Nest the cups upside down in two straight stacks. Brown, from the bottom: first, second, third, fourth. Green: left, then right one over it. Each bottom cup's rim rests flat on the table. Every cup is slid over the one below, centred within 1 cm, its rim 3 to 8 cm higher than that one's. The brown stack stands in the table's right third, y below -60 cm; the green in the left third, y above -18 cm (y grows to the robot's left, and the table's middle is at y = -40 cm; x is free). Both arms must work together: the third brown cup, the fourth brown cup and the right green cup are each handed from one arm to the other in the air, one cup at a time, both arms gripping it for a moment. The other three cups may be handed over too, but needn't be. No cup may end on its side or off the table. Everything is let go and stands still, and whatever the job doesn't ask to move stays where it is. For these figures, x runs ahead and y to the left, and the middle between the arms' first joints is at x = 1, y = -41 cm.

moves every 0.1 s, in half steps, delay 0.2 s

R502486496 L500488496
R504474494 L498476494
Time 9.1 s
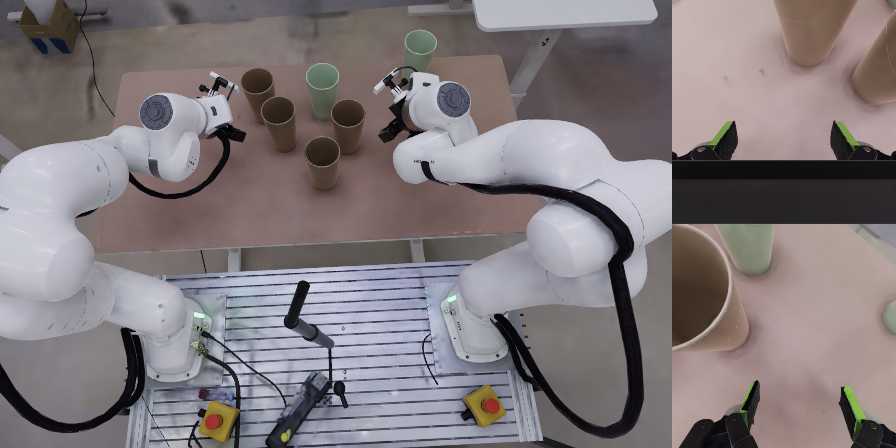C568 R535754424479587545573483566082e590642305 L422755421515586548589509456083e385642296

R505450488 L495454488
R507438484 L495444484
R509434481 L495442482
R509438481 L495446482
R496446496 L499448488
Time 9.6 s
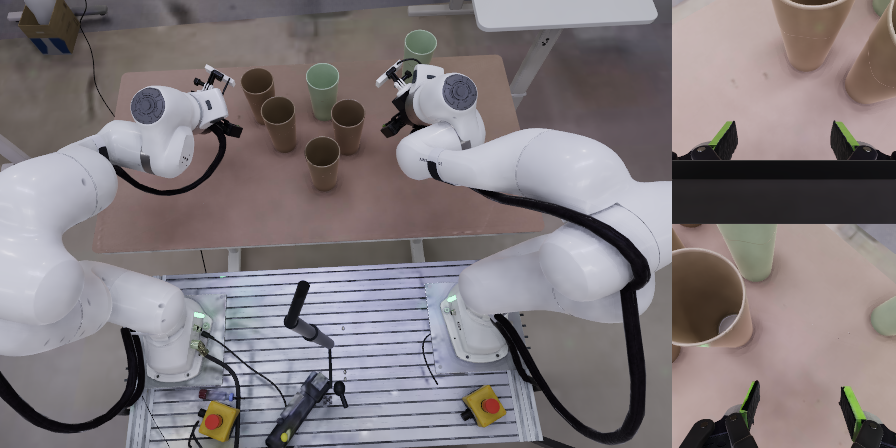C568 R536744421480587545573483566082e594642298 L422745419515586549589509456083e382643288

R482448507496502500500 L504448492498500498500
R469460522492508500460 L516454503493500490500
R464466528490512501460 L529460510491500485500
R462476532490512499461 L533464516489502477500
R464478532490514499472 L533468518486502473500
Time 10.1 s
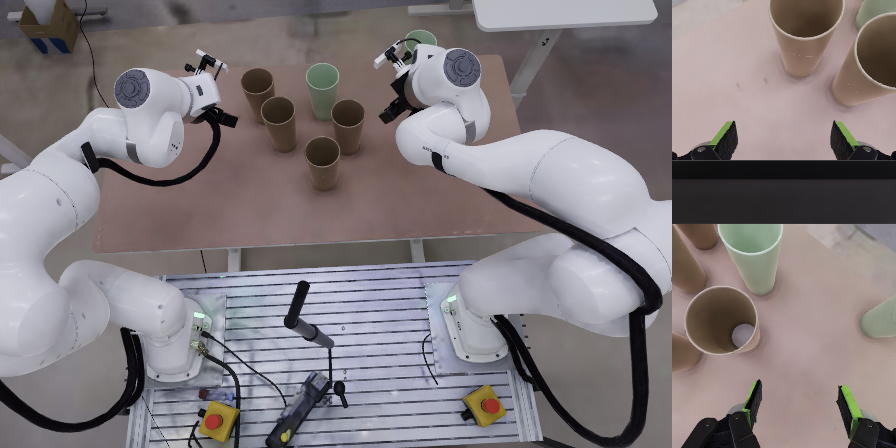C568 R533731422480588543576486564073e595643293 L423732417519587547590504456083e379644280

R464482530490514499482 L533470518484502471500
R464484532490514501493 L533470518484502471500
R464490532490514501500 L535472518484502469500
R466490532490514499500 L531474518486502469500
R468494528488514499500 L531476518486502471500
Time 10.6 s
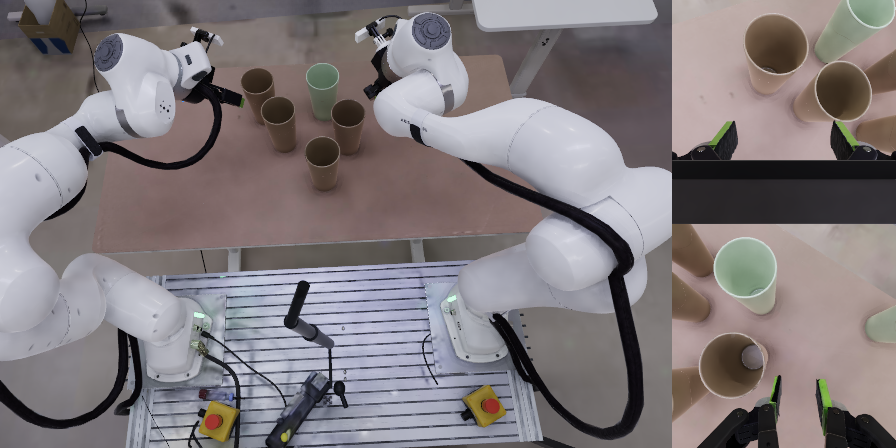C568 R524727429484591538582491556039e589642303 L431725421537585537588480457083e374644287

R468496528488514499500 L533476516486502471500
R470498528490514501500 L529476516484504469500
R470498528490514501500 L525478516486502469500
R471500524490514499500 L525478518486502469500
R474500526488514499500 L527480516486502471500
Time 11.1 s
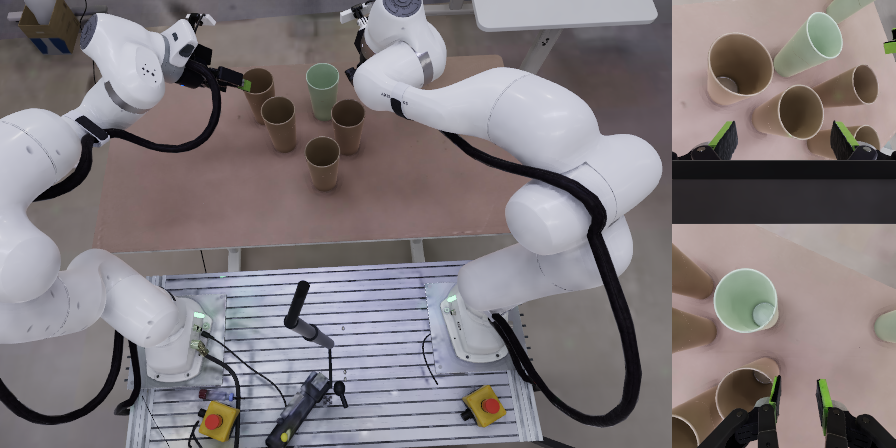C568 R514726437489595529589497545040e583642317 L439718425562575524577449462083e374643296

R473502524490514501500 L525480515486502471500
R477504523490514501500 L523480515486502471500
R477504519490514499500 L523480513486502469500
R475504518488514499500 L521482515486502469500
R479504517488512501500 L519484515486500469500
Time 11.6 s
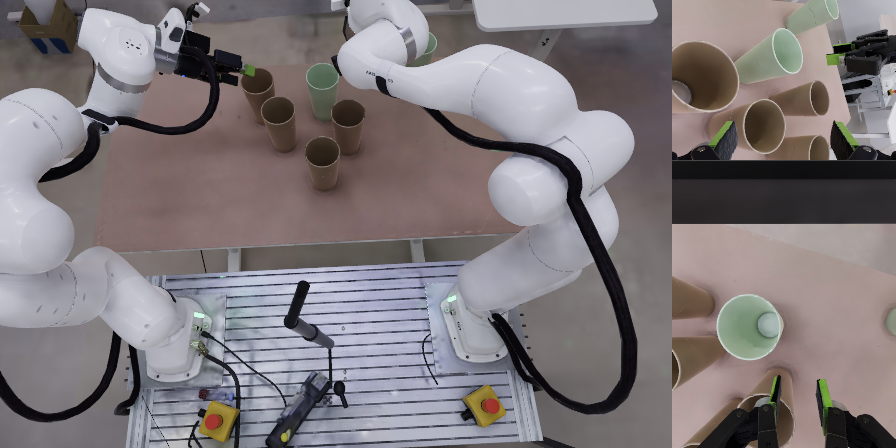C568 R508727442492597521594501534040e579645329 L445713428580558515560426470083e376643305

R483506517490512501500 L519484513486500471500
R483506515490514501500 L517484511486502471500
R481504513488514499500 L517486511486502471500
R485504513488514499500 L515488511486502469500
R485504513490514501500 L513488511486500469500
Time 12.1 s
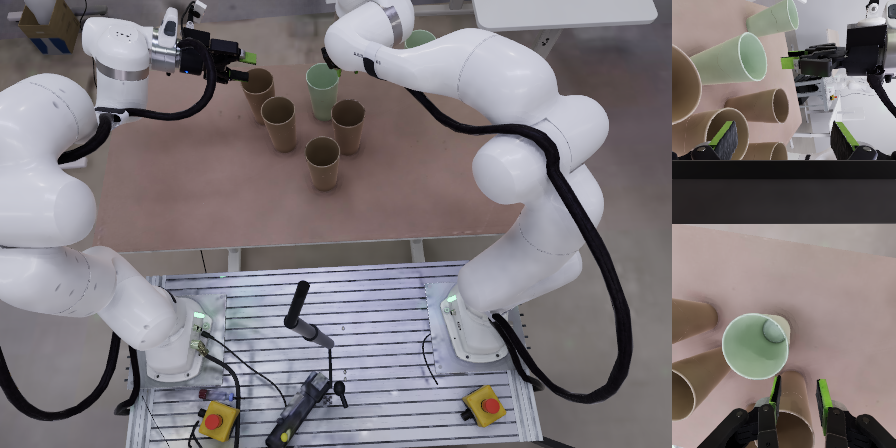C568 R503729446493599512598504522040e575649339 L450709431593536508537409482083e382644314

R487504511490514501500 L511488509486500471500
R489504509490514501500 L509488509486500471500
R494500506492508500500 L506492506493500482500
R494502506494506500500 L504494508493500484500
R492502504492508500500 L506486506491500481500
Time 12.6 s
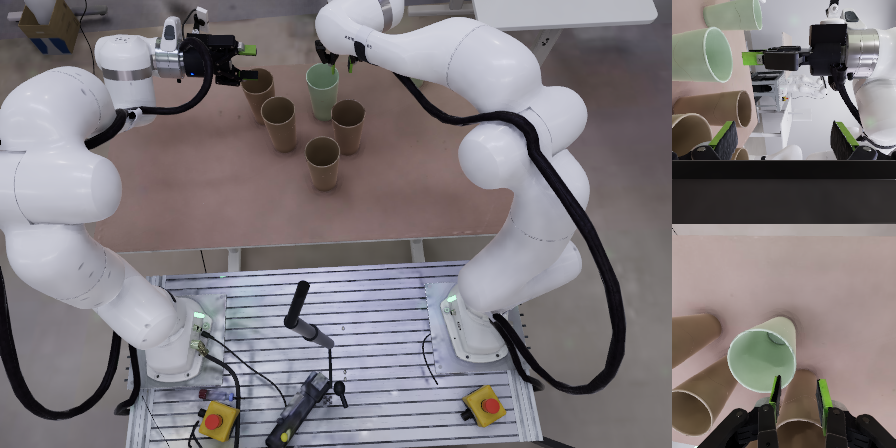C568 R500730448494600504599505510040e572653347 L453706433599514504514401493083e387646322

R489506509494508500500 L508492507493502480500
R489506509496506500500 L508498507495500488500
R494502504 L506492504
L500494502
hold
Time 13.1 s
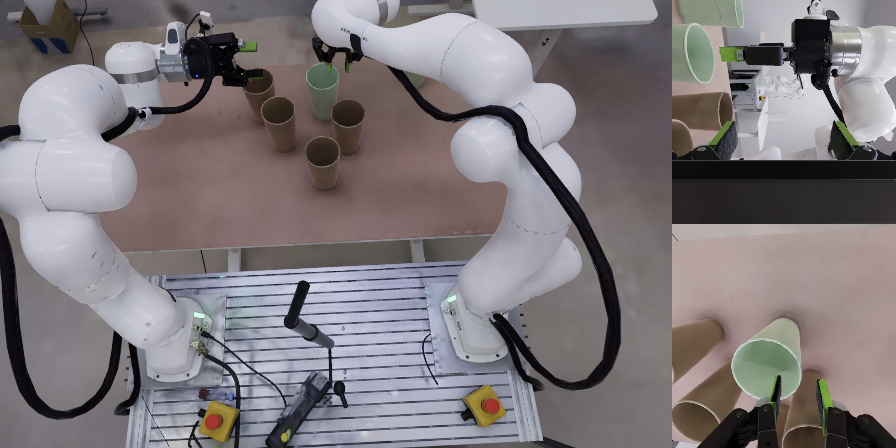C568 R498732450494600500600506504040e570656351 L455705434600500503500400500083e391648327

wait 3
R500508500
R498518502
R498534502
R498544502
R500544500
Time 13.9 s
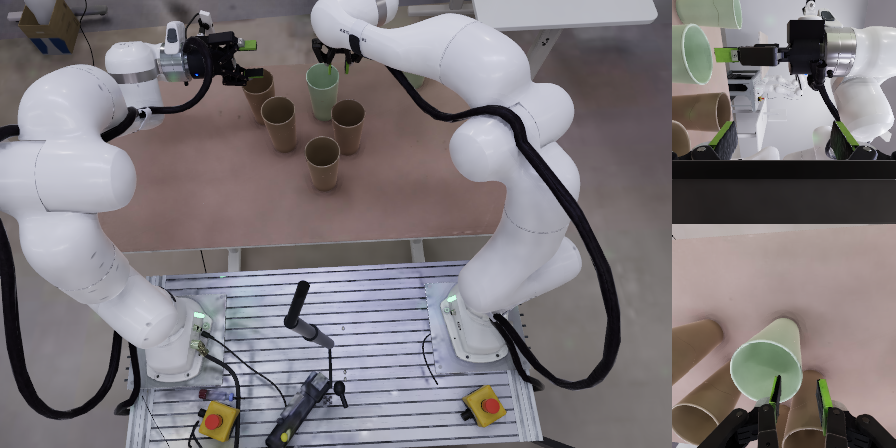C568 R498733450494600499600506503040e570657351 L455705434600500504500400500083e391648327

R500536502
R500524502500500500460
R500518502500500500460
R500508500502500500464
R500504500502500500474
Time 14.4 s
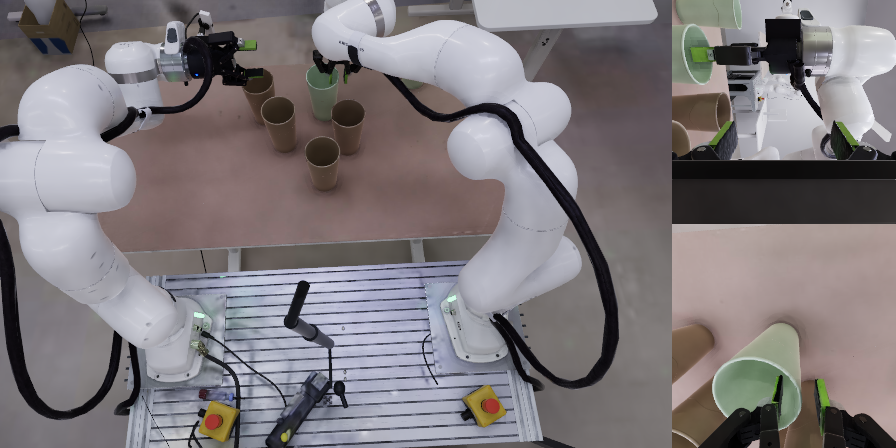C568 R497743450494600499600506503036e569658353 L455704434600500504500400500083e391648327

R502500500500500500485
R502500500500500500495
hold
hold
R500488500
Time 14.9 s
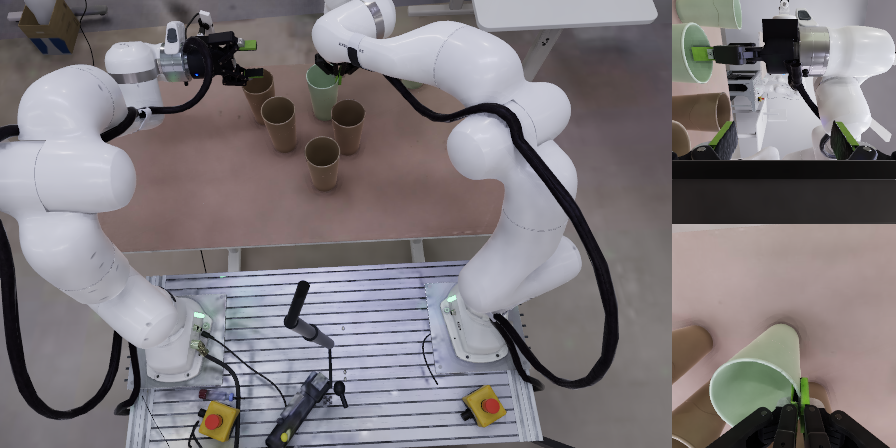C568 R497744450494600499600506503004e569658353 L455704434600500504500400500083e391648327

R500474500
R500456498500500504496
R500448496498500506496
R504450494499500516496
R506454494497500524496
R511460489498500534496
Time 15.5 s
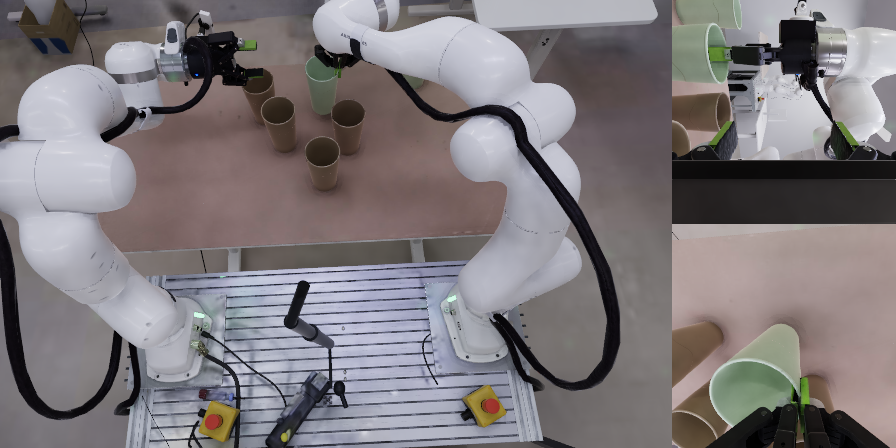C568 R497735450491600499599509503004e571656350 L455704434600500504500400500083e391648327

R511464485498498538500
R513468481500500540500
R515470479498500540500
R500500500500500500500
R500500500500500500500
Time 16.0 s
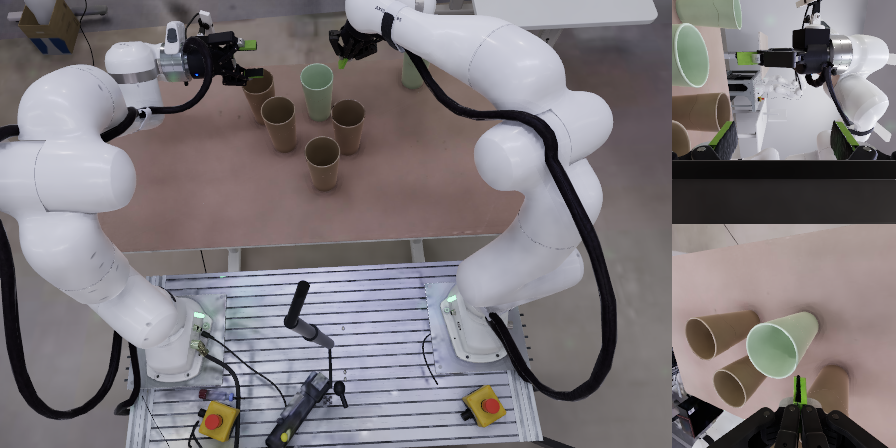C568 R500725448460592498592540503000e578650342 L455704434600500504500400500083e391648327

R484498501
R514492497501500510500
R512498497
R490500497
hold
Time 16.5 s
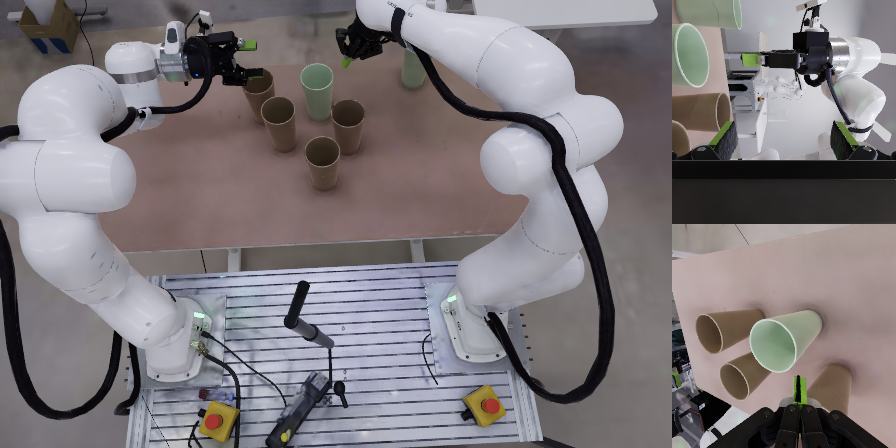C568 R501724447457590498590543503000e580649340 L455704434600500504500400500083e391648327

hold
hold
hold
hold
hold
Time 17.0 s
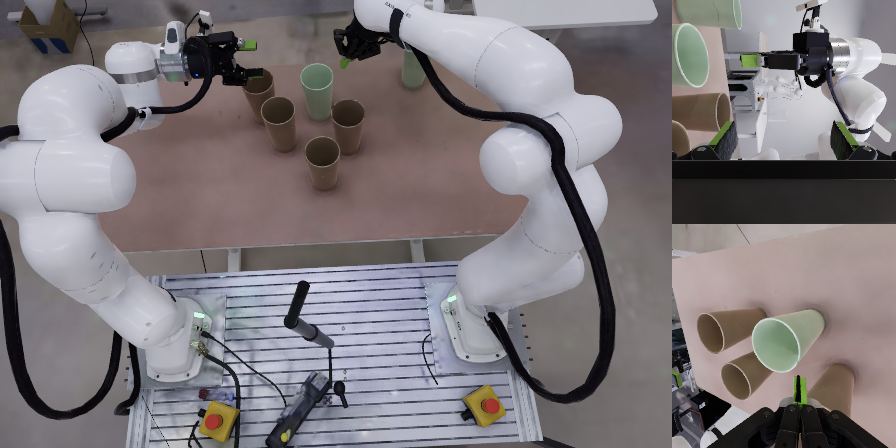C568 R500724447457590498590543503000e579649340 L455704434600500504500400500083e391648327

hold
R494508500500502496532
R490516499498504494532
R484522499497510486528
R486520503499514482518
R488516503501516476508
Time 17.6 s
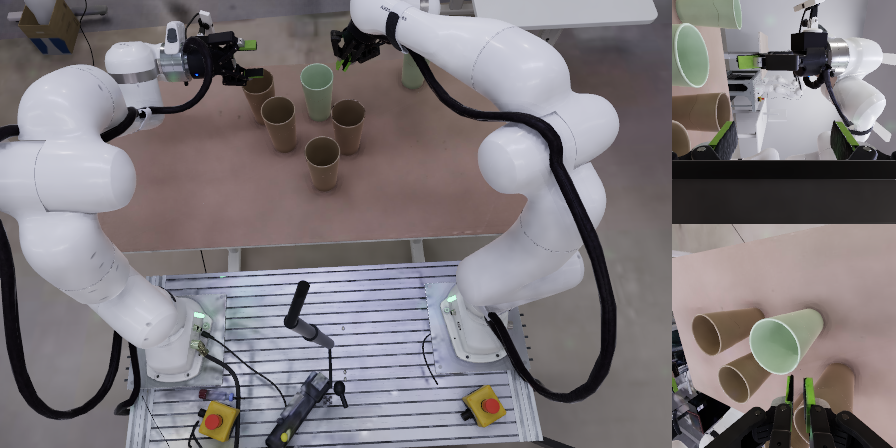C568 R499725447459591498591541502014e579649341 L455704434600500504500400500083e391648327

R490514503499516476500
R494514502498516474500
R494512504499516476500
R496508502499510484500
R496506502499510486500
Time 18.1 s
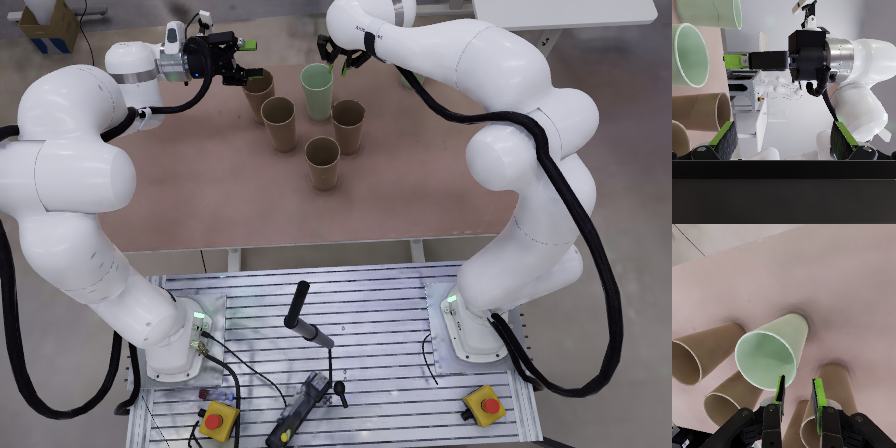C568 R496731447480598501597520487032e574652345 L455704434600500504500400500083e391648327

R498508502499512484500
R492510498499510484500
R488510501499506490500
R500504504
hold
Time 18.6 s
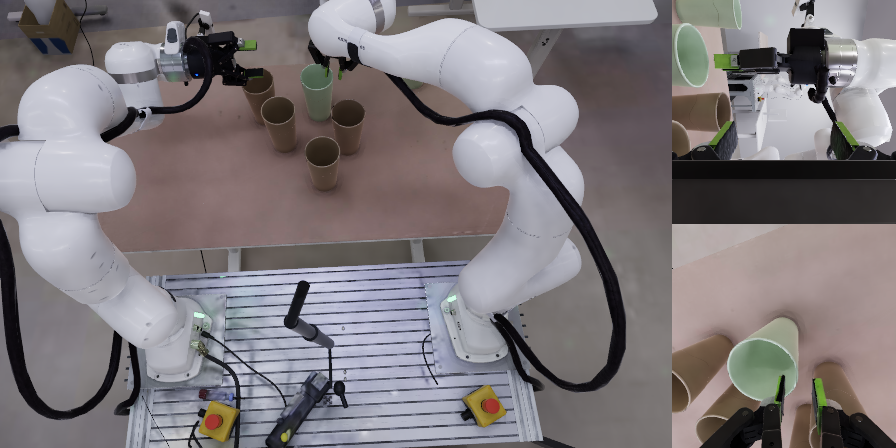C568 R495733447493600501597507478032e570655348 L455704434600500504500400500083e391648327

hold
hold
R496510498
R490522501
R490542503
R496552504
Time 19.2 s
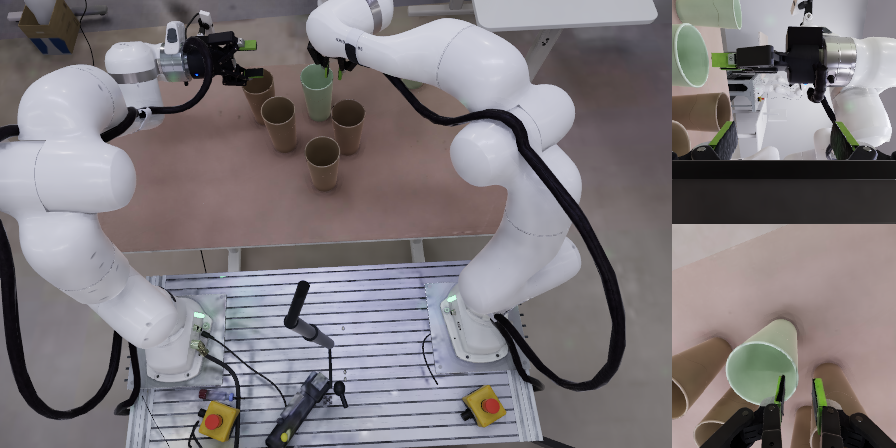C568 R495734447495600501597506478032e569656349 L455704434600500504500400500083e391648327

R500542502500500500468
R500526500500500500468
R498508500500500500472
R500504502500500500483
R500502502502500500493
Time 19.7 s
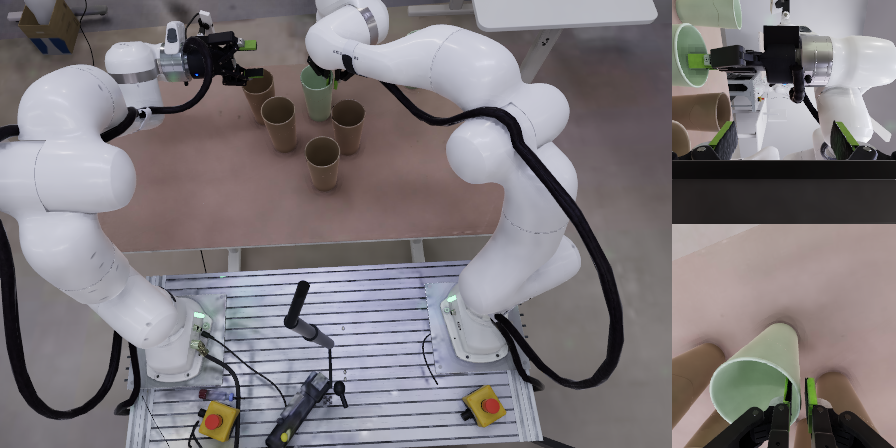C568 R494744447495600500597505478012e568657351 L455704434600500504500400500083e391648327

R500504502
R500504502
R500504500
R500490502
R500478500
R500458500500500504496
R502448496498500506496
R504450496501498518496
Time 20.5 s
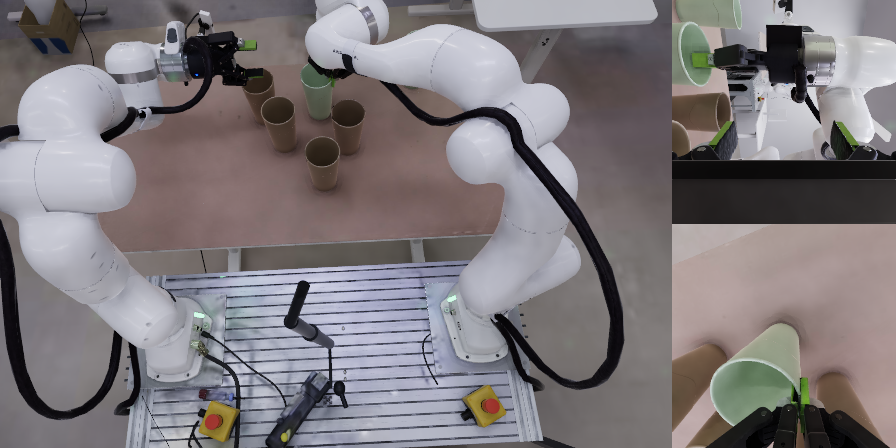C568 R493742448495600501597505478004e568657351 L455704434600500504500400500083e391648327

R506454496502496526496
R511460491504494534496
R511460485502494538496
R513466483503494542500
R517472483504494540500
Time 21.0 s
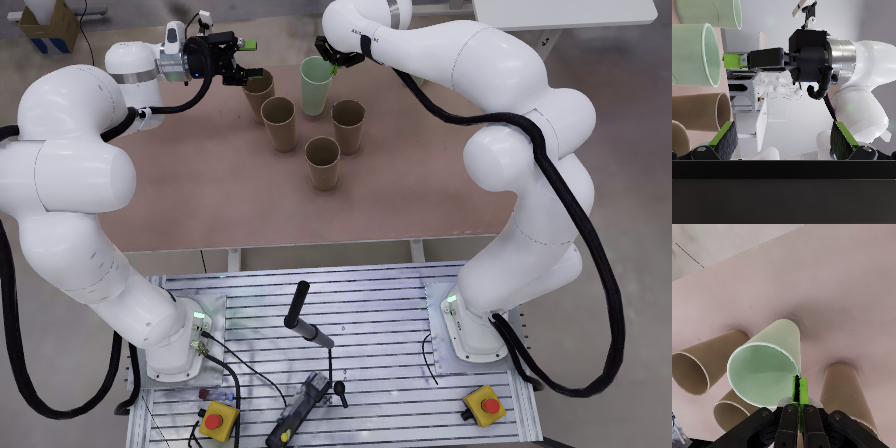C568 R495729447475597503595525480001e574651343 L455704434600500504500400500083e391648327

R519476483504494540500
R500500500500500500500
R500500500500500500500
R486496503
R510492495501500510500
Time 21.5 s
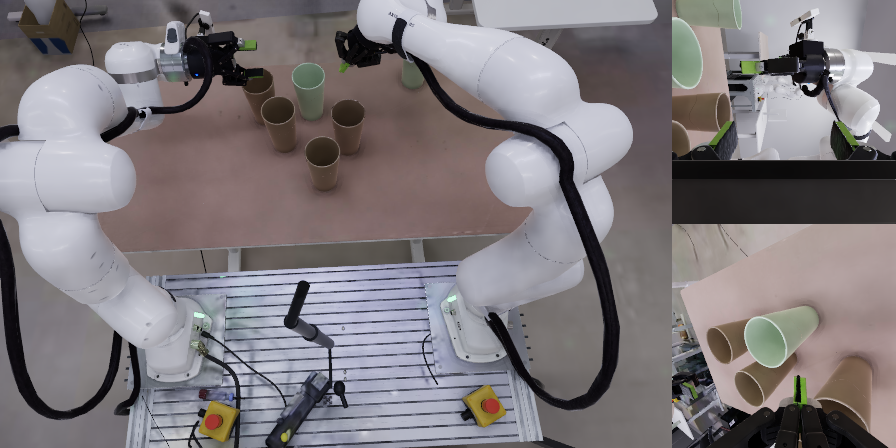C568 R498724444454589503587546483000e580646334 L455704434600500504500400500083e391648327

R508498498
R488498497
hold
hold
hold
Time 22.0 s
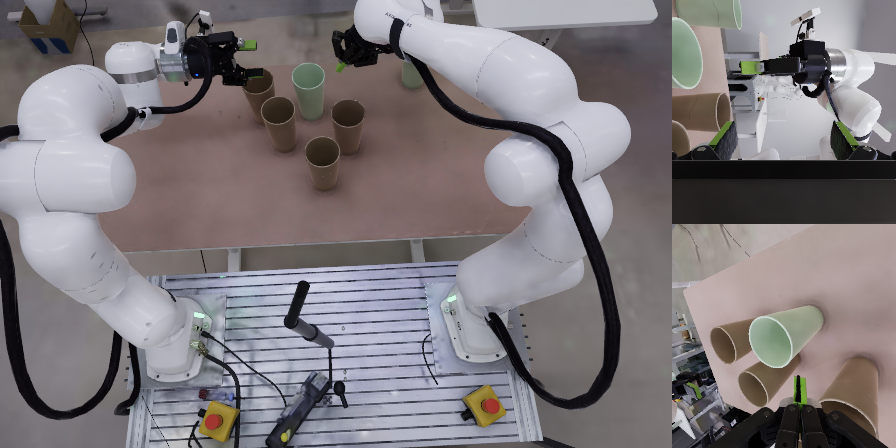C568 R498724444452587504586548483000e580646335 L455704434600500504500400500083e391648327

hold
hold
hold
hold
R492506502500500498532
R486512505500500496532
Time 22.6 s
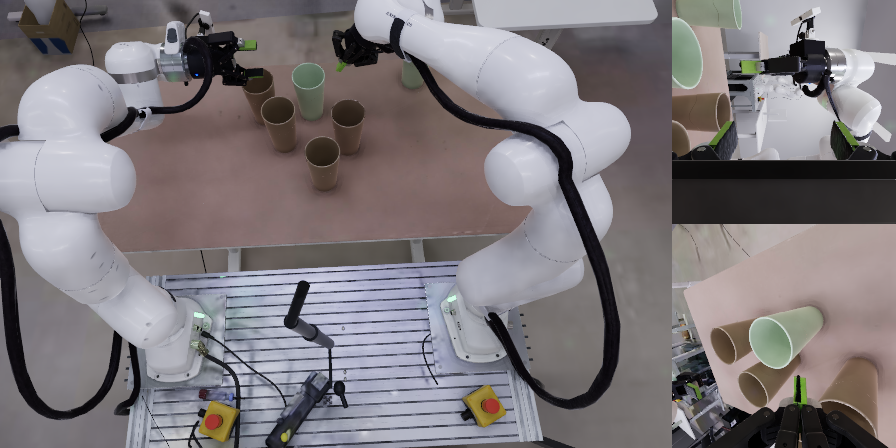C568 R498724444452587504586548483000e580647335 L455704434600500504500400500083e391648327

R480516505499500490528
R480516507499502486518
R480514507499504482508
R482514507499504480500
R484514507499502480500
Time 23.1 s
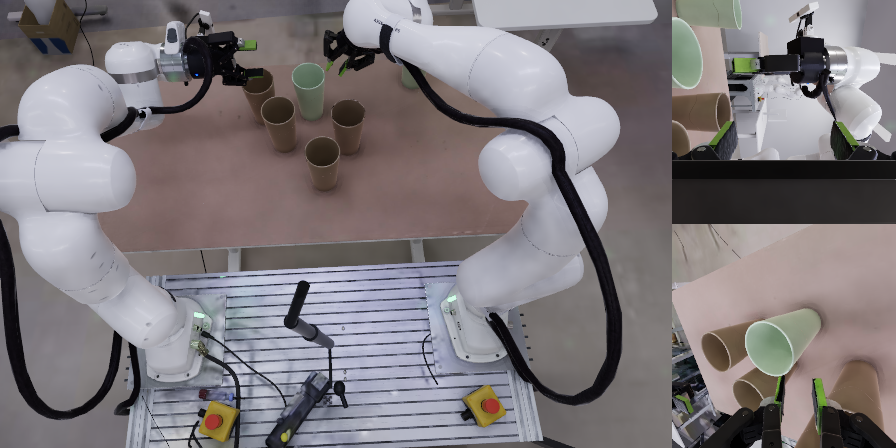C568 R494727445459591503589541483032e578648339 L455704434600500504500400500083e391648327

R486512507497502480500
R488510507497504480500
R488510507499504478500
R488508505499502480500
R490508505499502480500
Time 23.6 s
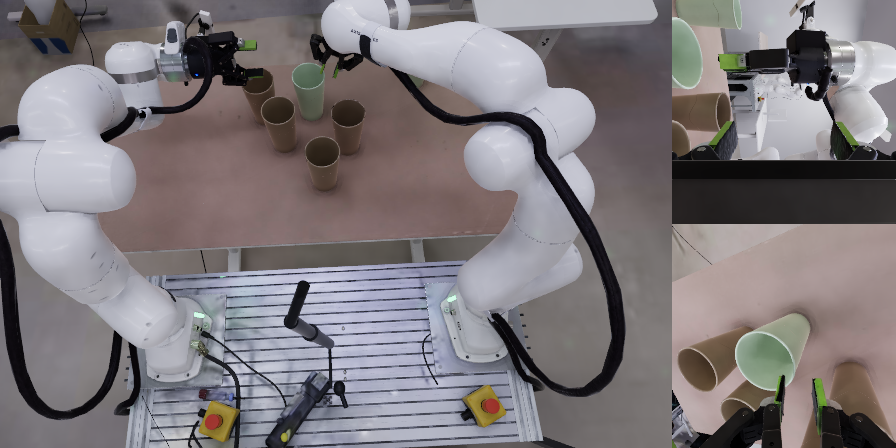C568 R491731447476597502595524480032e573652345 L455704434600500504500400500083e391648327

R492508506499502482500
R490508505499502482500
R488506503499502488500
R492504506500502492500
R496502504
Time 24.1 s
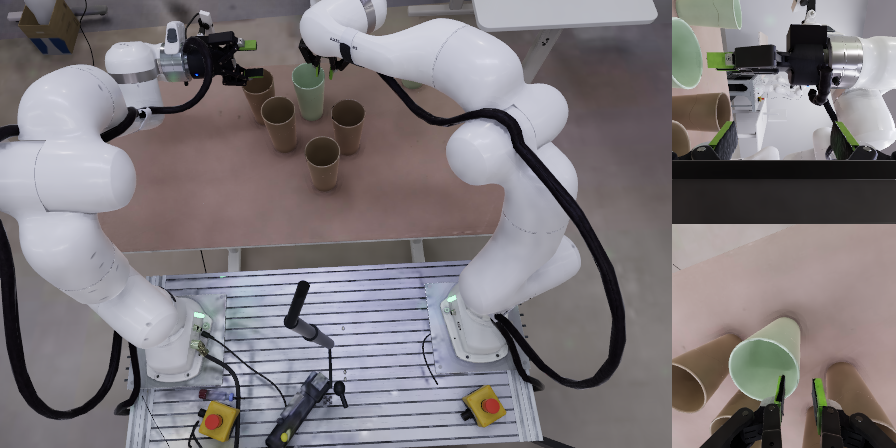C568 R489733447491600501597509479032e568657351 L455704434600500504500400500083e391648327

hold
hold
hold
hold
R500512498
R500526498
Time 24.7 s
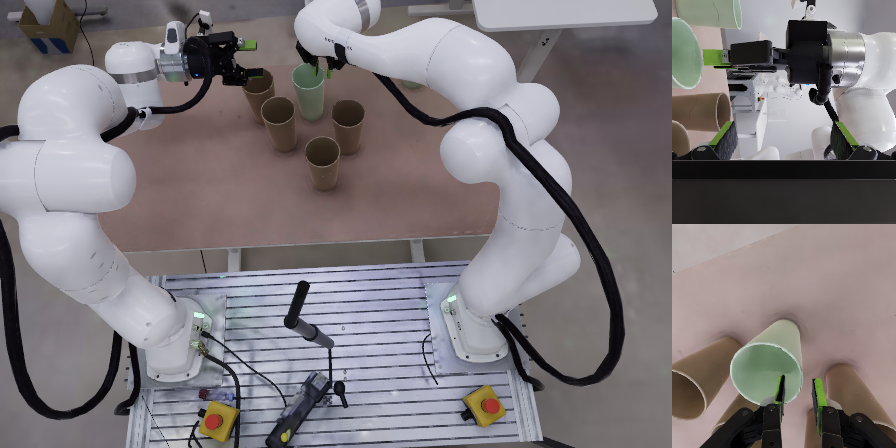C568 R488734448494600501597506478032e566659353 L455704434600500504500400500083e391648327

R500534500
R498530502
R498520502
R498516500
R500514500
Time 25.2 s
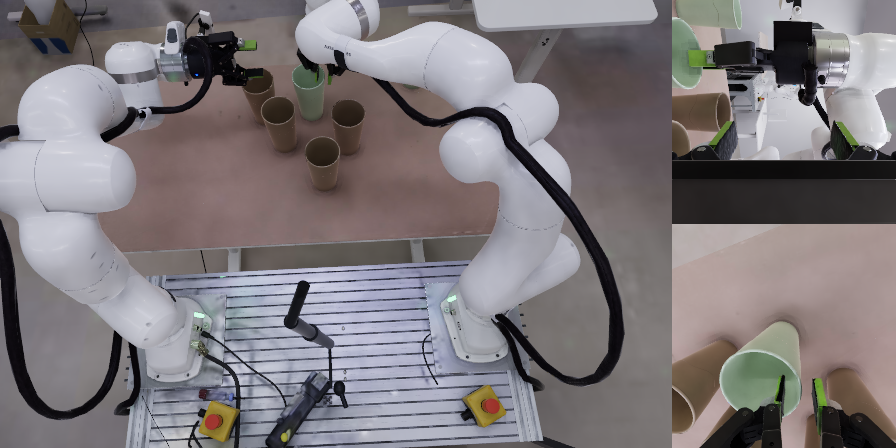C568 R488739448495600501597505478032e565659353 L455704434600500504500400500083e391648327

R500516502500500502468
R500516502500500502468
R498516500500500500472
R498510500500500500483
R498504502500500500493
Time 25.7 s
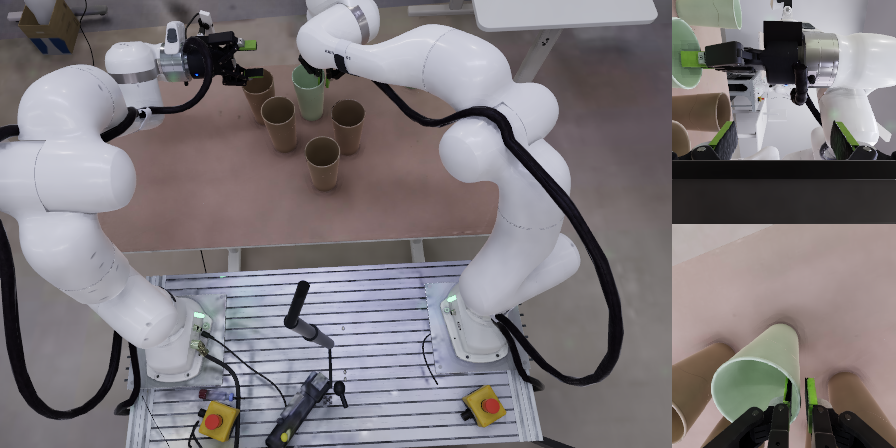C568 R488743448494600501597506478012e565659353 L455704434600500504500400500083e391648327

hold
R500504502
R500504502
R500504502
R500504502
R500504500
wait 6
R500492500
R500482500
R500472500
R498466498
R498478496
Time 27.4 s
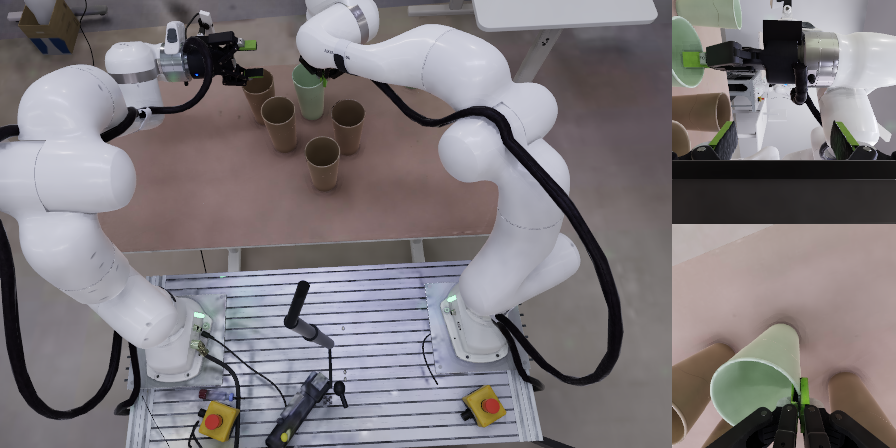C568 R488742448494600501597506477004e565660353 L455704434600500504500400500083e391648327

R498490498
hold
hold
R498494498
R498494498
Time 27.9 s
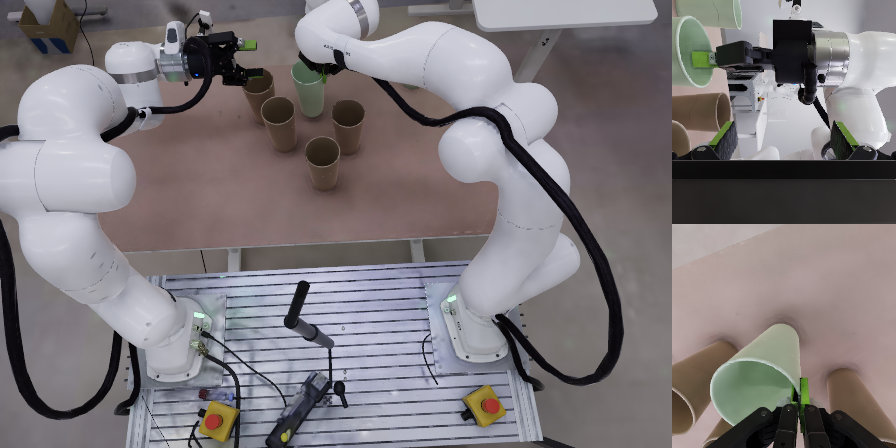C568 R488739448495600501597505478004e565660353 L455704434600500504500400500083e391648327

R500496498
hold
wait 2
R506490498
R510482495
R515470491
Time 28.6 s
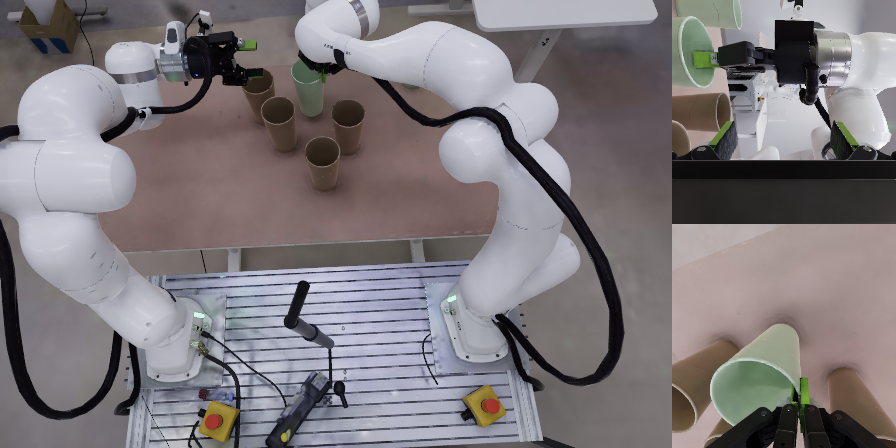C568 R488739448494600501597506478004e566659353 L455704434600500504500400500083e391648327

R519468489
R521468489500498506496
R519470491501498512496
R519474491503498524496
R517476489504496532496
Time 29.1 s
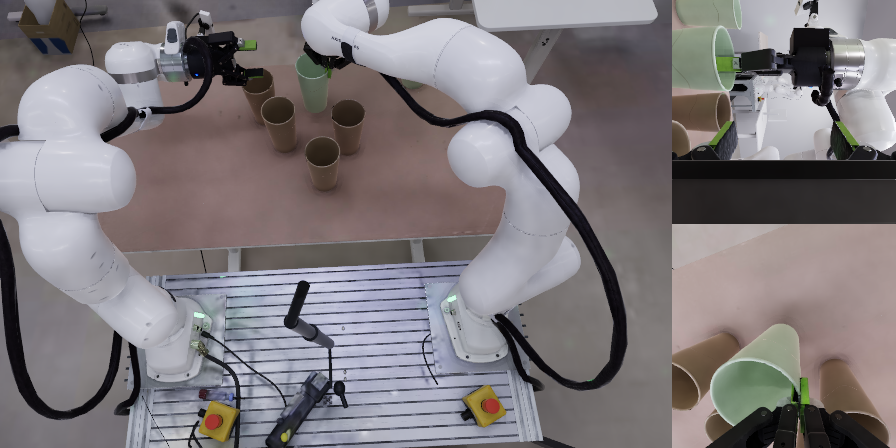C568 R492731446492600501597508478004e569655348 L455704434600500504500400500083e391648327

R519478487504496536496
R517478487502494538496
R511478487504494538496
R515482489504496538496
R513482487504496538496
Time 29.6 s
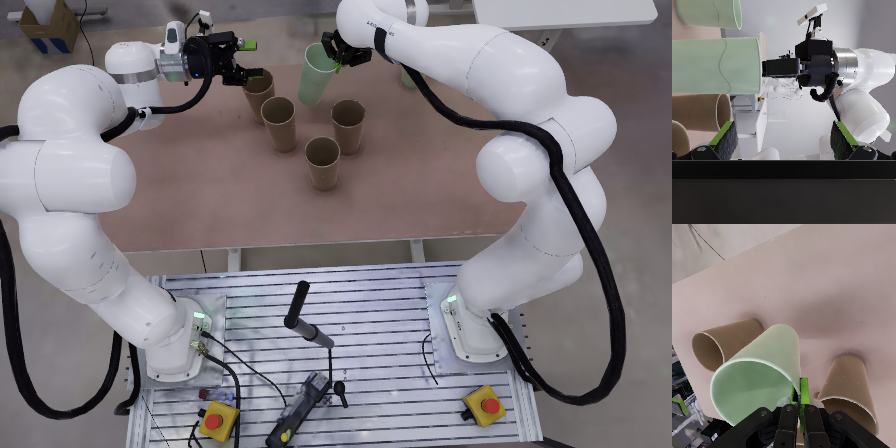C568 R496724444466594503592534482004e577648338 L455704434600500504500400500083e391648327

R513482487504494540496
R513482487504494540496
R513482487504494538496
R511484483502494538496
R507486484502494538496
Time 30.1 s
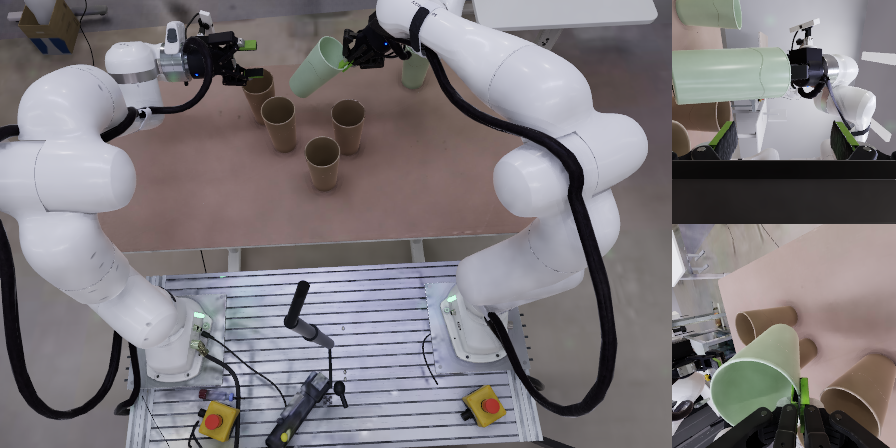C568 R500719441433575504574566488004e583644328 L455704434600500504500400500083e391648327

R499492484504496538496
R491494485504496538496
R483496487504494538496
R484496493504494540496
R484498499504496540496
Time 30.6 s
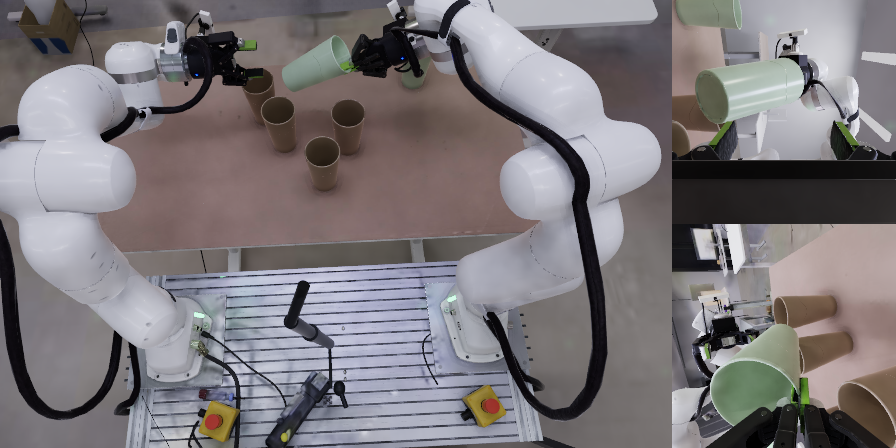C568 R500716437414551502551586493004e585644326 L455704434600500504500400500083e391648327

R482500499502496538496
R484498499502494538496
R486496501504494538496
R490498501504496536496
R488496499504496532496
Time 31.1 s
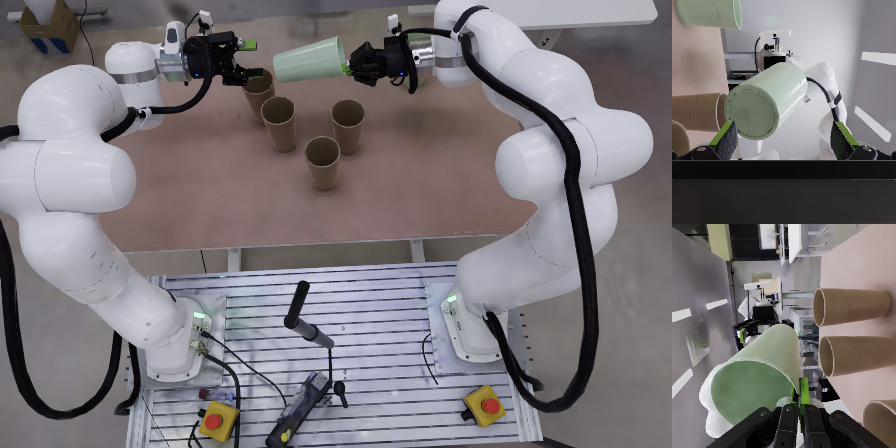C568 R496715435401515499515599498004e585646334 L455704434600500504500400500083e391648327

R486496499501496522496
R488498503501498514496
R492498502
R496496498
hold
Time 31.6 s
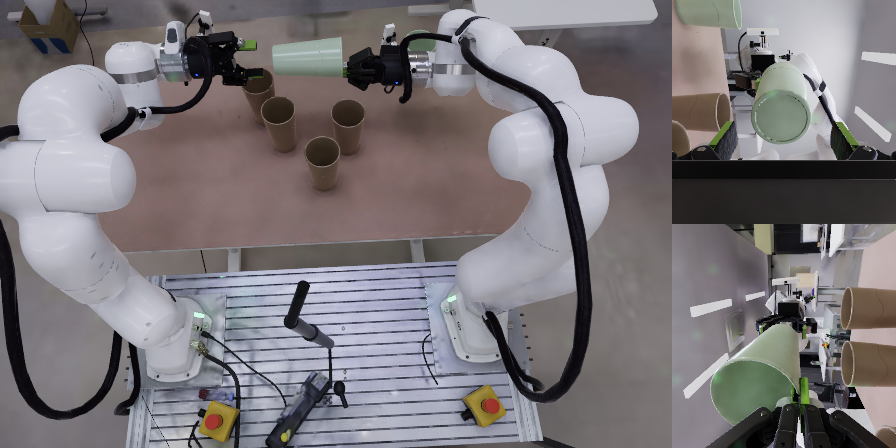C568 R493715435400495497495600500004e585649343 L455704434600500504500400500083e391648327

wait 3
L510500499
L520498499
L536498500
L546500503
L544500503
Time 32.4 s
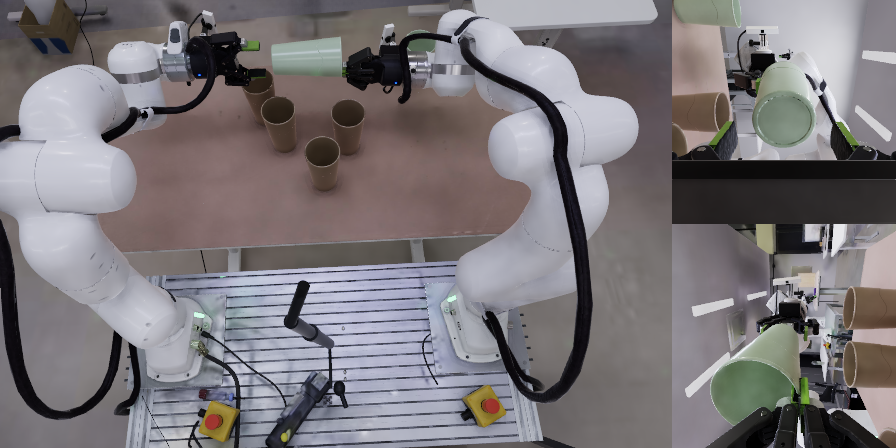C568 R493714435400494496494600500004e585649343 L457704434600500503500400500083e391648327

L538500506500500502500
L524500507500500502460
L518502505500500500460
L510502503500500500460
L506502504500500500460
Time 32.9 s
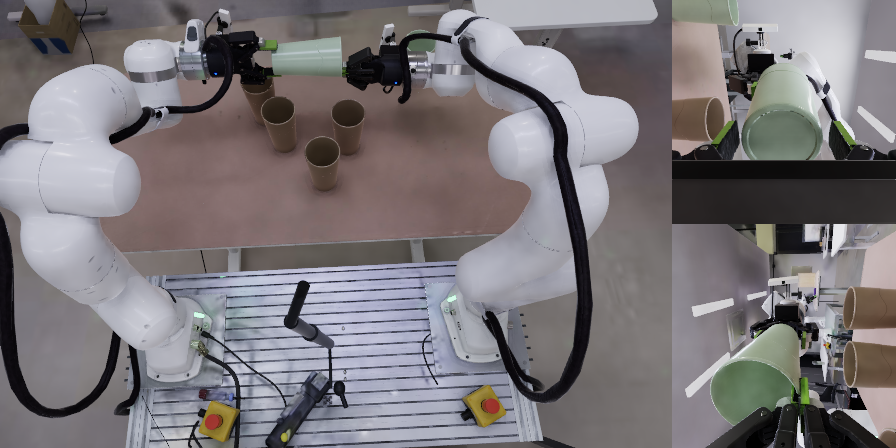C568 R493714435400494496494600500004e585649343 L467704434600501503501400500075e393648327

L504500502500500500460
L504500502500500500460
L504500502500500500460
L504500502
R500502500500498500528 L504500502
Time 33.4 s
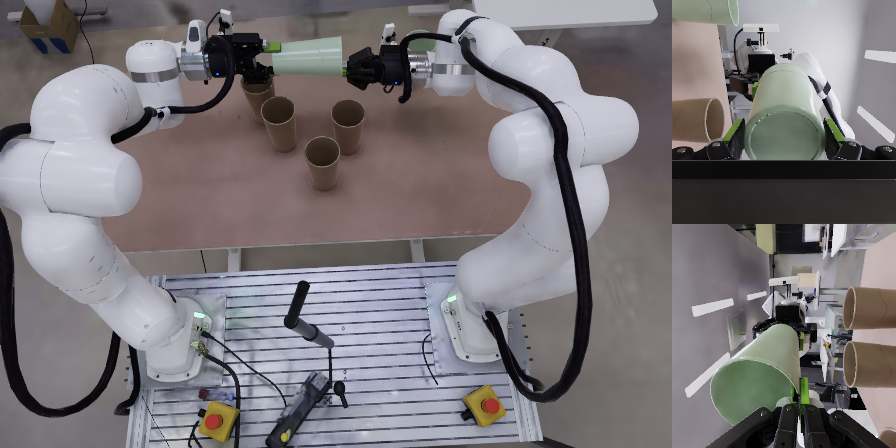C568 R493714435400494496494600500004e585649343 L467704434600501503501400500069e394648327

R502502500500498500528 L504500502
R502502502500500500525
R506500504500502500515 L496500502
R518498503500500500505 L482498499
R532498502 L472498496
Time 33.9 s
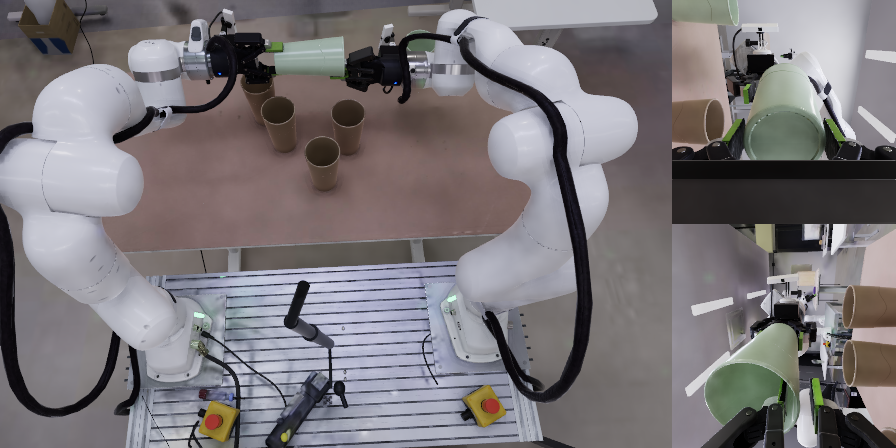C568 R493715435400494496494600500026e585649343 L468705434600501503501400500069e394648327

R554498505 L453498481
R566500506 L444494467
R567504514500502496500 L439492458
R563508522497502490500 L443494457
R556510527497504484500 L449498457
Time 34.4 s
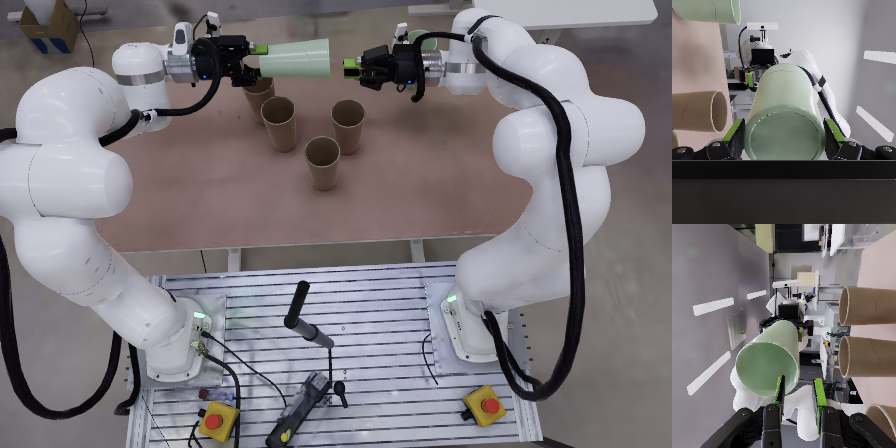C568 R503715437400494496494600500032e587649343 L458704431600500503500400500069e389647324

R556510531497506480500 L451498457
R554512529495506476500 L451498457
R552512529495506476500 L451500457500500504490
R550512531495506476500 L453504457501500512490
R550514529495506476500 L455504459499500520490
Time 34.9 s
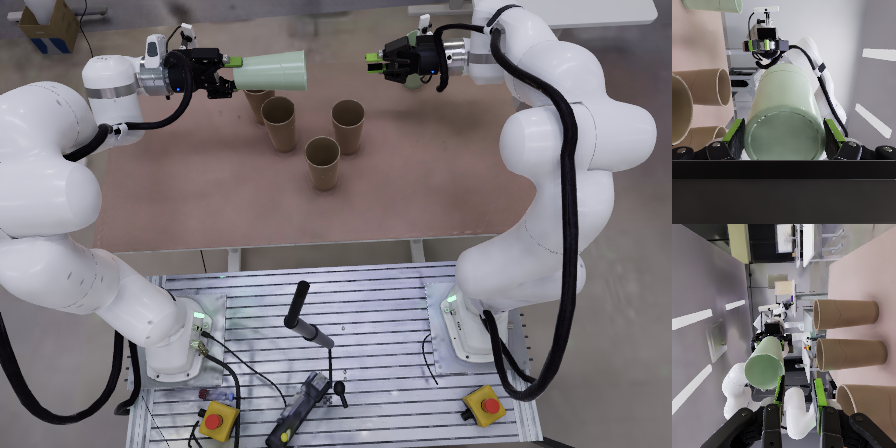C568 R516718443400508500508600496032e590649342 L446703423600500503500400500069e381644316

R548512529494506474500 L458506461500500526490
R546510527494506474500 L460510462500502528490
R544512525494506474500 L464514464498500528490
R546514525495506476500 L464516464498500528490
R544512527495508476500 L466518466500500530490
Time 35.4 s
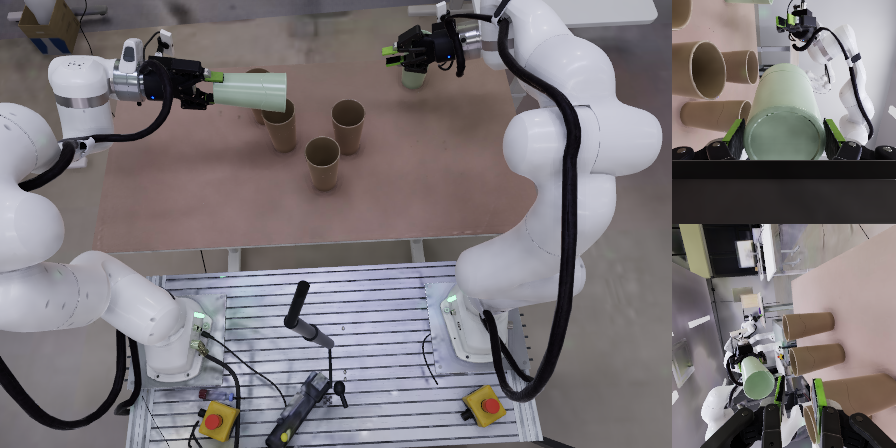C568 R528722451406533505532594490032e591648340 L434705412598520503520402500069e371644301

R542510525495508476500 L466520466500500530490
R538510524494506474500 L468524472500500530490
R539512522494506474500 L472526472498500530490
R540510524495506476500 L474528476498500530490
R538512524495506476500 L477530477500500530490
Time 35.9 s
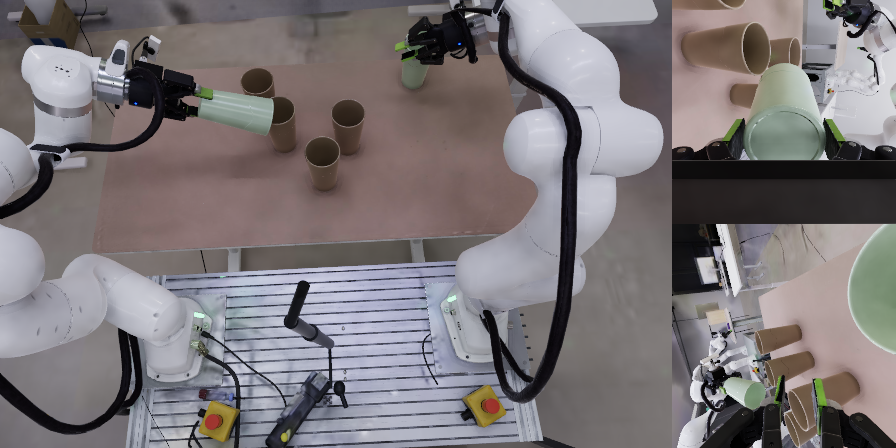C568 R538725458415553508551584483032e591648340 L425710405589545503545411501069e368645289

R535512522492506474500 L479532479500500528490
R533510522492508474500 L479532481500500528490
R533510520495508476500 L483532485500500530490
R533510520495506476500 L485532487500500530490
R531512518494506474500 L489530489500500530490
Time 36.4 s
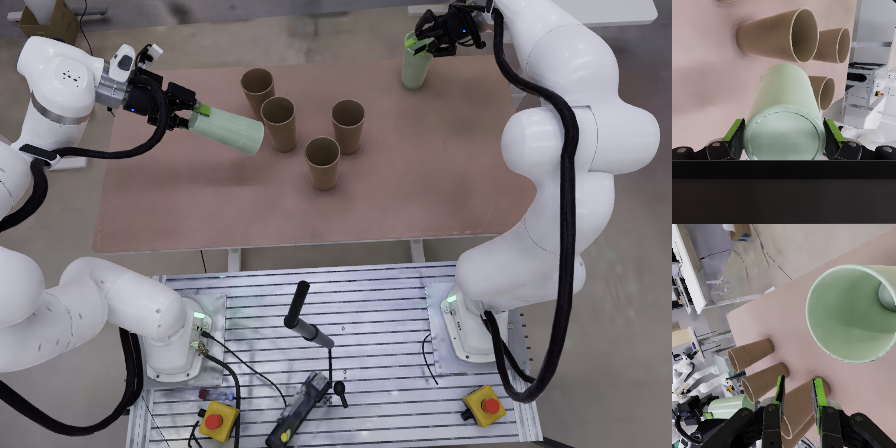C568 R546728463428569509565572476032e590648341 L420717400577564502564423502069e369645282

R529508518494506474500 L487530491500498530490
R529508516494508474500 L490528493500498530490
R529508516492508474500 L490528495500500530490
R527508516492506474500 L492528496500500530490
R525508515495506476500 L492526496500500530490
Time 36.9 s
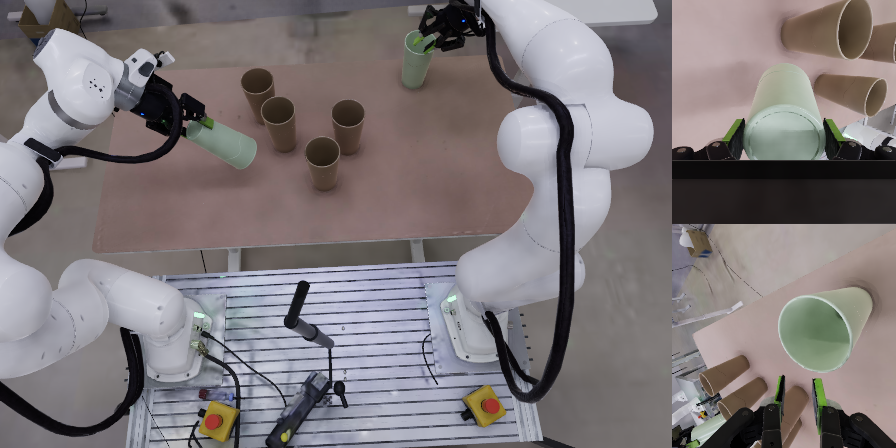C568 R553730467447585509579553468032e589649343 L417725398555584502584445502069e372645280

R527506512495508476500 L494526498500500530490
R527506510494508474500 L492522498500500530490
R523504511492506474500 L494520500500500530490
R521506511492506474500 L494518500500500530490
R523504511492508474500 L494516502500500530490
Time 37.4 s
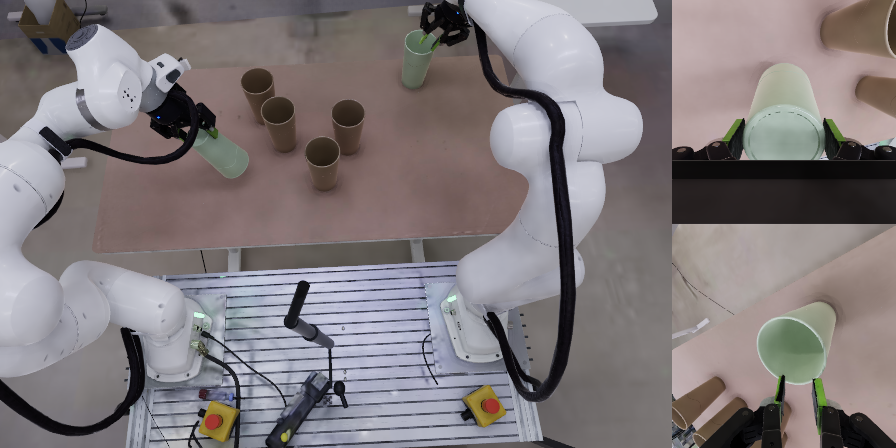C568 R558732471468594508586533461032e587651346 L415732397531595501595469502069e377645280

R521504509494508474500 L492516502500500530490
R514500505497504486500 L494508502499500518490
R514502505497504488500 L496506502499500514490
R520502505495506484500 L492508502499500518490
R516504507495504484500 L496514500501500520490
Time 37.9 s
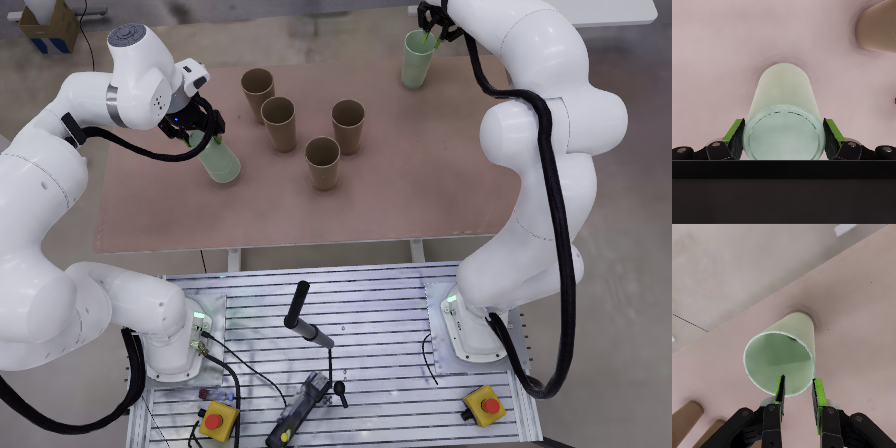C568 R561733473485599505589516457032e584653350 L415735397511599500599489502069e381644283

R512502507497502490500 L500512502501500512490
R518500503 L494506502
R512498499 L494502502
R506500498
R506500498
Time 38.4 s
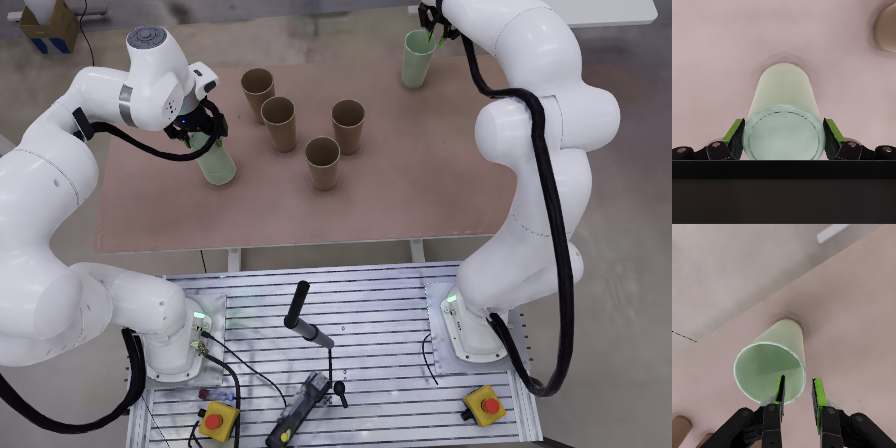C568 R564734474494600503589507454032e583655353 L414738397501600500600499503069e383643284

R506500500
hold
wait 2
R500512498 L500508500
R500526498 L500518500
R500542500 L500526502
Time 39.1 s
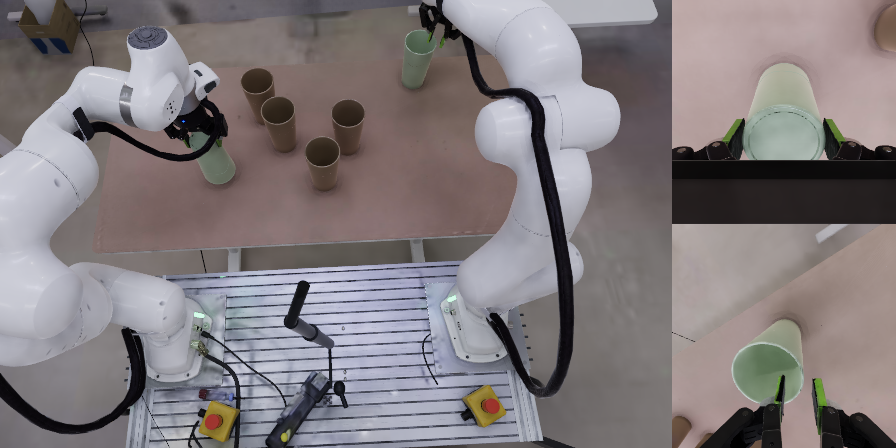C568 R564734474494600503588506454032e583655353 L414738397500600500600500503069e383643284

R500546502 L500528502
R500538504500500500468 L500522502
R498526502500500500468 L500516500
R498510502500500500472 L500508500500500500514
R498504502502500500483 L500506500498500500514
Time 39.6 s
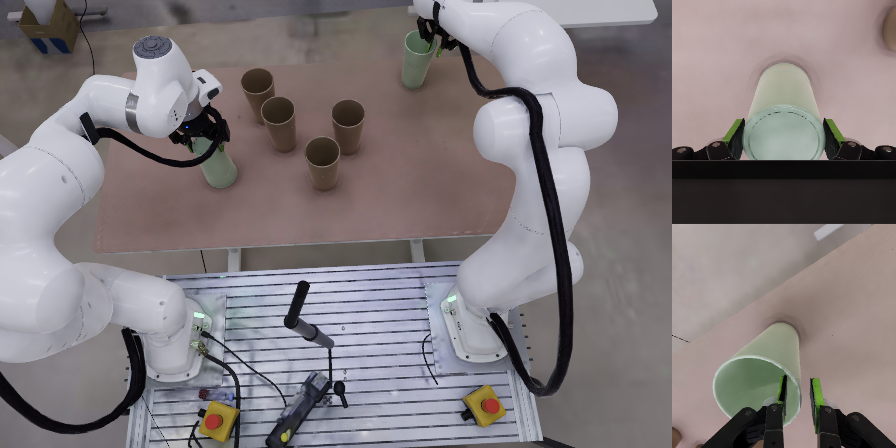C568 R564743473495600502588506454022e582656354 L414744397500600500600500503069e383643286

R500502502502500500493 L500506500498500500514
L500504500500500500509
hold
hold
L500490498
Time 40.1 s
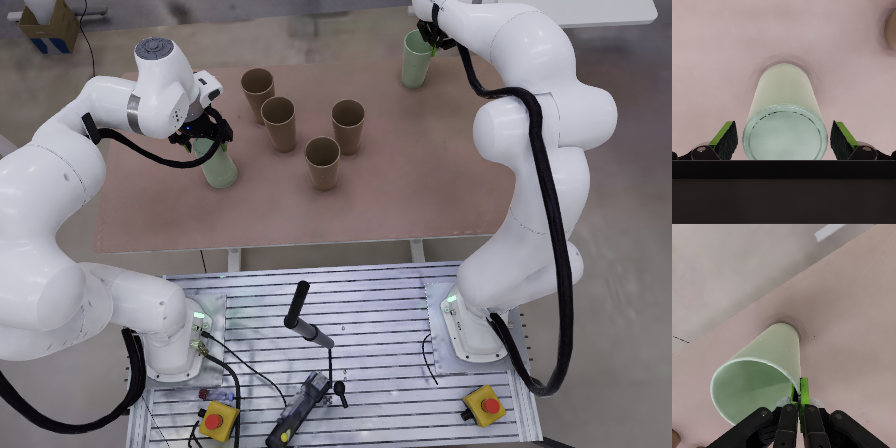C568 R564744473495600503588506454004e582656354 L414745397500600500600500503083e383643287

L500480500
L500462500
L500454498
R500488500 L508454507
R500474500 L517458515500500496500
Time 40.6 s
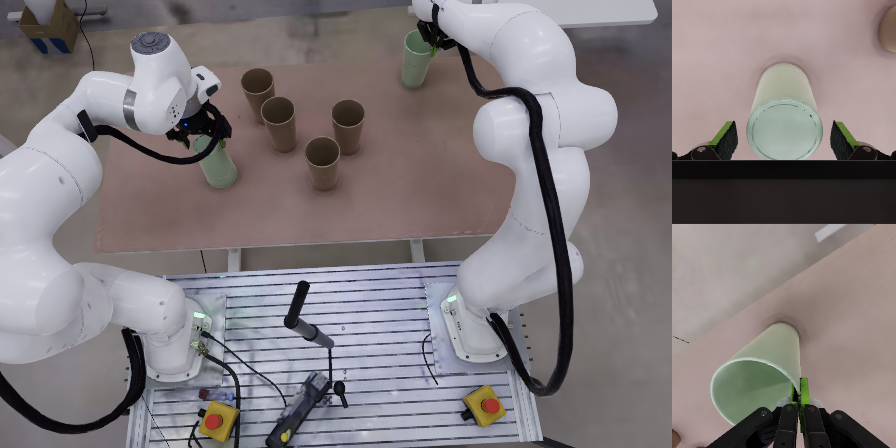C568 R564744473495600503588506454004e582656354 L414741397500600500600500503083e383643286

R486456493500500502496 L526466524499500490500
R471448484498500506496 L530472526499500484500
R450458473501498512496 L530476526499500480500
R442468471503496516496 L532476526499500478500
R440476468505494522496 L532476526499500476500
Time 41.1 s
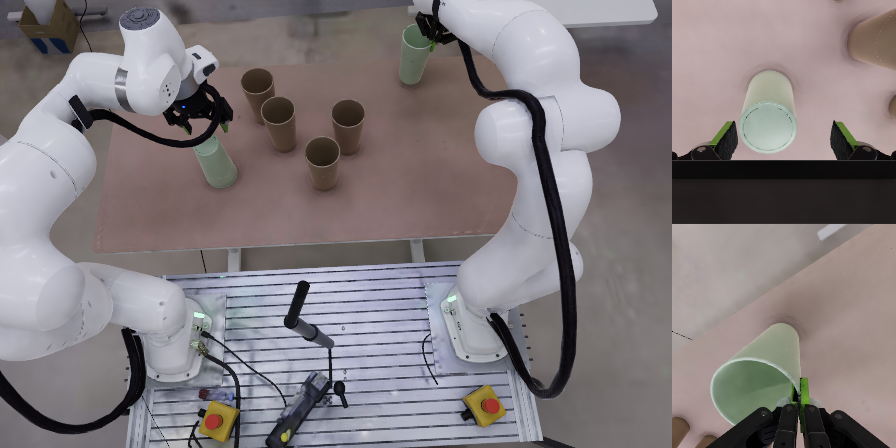C568 R562737472494600503588507454004e582654352 L418731401506600501600494503083e383643287

R442476467505494524496 L532478528499500476500
R446478469506494526496 L532480526501500476500
R444478471506492526496 L532480526501500476500
R444480471506492526496 L530480526501500476500
R446480471506494526496 L528482526501500476500
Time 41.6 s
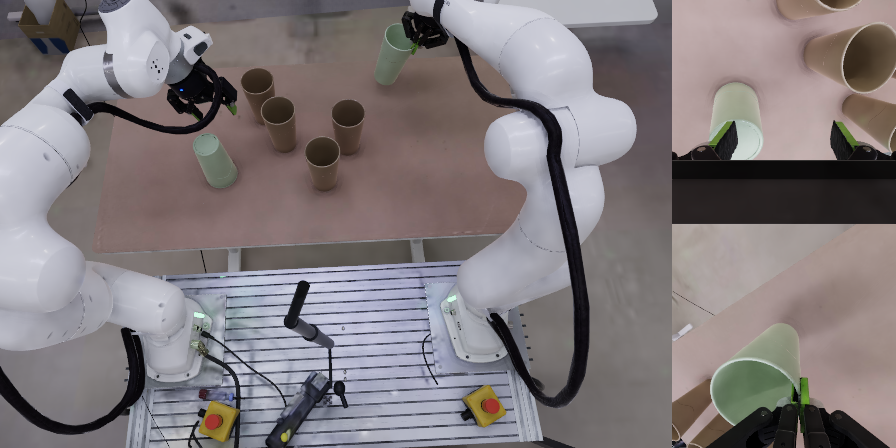C568 R547731464476597506588524458004e583649343 L426725408526597501597474503083e382642292

R448480473506494526496 L530484526501500476500
R448480473508494526496 L530484524501500476500
R450482475507494524496 L528482524501502476500
R450482475505494524496 L526482526501502476500
R450482475506492526496 L525484522501500476500
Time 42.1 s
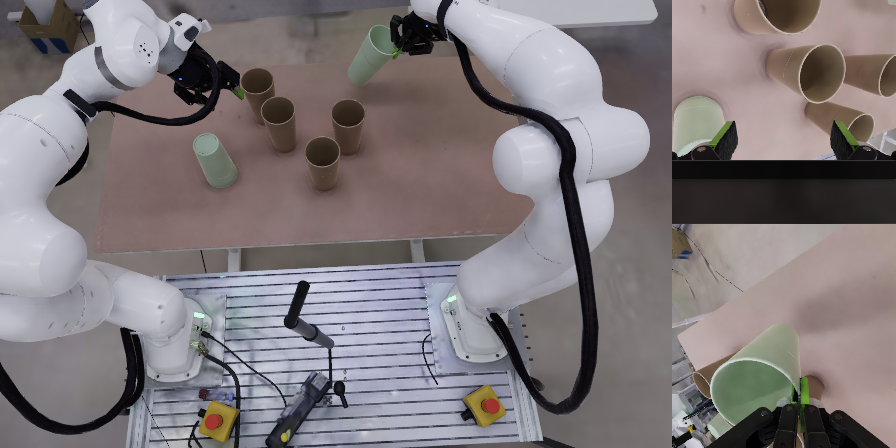C568 R532727457453588509582546465004e585646335 L434719415547588502588453503083e382642297

R453482479508492526496 L525486522501500476500
R456484477508494526496 L523486521501500476500
R457482479506494526496 L523486521501500476500
R459482478506494526496 L521486519501500478500
R459482480506492526496 L523486519501500476500
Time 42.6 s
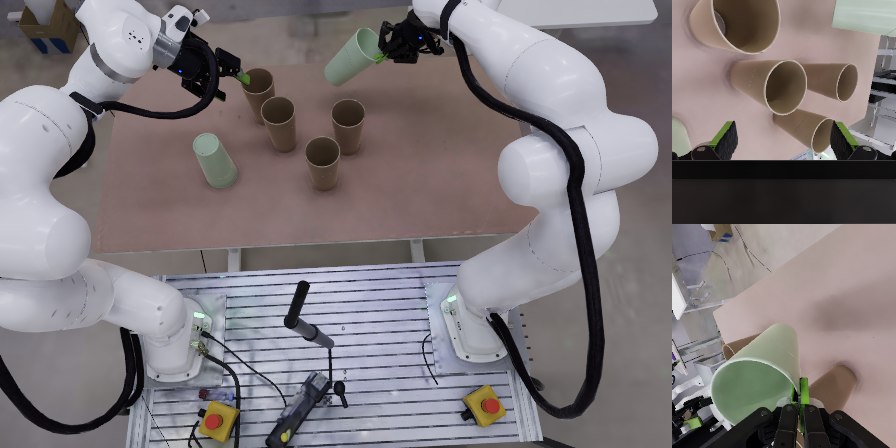C568 R521724451436576509572564473004e585645330 L440715420565576502576435502083e382642302

R459482478508492526496 L521486519501502476500
R461482482508494526496 L519488519501502476500
R465482482508494526496 L519488519499500478500
R463482482506492526496 L519486517501500476500
R467482484506492526496 L517488517501500476500
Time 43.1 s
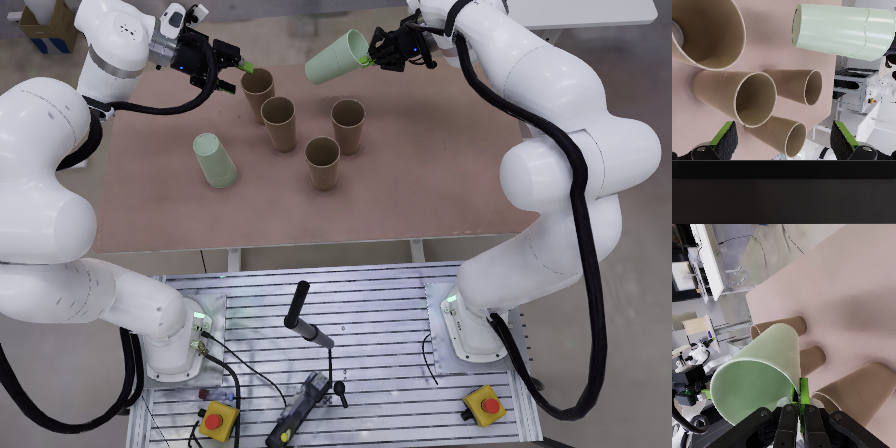C568 R511721446420560509558579480004e586644328 L444712425579561502561421502083e383643307

R467484486508494526496 L515488517501500476500
R471484488508494526496 L517490515501500476500
R471484488506494526496 L517490515501500476500
R473484490506492526496 L513492513501500476500
R475486491508492526496 L511490513501500476500
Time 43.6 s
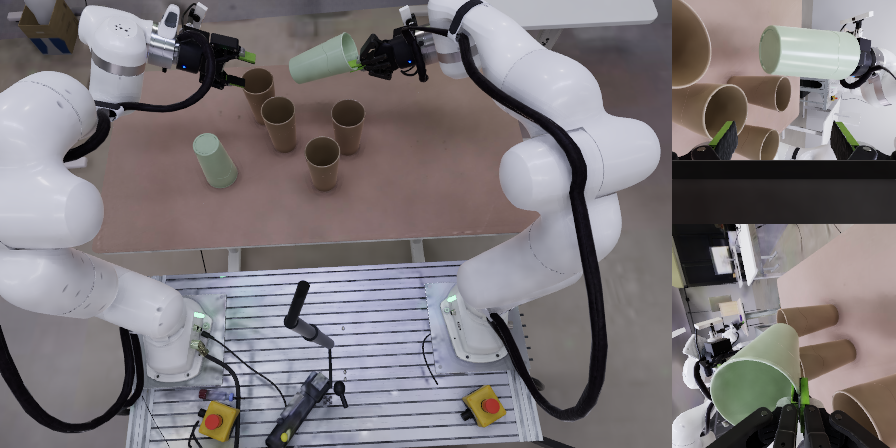C568 R504719441409542507541590486004e585644329 L449709428590543503543410501083e384644313

R477484491508494528496 L511490511501500476500
R478482493508494528496 L511492511501500478500
R482484493508494526496 L511492511503500478500
R482484495506492526496 L509492511503500476500
R484484495506494526496 L509494509501500476500
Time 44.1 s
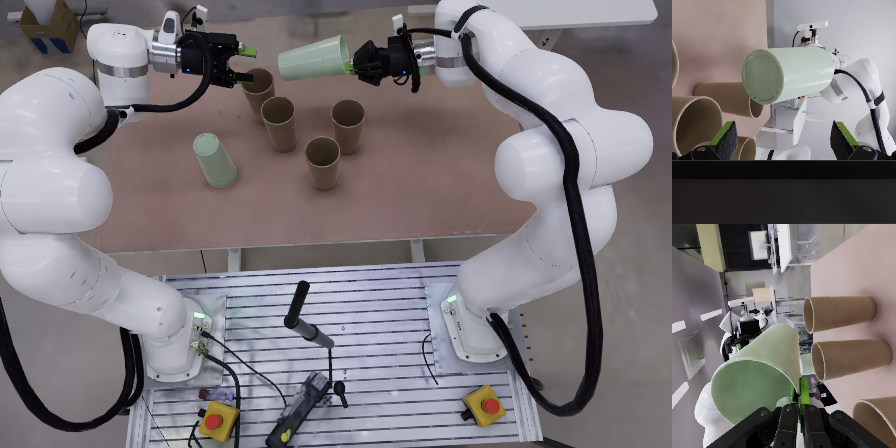C568 R498717438402521503521598493004e585646334 L452707431597524503524403501083e385645319

R486486495508494526496 L506496508501500476500
R492488500505496516496 L504496506501500486500
R492486498505496516496 L504496506499500490500
R488482499507496520496 L506492508499500488500
R486486497505496518496 L506494508499500488500
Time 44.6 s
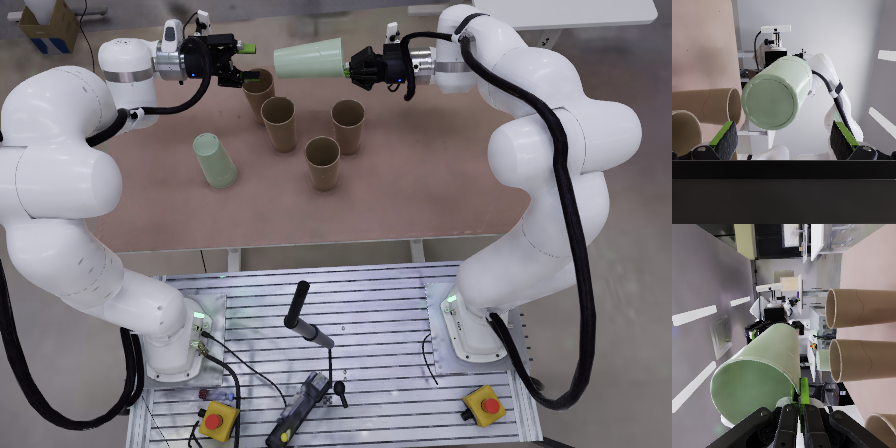C568 R495717436400504498504600497004e584648340 L454705433600507503507400500083e387647324

R490492499503498512496 L505498510502500492500
R494484500502498506496 L502494506
R496484500 L502496502
R500490504
R498490502
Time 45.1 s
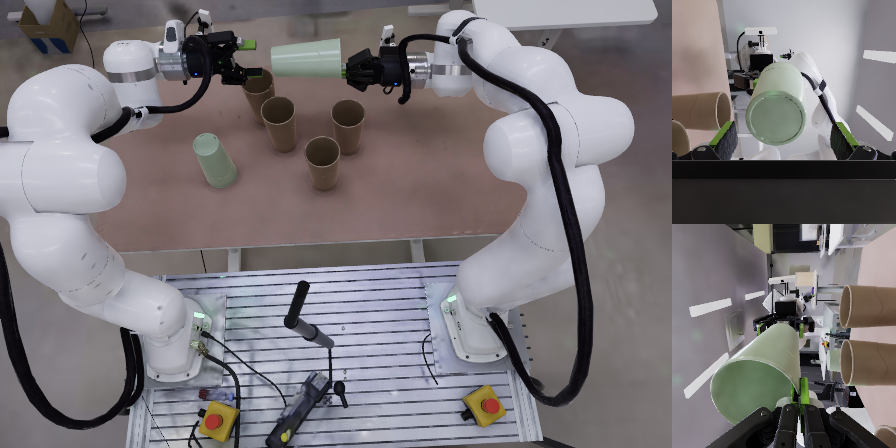C568 R493716435400495496495600499004e583649343 L455704434600500503500400499083e387647327

R498490502
R498490502
R500494502
hold
hold
hold
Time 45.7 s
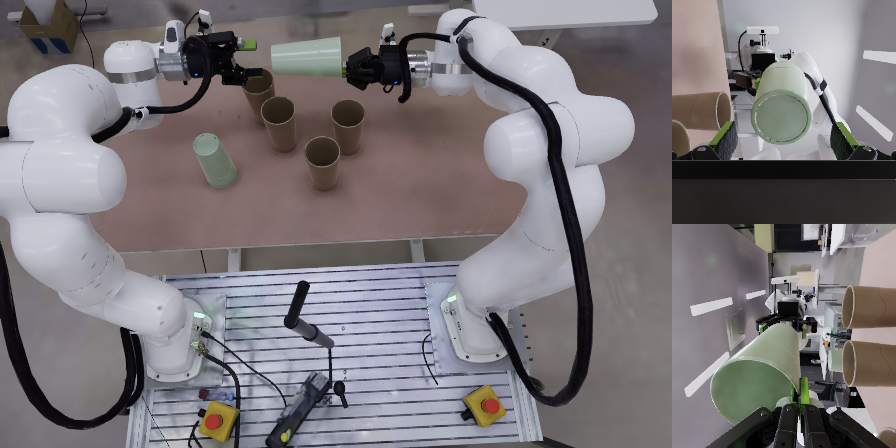C568 R493715435400494496494600500004e583649343 L455704434600500503500400499083e388647327

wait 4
L510500501
L518498503
L534500504
L544500505
L544502503
L536500504
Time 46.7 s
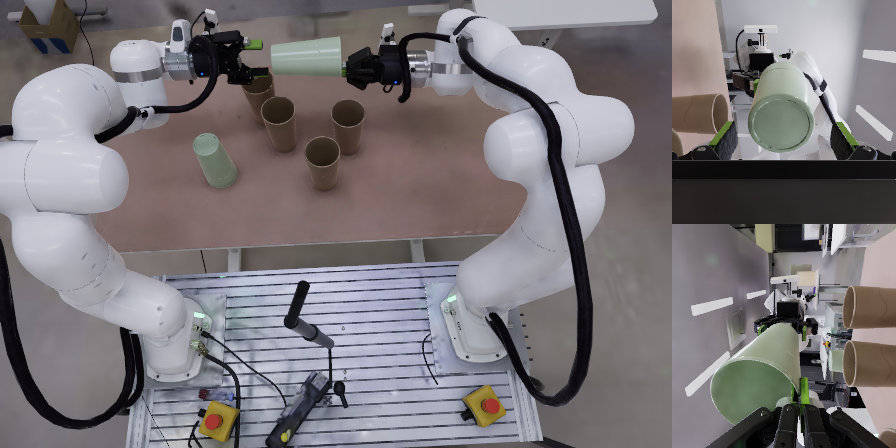C568 R493715435400494495494600500004e583649343 L460704434600500503500400499083e389648327

L522500503498500500460
L516500503500500500460
L508502504500500500460
L504500502500498500460
L502498500500498500460
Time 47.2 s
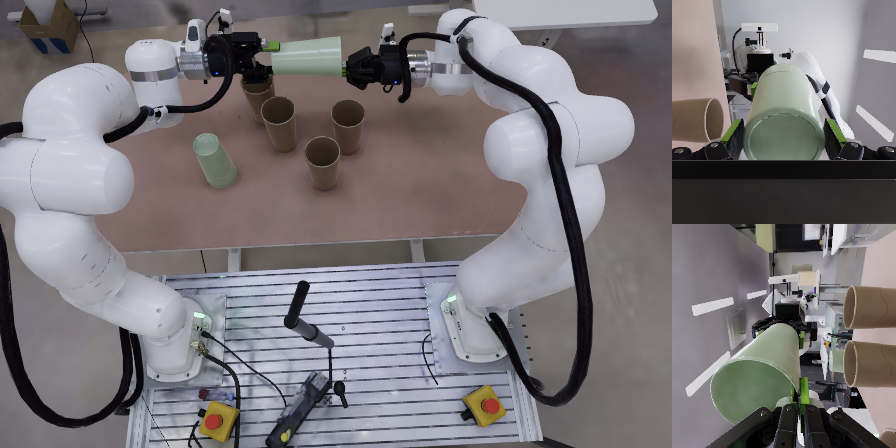C568 R493714435400494496494600500004e583649343 L467704435600500503500400500070e390648328

L504496500500498500460
L504496500500500500460
L504496502
R500500500500500500528 L504496500
R502500500500500500528 L504498500
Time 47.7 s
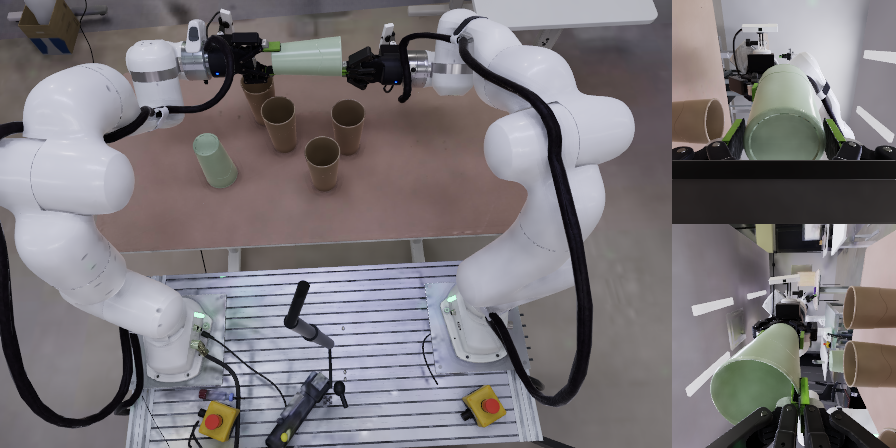C568 R493714435400494496494600500004e583649343 L467704435600500503500400499069e390648328

R502500500500500500525 L502498500
R506500504500502500515 L496502502
R514500503500502500505 L482498499
R520498503 L472498496
R526498500 L455490485
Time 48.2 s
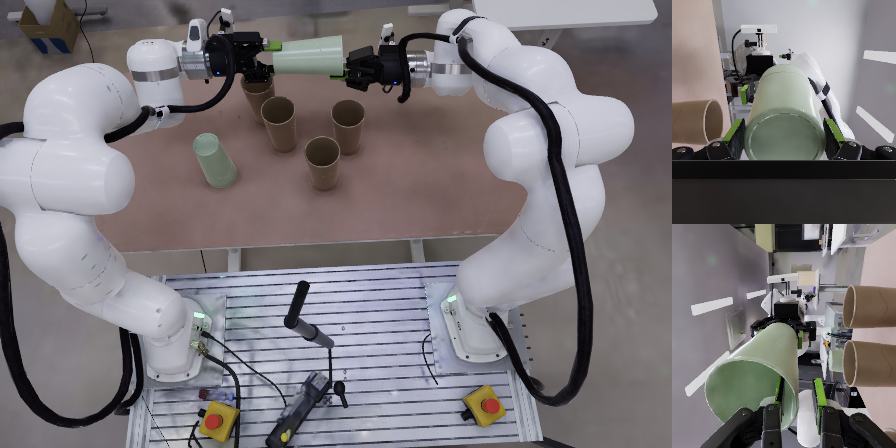C568 R492715435400494495494600500032e583649343 L468704435600500503500400499069e391648328

R524498501 L450480473
R524500501 L450474465500500502490
R524498501 L454478463500500504490
R524498501 L456484465499500512490
R522498501 L458484465499502518490
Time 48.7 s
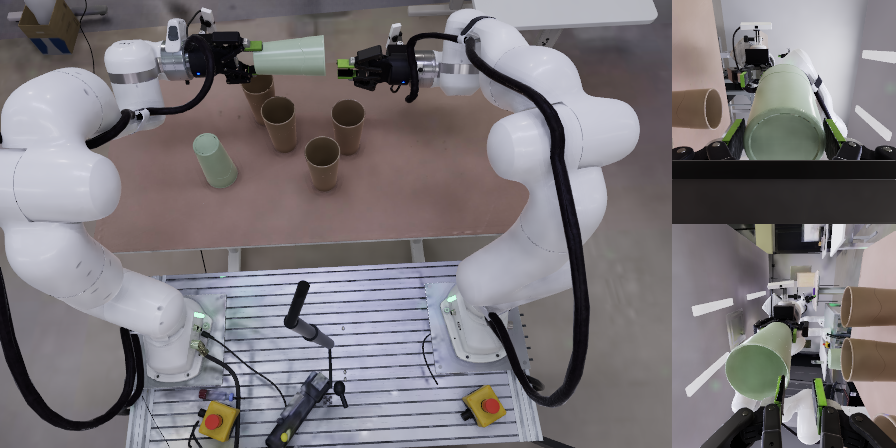C568 R498715436400494496494600500032e585649342 L456700431600500503500400499069e386646321

R520500501 L458484467500500526490
R520500501 L460488464498500530490
R520498501 L462494466498500532490
R520498501 L462494466498500532490
R518498501500500500540 L464498468498500532490
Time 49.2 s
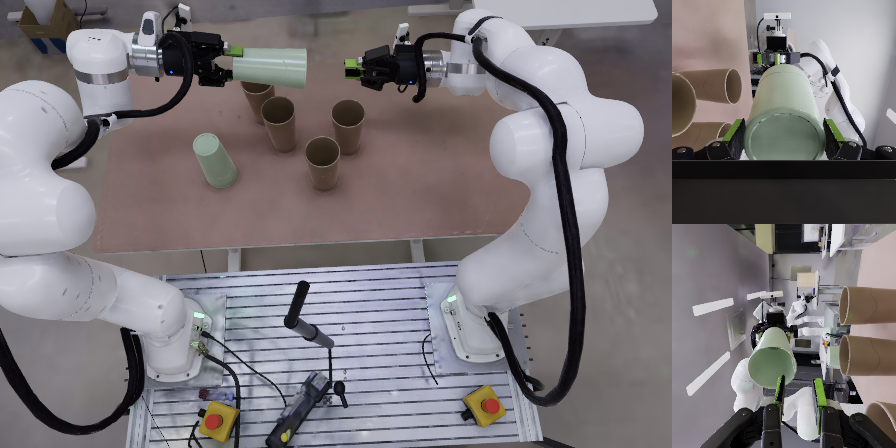C568 R502715436400494496494600500032e586649342 L446696422598520503520402500069e381643308

R516498501500500500540 L464496468500500532490
R516498501500500500540 L466498470500500532490
R514498499500500500537 L466500472498500532490
R514498499498500500527 L468502474498500532490
R514498501498500502518 L466502474500500532490
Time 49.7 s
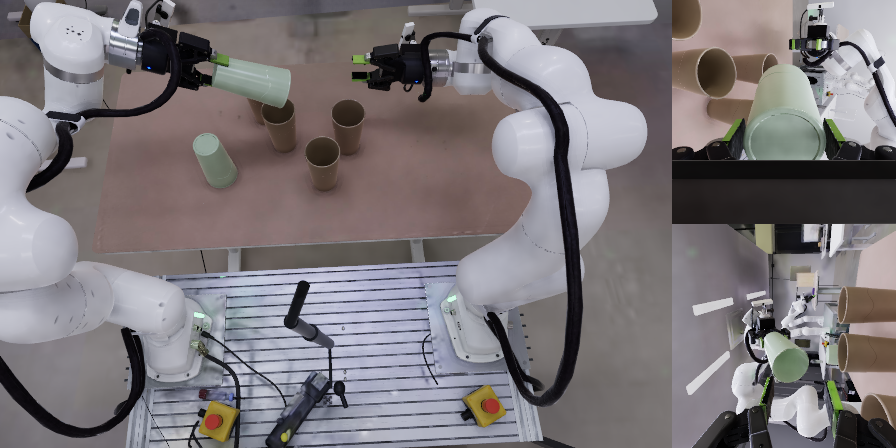C568 R506715436400494496494600500060e587649342 L436695415588547503547412501069e378643295

R514498501500500502508 L468502474500500532490
R516500501 L470504476498500532490
R514500501 L473504478498500532490
R512500501 L473506478498500532490
R508500502 L473504478500500532490
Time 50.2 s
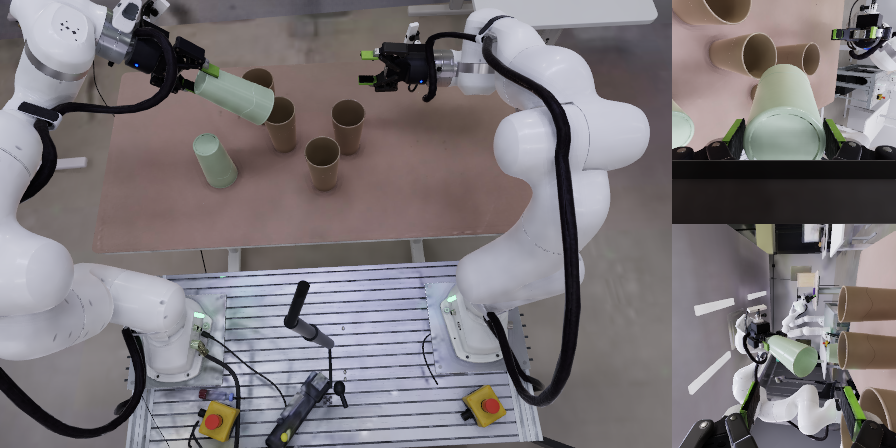C568 R508714436400494496494600500082e587649342 L429695409574568502568426502069e378643288

R506500500 L473504480500500532490
R504500500 L475506482500498532490
R504500502 L477506481498500532490
L479506483498500532490
R504500502 L479504485498500532490
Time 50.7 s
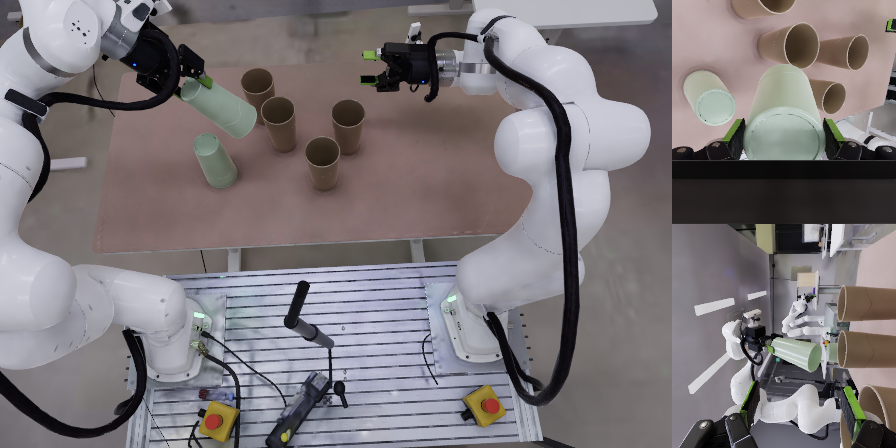C568 R509714436400494496494600500082e587649342 L423696404552585502585448502069e380644284

L479506487500500532490
L479506487500500532490
L481504489500498532490
L483504489500498532490
L490502495499500518490
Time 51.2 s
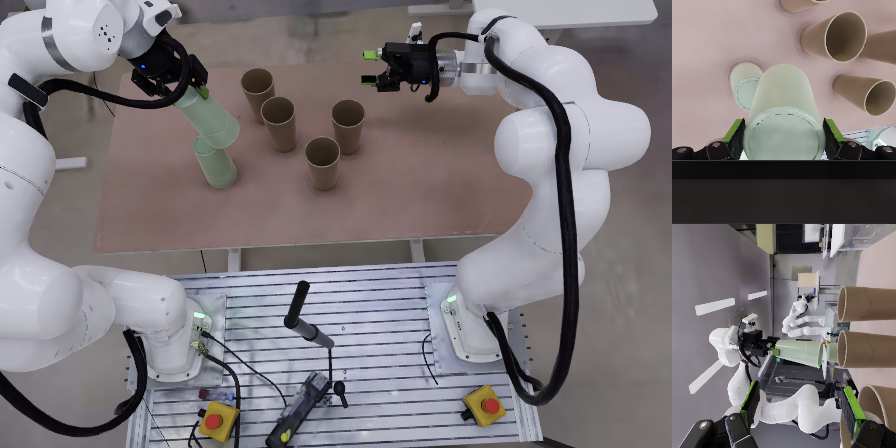C568 R510714436400494496494600500082e588649342 L418698400523597501597477502069e383644282

L490502497499500516490
L484504495499500520490
L488504493499500522490
L492502493499500514490
L488502499
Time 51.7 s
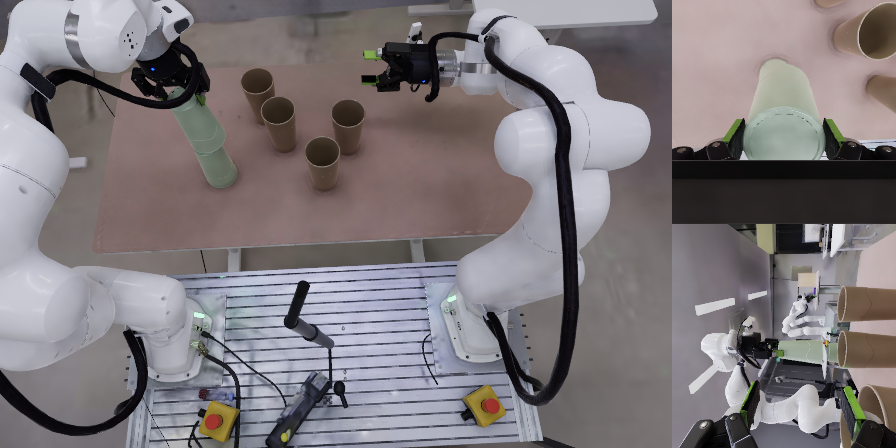C568 R510714436400494496494600500082e588649342 L415699398504600500600496503069e385644282

L494500500
hold
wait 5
R506496498 L498514500
R514494497 L500528500
R526488494 L500554502
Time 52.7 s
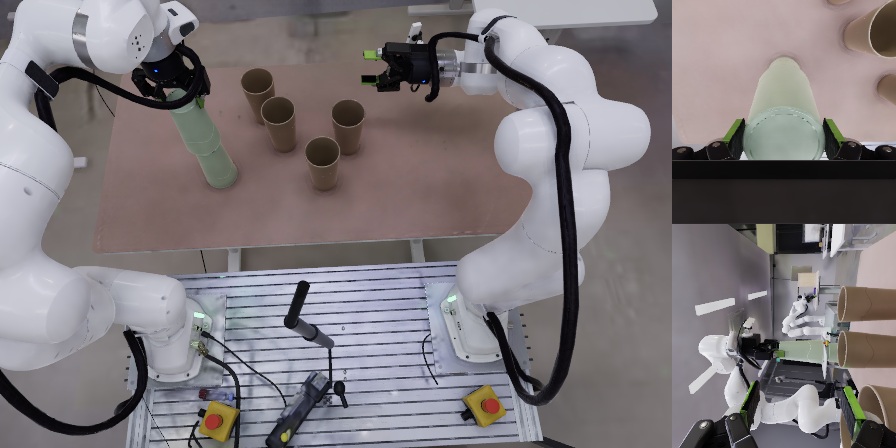C568 R510714436400494496494600500082e588649342 L414700397500600500600500503069e385644282

R532486492 L500568502
R522490493 L500548500
R520492493 L502544498
R522492493500500498500 L502552498
R522490493 L502554498
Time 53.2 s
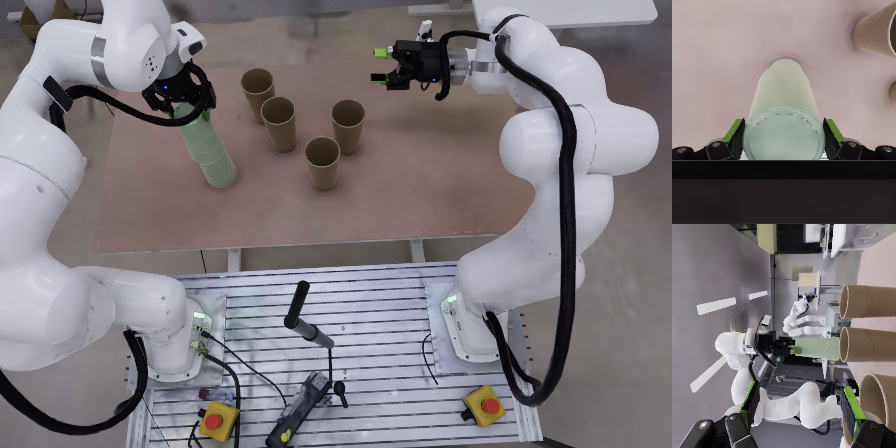C568 R516712435400494496494600500082e589648340 L414712398499600499600501503069e385644282

R524488493 L502554502
R523490491 L504550500
R534488492 L504560500
R535486490500500498500 L504554502
R527488490 L504530502
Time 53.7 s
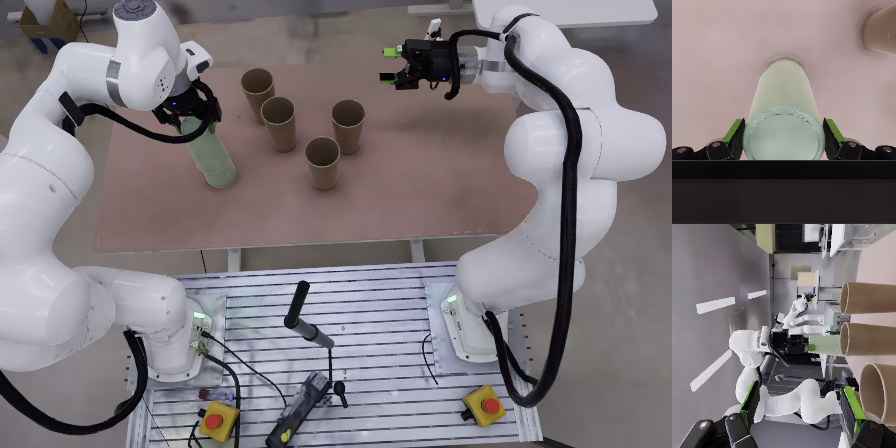C568 R522710434400494496494600500082e591647338 L414726397499600499600501503069e386644282

R526488492 L502522500
R528488492 L504514500502500498514
R530488492 L504508500502500498514
R527488490 L504504498500500498514
R526488492500500498500 L502502498500500498509
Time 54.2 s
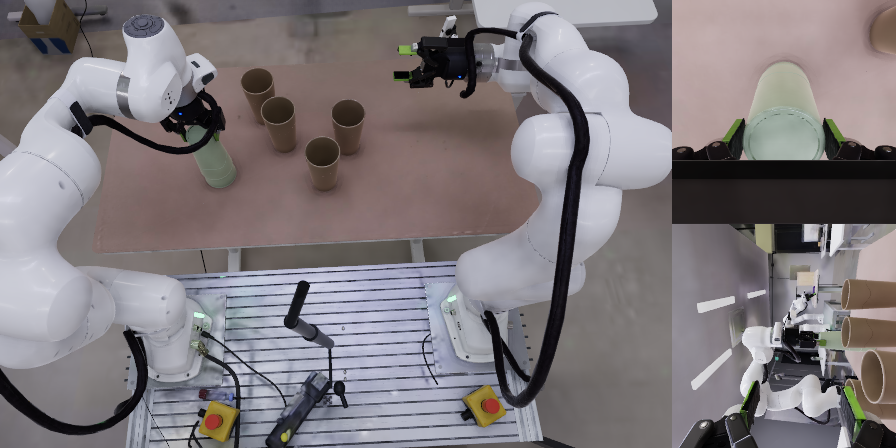C568 R530707432400495496495600500082e593646335 L414732398499600500600501503071e386644283

R524490493
R524490493
R524490493 L502488498
R524490493 L502474498
R522490493500500498500 L506454500
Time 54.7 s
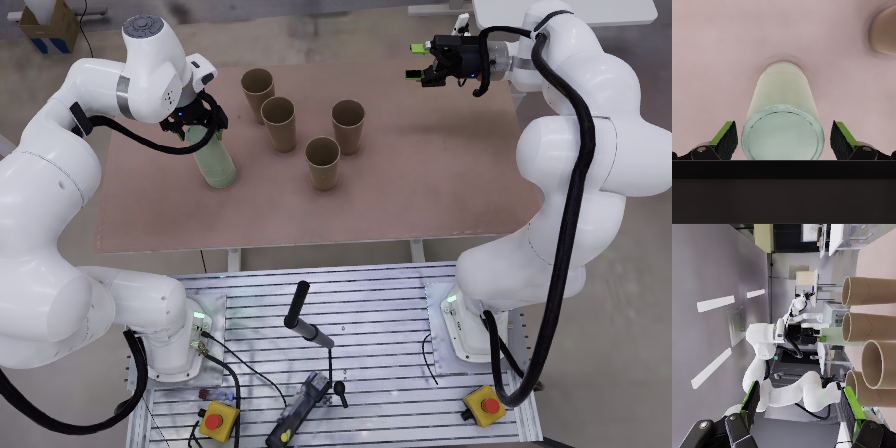C568 R537704431400496496496600500082e594645332 L414732398500600500600500503083e386644283

R522490495 L512444501
R522490495 L537454508500500500460
R520490495 L557468513500498500460
R518492495498500498500 L569486518498498500460
R518490495 L565488520498500500461
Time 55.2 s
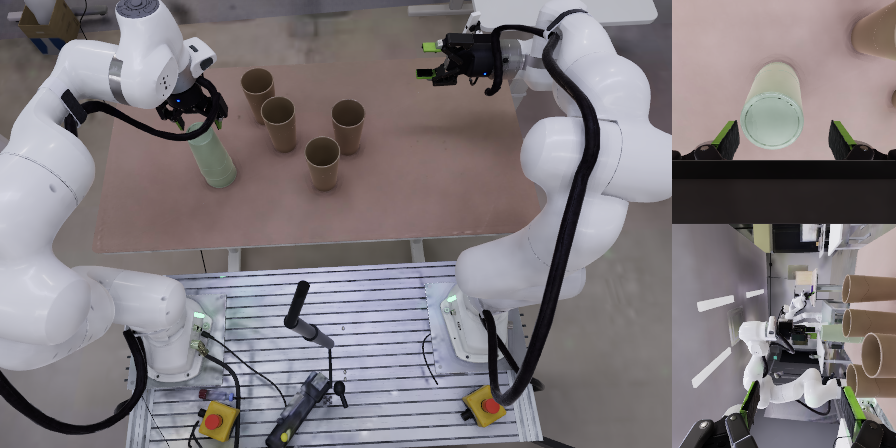C568 R543702430400497496497600500082e595645331 L419721399500600501600500502075e386644283

R518490495 L563490520498500498471
R518492495 L565492518500500498480
R516494495 L561498516500498500489
R516492495502500498500 L559500518
R514492495 L559502518
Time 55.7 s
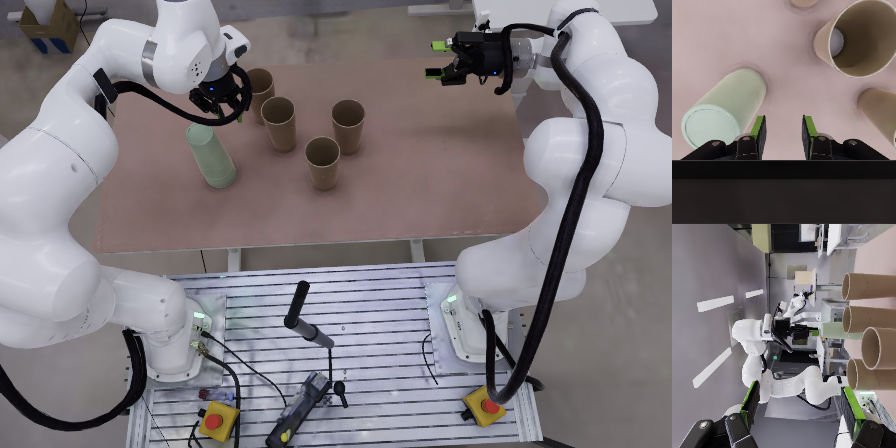C568 R547700429400497496497600500082e596644330 L436719403501600500600499502032e389642293

R514492497 L555502521500500500500
R512494497 L553504519
R512494497 L553506517
R512494497498500498500 L551508517500500500500
R512496497 L549508517
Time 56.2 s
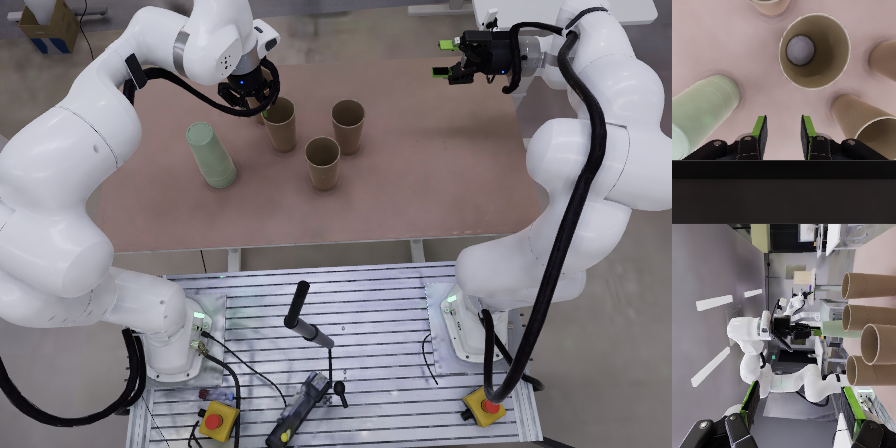C568 R551699428400498496498600501082e597644329 L451720407502600500600498503031e392643303

R510494497 L545508517
R508494496 L547508515502498498500
R508494496500500498500 L547510515
R510494497 L541510514
R510494497 L541512514
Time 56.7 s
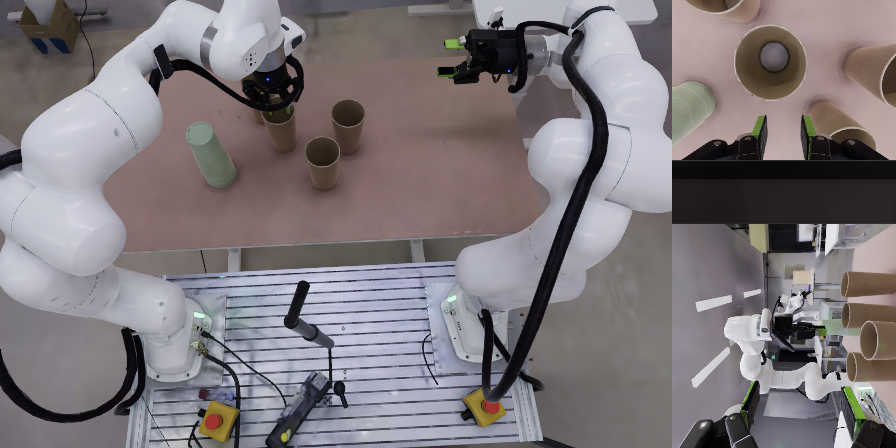C568 R554698427400499496499600500082e597644328 L462722410503600500600497503031e395644310

R508496498 L541510514
R508498498 L537512514
R508496498 L535510514
R504496498 L535510512500500498500
L535510512
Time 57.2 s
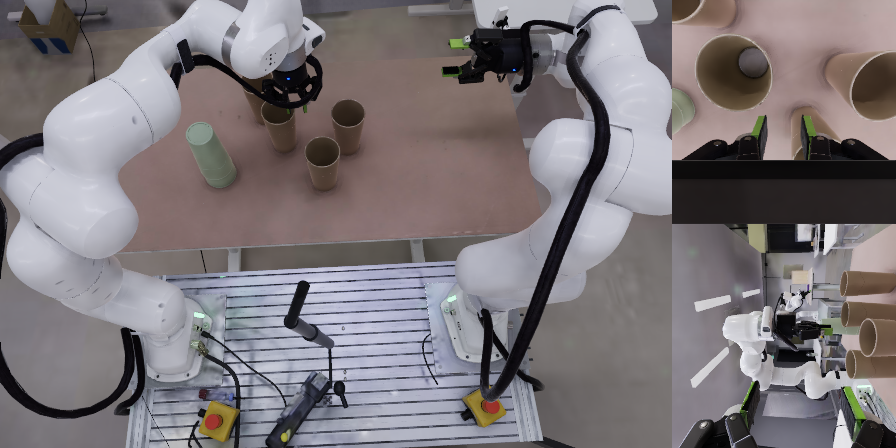C568 R556697427400500496500600500082e597644327 L472724413503600500600497503031e398646318

L531512510
L529512510
L529510510
L527510510
L525510511
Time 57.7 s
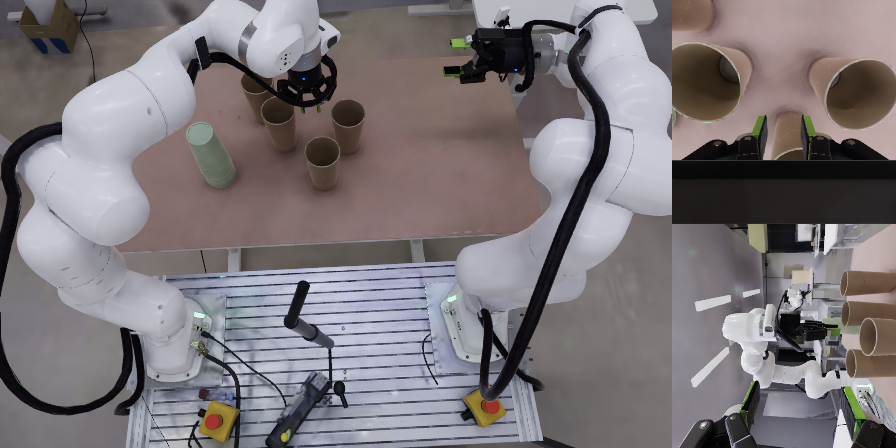C568 R557697427400500496500600500082e598644327 L481727415504600500600496503031e401648324

L525510509502500498500
L523508509
L518510507
L518510507
L518508507
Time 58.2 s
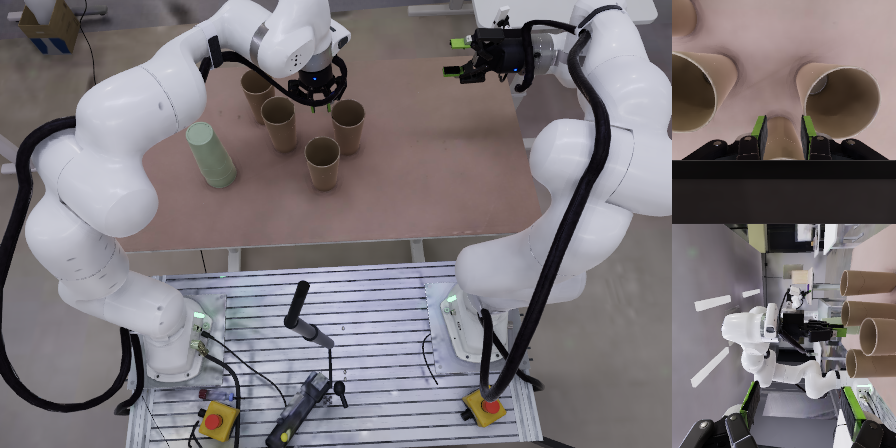C568 R556697426400500496500600500082e598644327 L487730417505600500600494502031e404650328

L516506505
L514506505
L508506505
L508506505500500498500
L510504505
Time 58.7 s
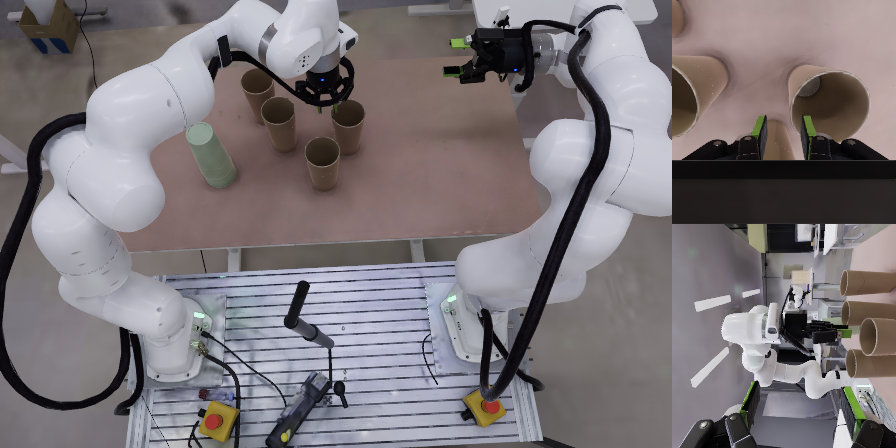C568 R556697426400500496500600500082e598644327 L491732418505600500600495502031e406652331

L512506503
L512506503
L508504502
L502500504
hold
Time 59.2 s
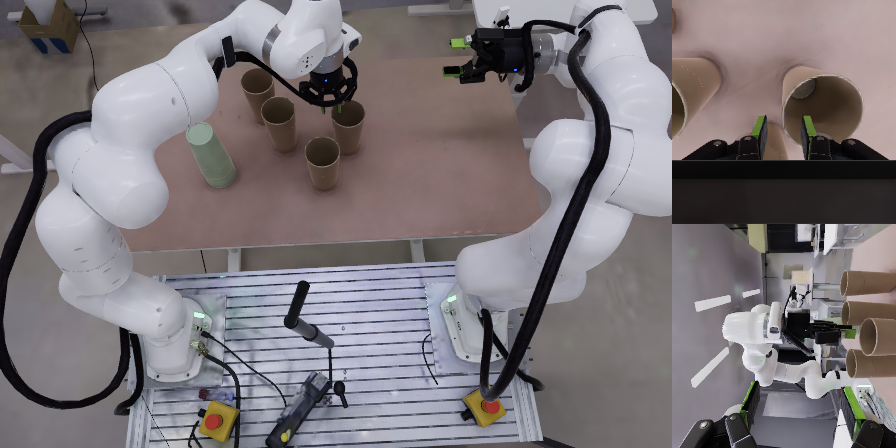C568 R556697426400500496500600500082e598644327 L493733419507600500600494502031e407653333

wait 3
L500514500
L500526500
L500542500
L500546502
L500536502500498500468
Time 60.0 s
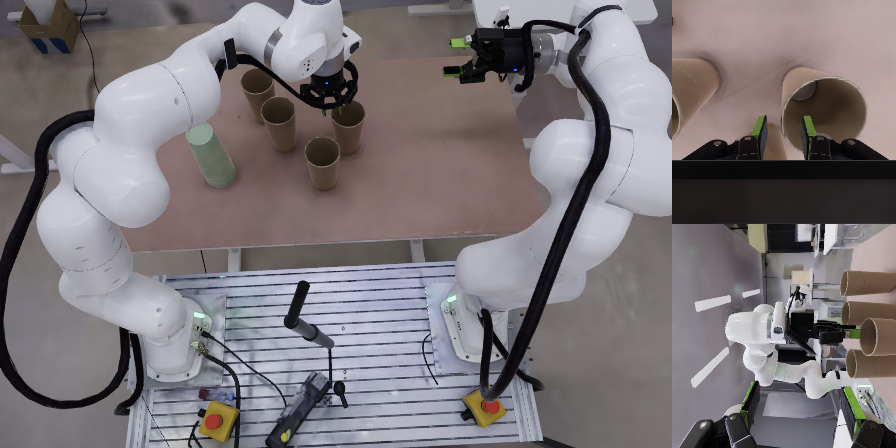C568 R556697426400500496500600500082e598644327 L493737419506600500600494502031e407653333

L502524500502498500468
L500510500502500500471
L500504498500500500480
L498500500500500500489
hold
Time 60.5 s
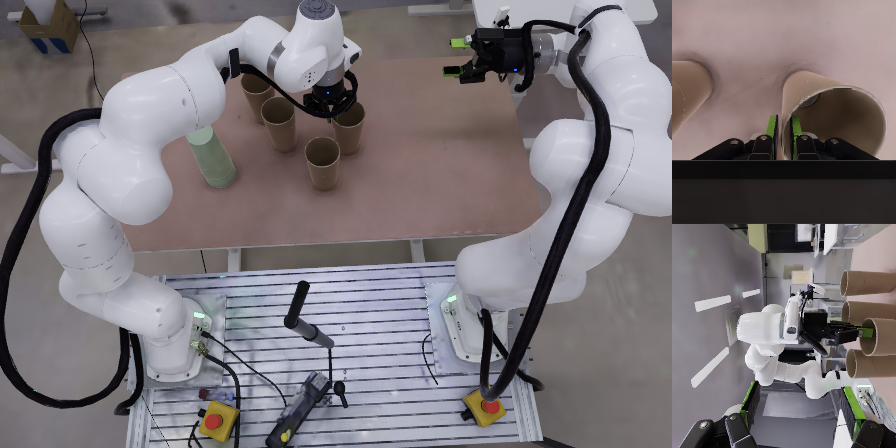C568 R556697426400500496500600500082e598644327 L494744419506600500600494503007e408654335

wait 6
L500486498
L500474500
L504458500500500498496
L508454502500500494496
L516456503499500484496
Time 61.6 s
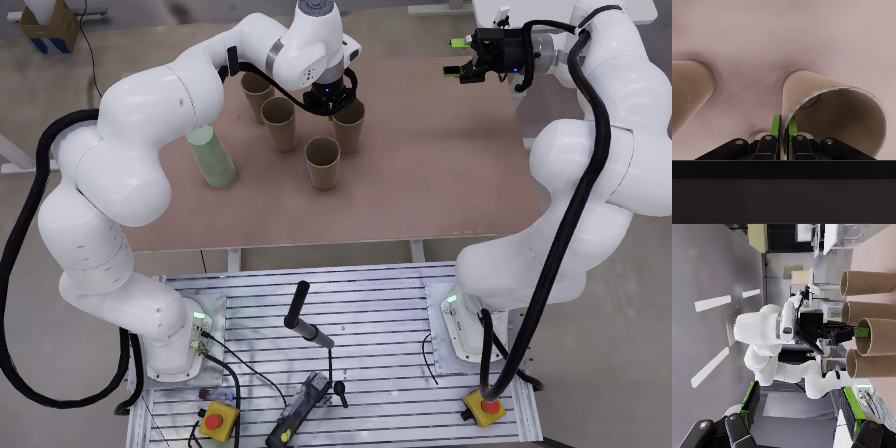C568 R556697426400500496500600500082e598644327 L494741419507600501600493503004e407654334

L520460505499500476496
L524464507500500466496
L526468502502502462496
L526470500502502462496
L524472503500500462496
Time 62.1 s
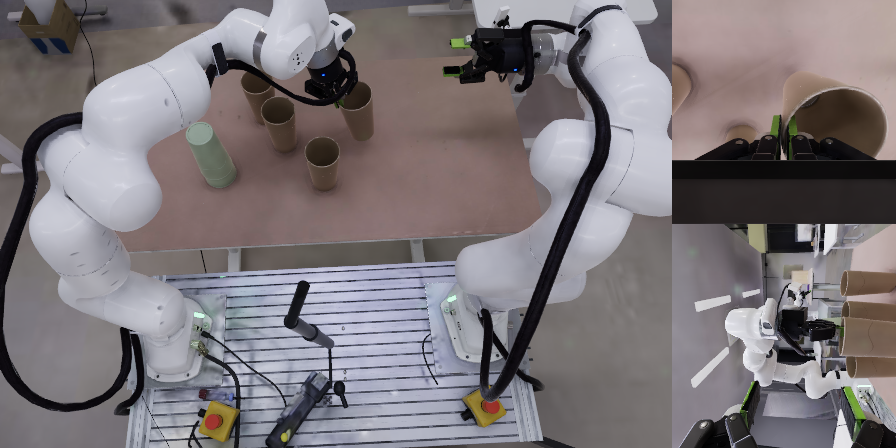C568 R556697426400500496500600500082e598644327 L499729421527596501596473503004e404651330

L528474504500500460496
L526474504502500460496
L524476501502500462496
L524474501502500460496
L522476503502502460496
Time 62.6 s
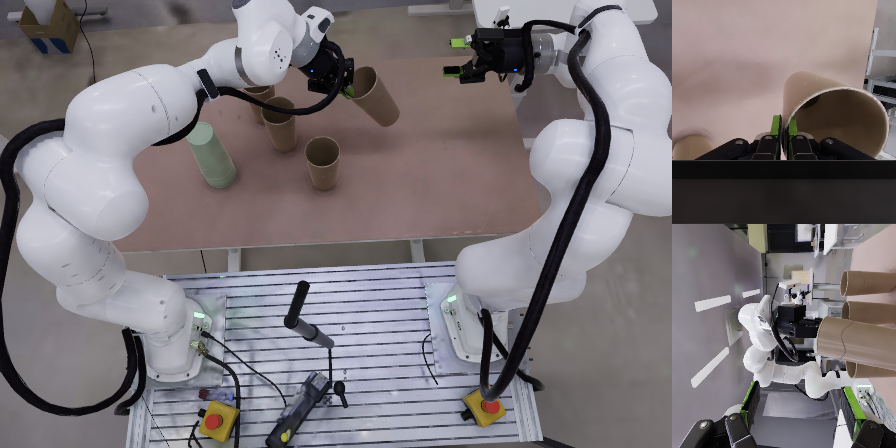C568 R556697426400500496500600500082e598644327 L506721422559581502581441502004e400648326

L522478503502502460496
L522476503502500460496
L522478503502500460496
L518480501502500460496
L520480501502502460496
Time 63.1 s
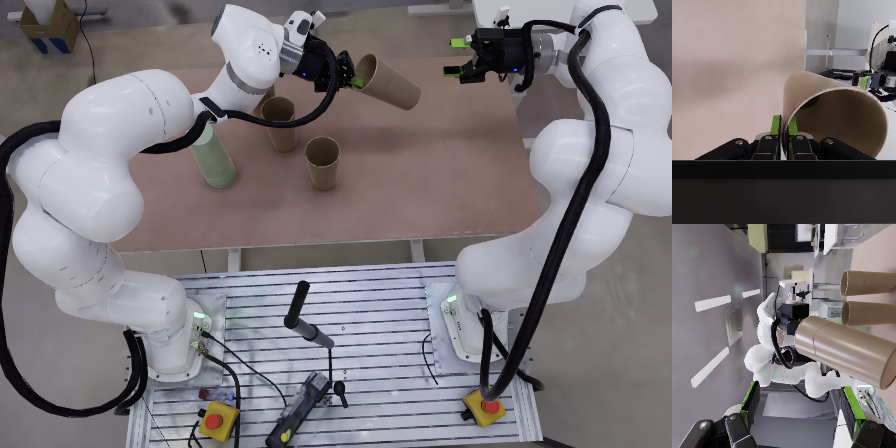C568 R556697426400500496500600500082e598644327 L511715424583555503555417502004e399648325

L518482503502502460496
L516484503502502460496
L514484503502500460496
L512484501502500460496
L514484501502502462496
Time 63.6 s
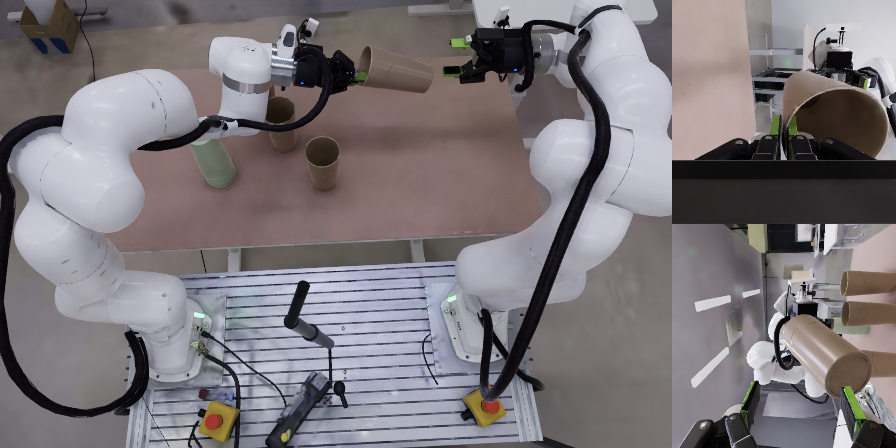C568 R556697426400500496500600500082e598644327 L515711424597523503523403500004e398649329

L512484503500502464496
L510486503501500476496
L510486501501500484496
L508488500500500494496
L504494500
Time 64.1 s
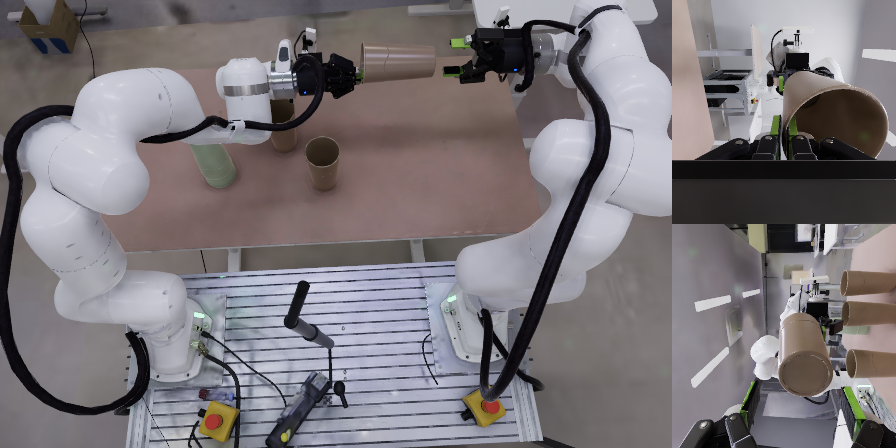C568 R556697426400500496500600500082e598644327 L518708425600496504496400499004e397652335

hold
L504496500
L504496500
L502496500
L502500500
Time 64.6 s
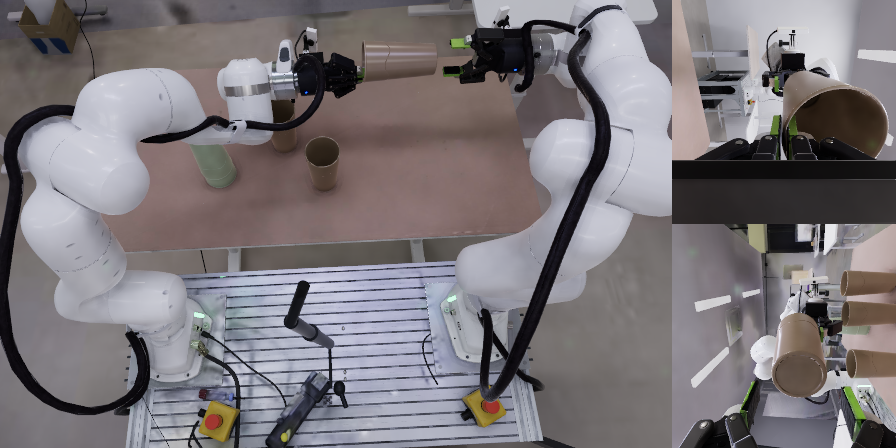C568 R556697426400500496500600500082e598644327 L518707425600494504494400499004e397652335

hold
hold
hold
hold
hold
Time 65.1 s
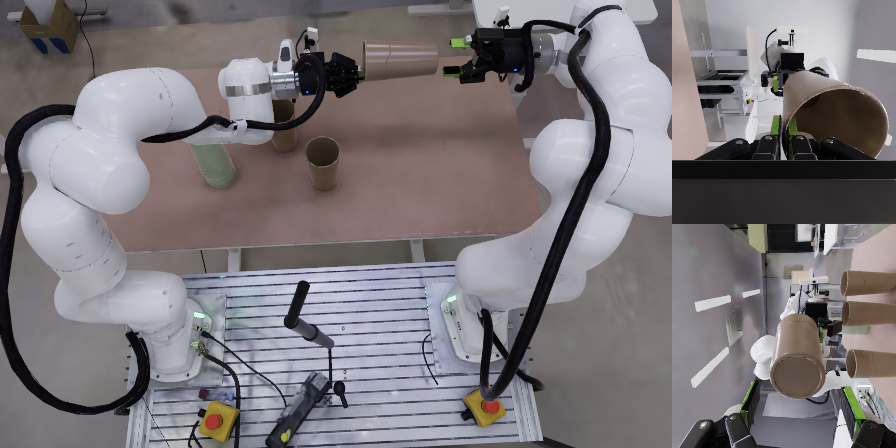C568 R556697426400500496500600500082e597644327 L519707425600494504494400500004e397652336

hold
R492498500
R482496501
R466496500
R456500499
R456502499
R462500500
R476498499502500500460
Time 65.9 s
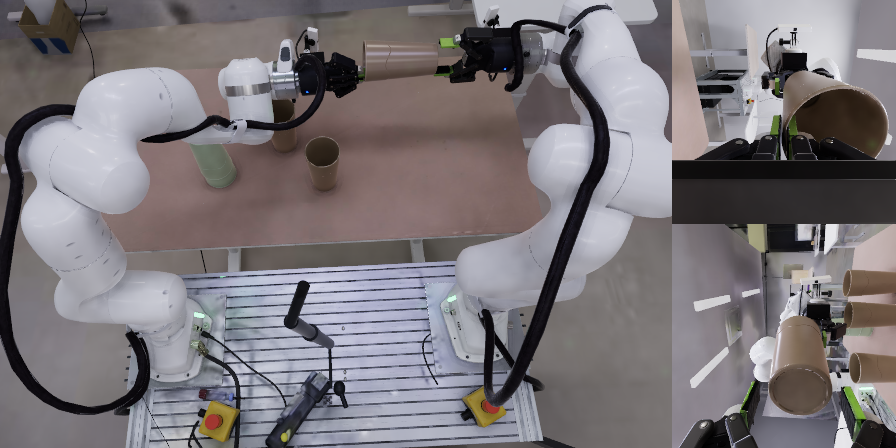C568 R549696426400500496500600500082e596643325 L519707425600494503494400500004e397652336

R484500499502500500460
R492500498500500500460
R496500500500500500460
R496498500500500500460
R496498500500500500460
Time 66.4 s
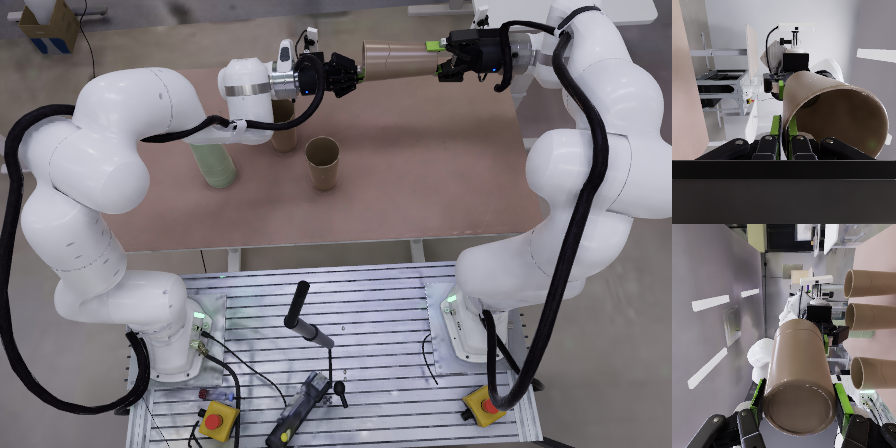C568 R544696426400500496500600500069e595643324 L519707425600494503494400500004e397652336

hold
hold
L500500500500500500528
L498500500500500500528
L496500498500500500526
R504500500 L494500500500500500517
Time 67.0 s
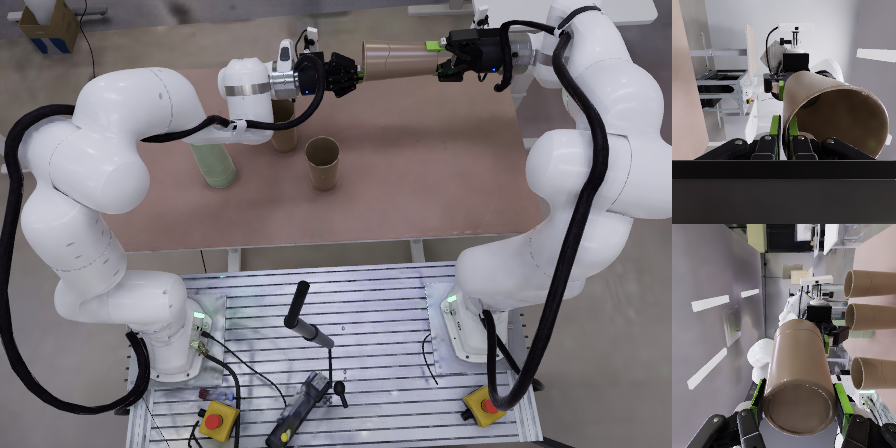C568 R544696426400500496500600500069e595643324 L519707425600494503494400500010e397652336

R516500499 L482500501500500500509
R524500501 L468500500
R529516508 L448500497
R523530517 L440502494
R509542519 L443510485500502506500
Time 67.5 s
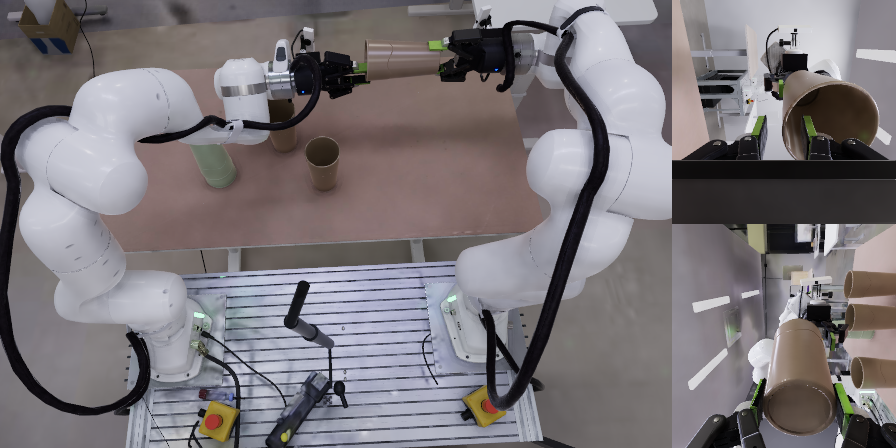C568 R546696427400500496500600500069e596643325 L515707425600494503494400500032e396651334

R503542520 L450518475501502510500
R501538518502500492490 L460522468501504520500
R497538520501500486490 L460522466504504526500
R495536518503498476490 L462522470504504532500
R493536518500498470490 L466524470502504532500
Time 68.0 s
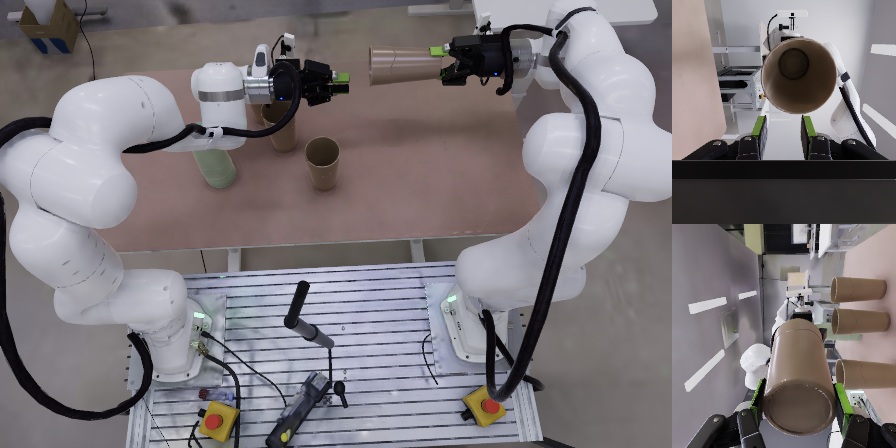C568 R549706431400503497503600500069e596645332 L503711420600504502504400498032e394648326

R495538518500500466490 L468528470502504532500
R495534516502500466490 L468526472502504532500
R495534514502500464490 L470526470502504534500
R495532516502500464490 L472522472502504534500
R495532514502498464490 L474522474502504532500
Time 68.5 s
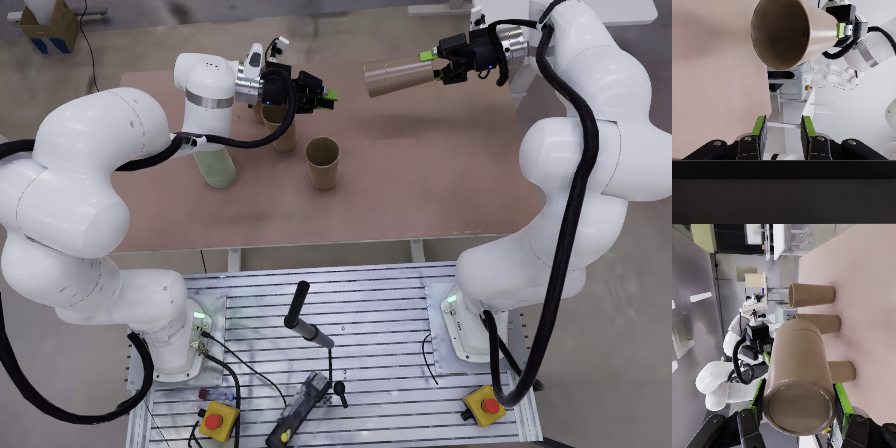C568 R547715436405531497531595501069e594645331 L495717412595532498532405494032e394644314

R497532512500498466490 L472524476502504532500
R497528514500500466490 L474522476502504534500
R497528512502500464490 L476520475502502534500
R497526512502500464490 L479520477504502532500
R497524512502500464490 L477520479504504532500
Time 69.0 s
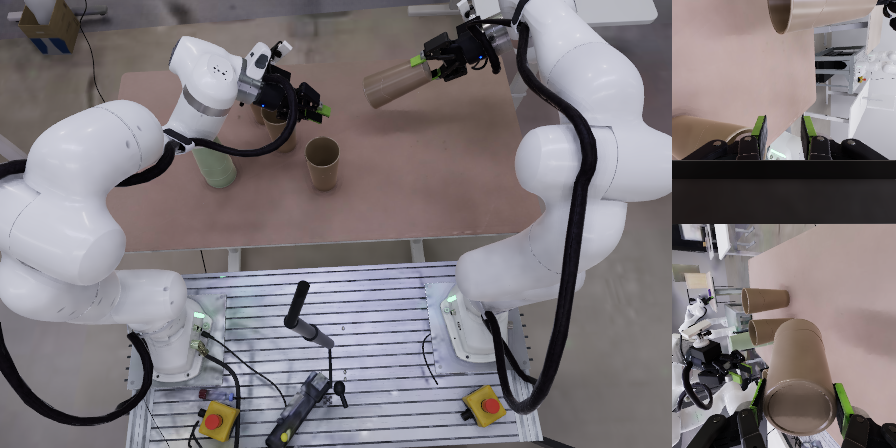C568 R546723439419559497559581502069e592644329 L490722406581558496557419490032e395643305

R499526512502500466490 L477518481502504534500
R499524510500500464490 L477516483502502534500
R499522510500500464490 L479516485502502534500
R499518512502500464490 L479516485502504534500
R499518512502500466490 L481512487502504534500
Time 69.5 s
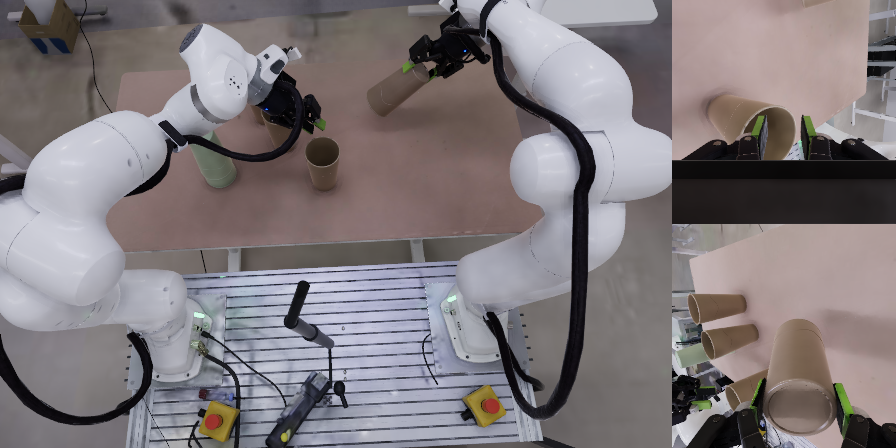C568 R545729442441581498581559503069e590644327 L485727400561579496578439485032e396643299

R501520510502500464490 L479512487502502532500
R503518512502500464490 L481514487502502532500
R501516510502500464490 L481512489502504534500
R501514510500500464490 L483508491502504534500
R503512510500500464490 L486508495502502532500
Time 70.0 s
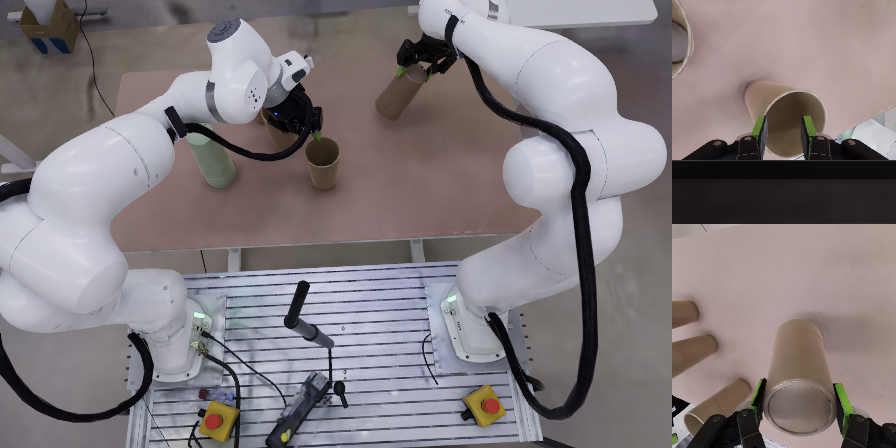C568 R545733444467594499594533503069e587644328 L482730397539592497590461481032e398643298

R500506508501498480490 L490506499501500520500
R502506508501500482490 L490506499501500518500
R506510508501500478490 L484508497501502522500
R498512508501500478490 L488508493501502520500
R495512508499500488490 L490504495501500514500
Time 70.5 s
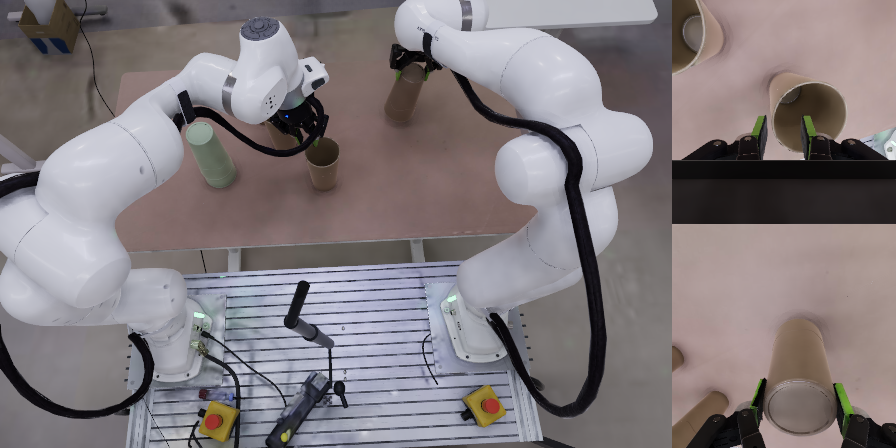C568 R545736445490599500599510503069e584645332 L479732395517599498596483478032e399643301

R508504505 L488504499500500506500
R504500504 L492502500
L496502502
L494502502
L494502502
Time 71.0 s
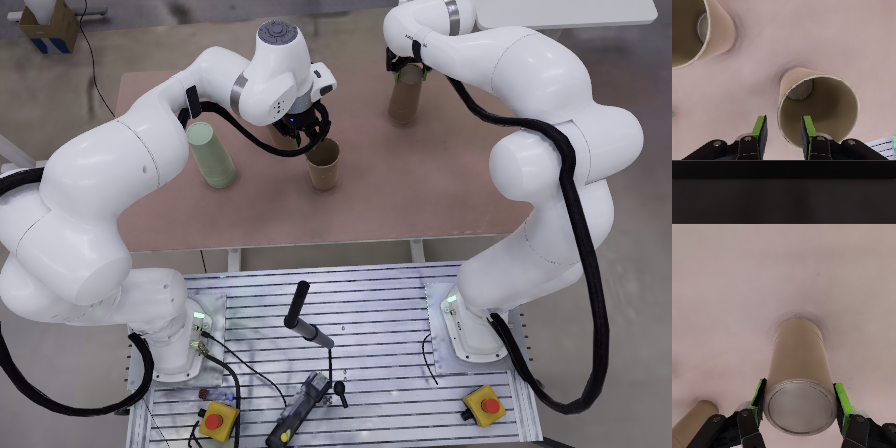C568 R545738446500600500600500503069e583646334 L478733393507600499597493476032e400644302

L494502502
hold
hold
hold
hold
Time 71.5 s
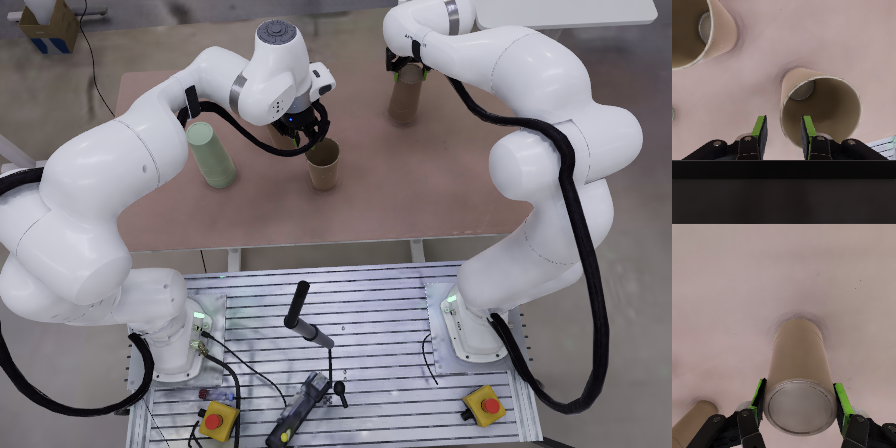C568 R545738446500600499600500503069e583646335 L477733393507600499597493476032e400643302

R500508502 L500512498
R500516502 L500526498
R500524502 L502542500
R500528502 L502546502
R500522500 L502536502500498500468
R500516502 L502524502500498502468
R500508500502500500514 L502510502500500502471
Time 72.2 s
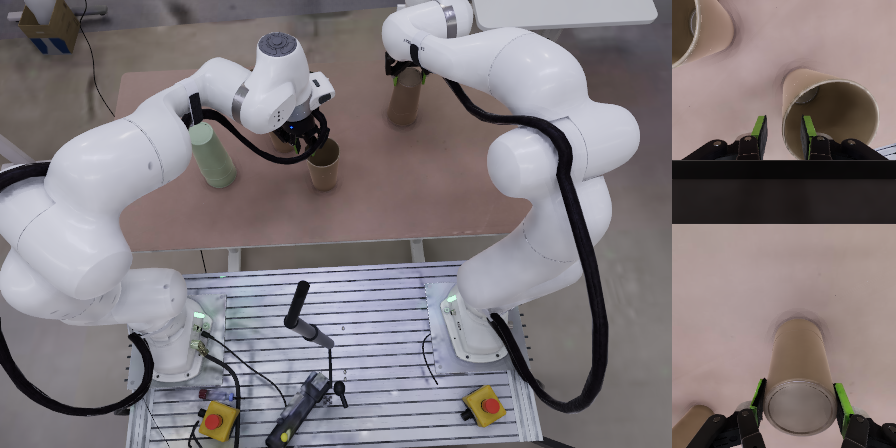C568 R545742446501600499600500504069e582647336 L477741393507600498597493477030e400644304

R500504500502500500514 L502506502500500500480
R500502500500500500514 L500502502502500500490
R502500500500500500507
hold
hold
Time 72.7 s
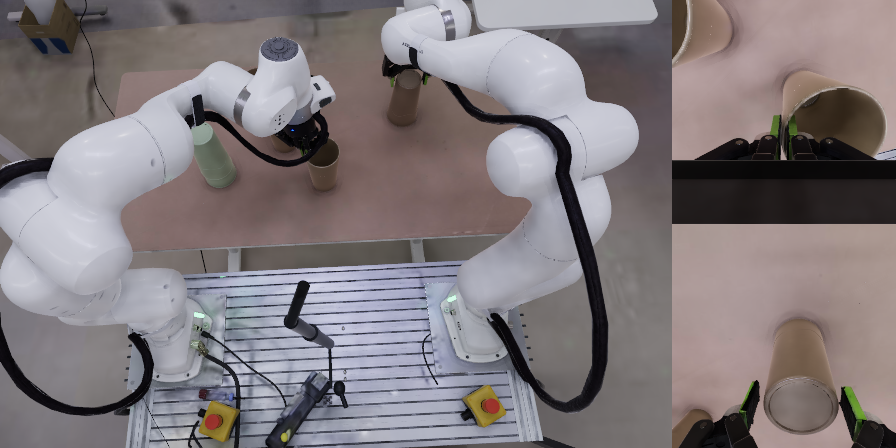C568 R545744447501600500600499504083e582647336 L477743393507600499597493477004e399644306

R500490500
R500476500
R500456498
R500446496
R495446490498500506500 L500488500
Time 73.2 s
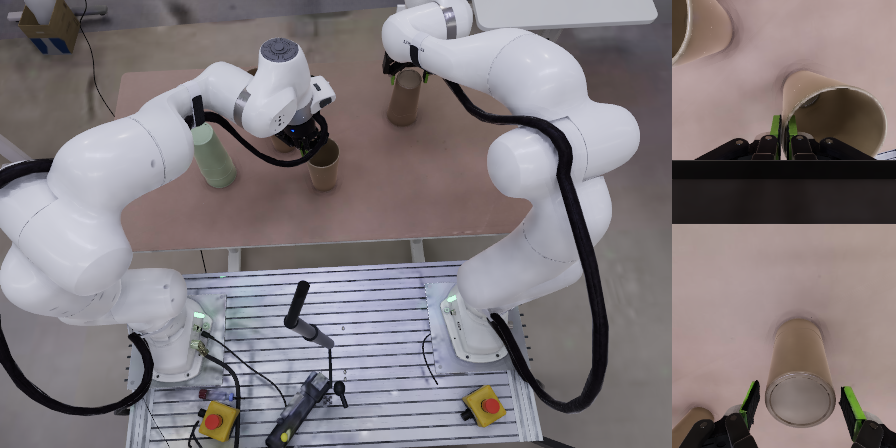C568 R545742447501600500600499504083e582647336 L477743393507600499597493477004e400644306

R491452485499500510500 L500474500
R489456483499498520500 L504452506498500498496
R489456481499498524500 L507440512498500494496
R489458479498500530500 L511444521497498484496
R489460479498500530500 L513452523497498478496
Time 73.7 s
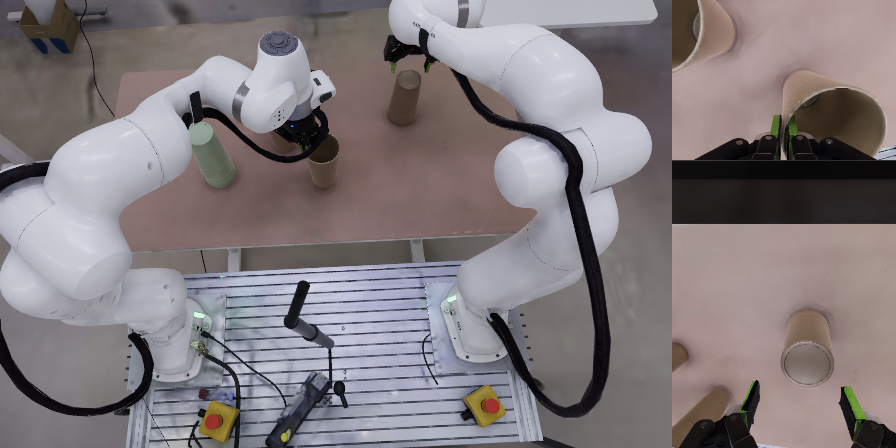C568 R543729445494600500600506504083e584645331 L477739394506600500597494477004e400644304

R487462479498498530500 L516458525494498470496
R489464479498498530500 L518458529494496466496
R485464479498500530500 L516460529496496464496
R489466481500500530500 L516460525498496466496
R487468481500500530500 L517462523496498466496
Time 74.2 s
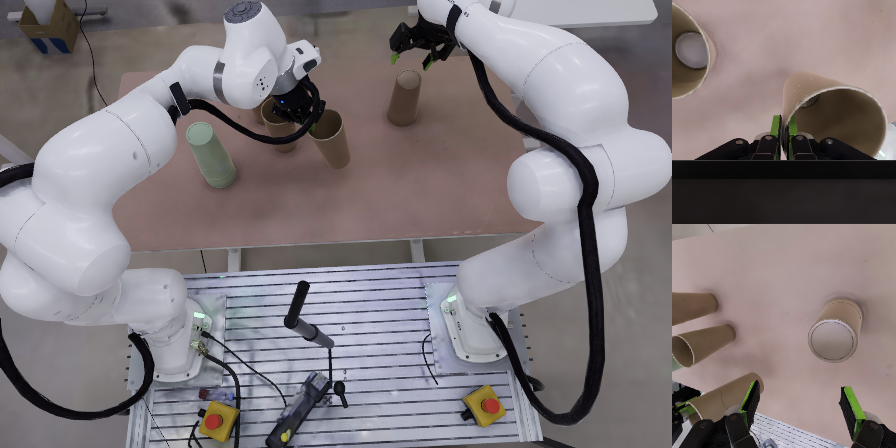C568 R540717439465594498594535504083e588643323 L481727402530595497594470481004e398643304

R489468483498500532500 L515464523496498466496
R489468483498498532500 L516466527496496466496
R489470485500498530500 L518466525498496466496
R489470483500500530500 L519468523498498464496
R489472483498500530500 L517468523496498464496
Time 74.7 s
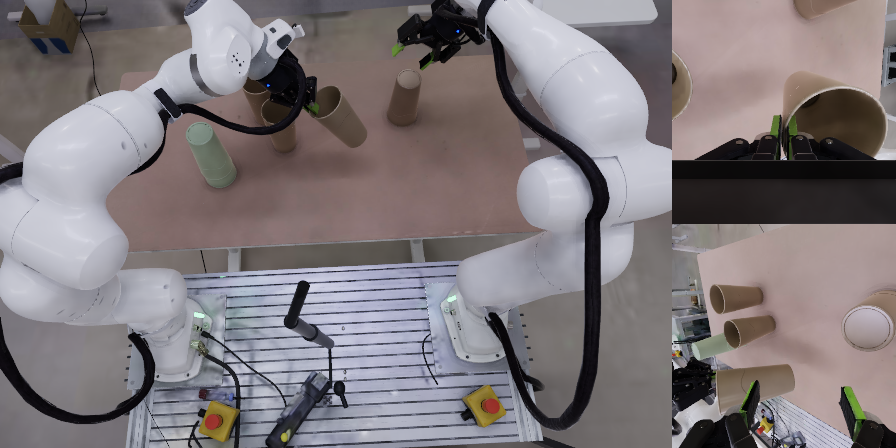C568 R537709435443582498582557503083e590642318 L484719408554584496583446485004e396643305

R491472485498498532500 L515470523496498464496
R491474489500498532500 L515470519496498466496
R489476489500500530500 L515470519498496464496
R491476487500500530500 L515470519498496464496
R491476487500500530500 L513472517498498464496
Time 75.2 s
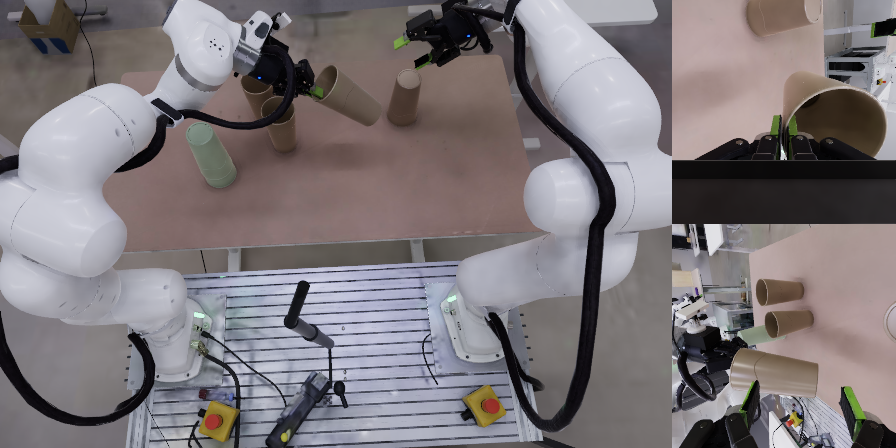C568 R534702432421561497561579502083e592642315 L487711414578562497562422490004e394643308

R493478488500500532500 L513472515498498466496
R493480488500500532500 L511474517498498464496
R493480490498500530500 L513476515498496464496
R496480492498500530500 L511476515498496464496
R496482494500498530500 L509476513498496464496
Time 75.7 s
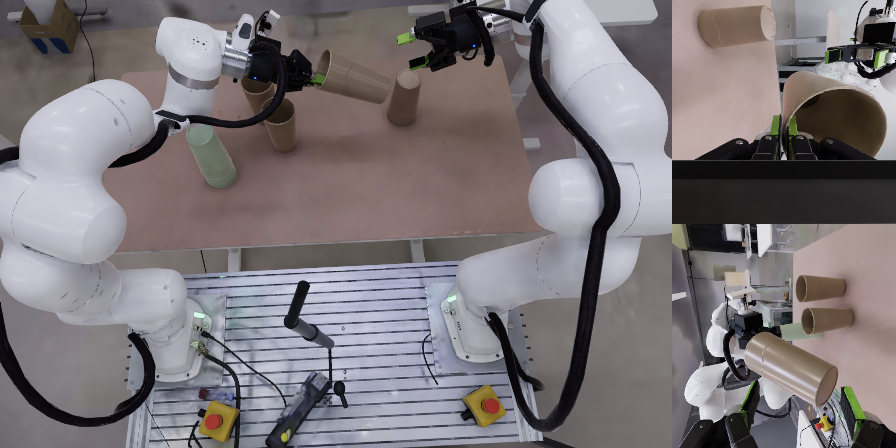C568 R532696428407538496538593501083e594642314 L490706419593537499536407495004e393644312

R496486494500500532500 L509474511498498464496
R494486494500500532500 L507478512498498464496
R496486494500500528500 L505478512498496466496
R496486496499500524500 L505478512498496468496
R496488496501500516500 L505480512501498478496
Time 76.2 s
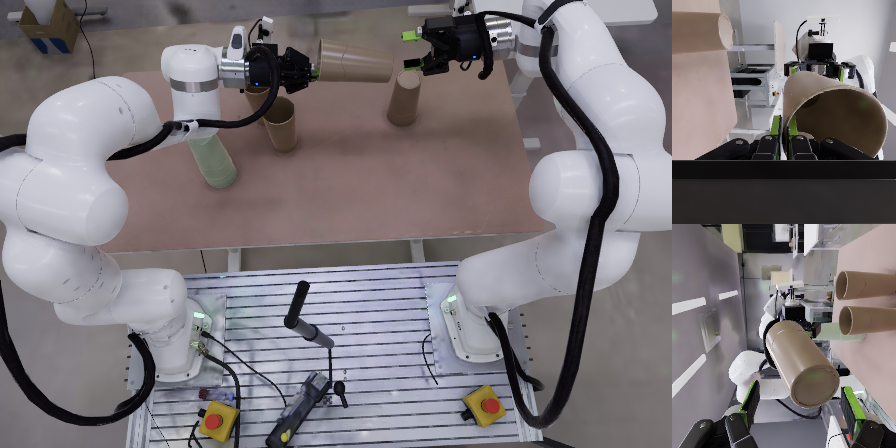C568 R531692426401511496511599500083e595642317 L492702422600508501508400499004e392645319

R496490494501500512500 L505480512501500486496
R498492498 L503482510502500492496
R500494500 L502486504
L500492502
L500490502
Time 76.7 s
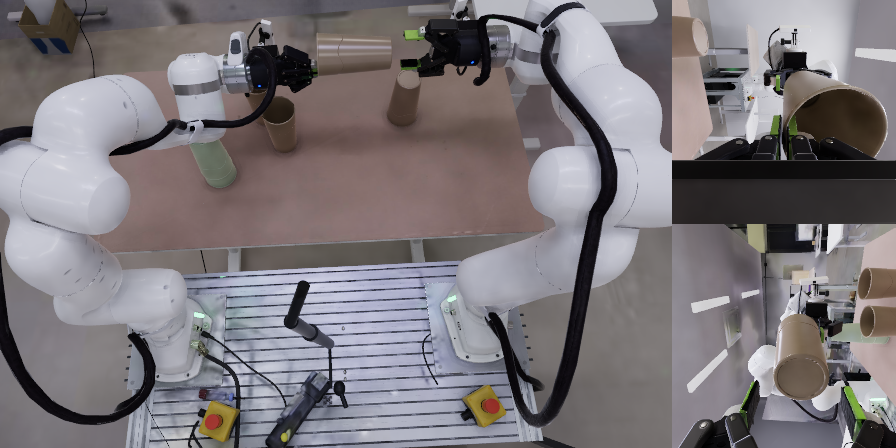C568 R530689425400500496500600500083e595642318 L492700424600495503495400500004e392646323

L500488502
L500488502
L500494502
hold
hold
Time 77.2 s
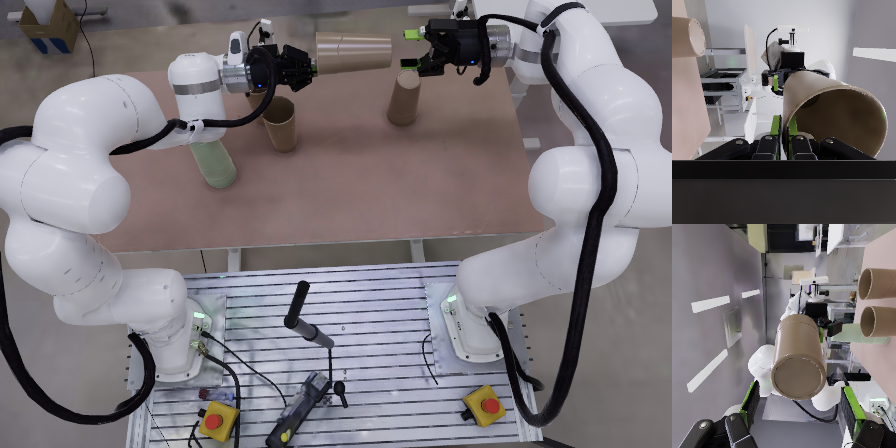C568 R530689426400500496500600500083e595642318 L492699424600494503494400499004e392646323

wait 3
R492498498
R482496499
R466498498
R456500499
R456502499
R464502500
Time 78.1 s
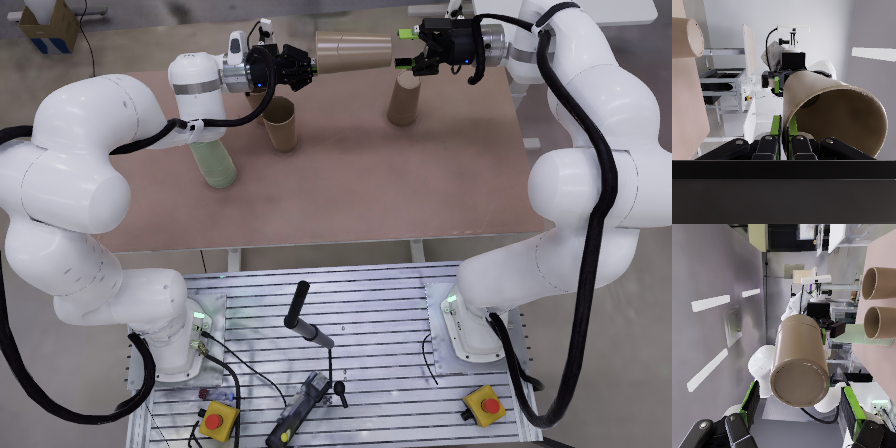C568 R526688425400500496500600500083e594642318 L493699424600493503493400499004e392646323

R476502501500500500460
R482500501500500500460
R490500501500500498460
R494502502500502498460
R496502500500500498460
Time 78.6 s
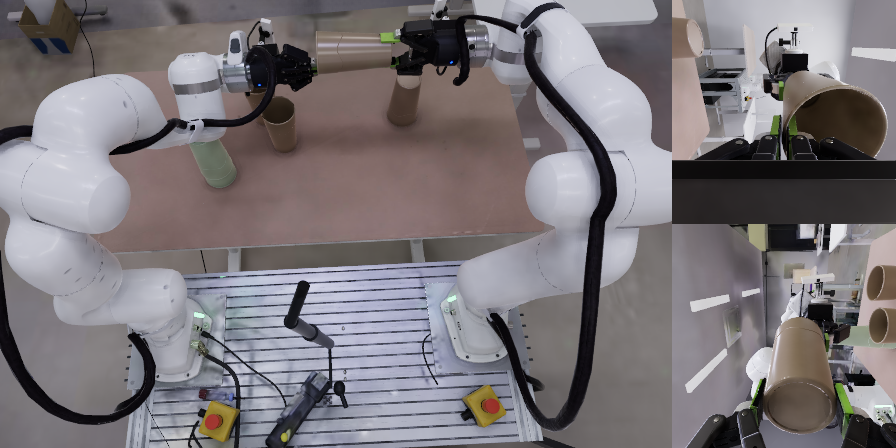C568 R519688425400500495500600500069e593642318 L492699424600493503493400499004e392646323

R496502500500500500460
R496502500
R496502500
R496502500 L500500498500500502528
R496502500 L498500498500500502528
L498500498500500502526
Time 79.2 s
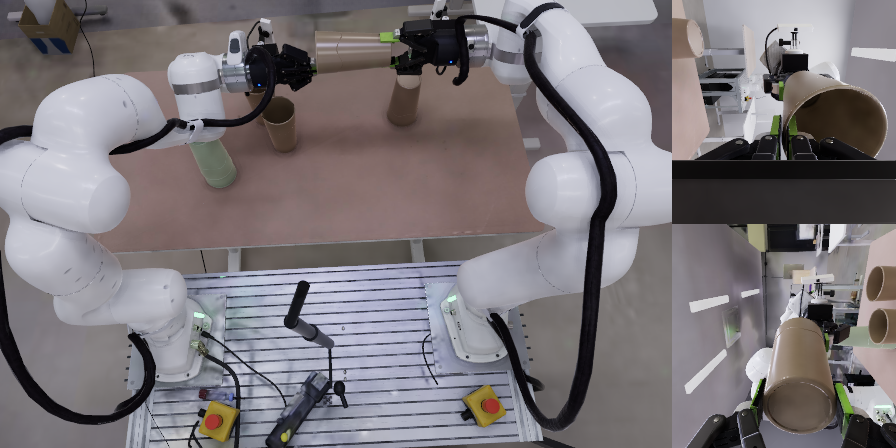C568 R518688425400500496500600500069e593642317 L492699424600493503493400499005e392646323

R502500504 L494502500500500500518
R514498501 L480502501500500500509
R520498501 L466502500
R530502504 L448500499
R533504508 L442502496
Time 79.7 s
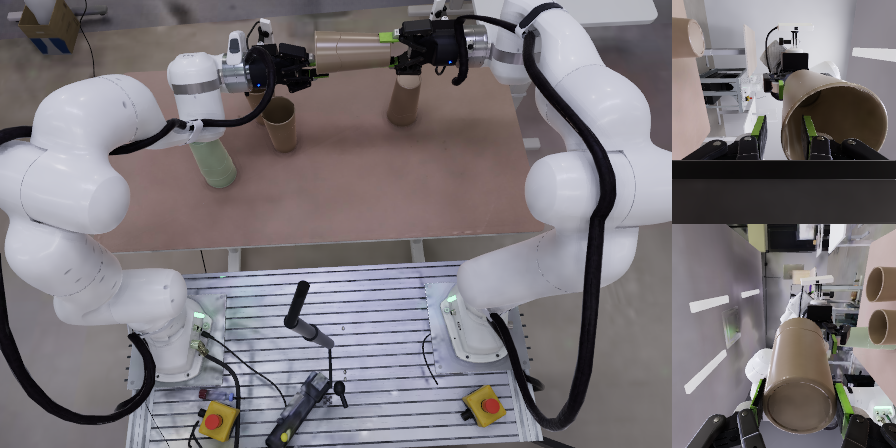C568 R519689425400500496500600501069e593642318 L491699424600493503493400499032e392646322

R531506512500500498490 L444512495498500506500
R527508516 L448524495499500512500
R523508517499498488490 L454528495499500522500
R523510519499498482490 L456532497498500530500
R523506519500500472490 L460532496498500534500
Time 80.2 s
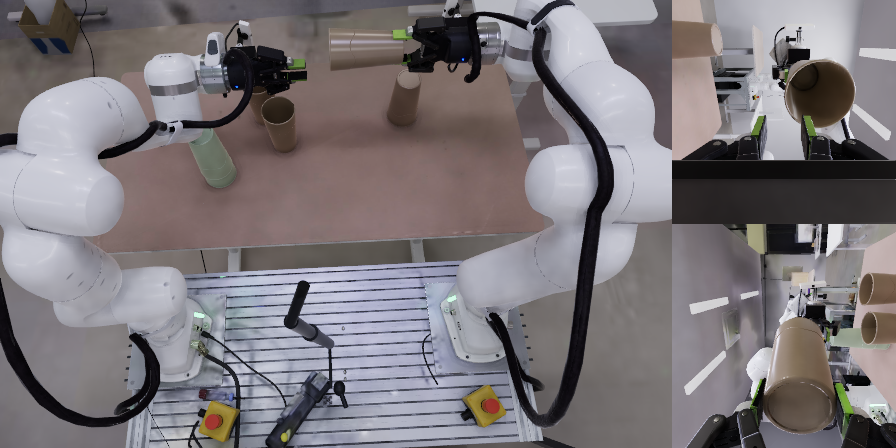C568 R526689428400501497501600501069e594642320 L479702424600497503497400499032e390645320

R521510517502500466490 L462534496498500534500
R519510517502500462490 L464534498498500534500
R517508519500500462490 L464532498498500536500
R517510517500500462490 L466530498500500536500
R517510517500500462490 L468532498500500534500
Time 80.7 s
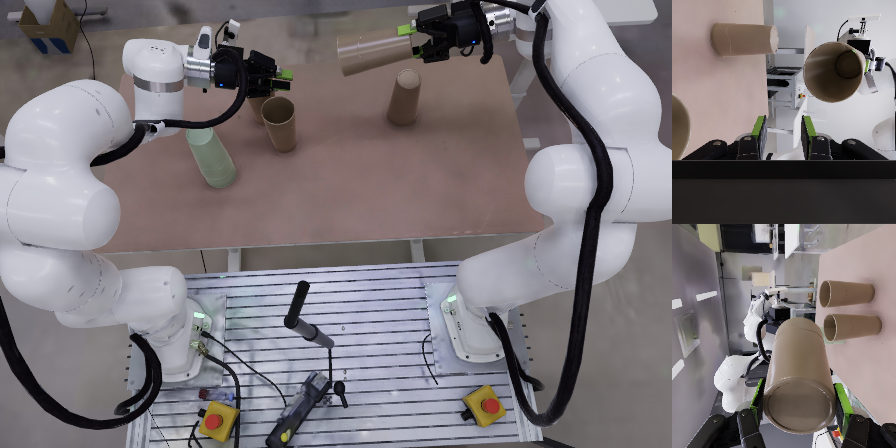C568 R532692433404529496529596502069e594642320 L469711423596529503529404501032e390644313

R517510517502500462490 L470532498498500534500
R517510517502500462490 L470530500498498536500
R515510517500500462490 L472526500498498536500
R513508517500500462490 L474526498498500536500
R513508515502500464490 L474526498498500534500
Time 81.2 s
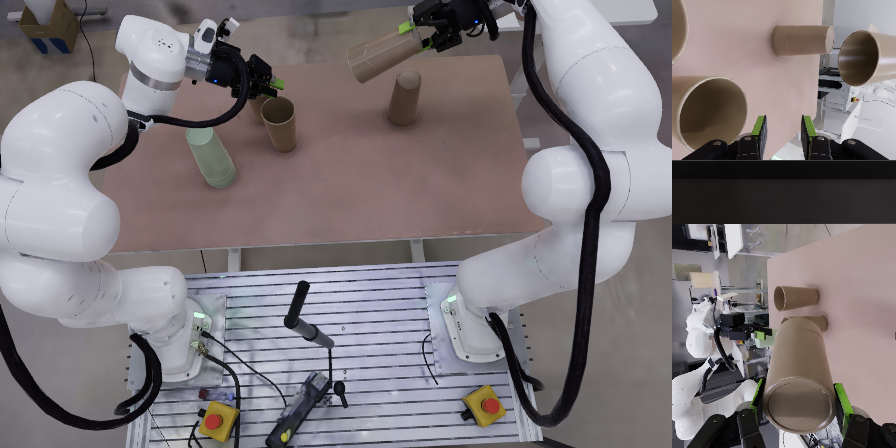C568 R536695438419559497559581503069e592642320 L462719423582558503558418501032e391643309

R515508515502502464490 L474524500498498534500
R515508513500502462490 L476524499498498536500
R513508515500500462490 L476522499498500536500
R511506513502500462490 L478518501498500536500
R513506513502500462490 L476520501498498536500
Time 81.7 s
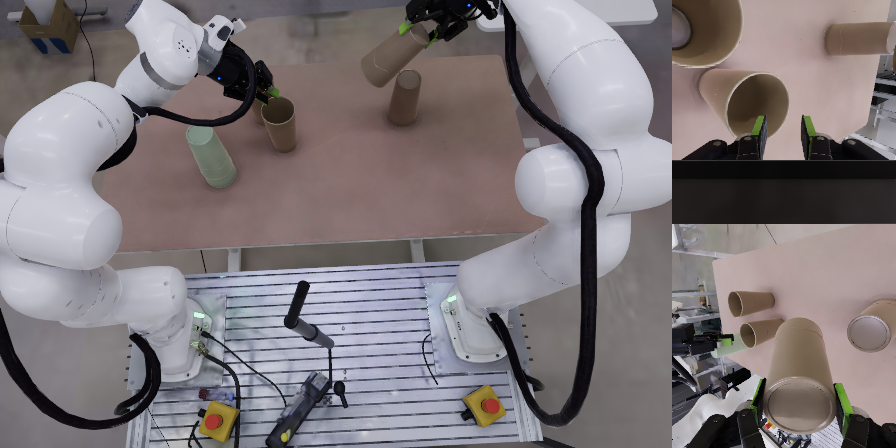C568 R540697441443582498582557503069e590643323 L456725422560580502580440502032e392643308

R511502509502500462490 L480520501498498536500
R511502511500502462490 L480518501498498534500
R513504511502502462490 L482516501498500534500
R511502509502500464490 L482514503498500534500
R506500506501500478490 L488508501497498522500
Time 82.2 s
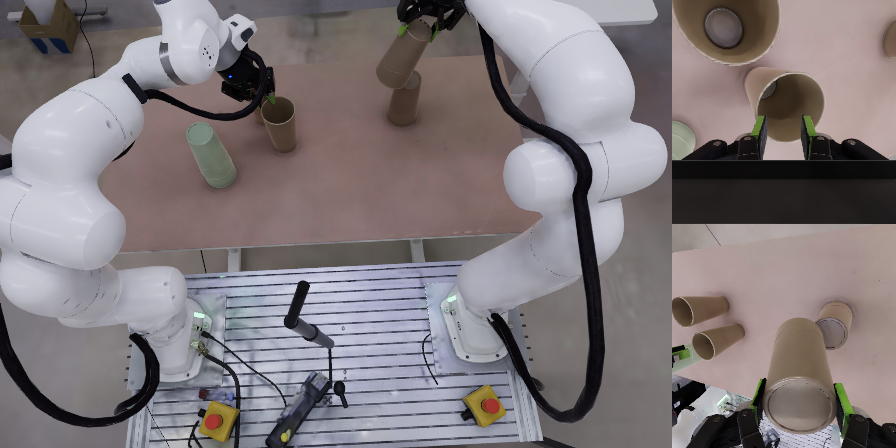C568 R542699444474596499596526504069e587644328 L452730422532595502595468502032e393643309

R508500507501502480490 L488508503497498520500
R515502509501502476490 L480510501499500524500
R506502508501500478490 L484510501499500522500
R503500510501500486490 L488510501499498514500
R510500507502502494490 L486508501498498506500
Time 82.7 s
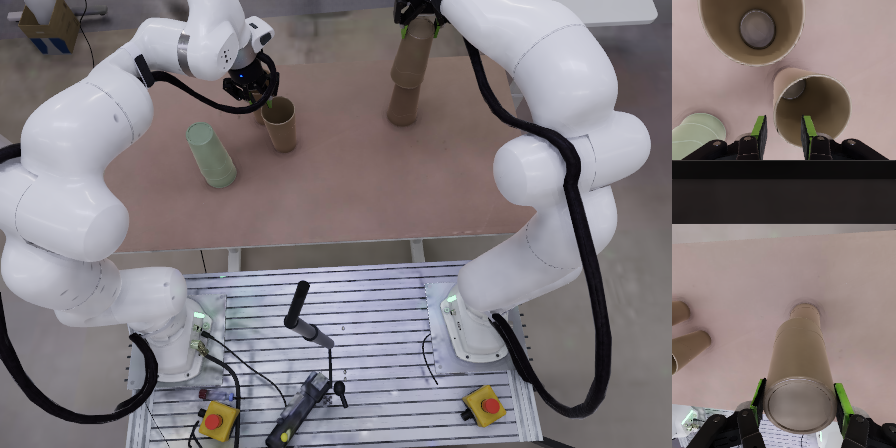C568 R544700445496600500600504504069e584645332 L450732422511599501599489502032e394644313

R506498502 L492504502
L496500500
L494500500
L494500498
L494500498
L496500500
hold
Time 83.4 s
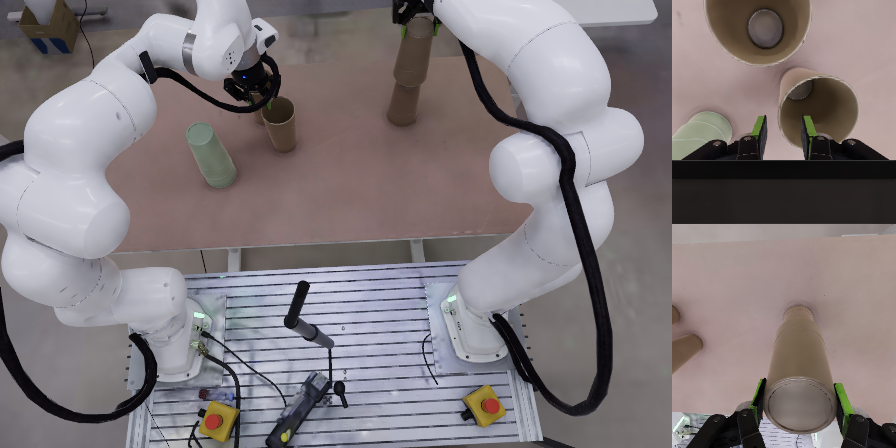C568 R545700447500600500600500504069e583646334 L449733422507600501600493503032e394644315

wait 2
R502514500 L498514500
R502526502498500500490 L498526500
R500552502 L500542502
R500568504 L502548504
R500548502 L502530502
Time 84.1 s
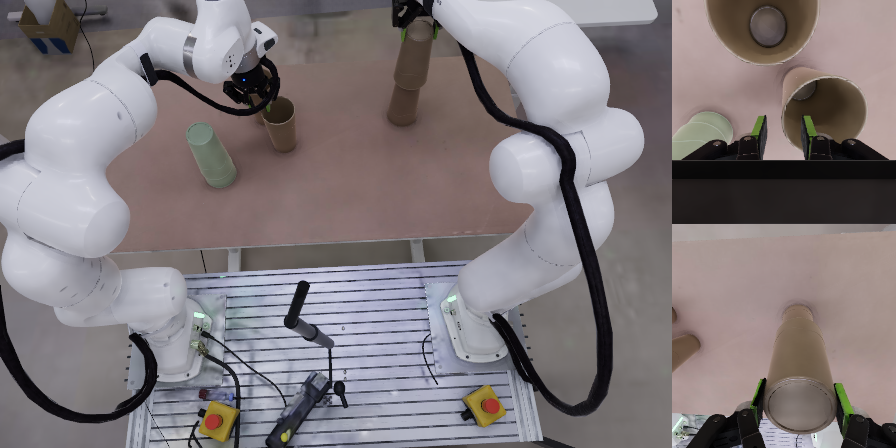C568 R545703446501600499600499503069e583646333 L448736422507600500600493503032e394644315

R500544500498500502490 L502518502502500500468
R502550500 L502510502500500500468
R502554500 L502514500500500500470
R500554506 L502510502500500500480
R500548500498498500490 L502504502502500500489
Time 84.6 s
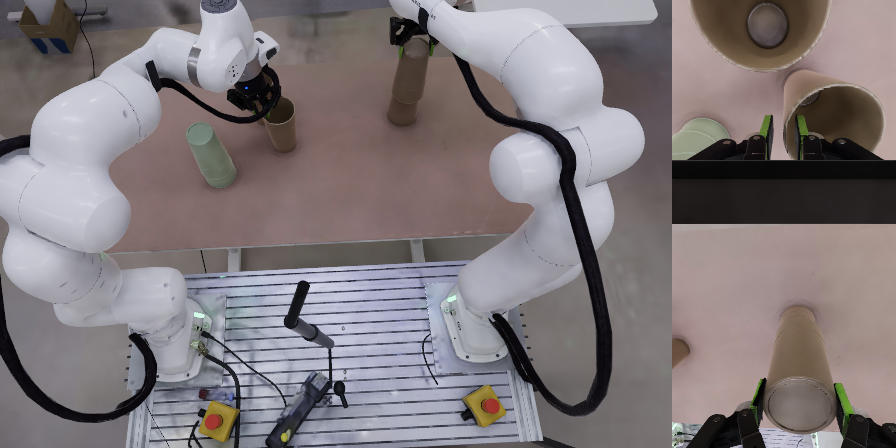C568 R545715446501600497600500503069e583646334 L448742422507600500600493503020e394645317

R500556500
R498554504
R498532504
R500520500
R500512502502500502514
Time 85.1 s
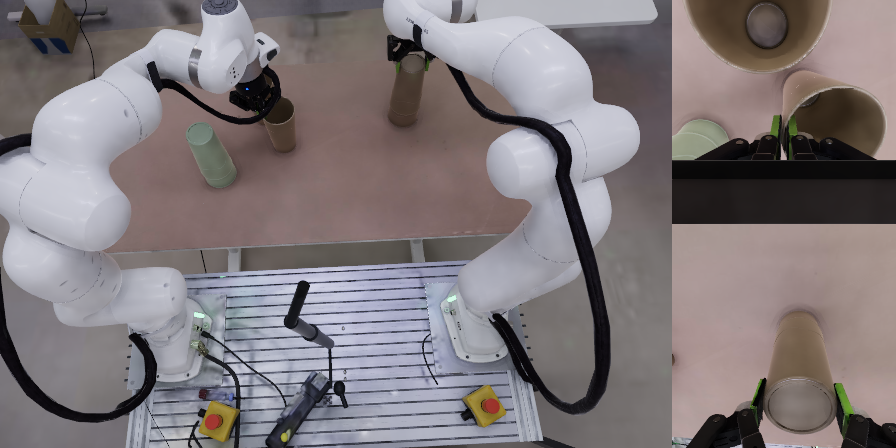C568 R545730447501600496600499504069e582647336 L448743422507600500600493503004e394645318

R498508502502500502514
R500504500500500502514
R500500500500500500507
L500488500
L500474500
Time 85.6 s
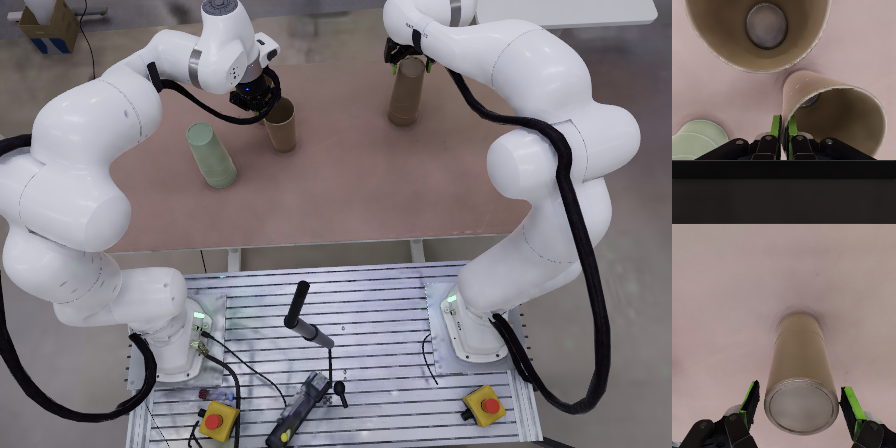C568 R545732447500600497600500504083e582646335 L448743422507600500600493503004e394645317

R500488500 L508452502500500498496
R500474498 L514440501498500494496
R500456498 L526444504495498484496
R498448498498500502500 L530452506495496478496
R490450497498500508500 L532458506494496470496
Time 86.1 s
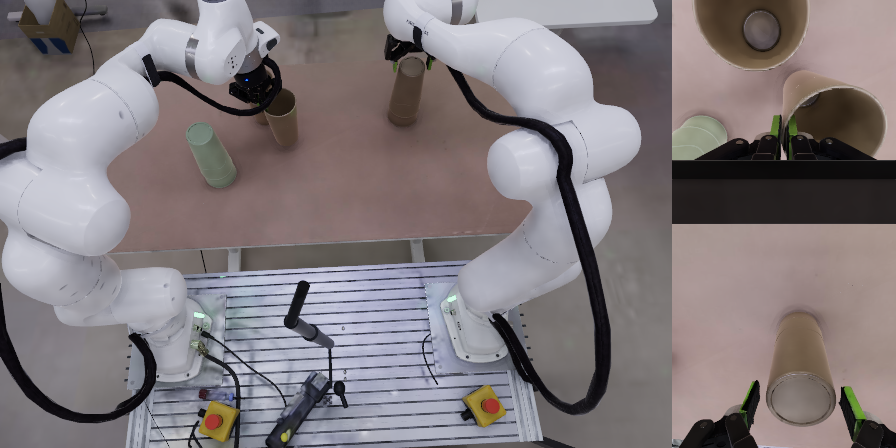C568 R545729447501600498600500504083e582646335 L450735423510600501599490504004e394645316

R482454493499500516500 L534458506494496468496
R479460489500500526500 L532458506494496466496
R479460487498500532500 L534458506494496466496
R479464489498500536500 L534460504494496466496
R475466489500500538500 L530462506494496466496
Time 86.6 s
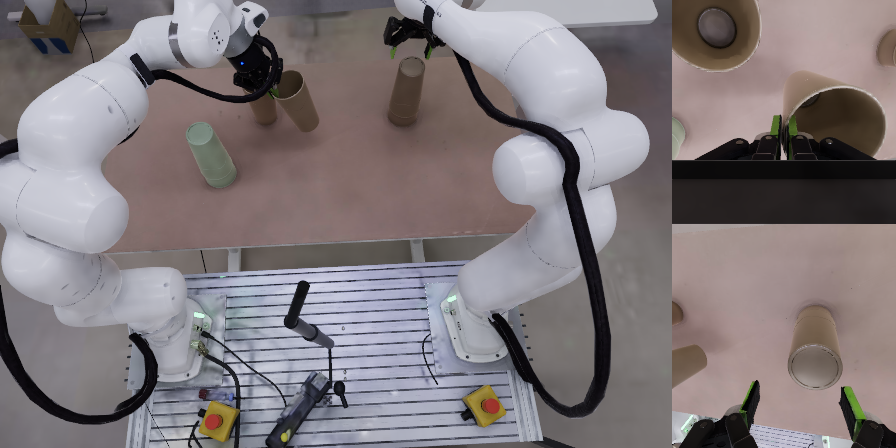C568 R541718445490599497599510504083e584645332 L458726425532595498594468509004e393645316

R473470490500500538500 L530464506496496466496
R477470489500500538500 L532464504496498466496
R477472491498500538500 L530466504496496466496
R479472491498500538500 L530466506496496464496
R479474489500500536500 L528470506496496464496
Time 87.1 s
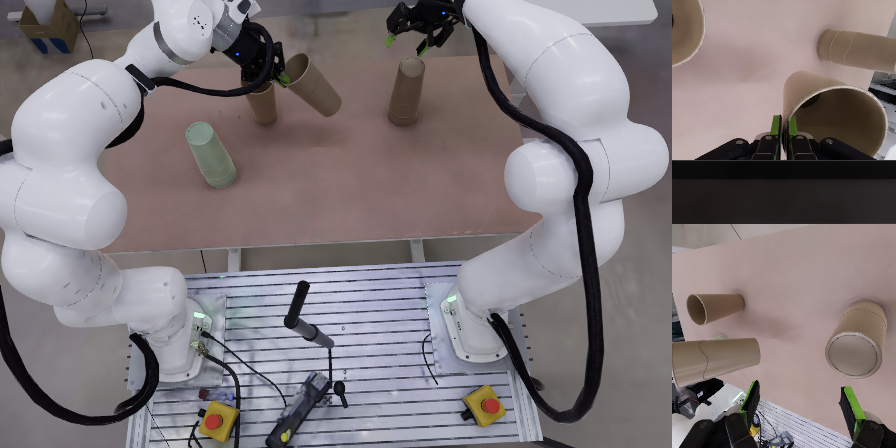C568 R535707442455589496589546503083e587644327 L467716427561579497579440516004e392645316

R479474491500500536500 L526472504496496466496
R479476491500500538500 L524470505496496466496
R482478493500500538500 L524468505496498464496
R486478493500500538500 L522472505496498464496
R483476491498500538500 L522474507496496464496
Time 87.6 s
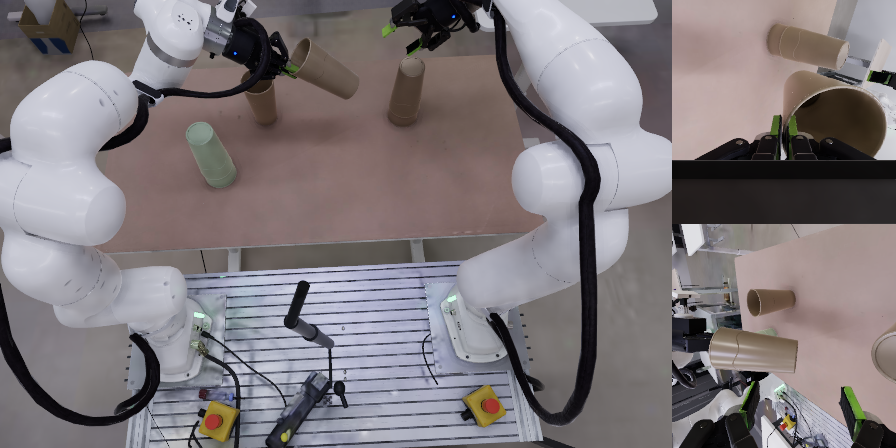C568 R529701440428569496569572502083e590643324 L474710429582558498556421523004e391645318

R486480493498500538500 L520474505498496466496
R488482495500502536500 L520472503498496466496
R488484497500502538500 L516474503496496464496
R488482495500500538500 L516476503498496464496
R492486496500500538500 L514478503498496464496
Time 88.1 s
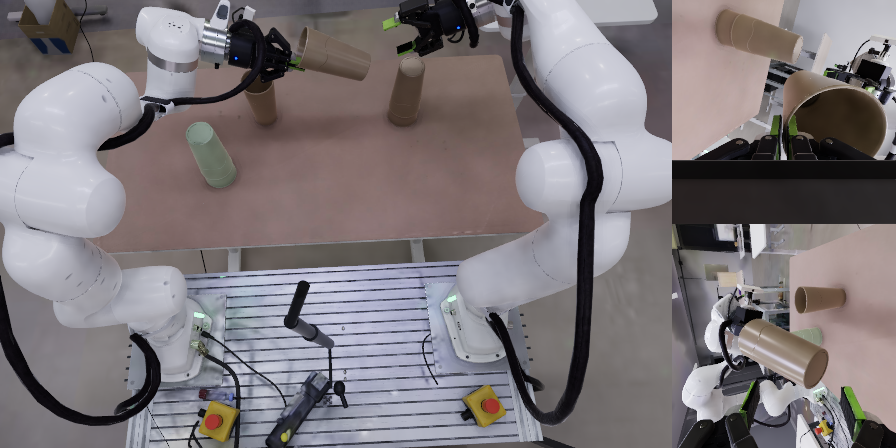C568 R525695438409541496541591501083e591643324 L479705430595531500530409529004e390645320

R492488500500500536500 L512476505498494464496
R492488498500500534500 L510476503498494466496
R492488498500500532500 L510478503498496470496
R494488498499502522500 L510478503499498478496
R494490498499502514500 L510480505501498486496
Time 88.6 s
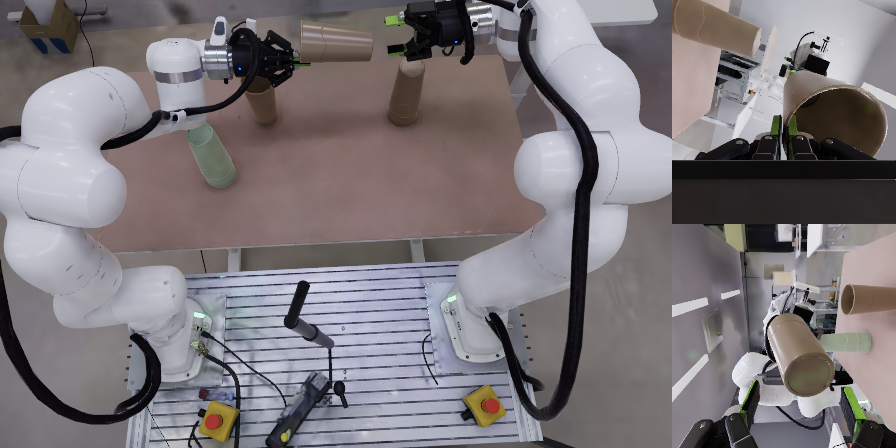C568 R522691437401509495509600500083e591644327 L482701431600503504501406534004e390647324

R496492500500500506500 L506482504502500492496
L504486500
L500490500
L500490502
L500488502
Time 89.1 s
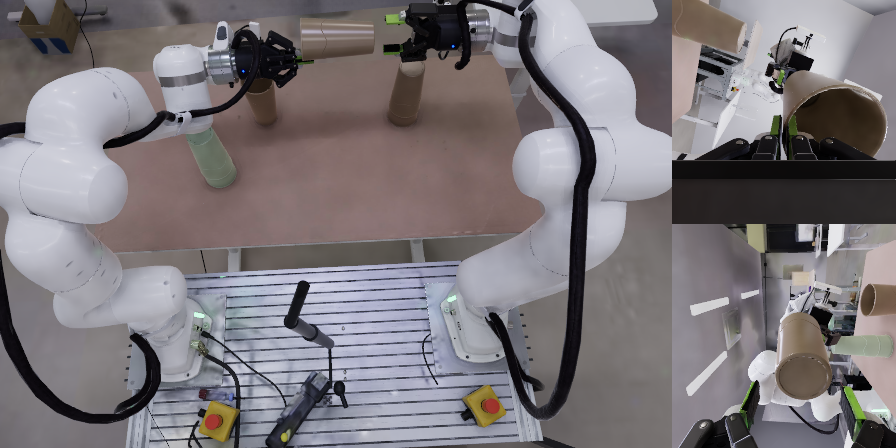C568 R521689436400500495500600500083e591644328 L483700431600495506494406535004e390647326

L500488502
L500492502
hold
hold
hold
hold
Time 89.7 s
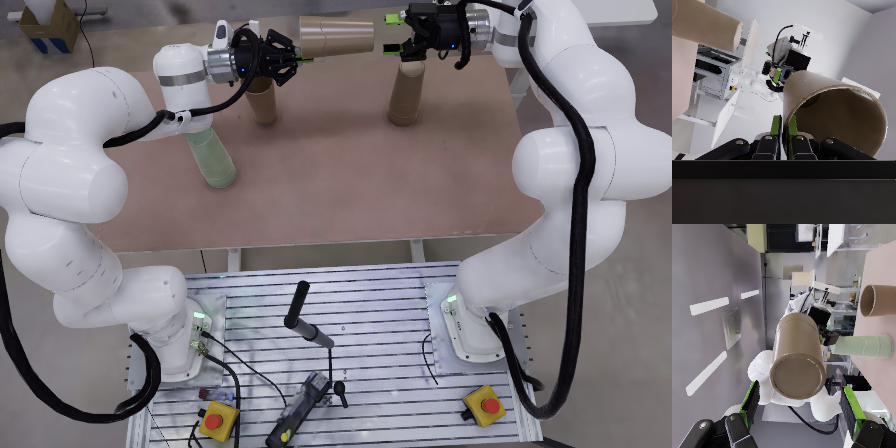C568 R521689437400500495500600500083e591644329 L483698432600494505492406534004e389647326

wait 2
R494496498
R486494499
R468494498
R454498499500502500500
R454500499
R464500498
R478498499500502498460
R482498499500502498460
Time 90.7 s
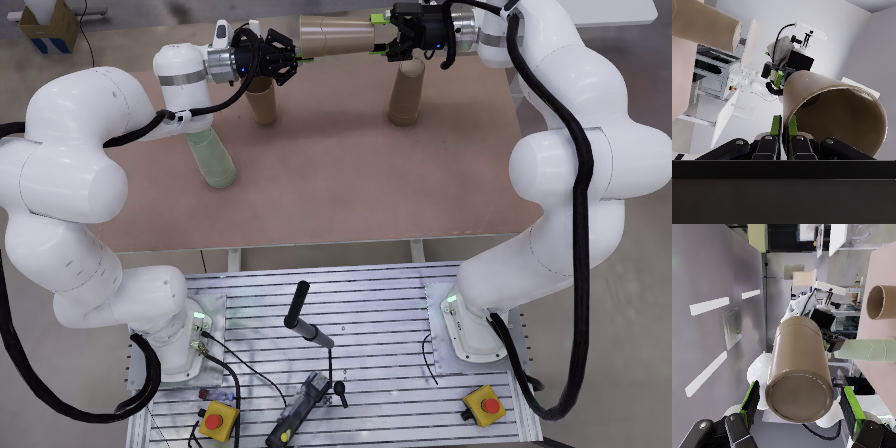C568 R512689436400500495500600500083e590644328 L483698432600494505492406534004e389647326

R490500499500502500460
R496500498500502500460
R496500498500500500460
R496498498500500500460
R496500498
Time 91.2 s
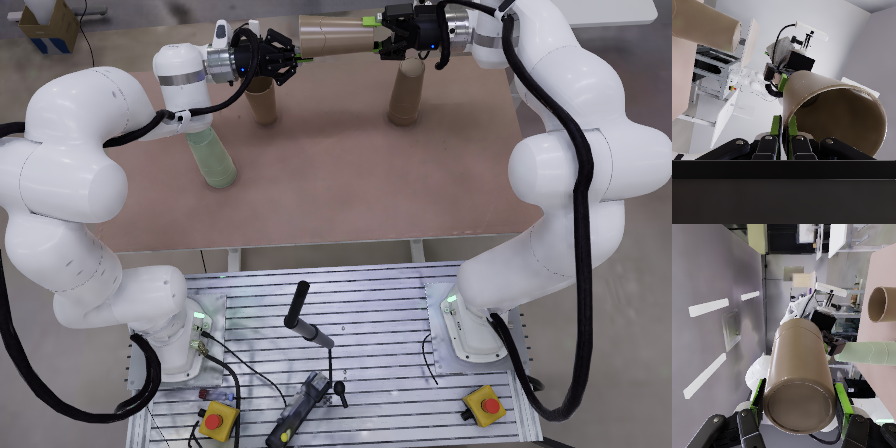C568 R510689436400500496500600500069e589644328 L483698432600494505492406534004e389647326

R496500498
R496500498 L500502498500500500528
R496500498 L498500498500500500528
R496498498 L498500498500500500526
R504498502 L494500502500498500518
R514498501 L480500501500498500509
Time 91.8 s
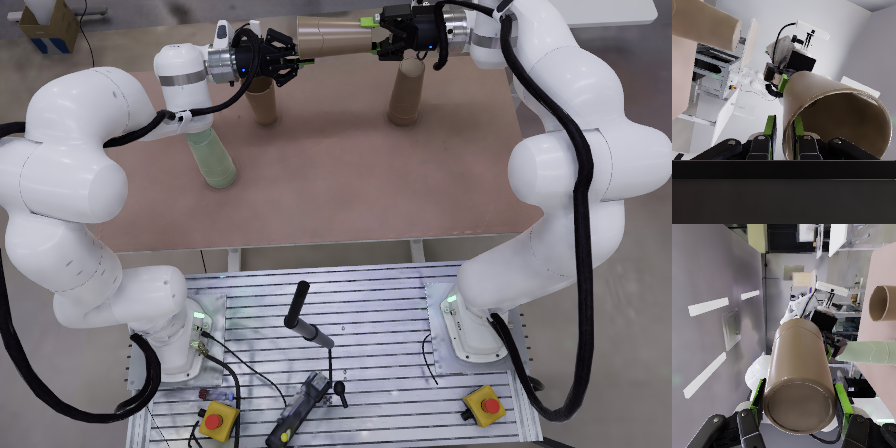C568 R508689436400500496500600500069e589644328 L484698431600494505492406534018e389647326

R520500499 L466500500
R530496500 L448502497
R534488502 L440504498
R532484504 L440514502500502508500
R530482506 L446522503501502514500
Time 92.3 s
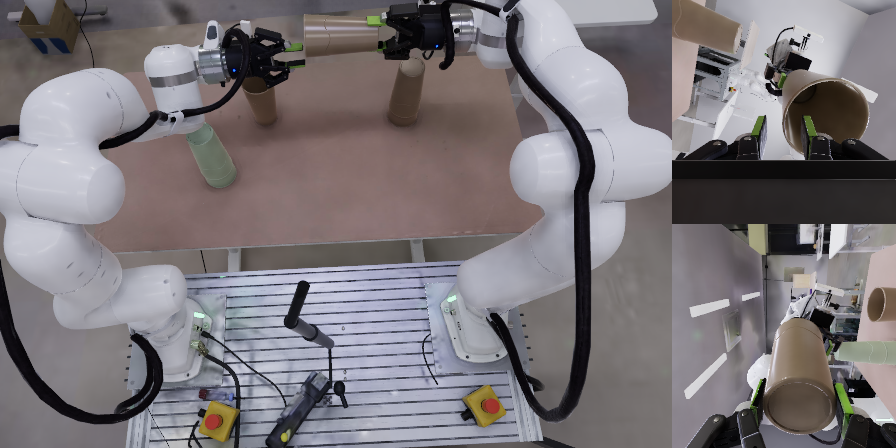C568 R512688436400500497500600500069e590644328 L478698432600493506492406534032e389647325

R528484506499500490490 L454528507499502522500
R528486506499500484490 L457532511500502526500
R526484506501500476490 L459532513500502532500
R527488508500498472490 L459532513500502532500
R527492510500500466490 L461532510500502532500
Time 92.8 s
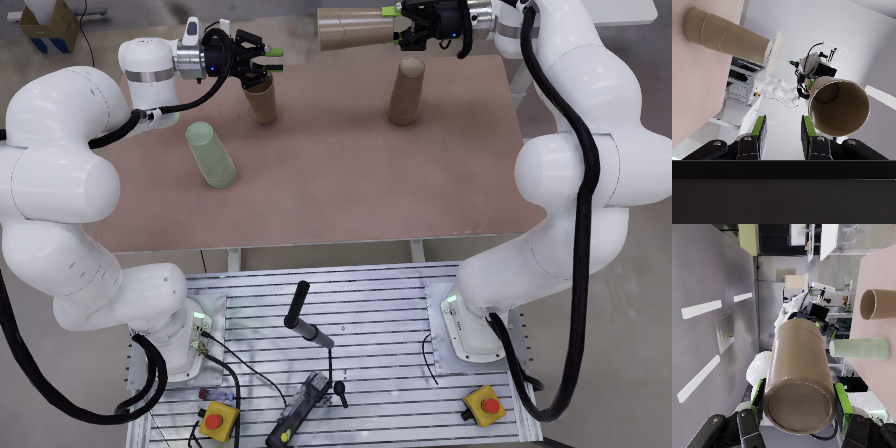C568 R521684438400507497507600501069e591643326 L464705434599510505508406533032e387646324

R527492510500500464490 L462530508498502532500
R525496509502500464490 L465530510498500532500
R525498509502498464490 L467528510500500532500
R525502511500500464490 L467530510500502532500
R525500511500500464490 L467530510500502534500
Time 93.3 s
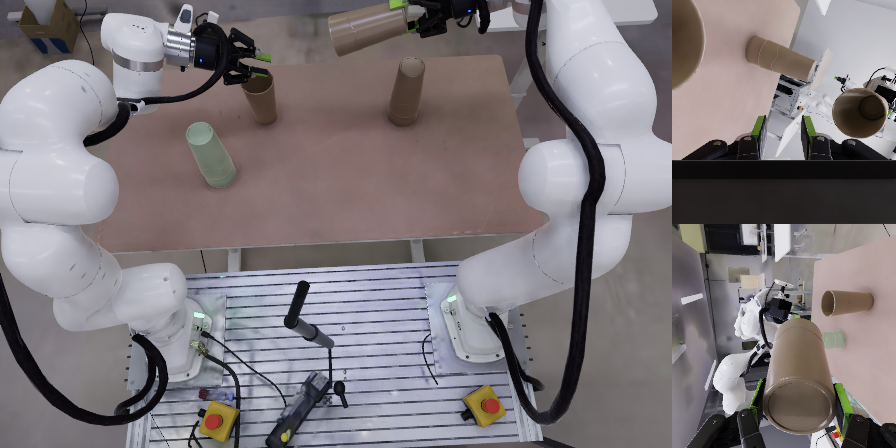C568 R527681440406534497534594502069e592643323 L456712436593535504532411533032e386646323

R523502511500500466490 L469528510498502534500
R523504511500500464490 L473528510498500532500
R523506511502500464490 L473526510500500532500
R521504509502500464490 L471526510500500532500
R519506509500500466490 L474524508498502532500
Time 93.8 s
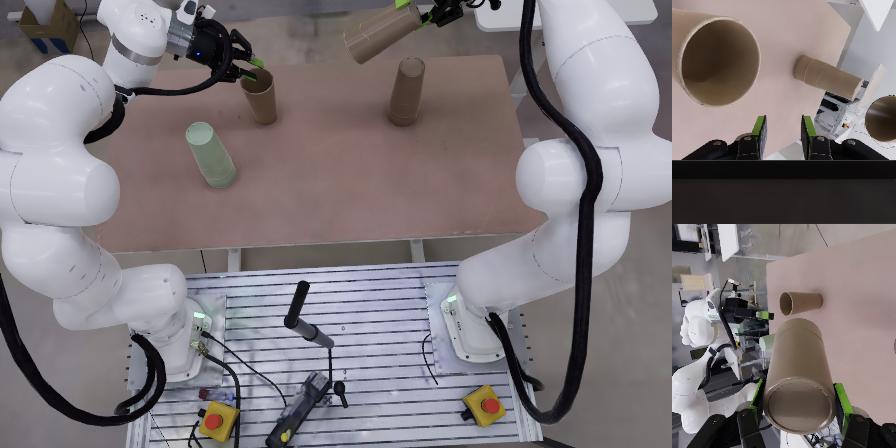C568 R533682442421561497561579502069e591643324 L449720438579561503557424532032e387646322

R519508509500500464490 L475522510500502532500
R519508511500500464490 L477522511500500534500
R516508507502500464490 L477522509500500534500
R516508507502500466490 L478518507498500534500
R516508507500502464490 L479518509498500532500
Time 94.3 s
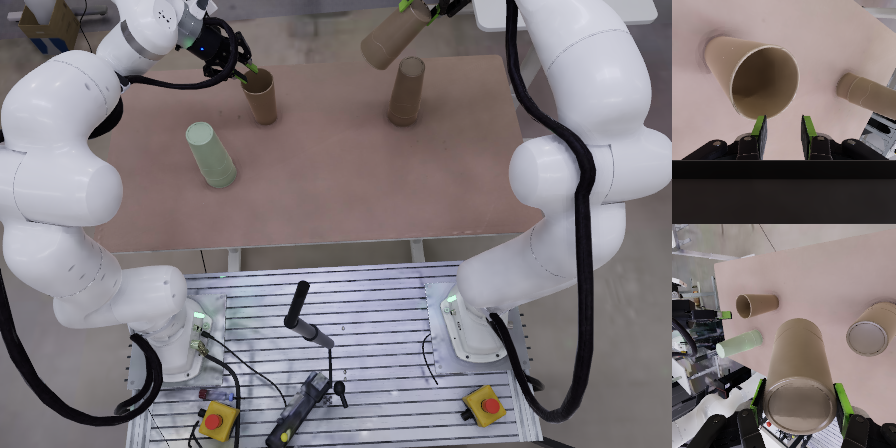C568 R539684444447585498585553503069e589644327 L442726441556583503579446530032e388646323

R514506507500502464490 L479516509500500532500
R513506509502500464490 L480516507500500532500
R512508507502500464490 L480514505500500534500
R512506505500500466490 L482512505498500532500
R506502506501500480490 L488508505499500520500
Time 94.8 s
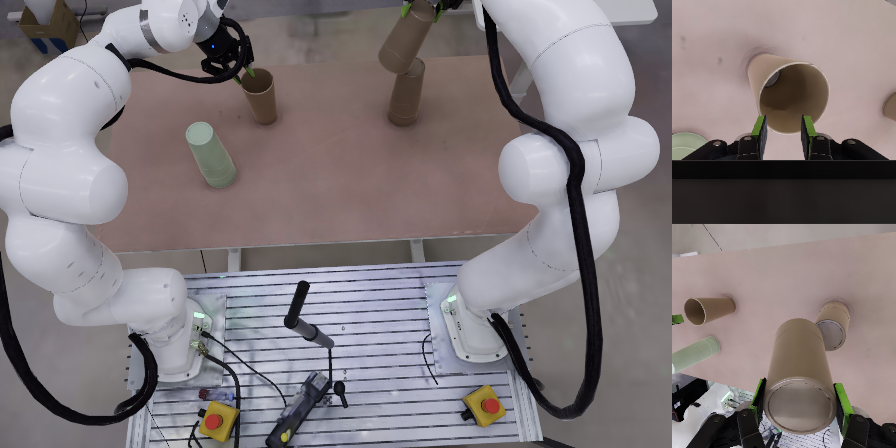C568 R542686445476597499597524504069e586645331 L438730442530595503591470529032e390647325

R508502505501502482490 L486508505499500518500
R514504505501502478490 L482510503499500522500
R508506504501500480490 L486510505499500522500
R502506506501500488490 L490508507499498514500
R510504505 L486506505498498506500
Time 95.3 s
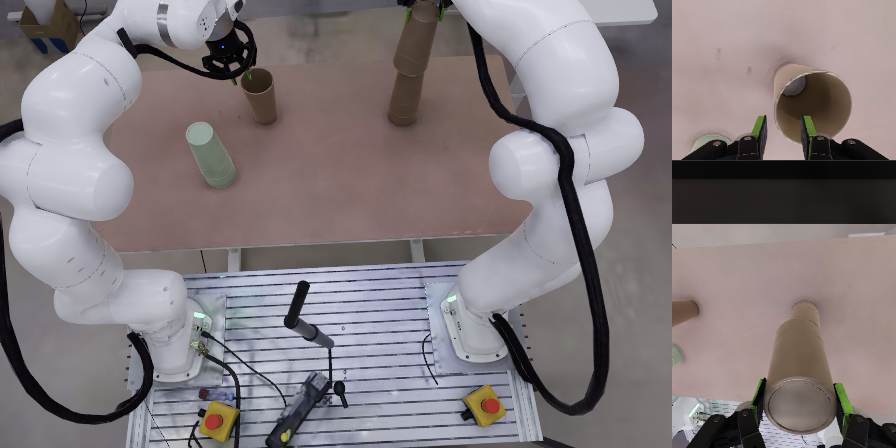C568 R545687445495600500600505503069e583646335 L435732443512599502595488528032e391648328

R506500504 L490502503
L494500500
L494502498
L494502500
L494500500
hold
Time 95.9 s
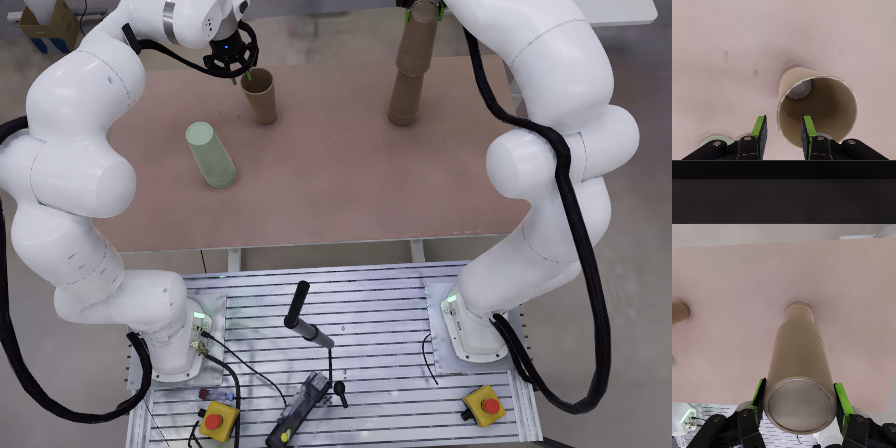C568 R545688446500600500600500503069e582647336 L434733443506600502596493528032e392649330

hold
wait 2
R500512502 L500514500
R500524506 L500526500
R500552506 L500542502
R500568502 L500546502
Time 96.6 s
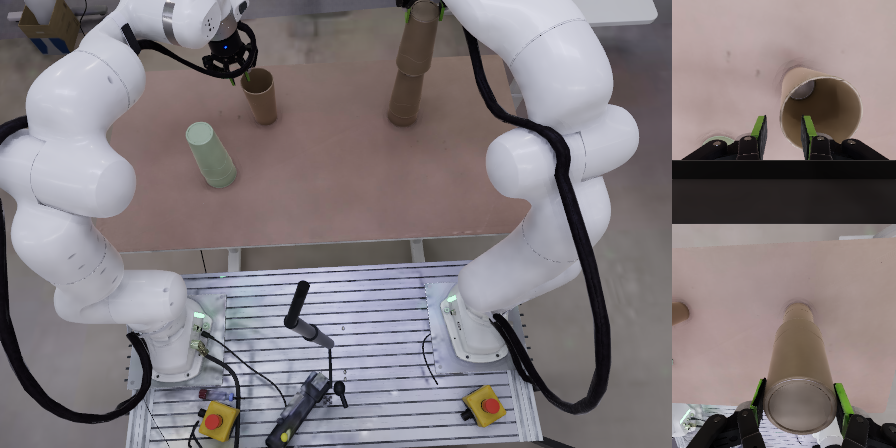C568 R545689446500600500600500503069e582647336 L433734443506600501596494529032e392649330

R502548498 L500530502
R502542498 L502516502502500500468
R500550496498500500490 L502512502502500500468
R500554498 L502512500502500500471
R498552502 L500510500500500500480
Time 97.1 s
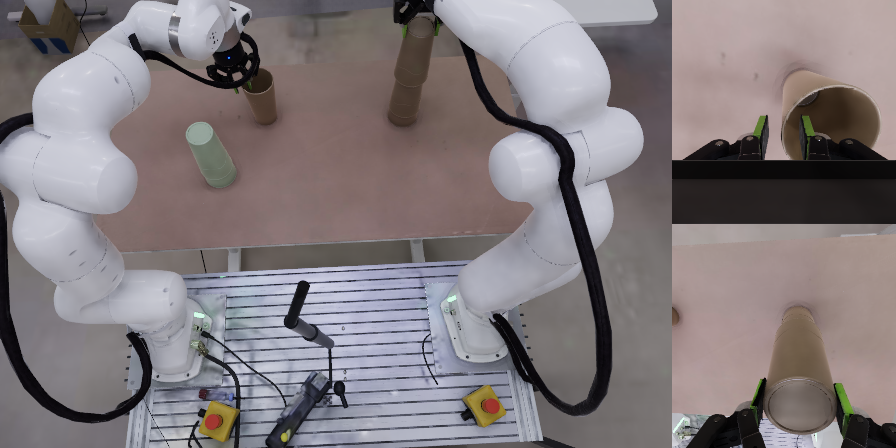C568 R546700447500600500600500503069e582646334 L433742443506600502596494529029e392650332

R500546498 L500502502500500500489
R500558496
R500552498
R500530498
R500520498
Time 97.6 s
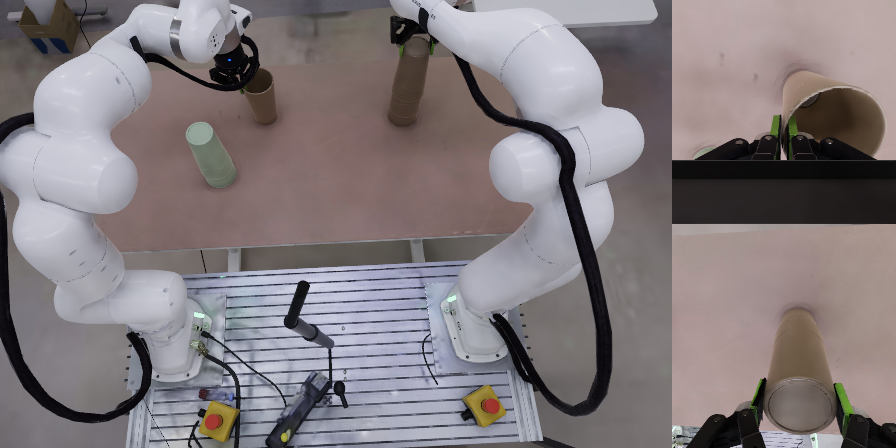C568 R546716447501600498600499503069e583646334 L433743443506600502596494528004e392650332

R500512498500500500514
R500506498500500500514
R500502498500500500514
R500502500500500500507
L500488500
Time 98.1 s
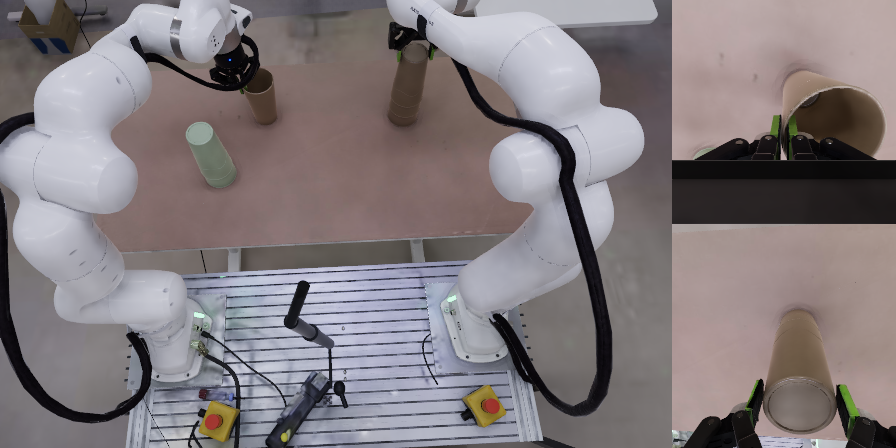C568 R546720447501600499600499503079e583646334 L433743443506600502596494528004e392650332

L500474500
R500490498 L508452498500500498496
R500478500 L516442493500500496496
R500458498 L529442488501502488496
R500448496 L533450488503502480496
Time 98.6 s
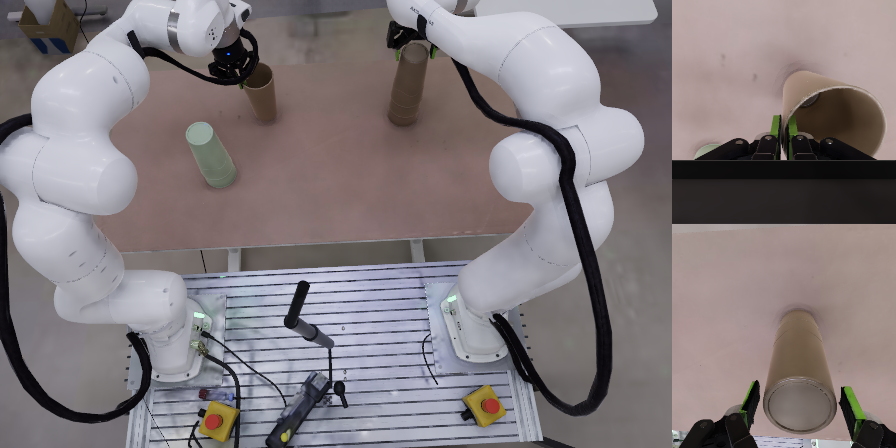C568 R546720447500600499600500503083e583646334 L434737444507600503596493528004e392649331

R490450493500500506500 L535454488504504474496
R479456491499500510500 L533456488504504472496
R471464488499500520500 L535458488504504472496
R469466488497498524500 L535460490504504472496
R471468488498498530500 L535462490504504470496
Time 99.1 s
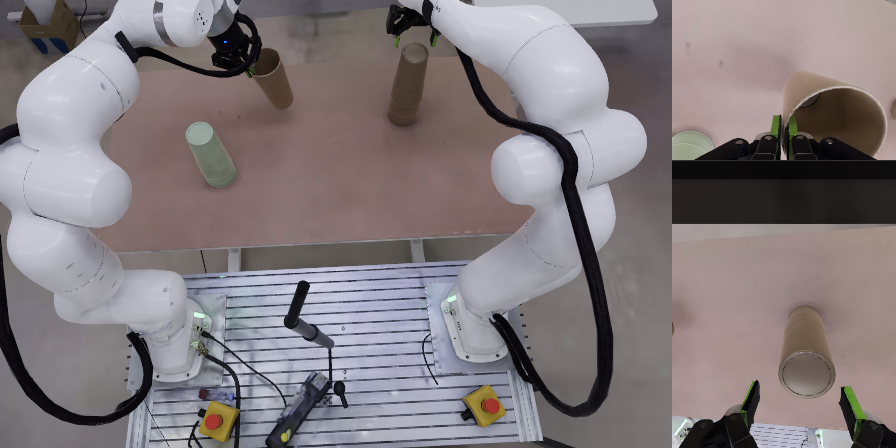C568 R543708446495600499600505503083e583645332 L443725442526596505593474525004e391647325

R471470488498500532500 L533464488504504470496
R471474488500500534500 L531464490506504470496
R471474488500500534500 L531464490506504472496
R469476488498498532500 L531466490504504472496
R469476490498498532500 L529468490504504472496
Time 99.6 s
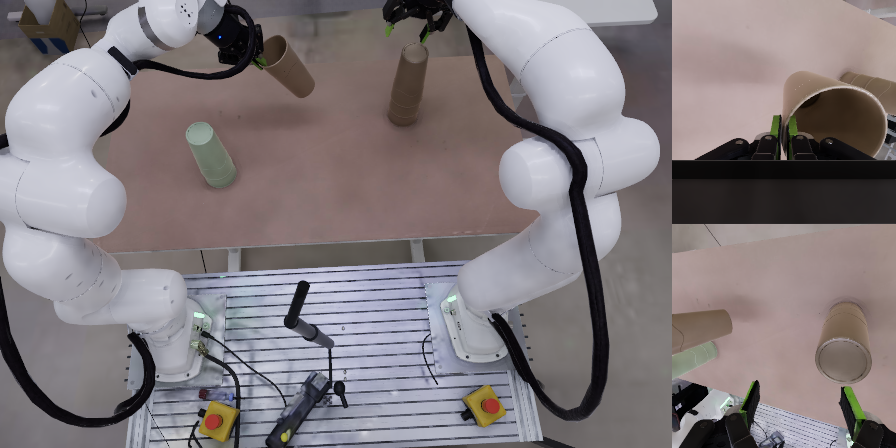C568 R535700444468595498595532503083e586644329 L452715440550586507584449521004e391645320

R471478490500500534500 L527468490504504470496
R475478487500500534500 L525468490506504470496
R475478487500500532500 L525470490506504470496
R473478490500498532500 L525470490504504470496
R475480491500500534500 L523472491504504472496
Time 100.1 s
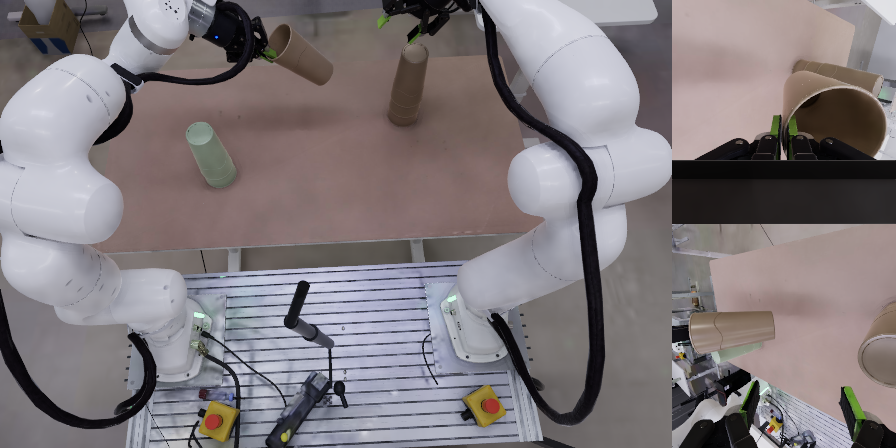C568 R527694441442581497581558502083e588643325 L460707439571570509569429515004e390644317

R479482491498500534500 L521472491504504472496
R479482491500500534500 L521474491504504470496
R477482491500498534500 L519474491506504470496
R479482489500500534500 L518476493506504470496
R483482491500500532500 L518476493504504472496
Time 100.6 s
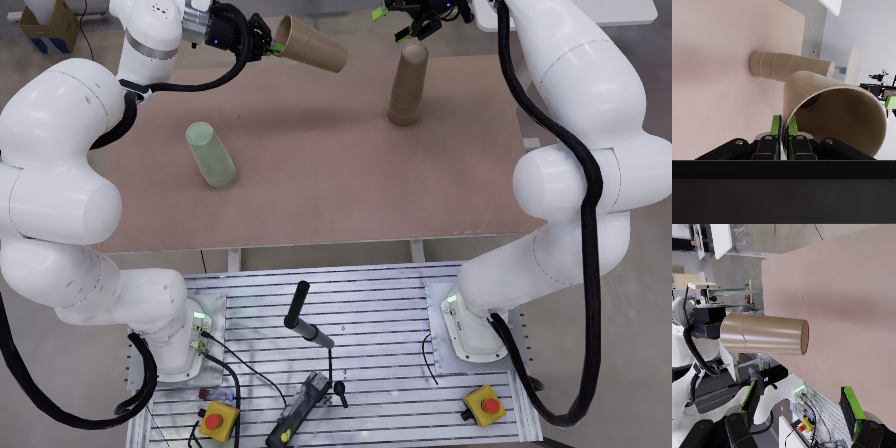C568 R521689439421561497561579502083e590643323 L466701437587549508549413510004e390644316

R483484491500500532500 L518478495504504470496
R484484493500498534500 L516478497506502470496
R488486495500498534500 L514482495506502470496
R488486495500500534500 L512482495506504472496
R488486495500500532500 L510482497504504470496
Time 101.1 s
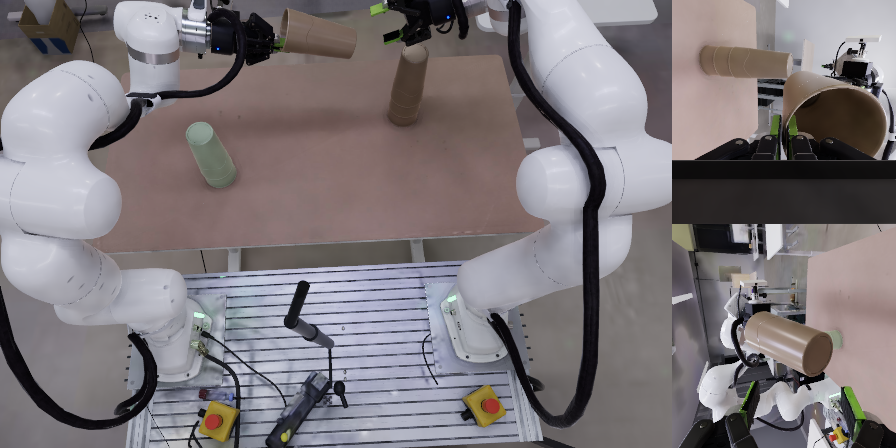C568 R517685438406535496535594501083e591643322 L471696436597525507525403505004e389645318

R488488495500500534500 L510484499504504470496
R490488497500500530500 L510484495506504472496
R490490497500500528500 L510482495505504476496
R490488495499498518500 L506484498503502482496
R492488496501498512500 L506488498503500488496
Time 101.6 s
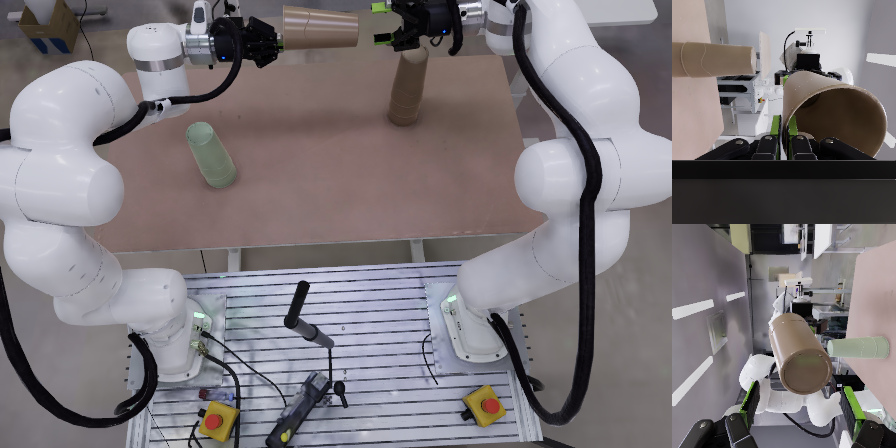C568 R514682437400508496508600500083e591643324 L474692435600501504501400501004e388646323

R496492500 L504490498502500494496
R498494500 L502492498
L500494498
L498494500
L498494498
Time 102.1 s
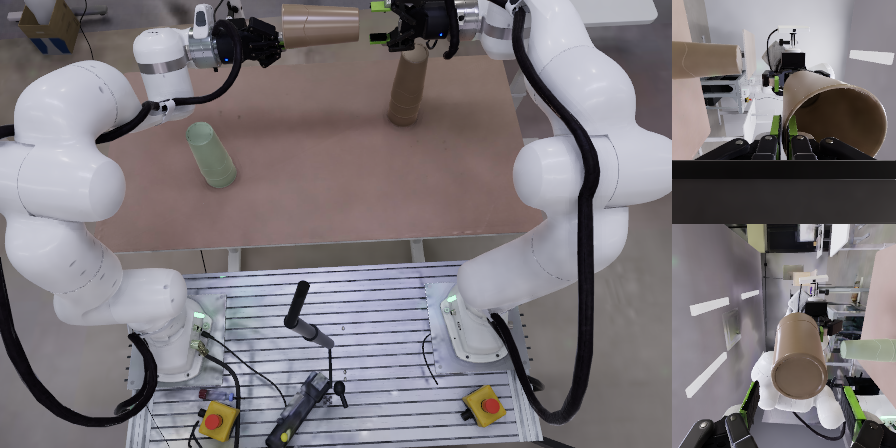C568 R512681436400501496501600500083e590643325 L475691435600494503494400499004e388647325

L498496500
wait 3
R492498500
R484496499
R466496500
R456498501
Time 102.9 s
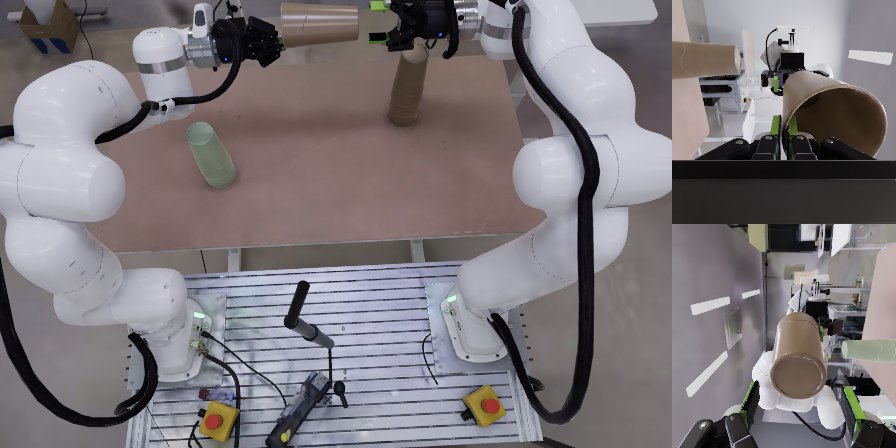C568 R512680436400500495500600501083e590643326 L475690435600493503493400499004e388647325

R454500501
R464502500
R476500501498502500460
R482500501500502500460
R490500501500502500460
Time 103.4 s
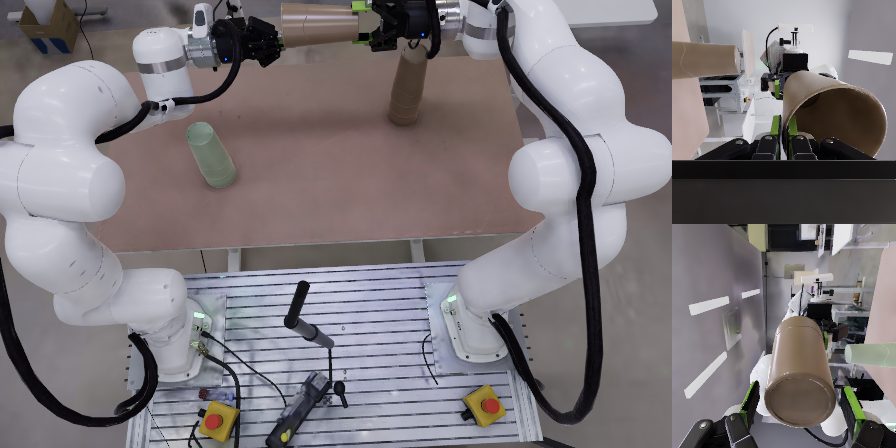C568 R503680436400500495500600501083e589643326 L475690435600493503493400499004e388647325

R496500500500500500460
R496500500500500500460
R496500500500500500460
hold
hold
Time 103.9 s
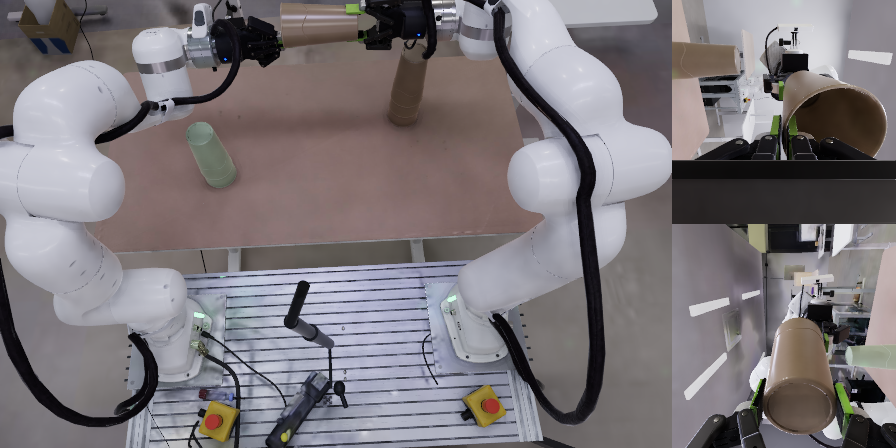C568 R501680436400500496500600501069e588643326 L474690435600493503493400499004e388647325

L502500498500500500528
L500500498500500500528
L498500498500500500526
L492502502500498500517
R518496501 L488500501500500500509
R528496498 L484500499
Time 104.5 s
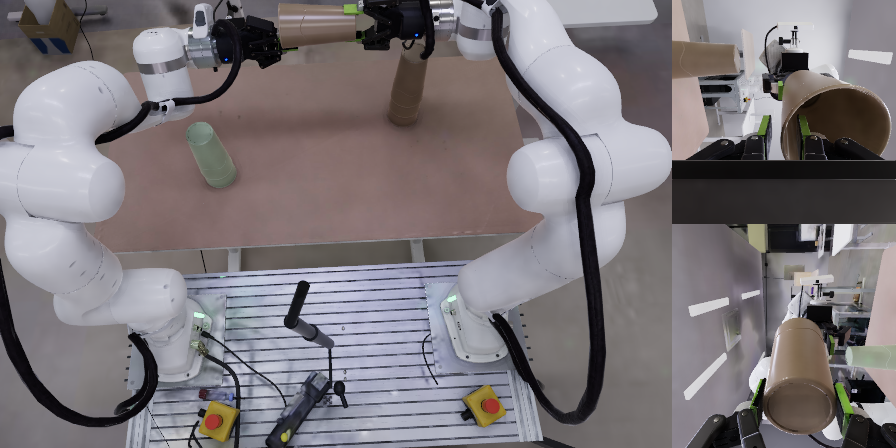C568 R500680436400500496500600501069e588643326 L475690435600493503493400499027e388647325

R542488501 L476500499
R546482501 L472502498
R544476505500500496490 L474502498
R542478505500500494490 L476502497
R538480506499498484490 L478502497
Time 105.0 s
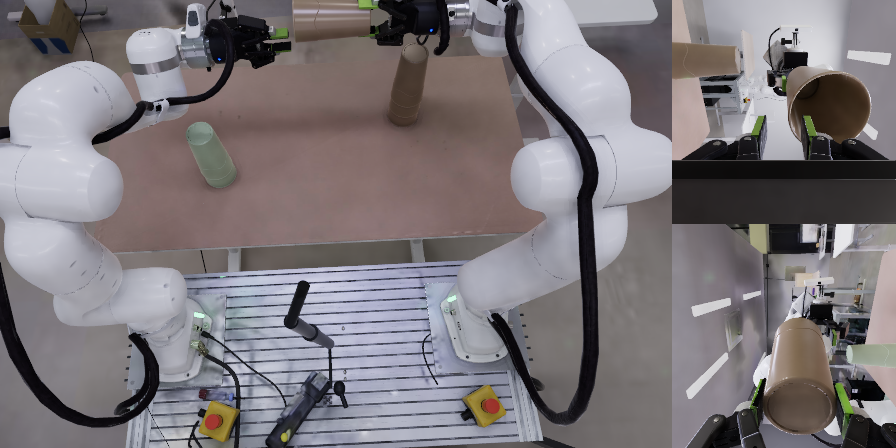C568 R508677437400500496500600501069e590643325 L470690435600493503493400499032e387647325

R540484506499498476490 L478500497
R539484508500500466490 L480500497
R539486508502500462490 L480502497
R537492508502500460490 L480502497
R537494510500500460490 L480502497
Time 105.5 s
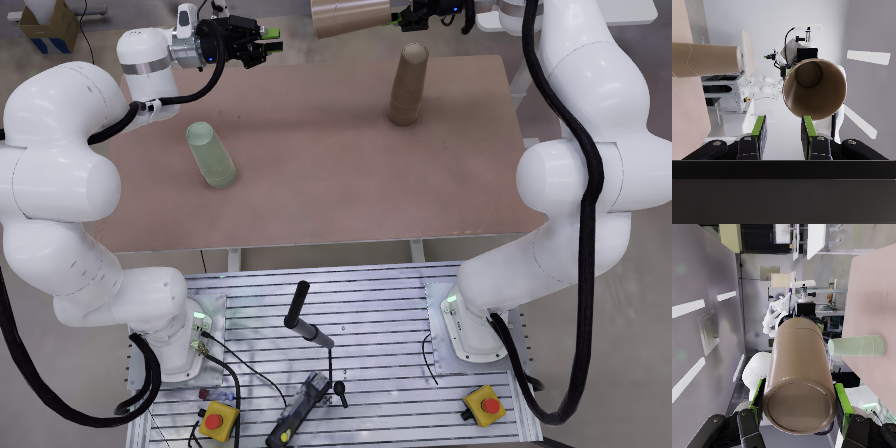C568 R518672439402520496520598501069e591643324 L466690435600493503493400499032e387646324

R537498510500500460490 L482500497500500500540
R533498510502500460490 L484502497500500500540
R533500510502500460490 L484502497500500502540
R533502510500500460490 L484502497500500502539
R533502510500500460490 L486500497500500500530
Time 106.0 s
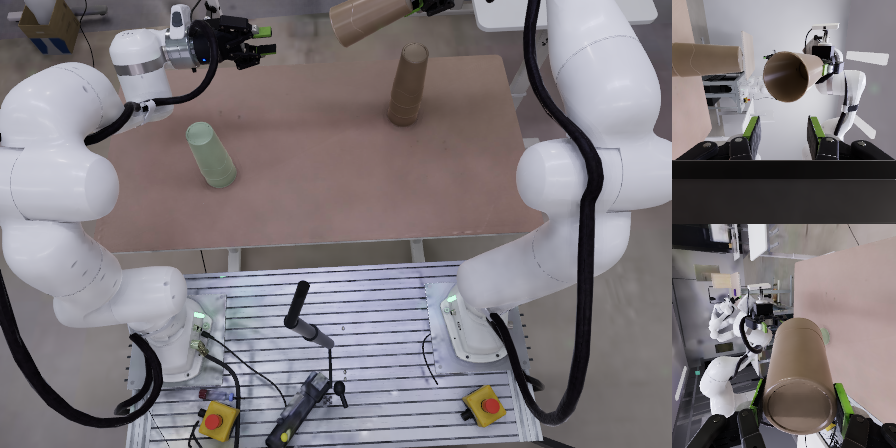C568 R528671441415553497553585503069e591643324 L462690435600493504493400499048e386646324

R531504510502500460490 L486500497500502500522
R527506508502502460490 L486502497500502500513
R524506507500502460490 L486502499
R525506509500500460490 L488502499
R525506509502500460490 L488502499
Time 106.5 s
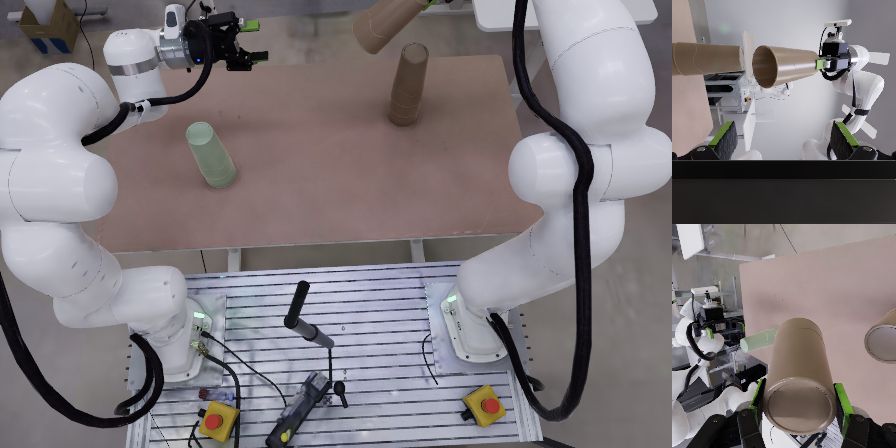C568 R535672443436577498577564504069e589644328 L460690434600493503493400499083e386646323

R523506509502502460490 L490502499
R520506505502502460490 L494502498
R520506505501500458490
R518506507502500460490
R510502503501502476490
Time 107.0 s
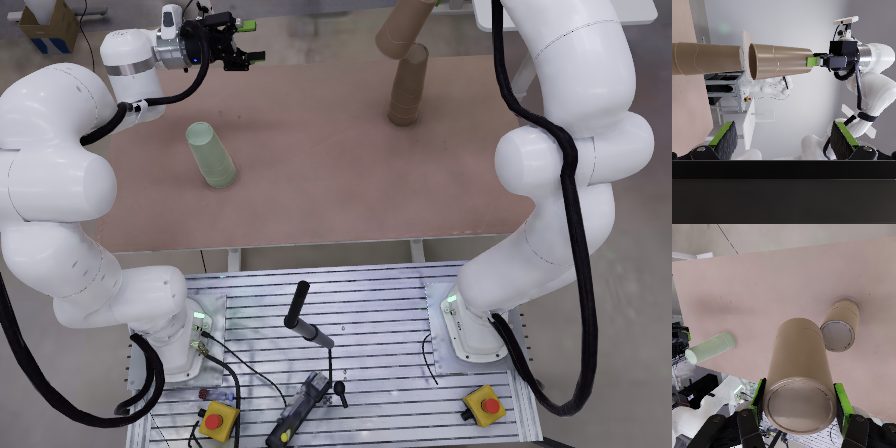C568 R541674445471596499595529504069e585646335 L458690434600493503493400499083e385646323

R510500503501502480490
R518504503502502474490
R514504503502500474490
R506506506501500484490
R514502505500502494490
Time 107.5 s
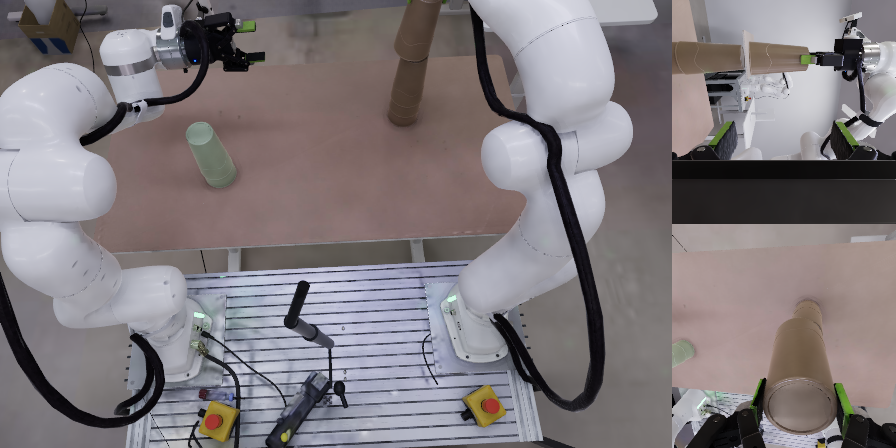C568 R544676446495600500600505504069e581648340 L458690434600493503493400499083e385646323

R508498502
hold
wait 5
R502512504
R503524510
R503550510
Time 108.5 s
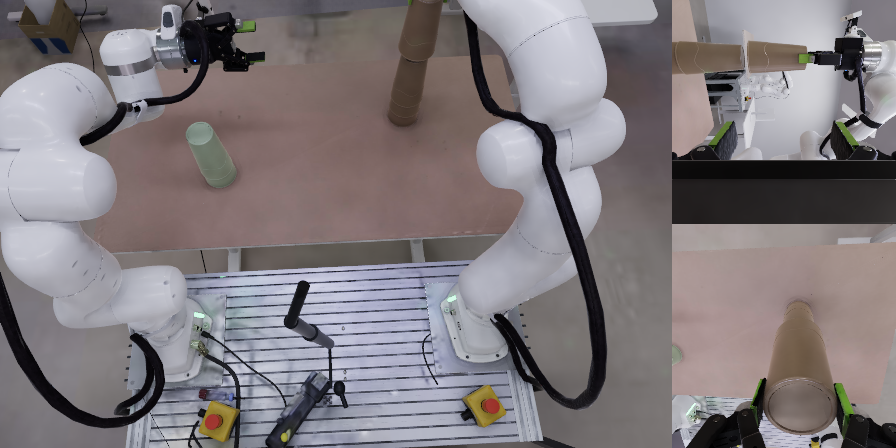C568 R545676446500600500600500504069e580649341 L458690434600493503493400499083e385646323

R500566506498498500490
R502546500
R500546502
R500554500
R500554500
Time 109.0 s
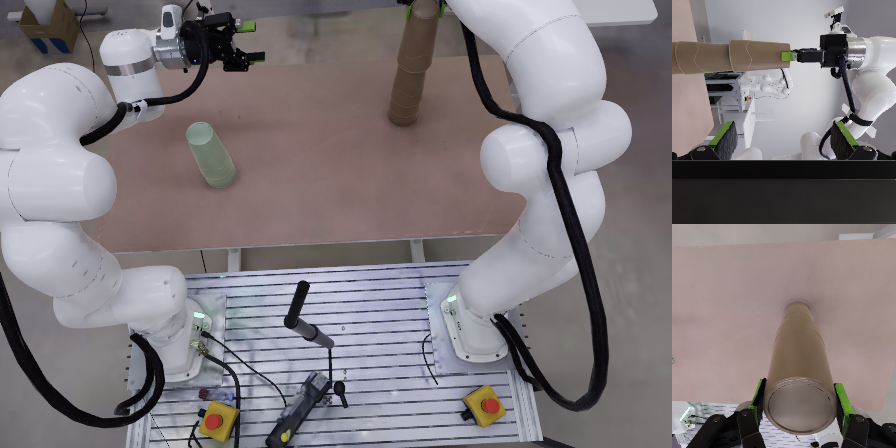C568 R546688448500600498600500504069e581648339 L458690434600493503493400499083e385646323

R500552502
R500550500500500500490
R500560500
R498554502
R500530500
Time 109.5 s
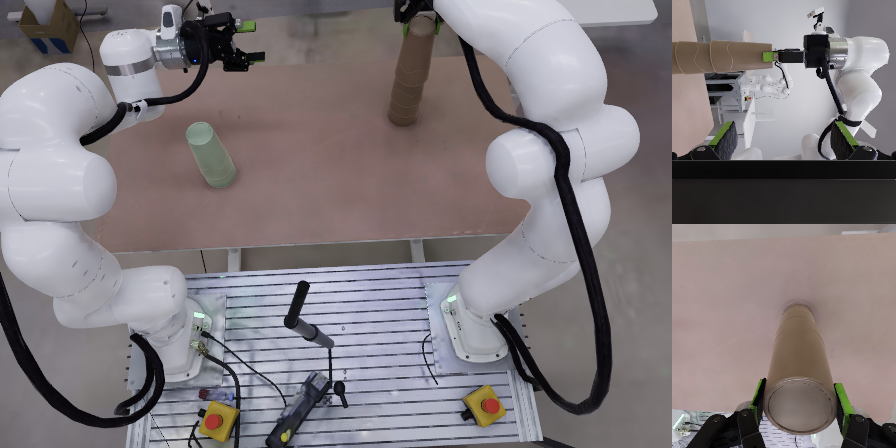C568 R546702448500600498600500504069e582647335 L458690434600493503493400499083e385646323

R502522498
R500512500500500500514
R500506502500500500514
R500502502500500500514
R500502502500500500507
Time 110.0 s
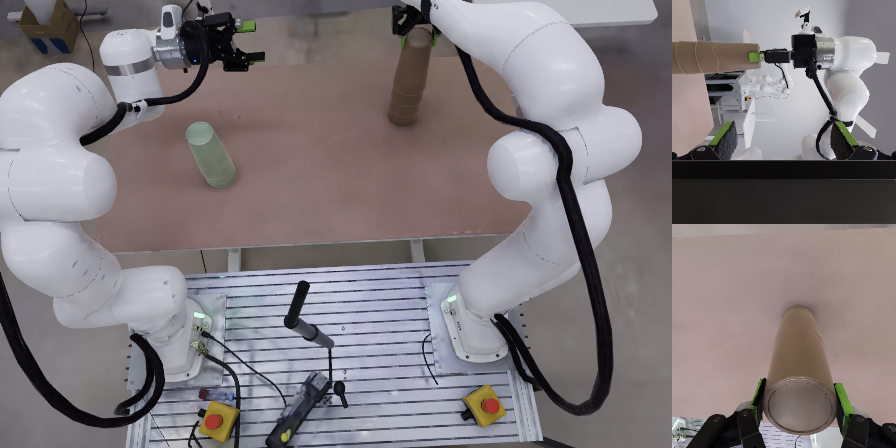C568 R546709447500600498600500504072e582646335 L458690434600493503493400499083e385646323

hold
hold
R500492502
R500482502
R500460500
R500446498
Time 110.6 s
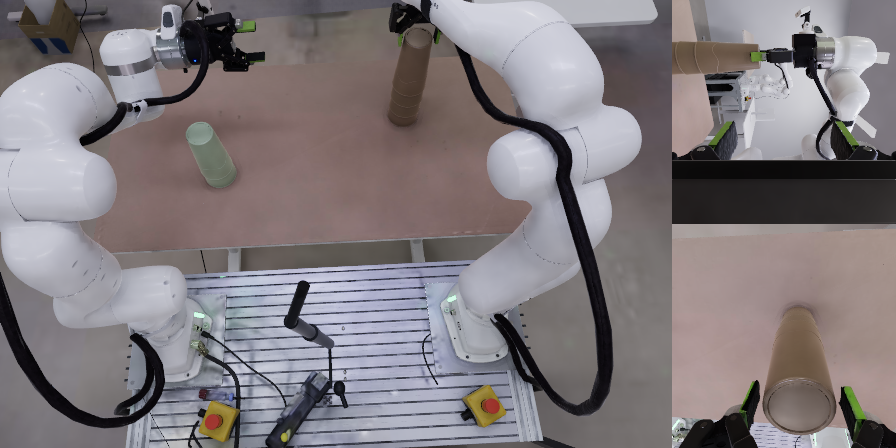C568 R546708448500600498600500504083e582646335 L458690434600493503493400499083e385646323

R500442498
R500446500
R500464502
R500476500
R500492498
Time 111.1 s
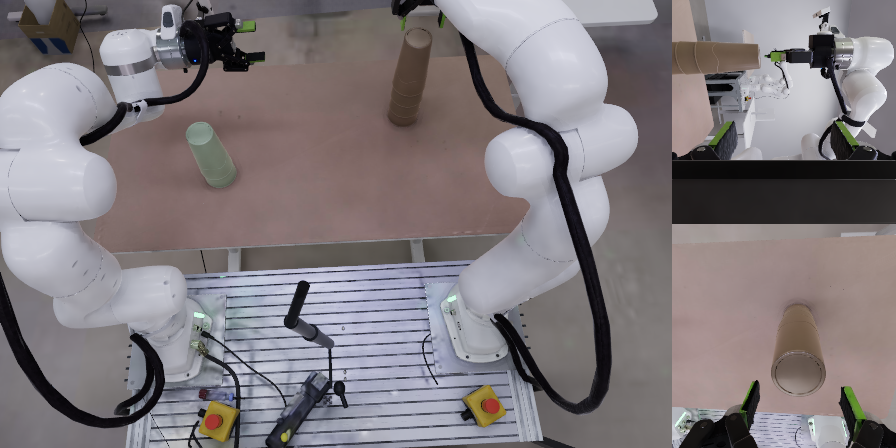C568 R546696448500600498600500504083e582647336 L458690434600493503493400499083e385646323

hold
hold
hold
hold
hold
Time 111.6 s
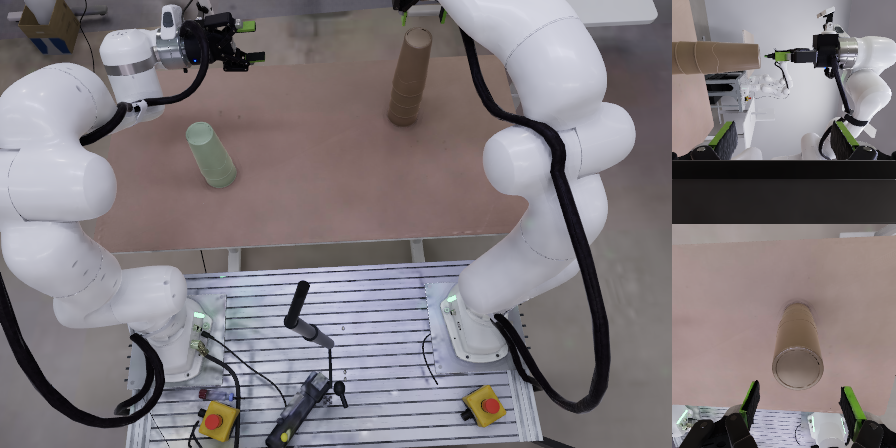C568 R546693448501600498600500504083e581647337 L458690434600493503493400499083e385646323

hold
hold
hold
hold
hold
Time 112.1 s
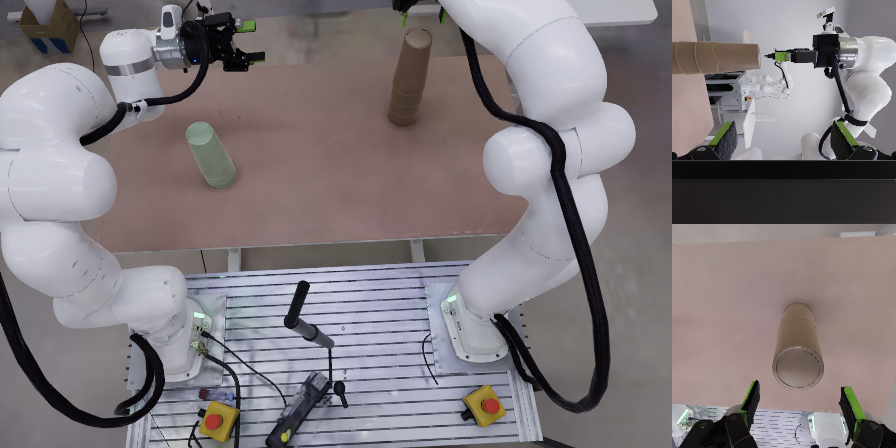C568 R546693448500600498600500504083e581647337 L458690434600493503493400499083e385646323

hold
hold
hold
hold
hold
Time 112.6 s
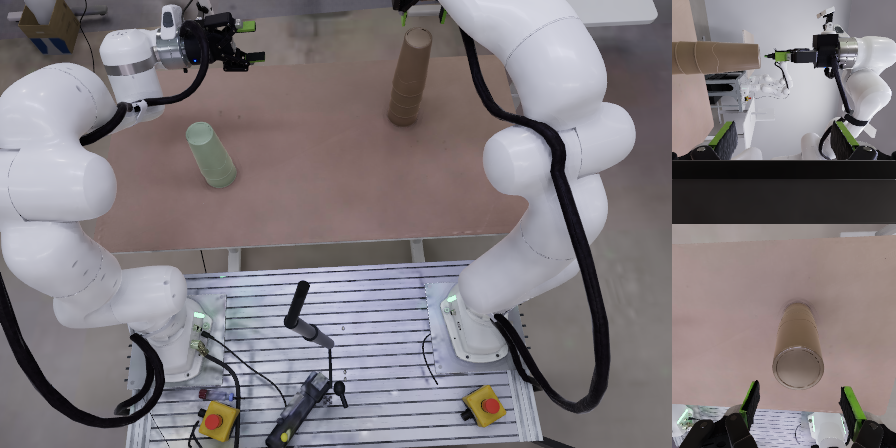C568 R546693448500600498600500504083e581647337 L458690434600493503493400499083e385646323

done
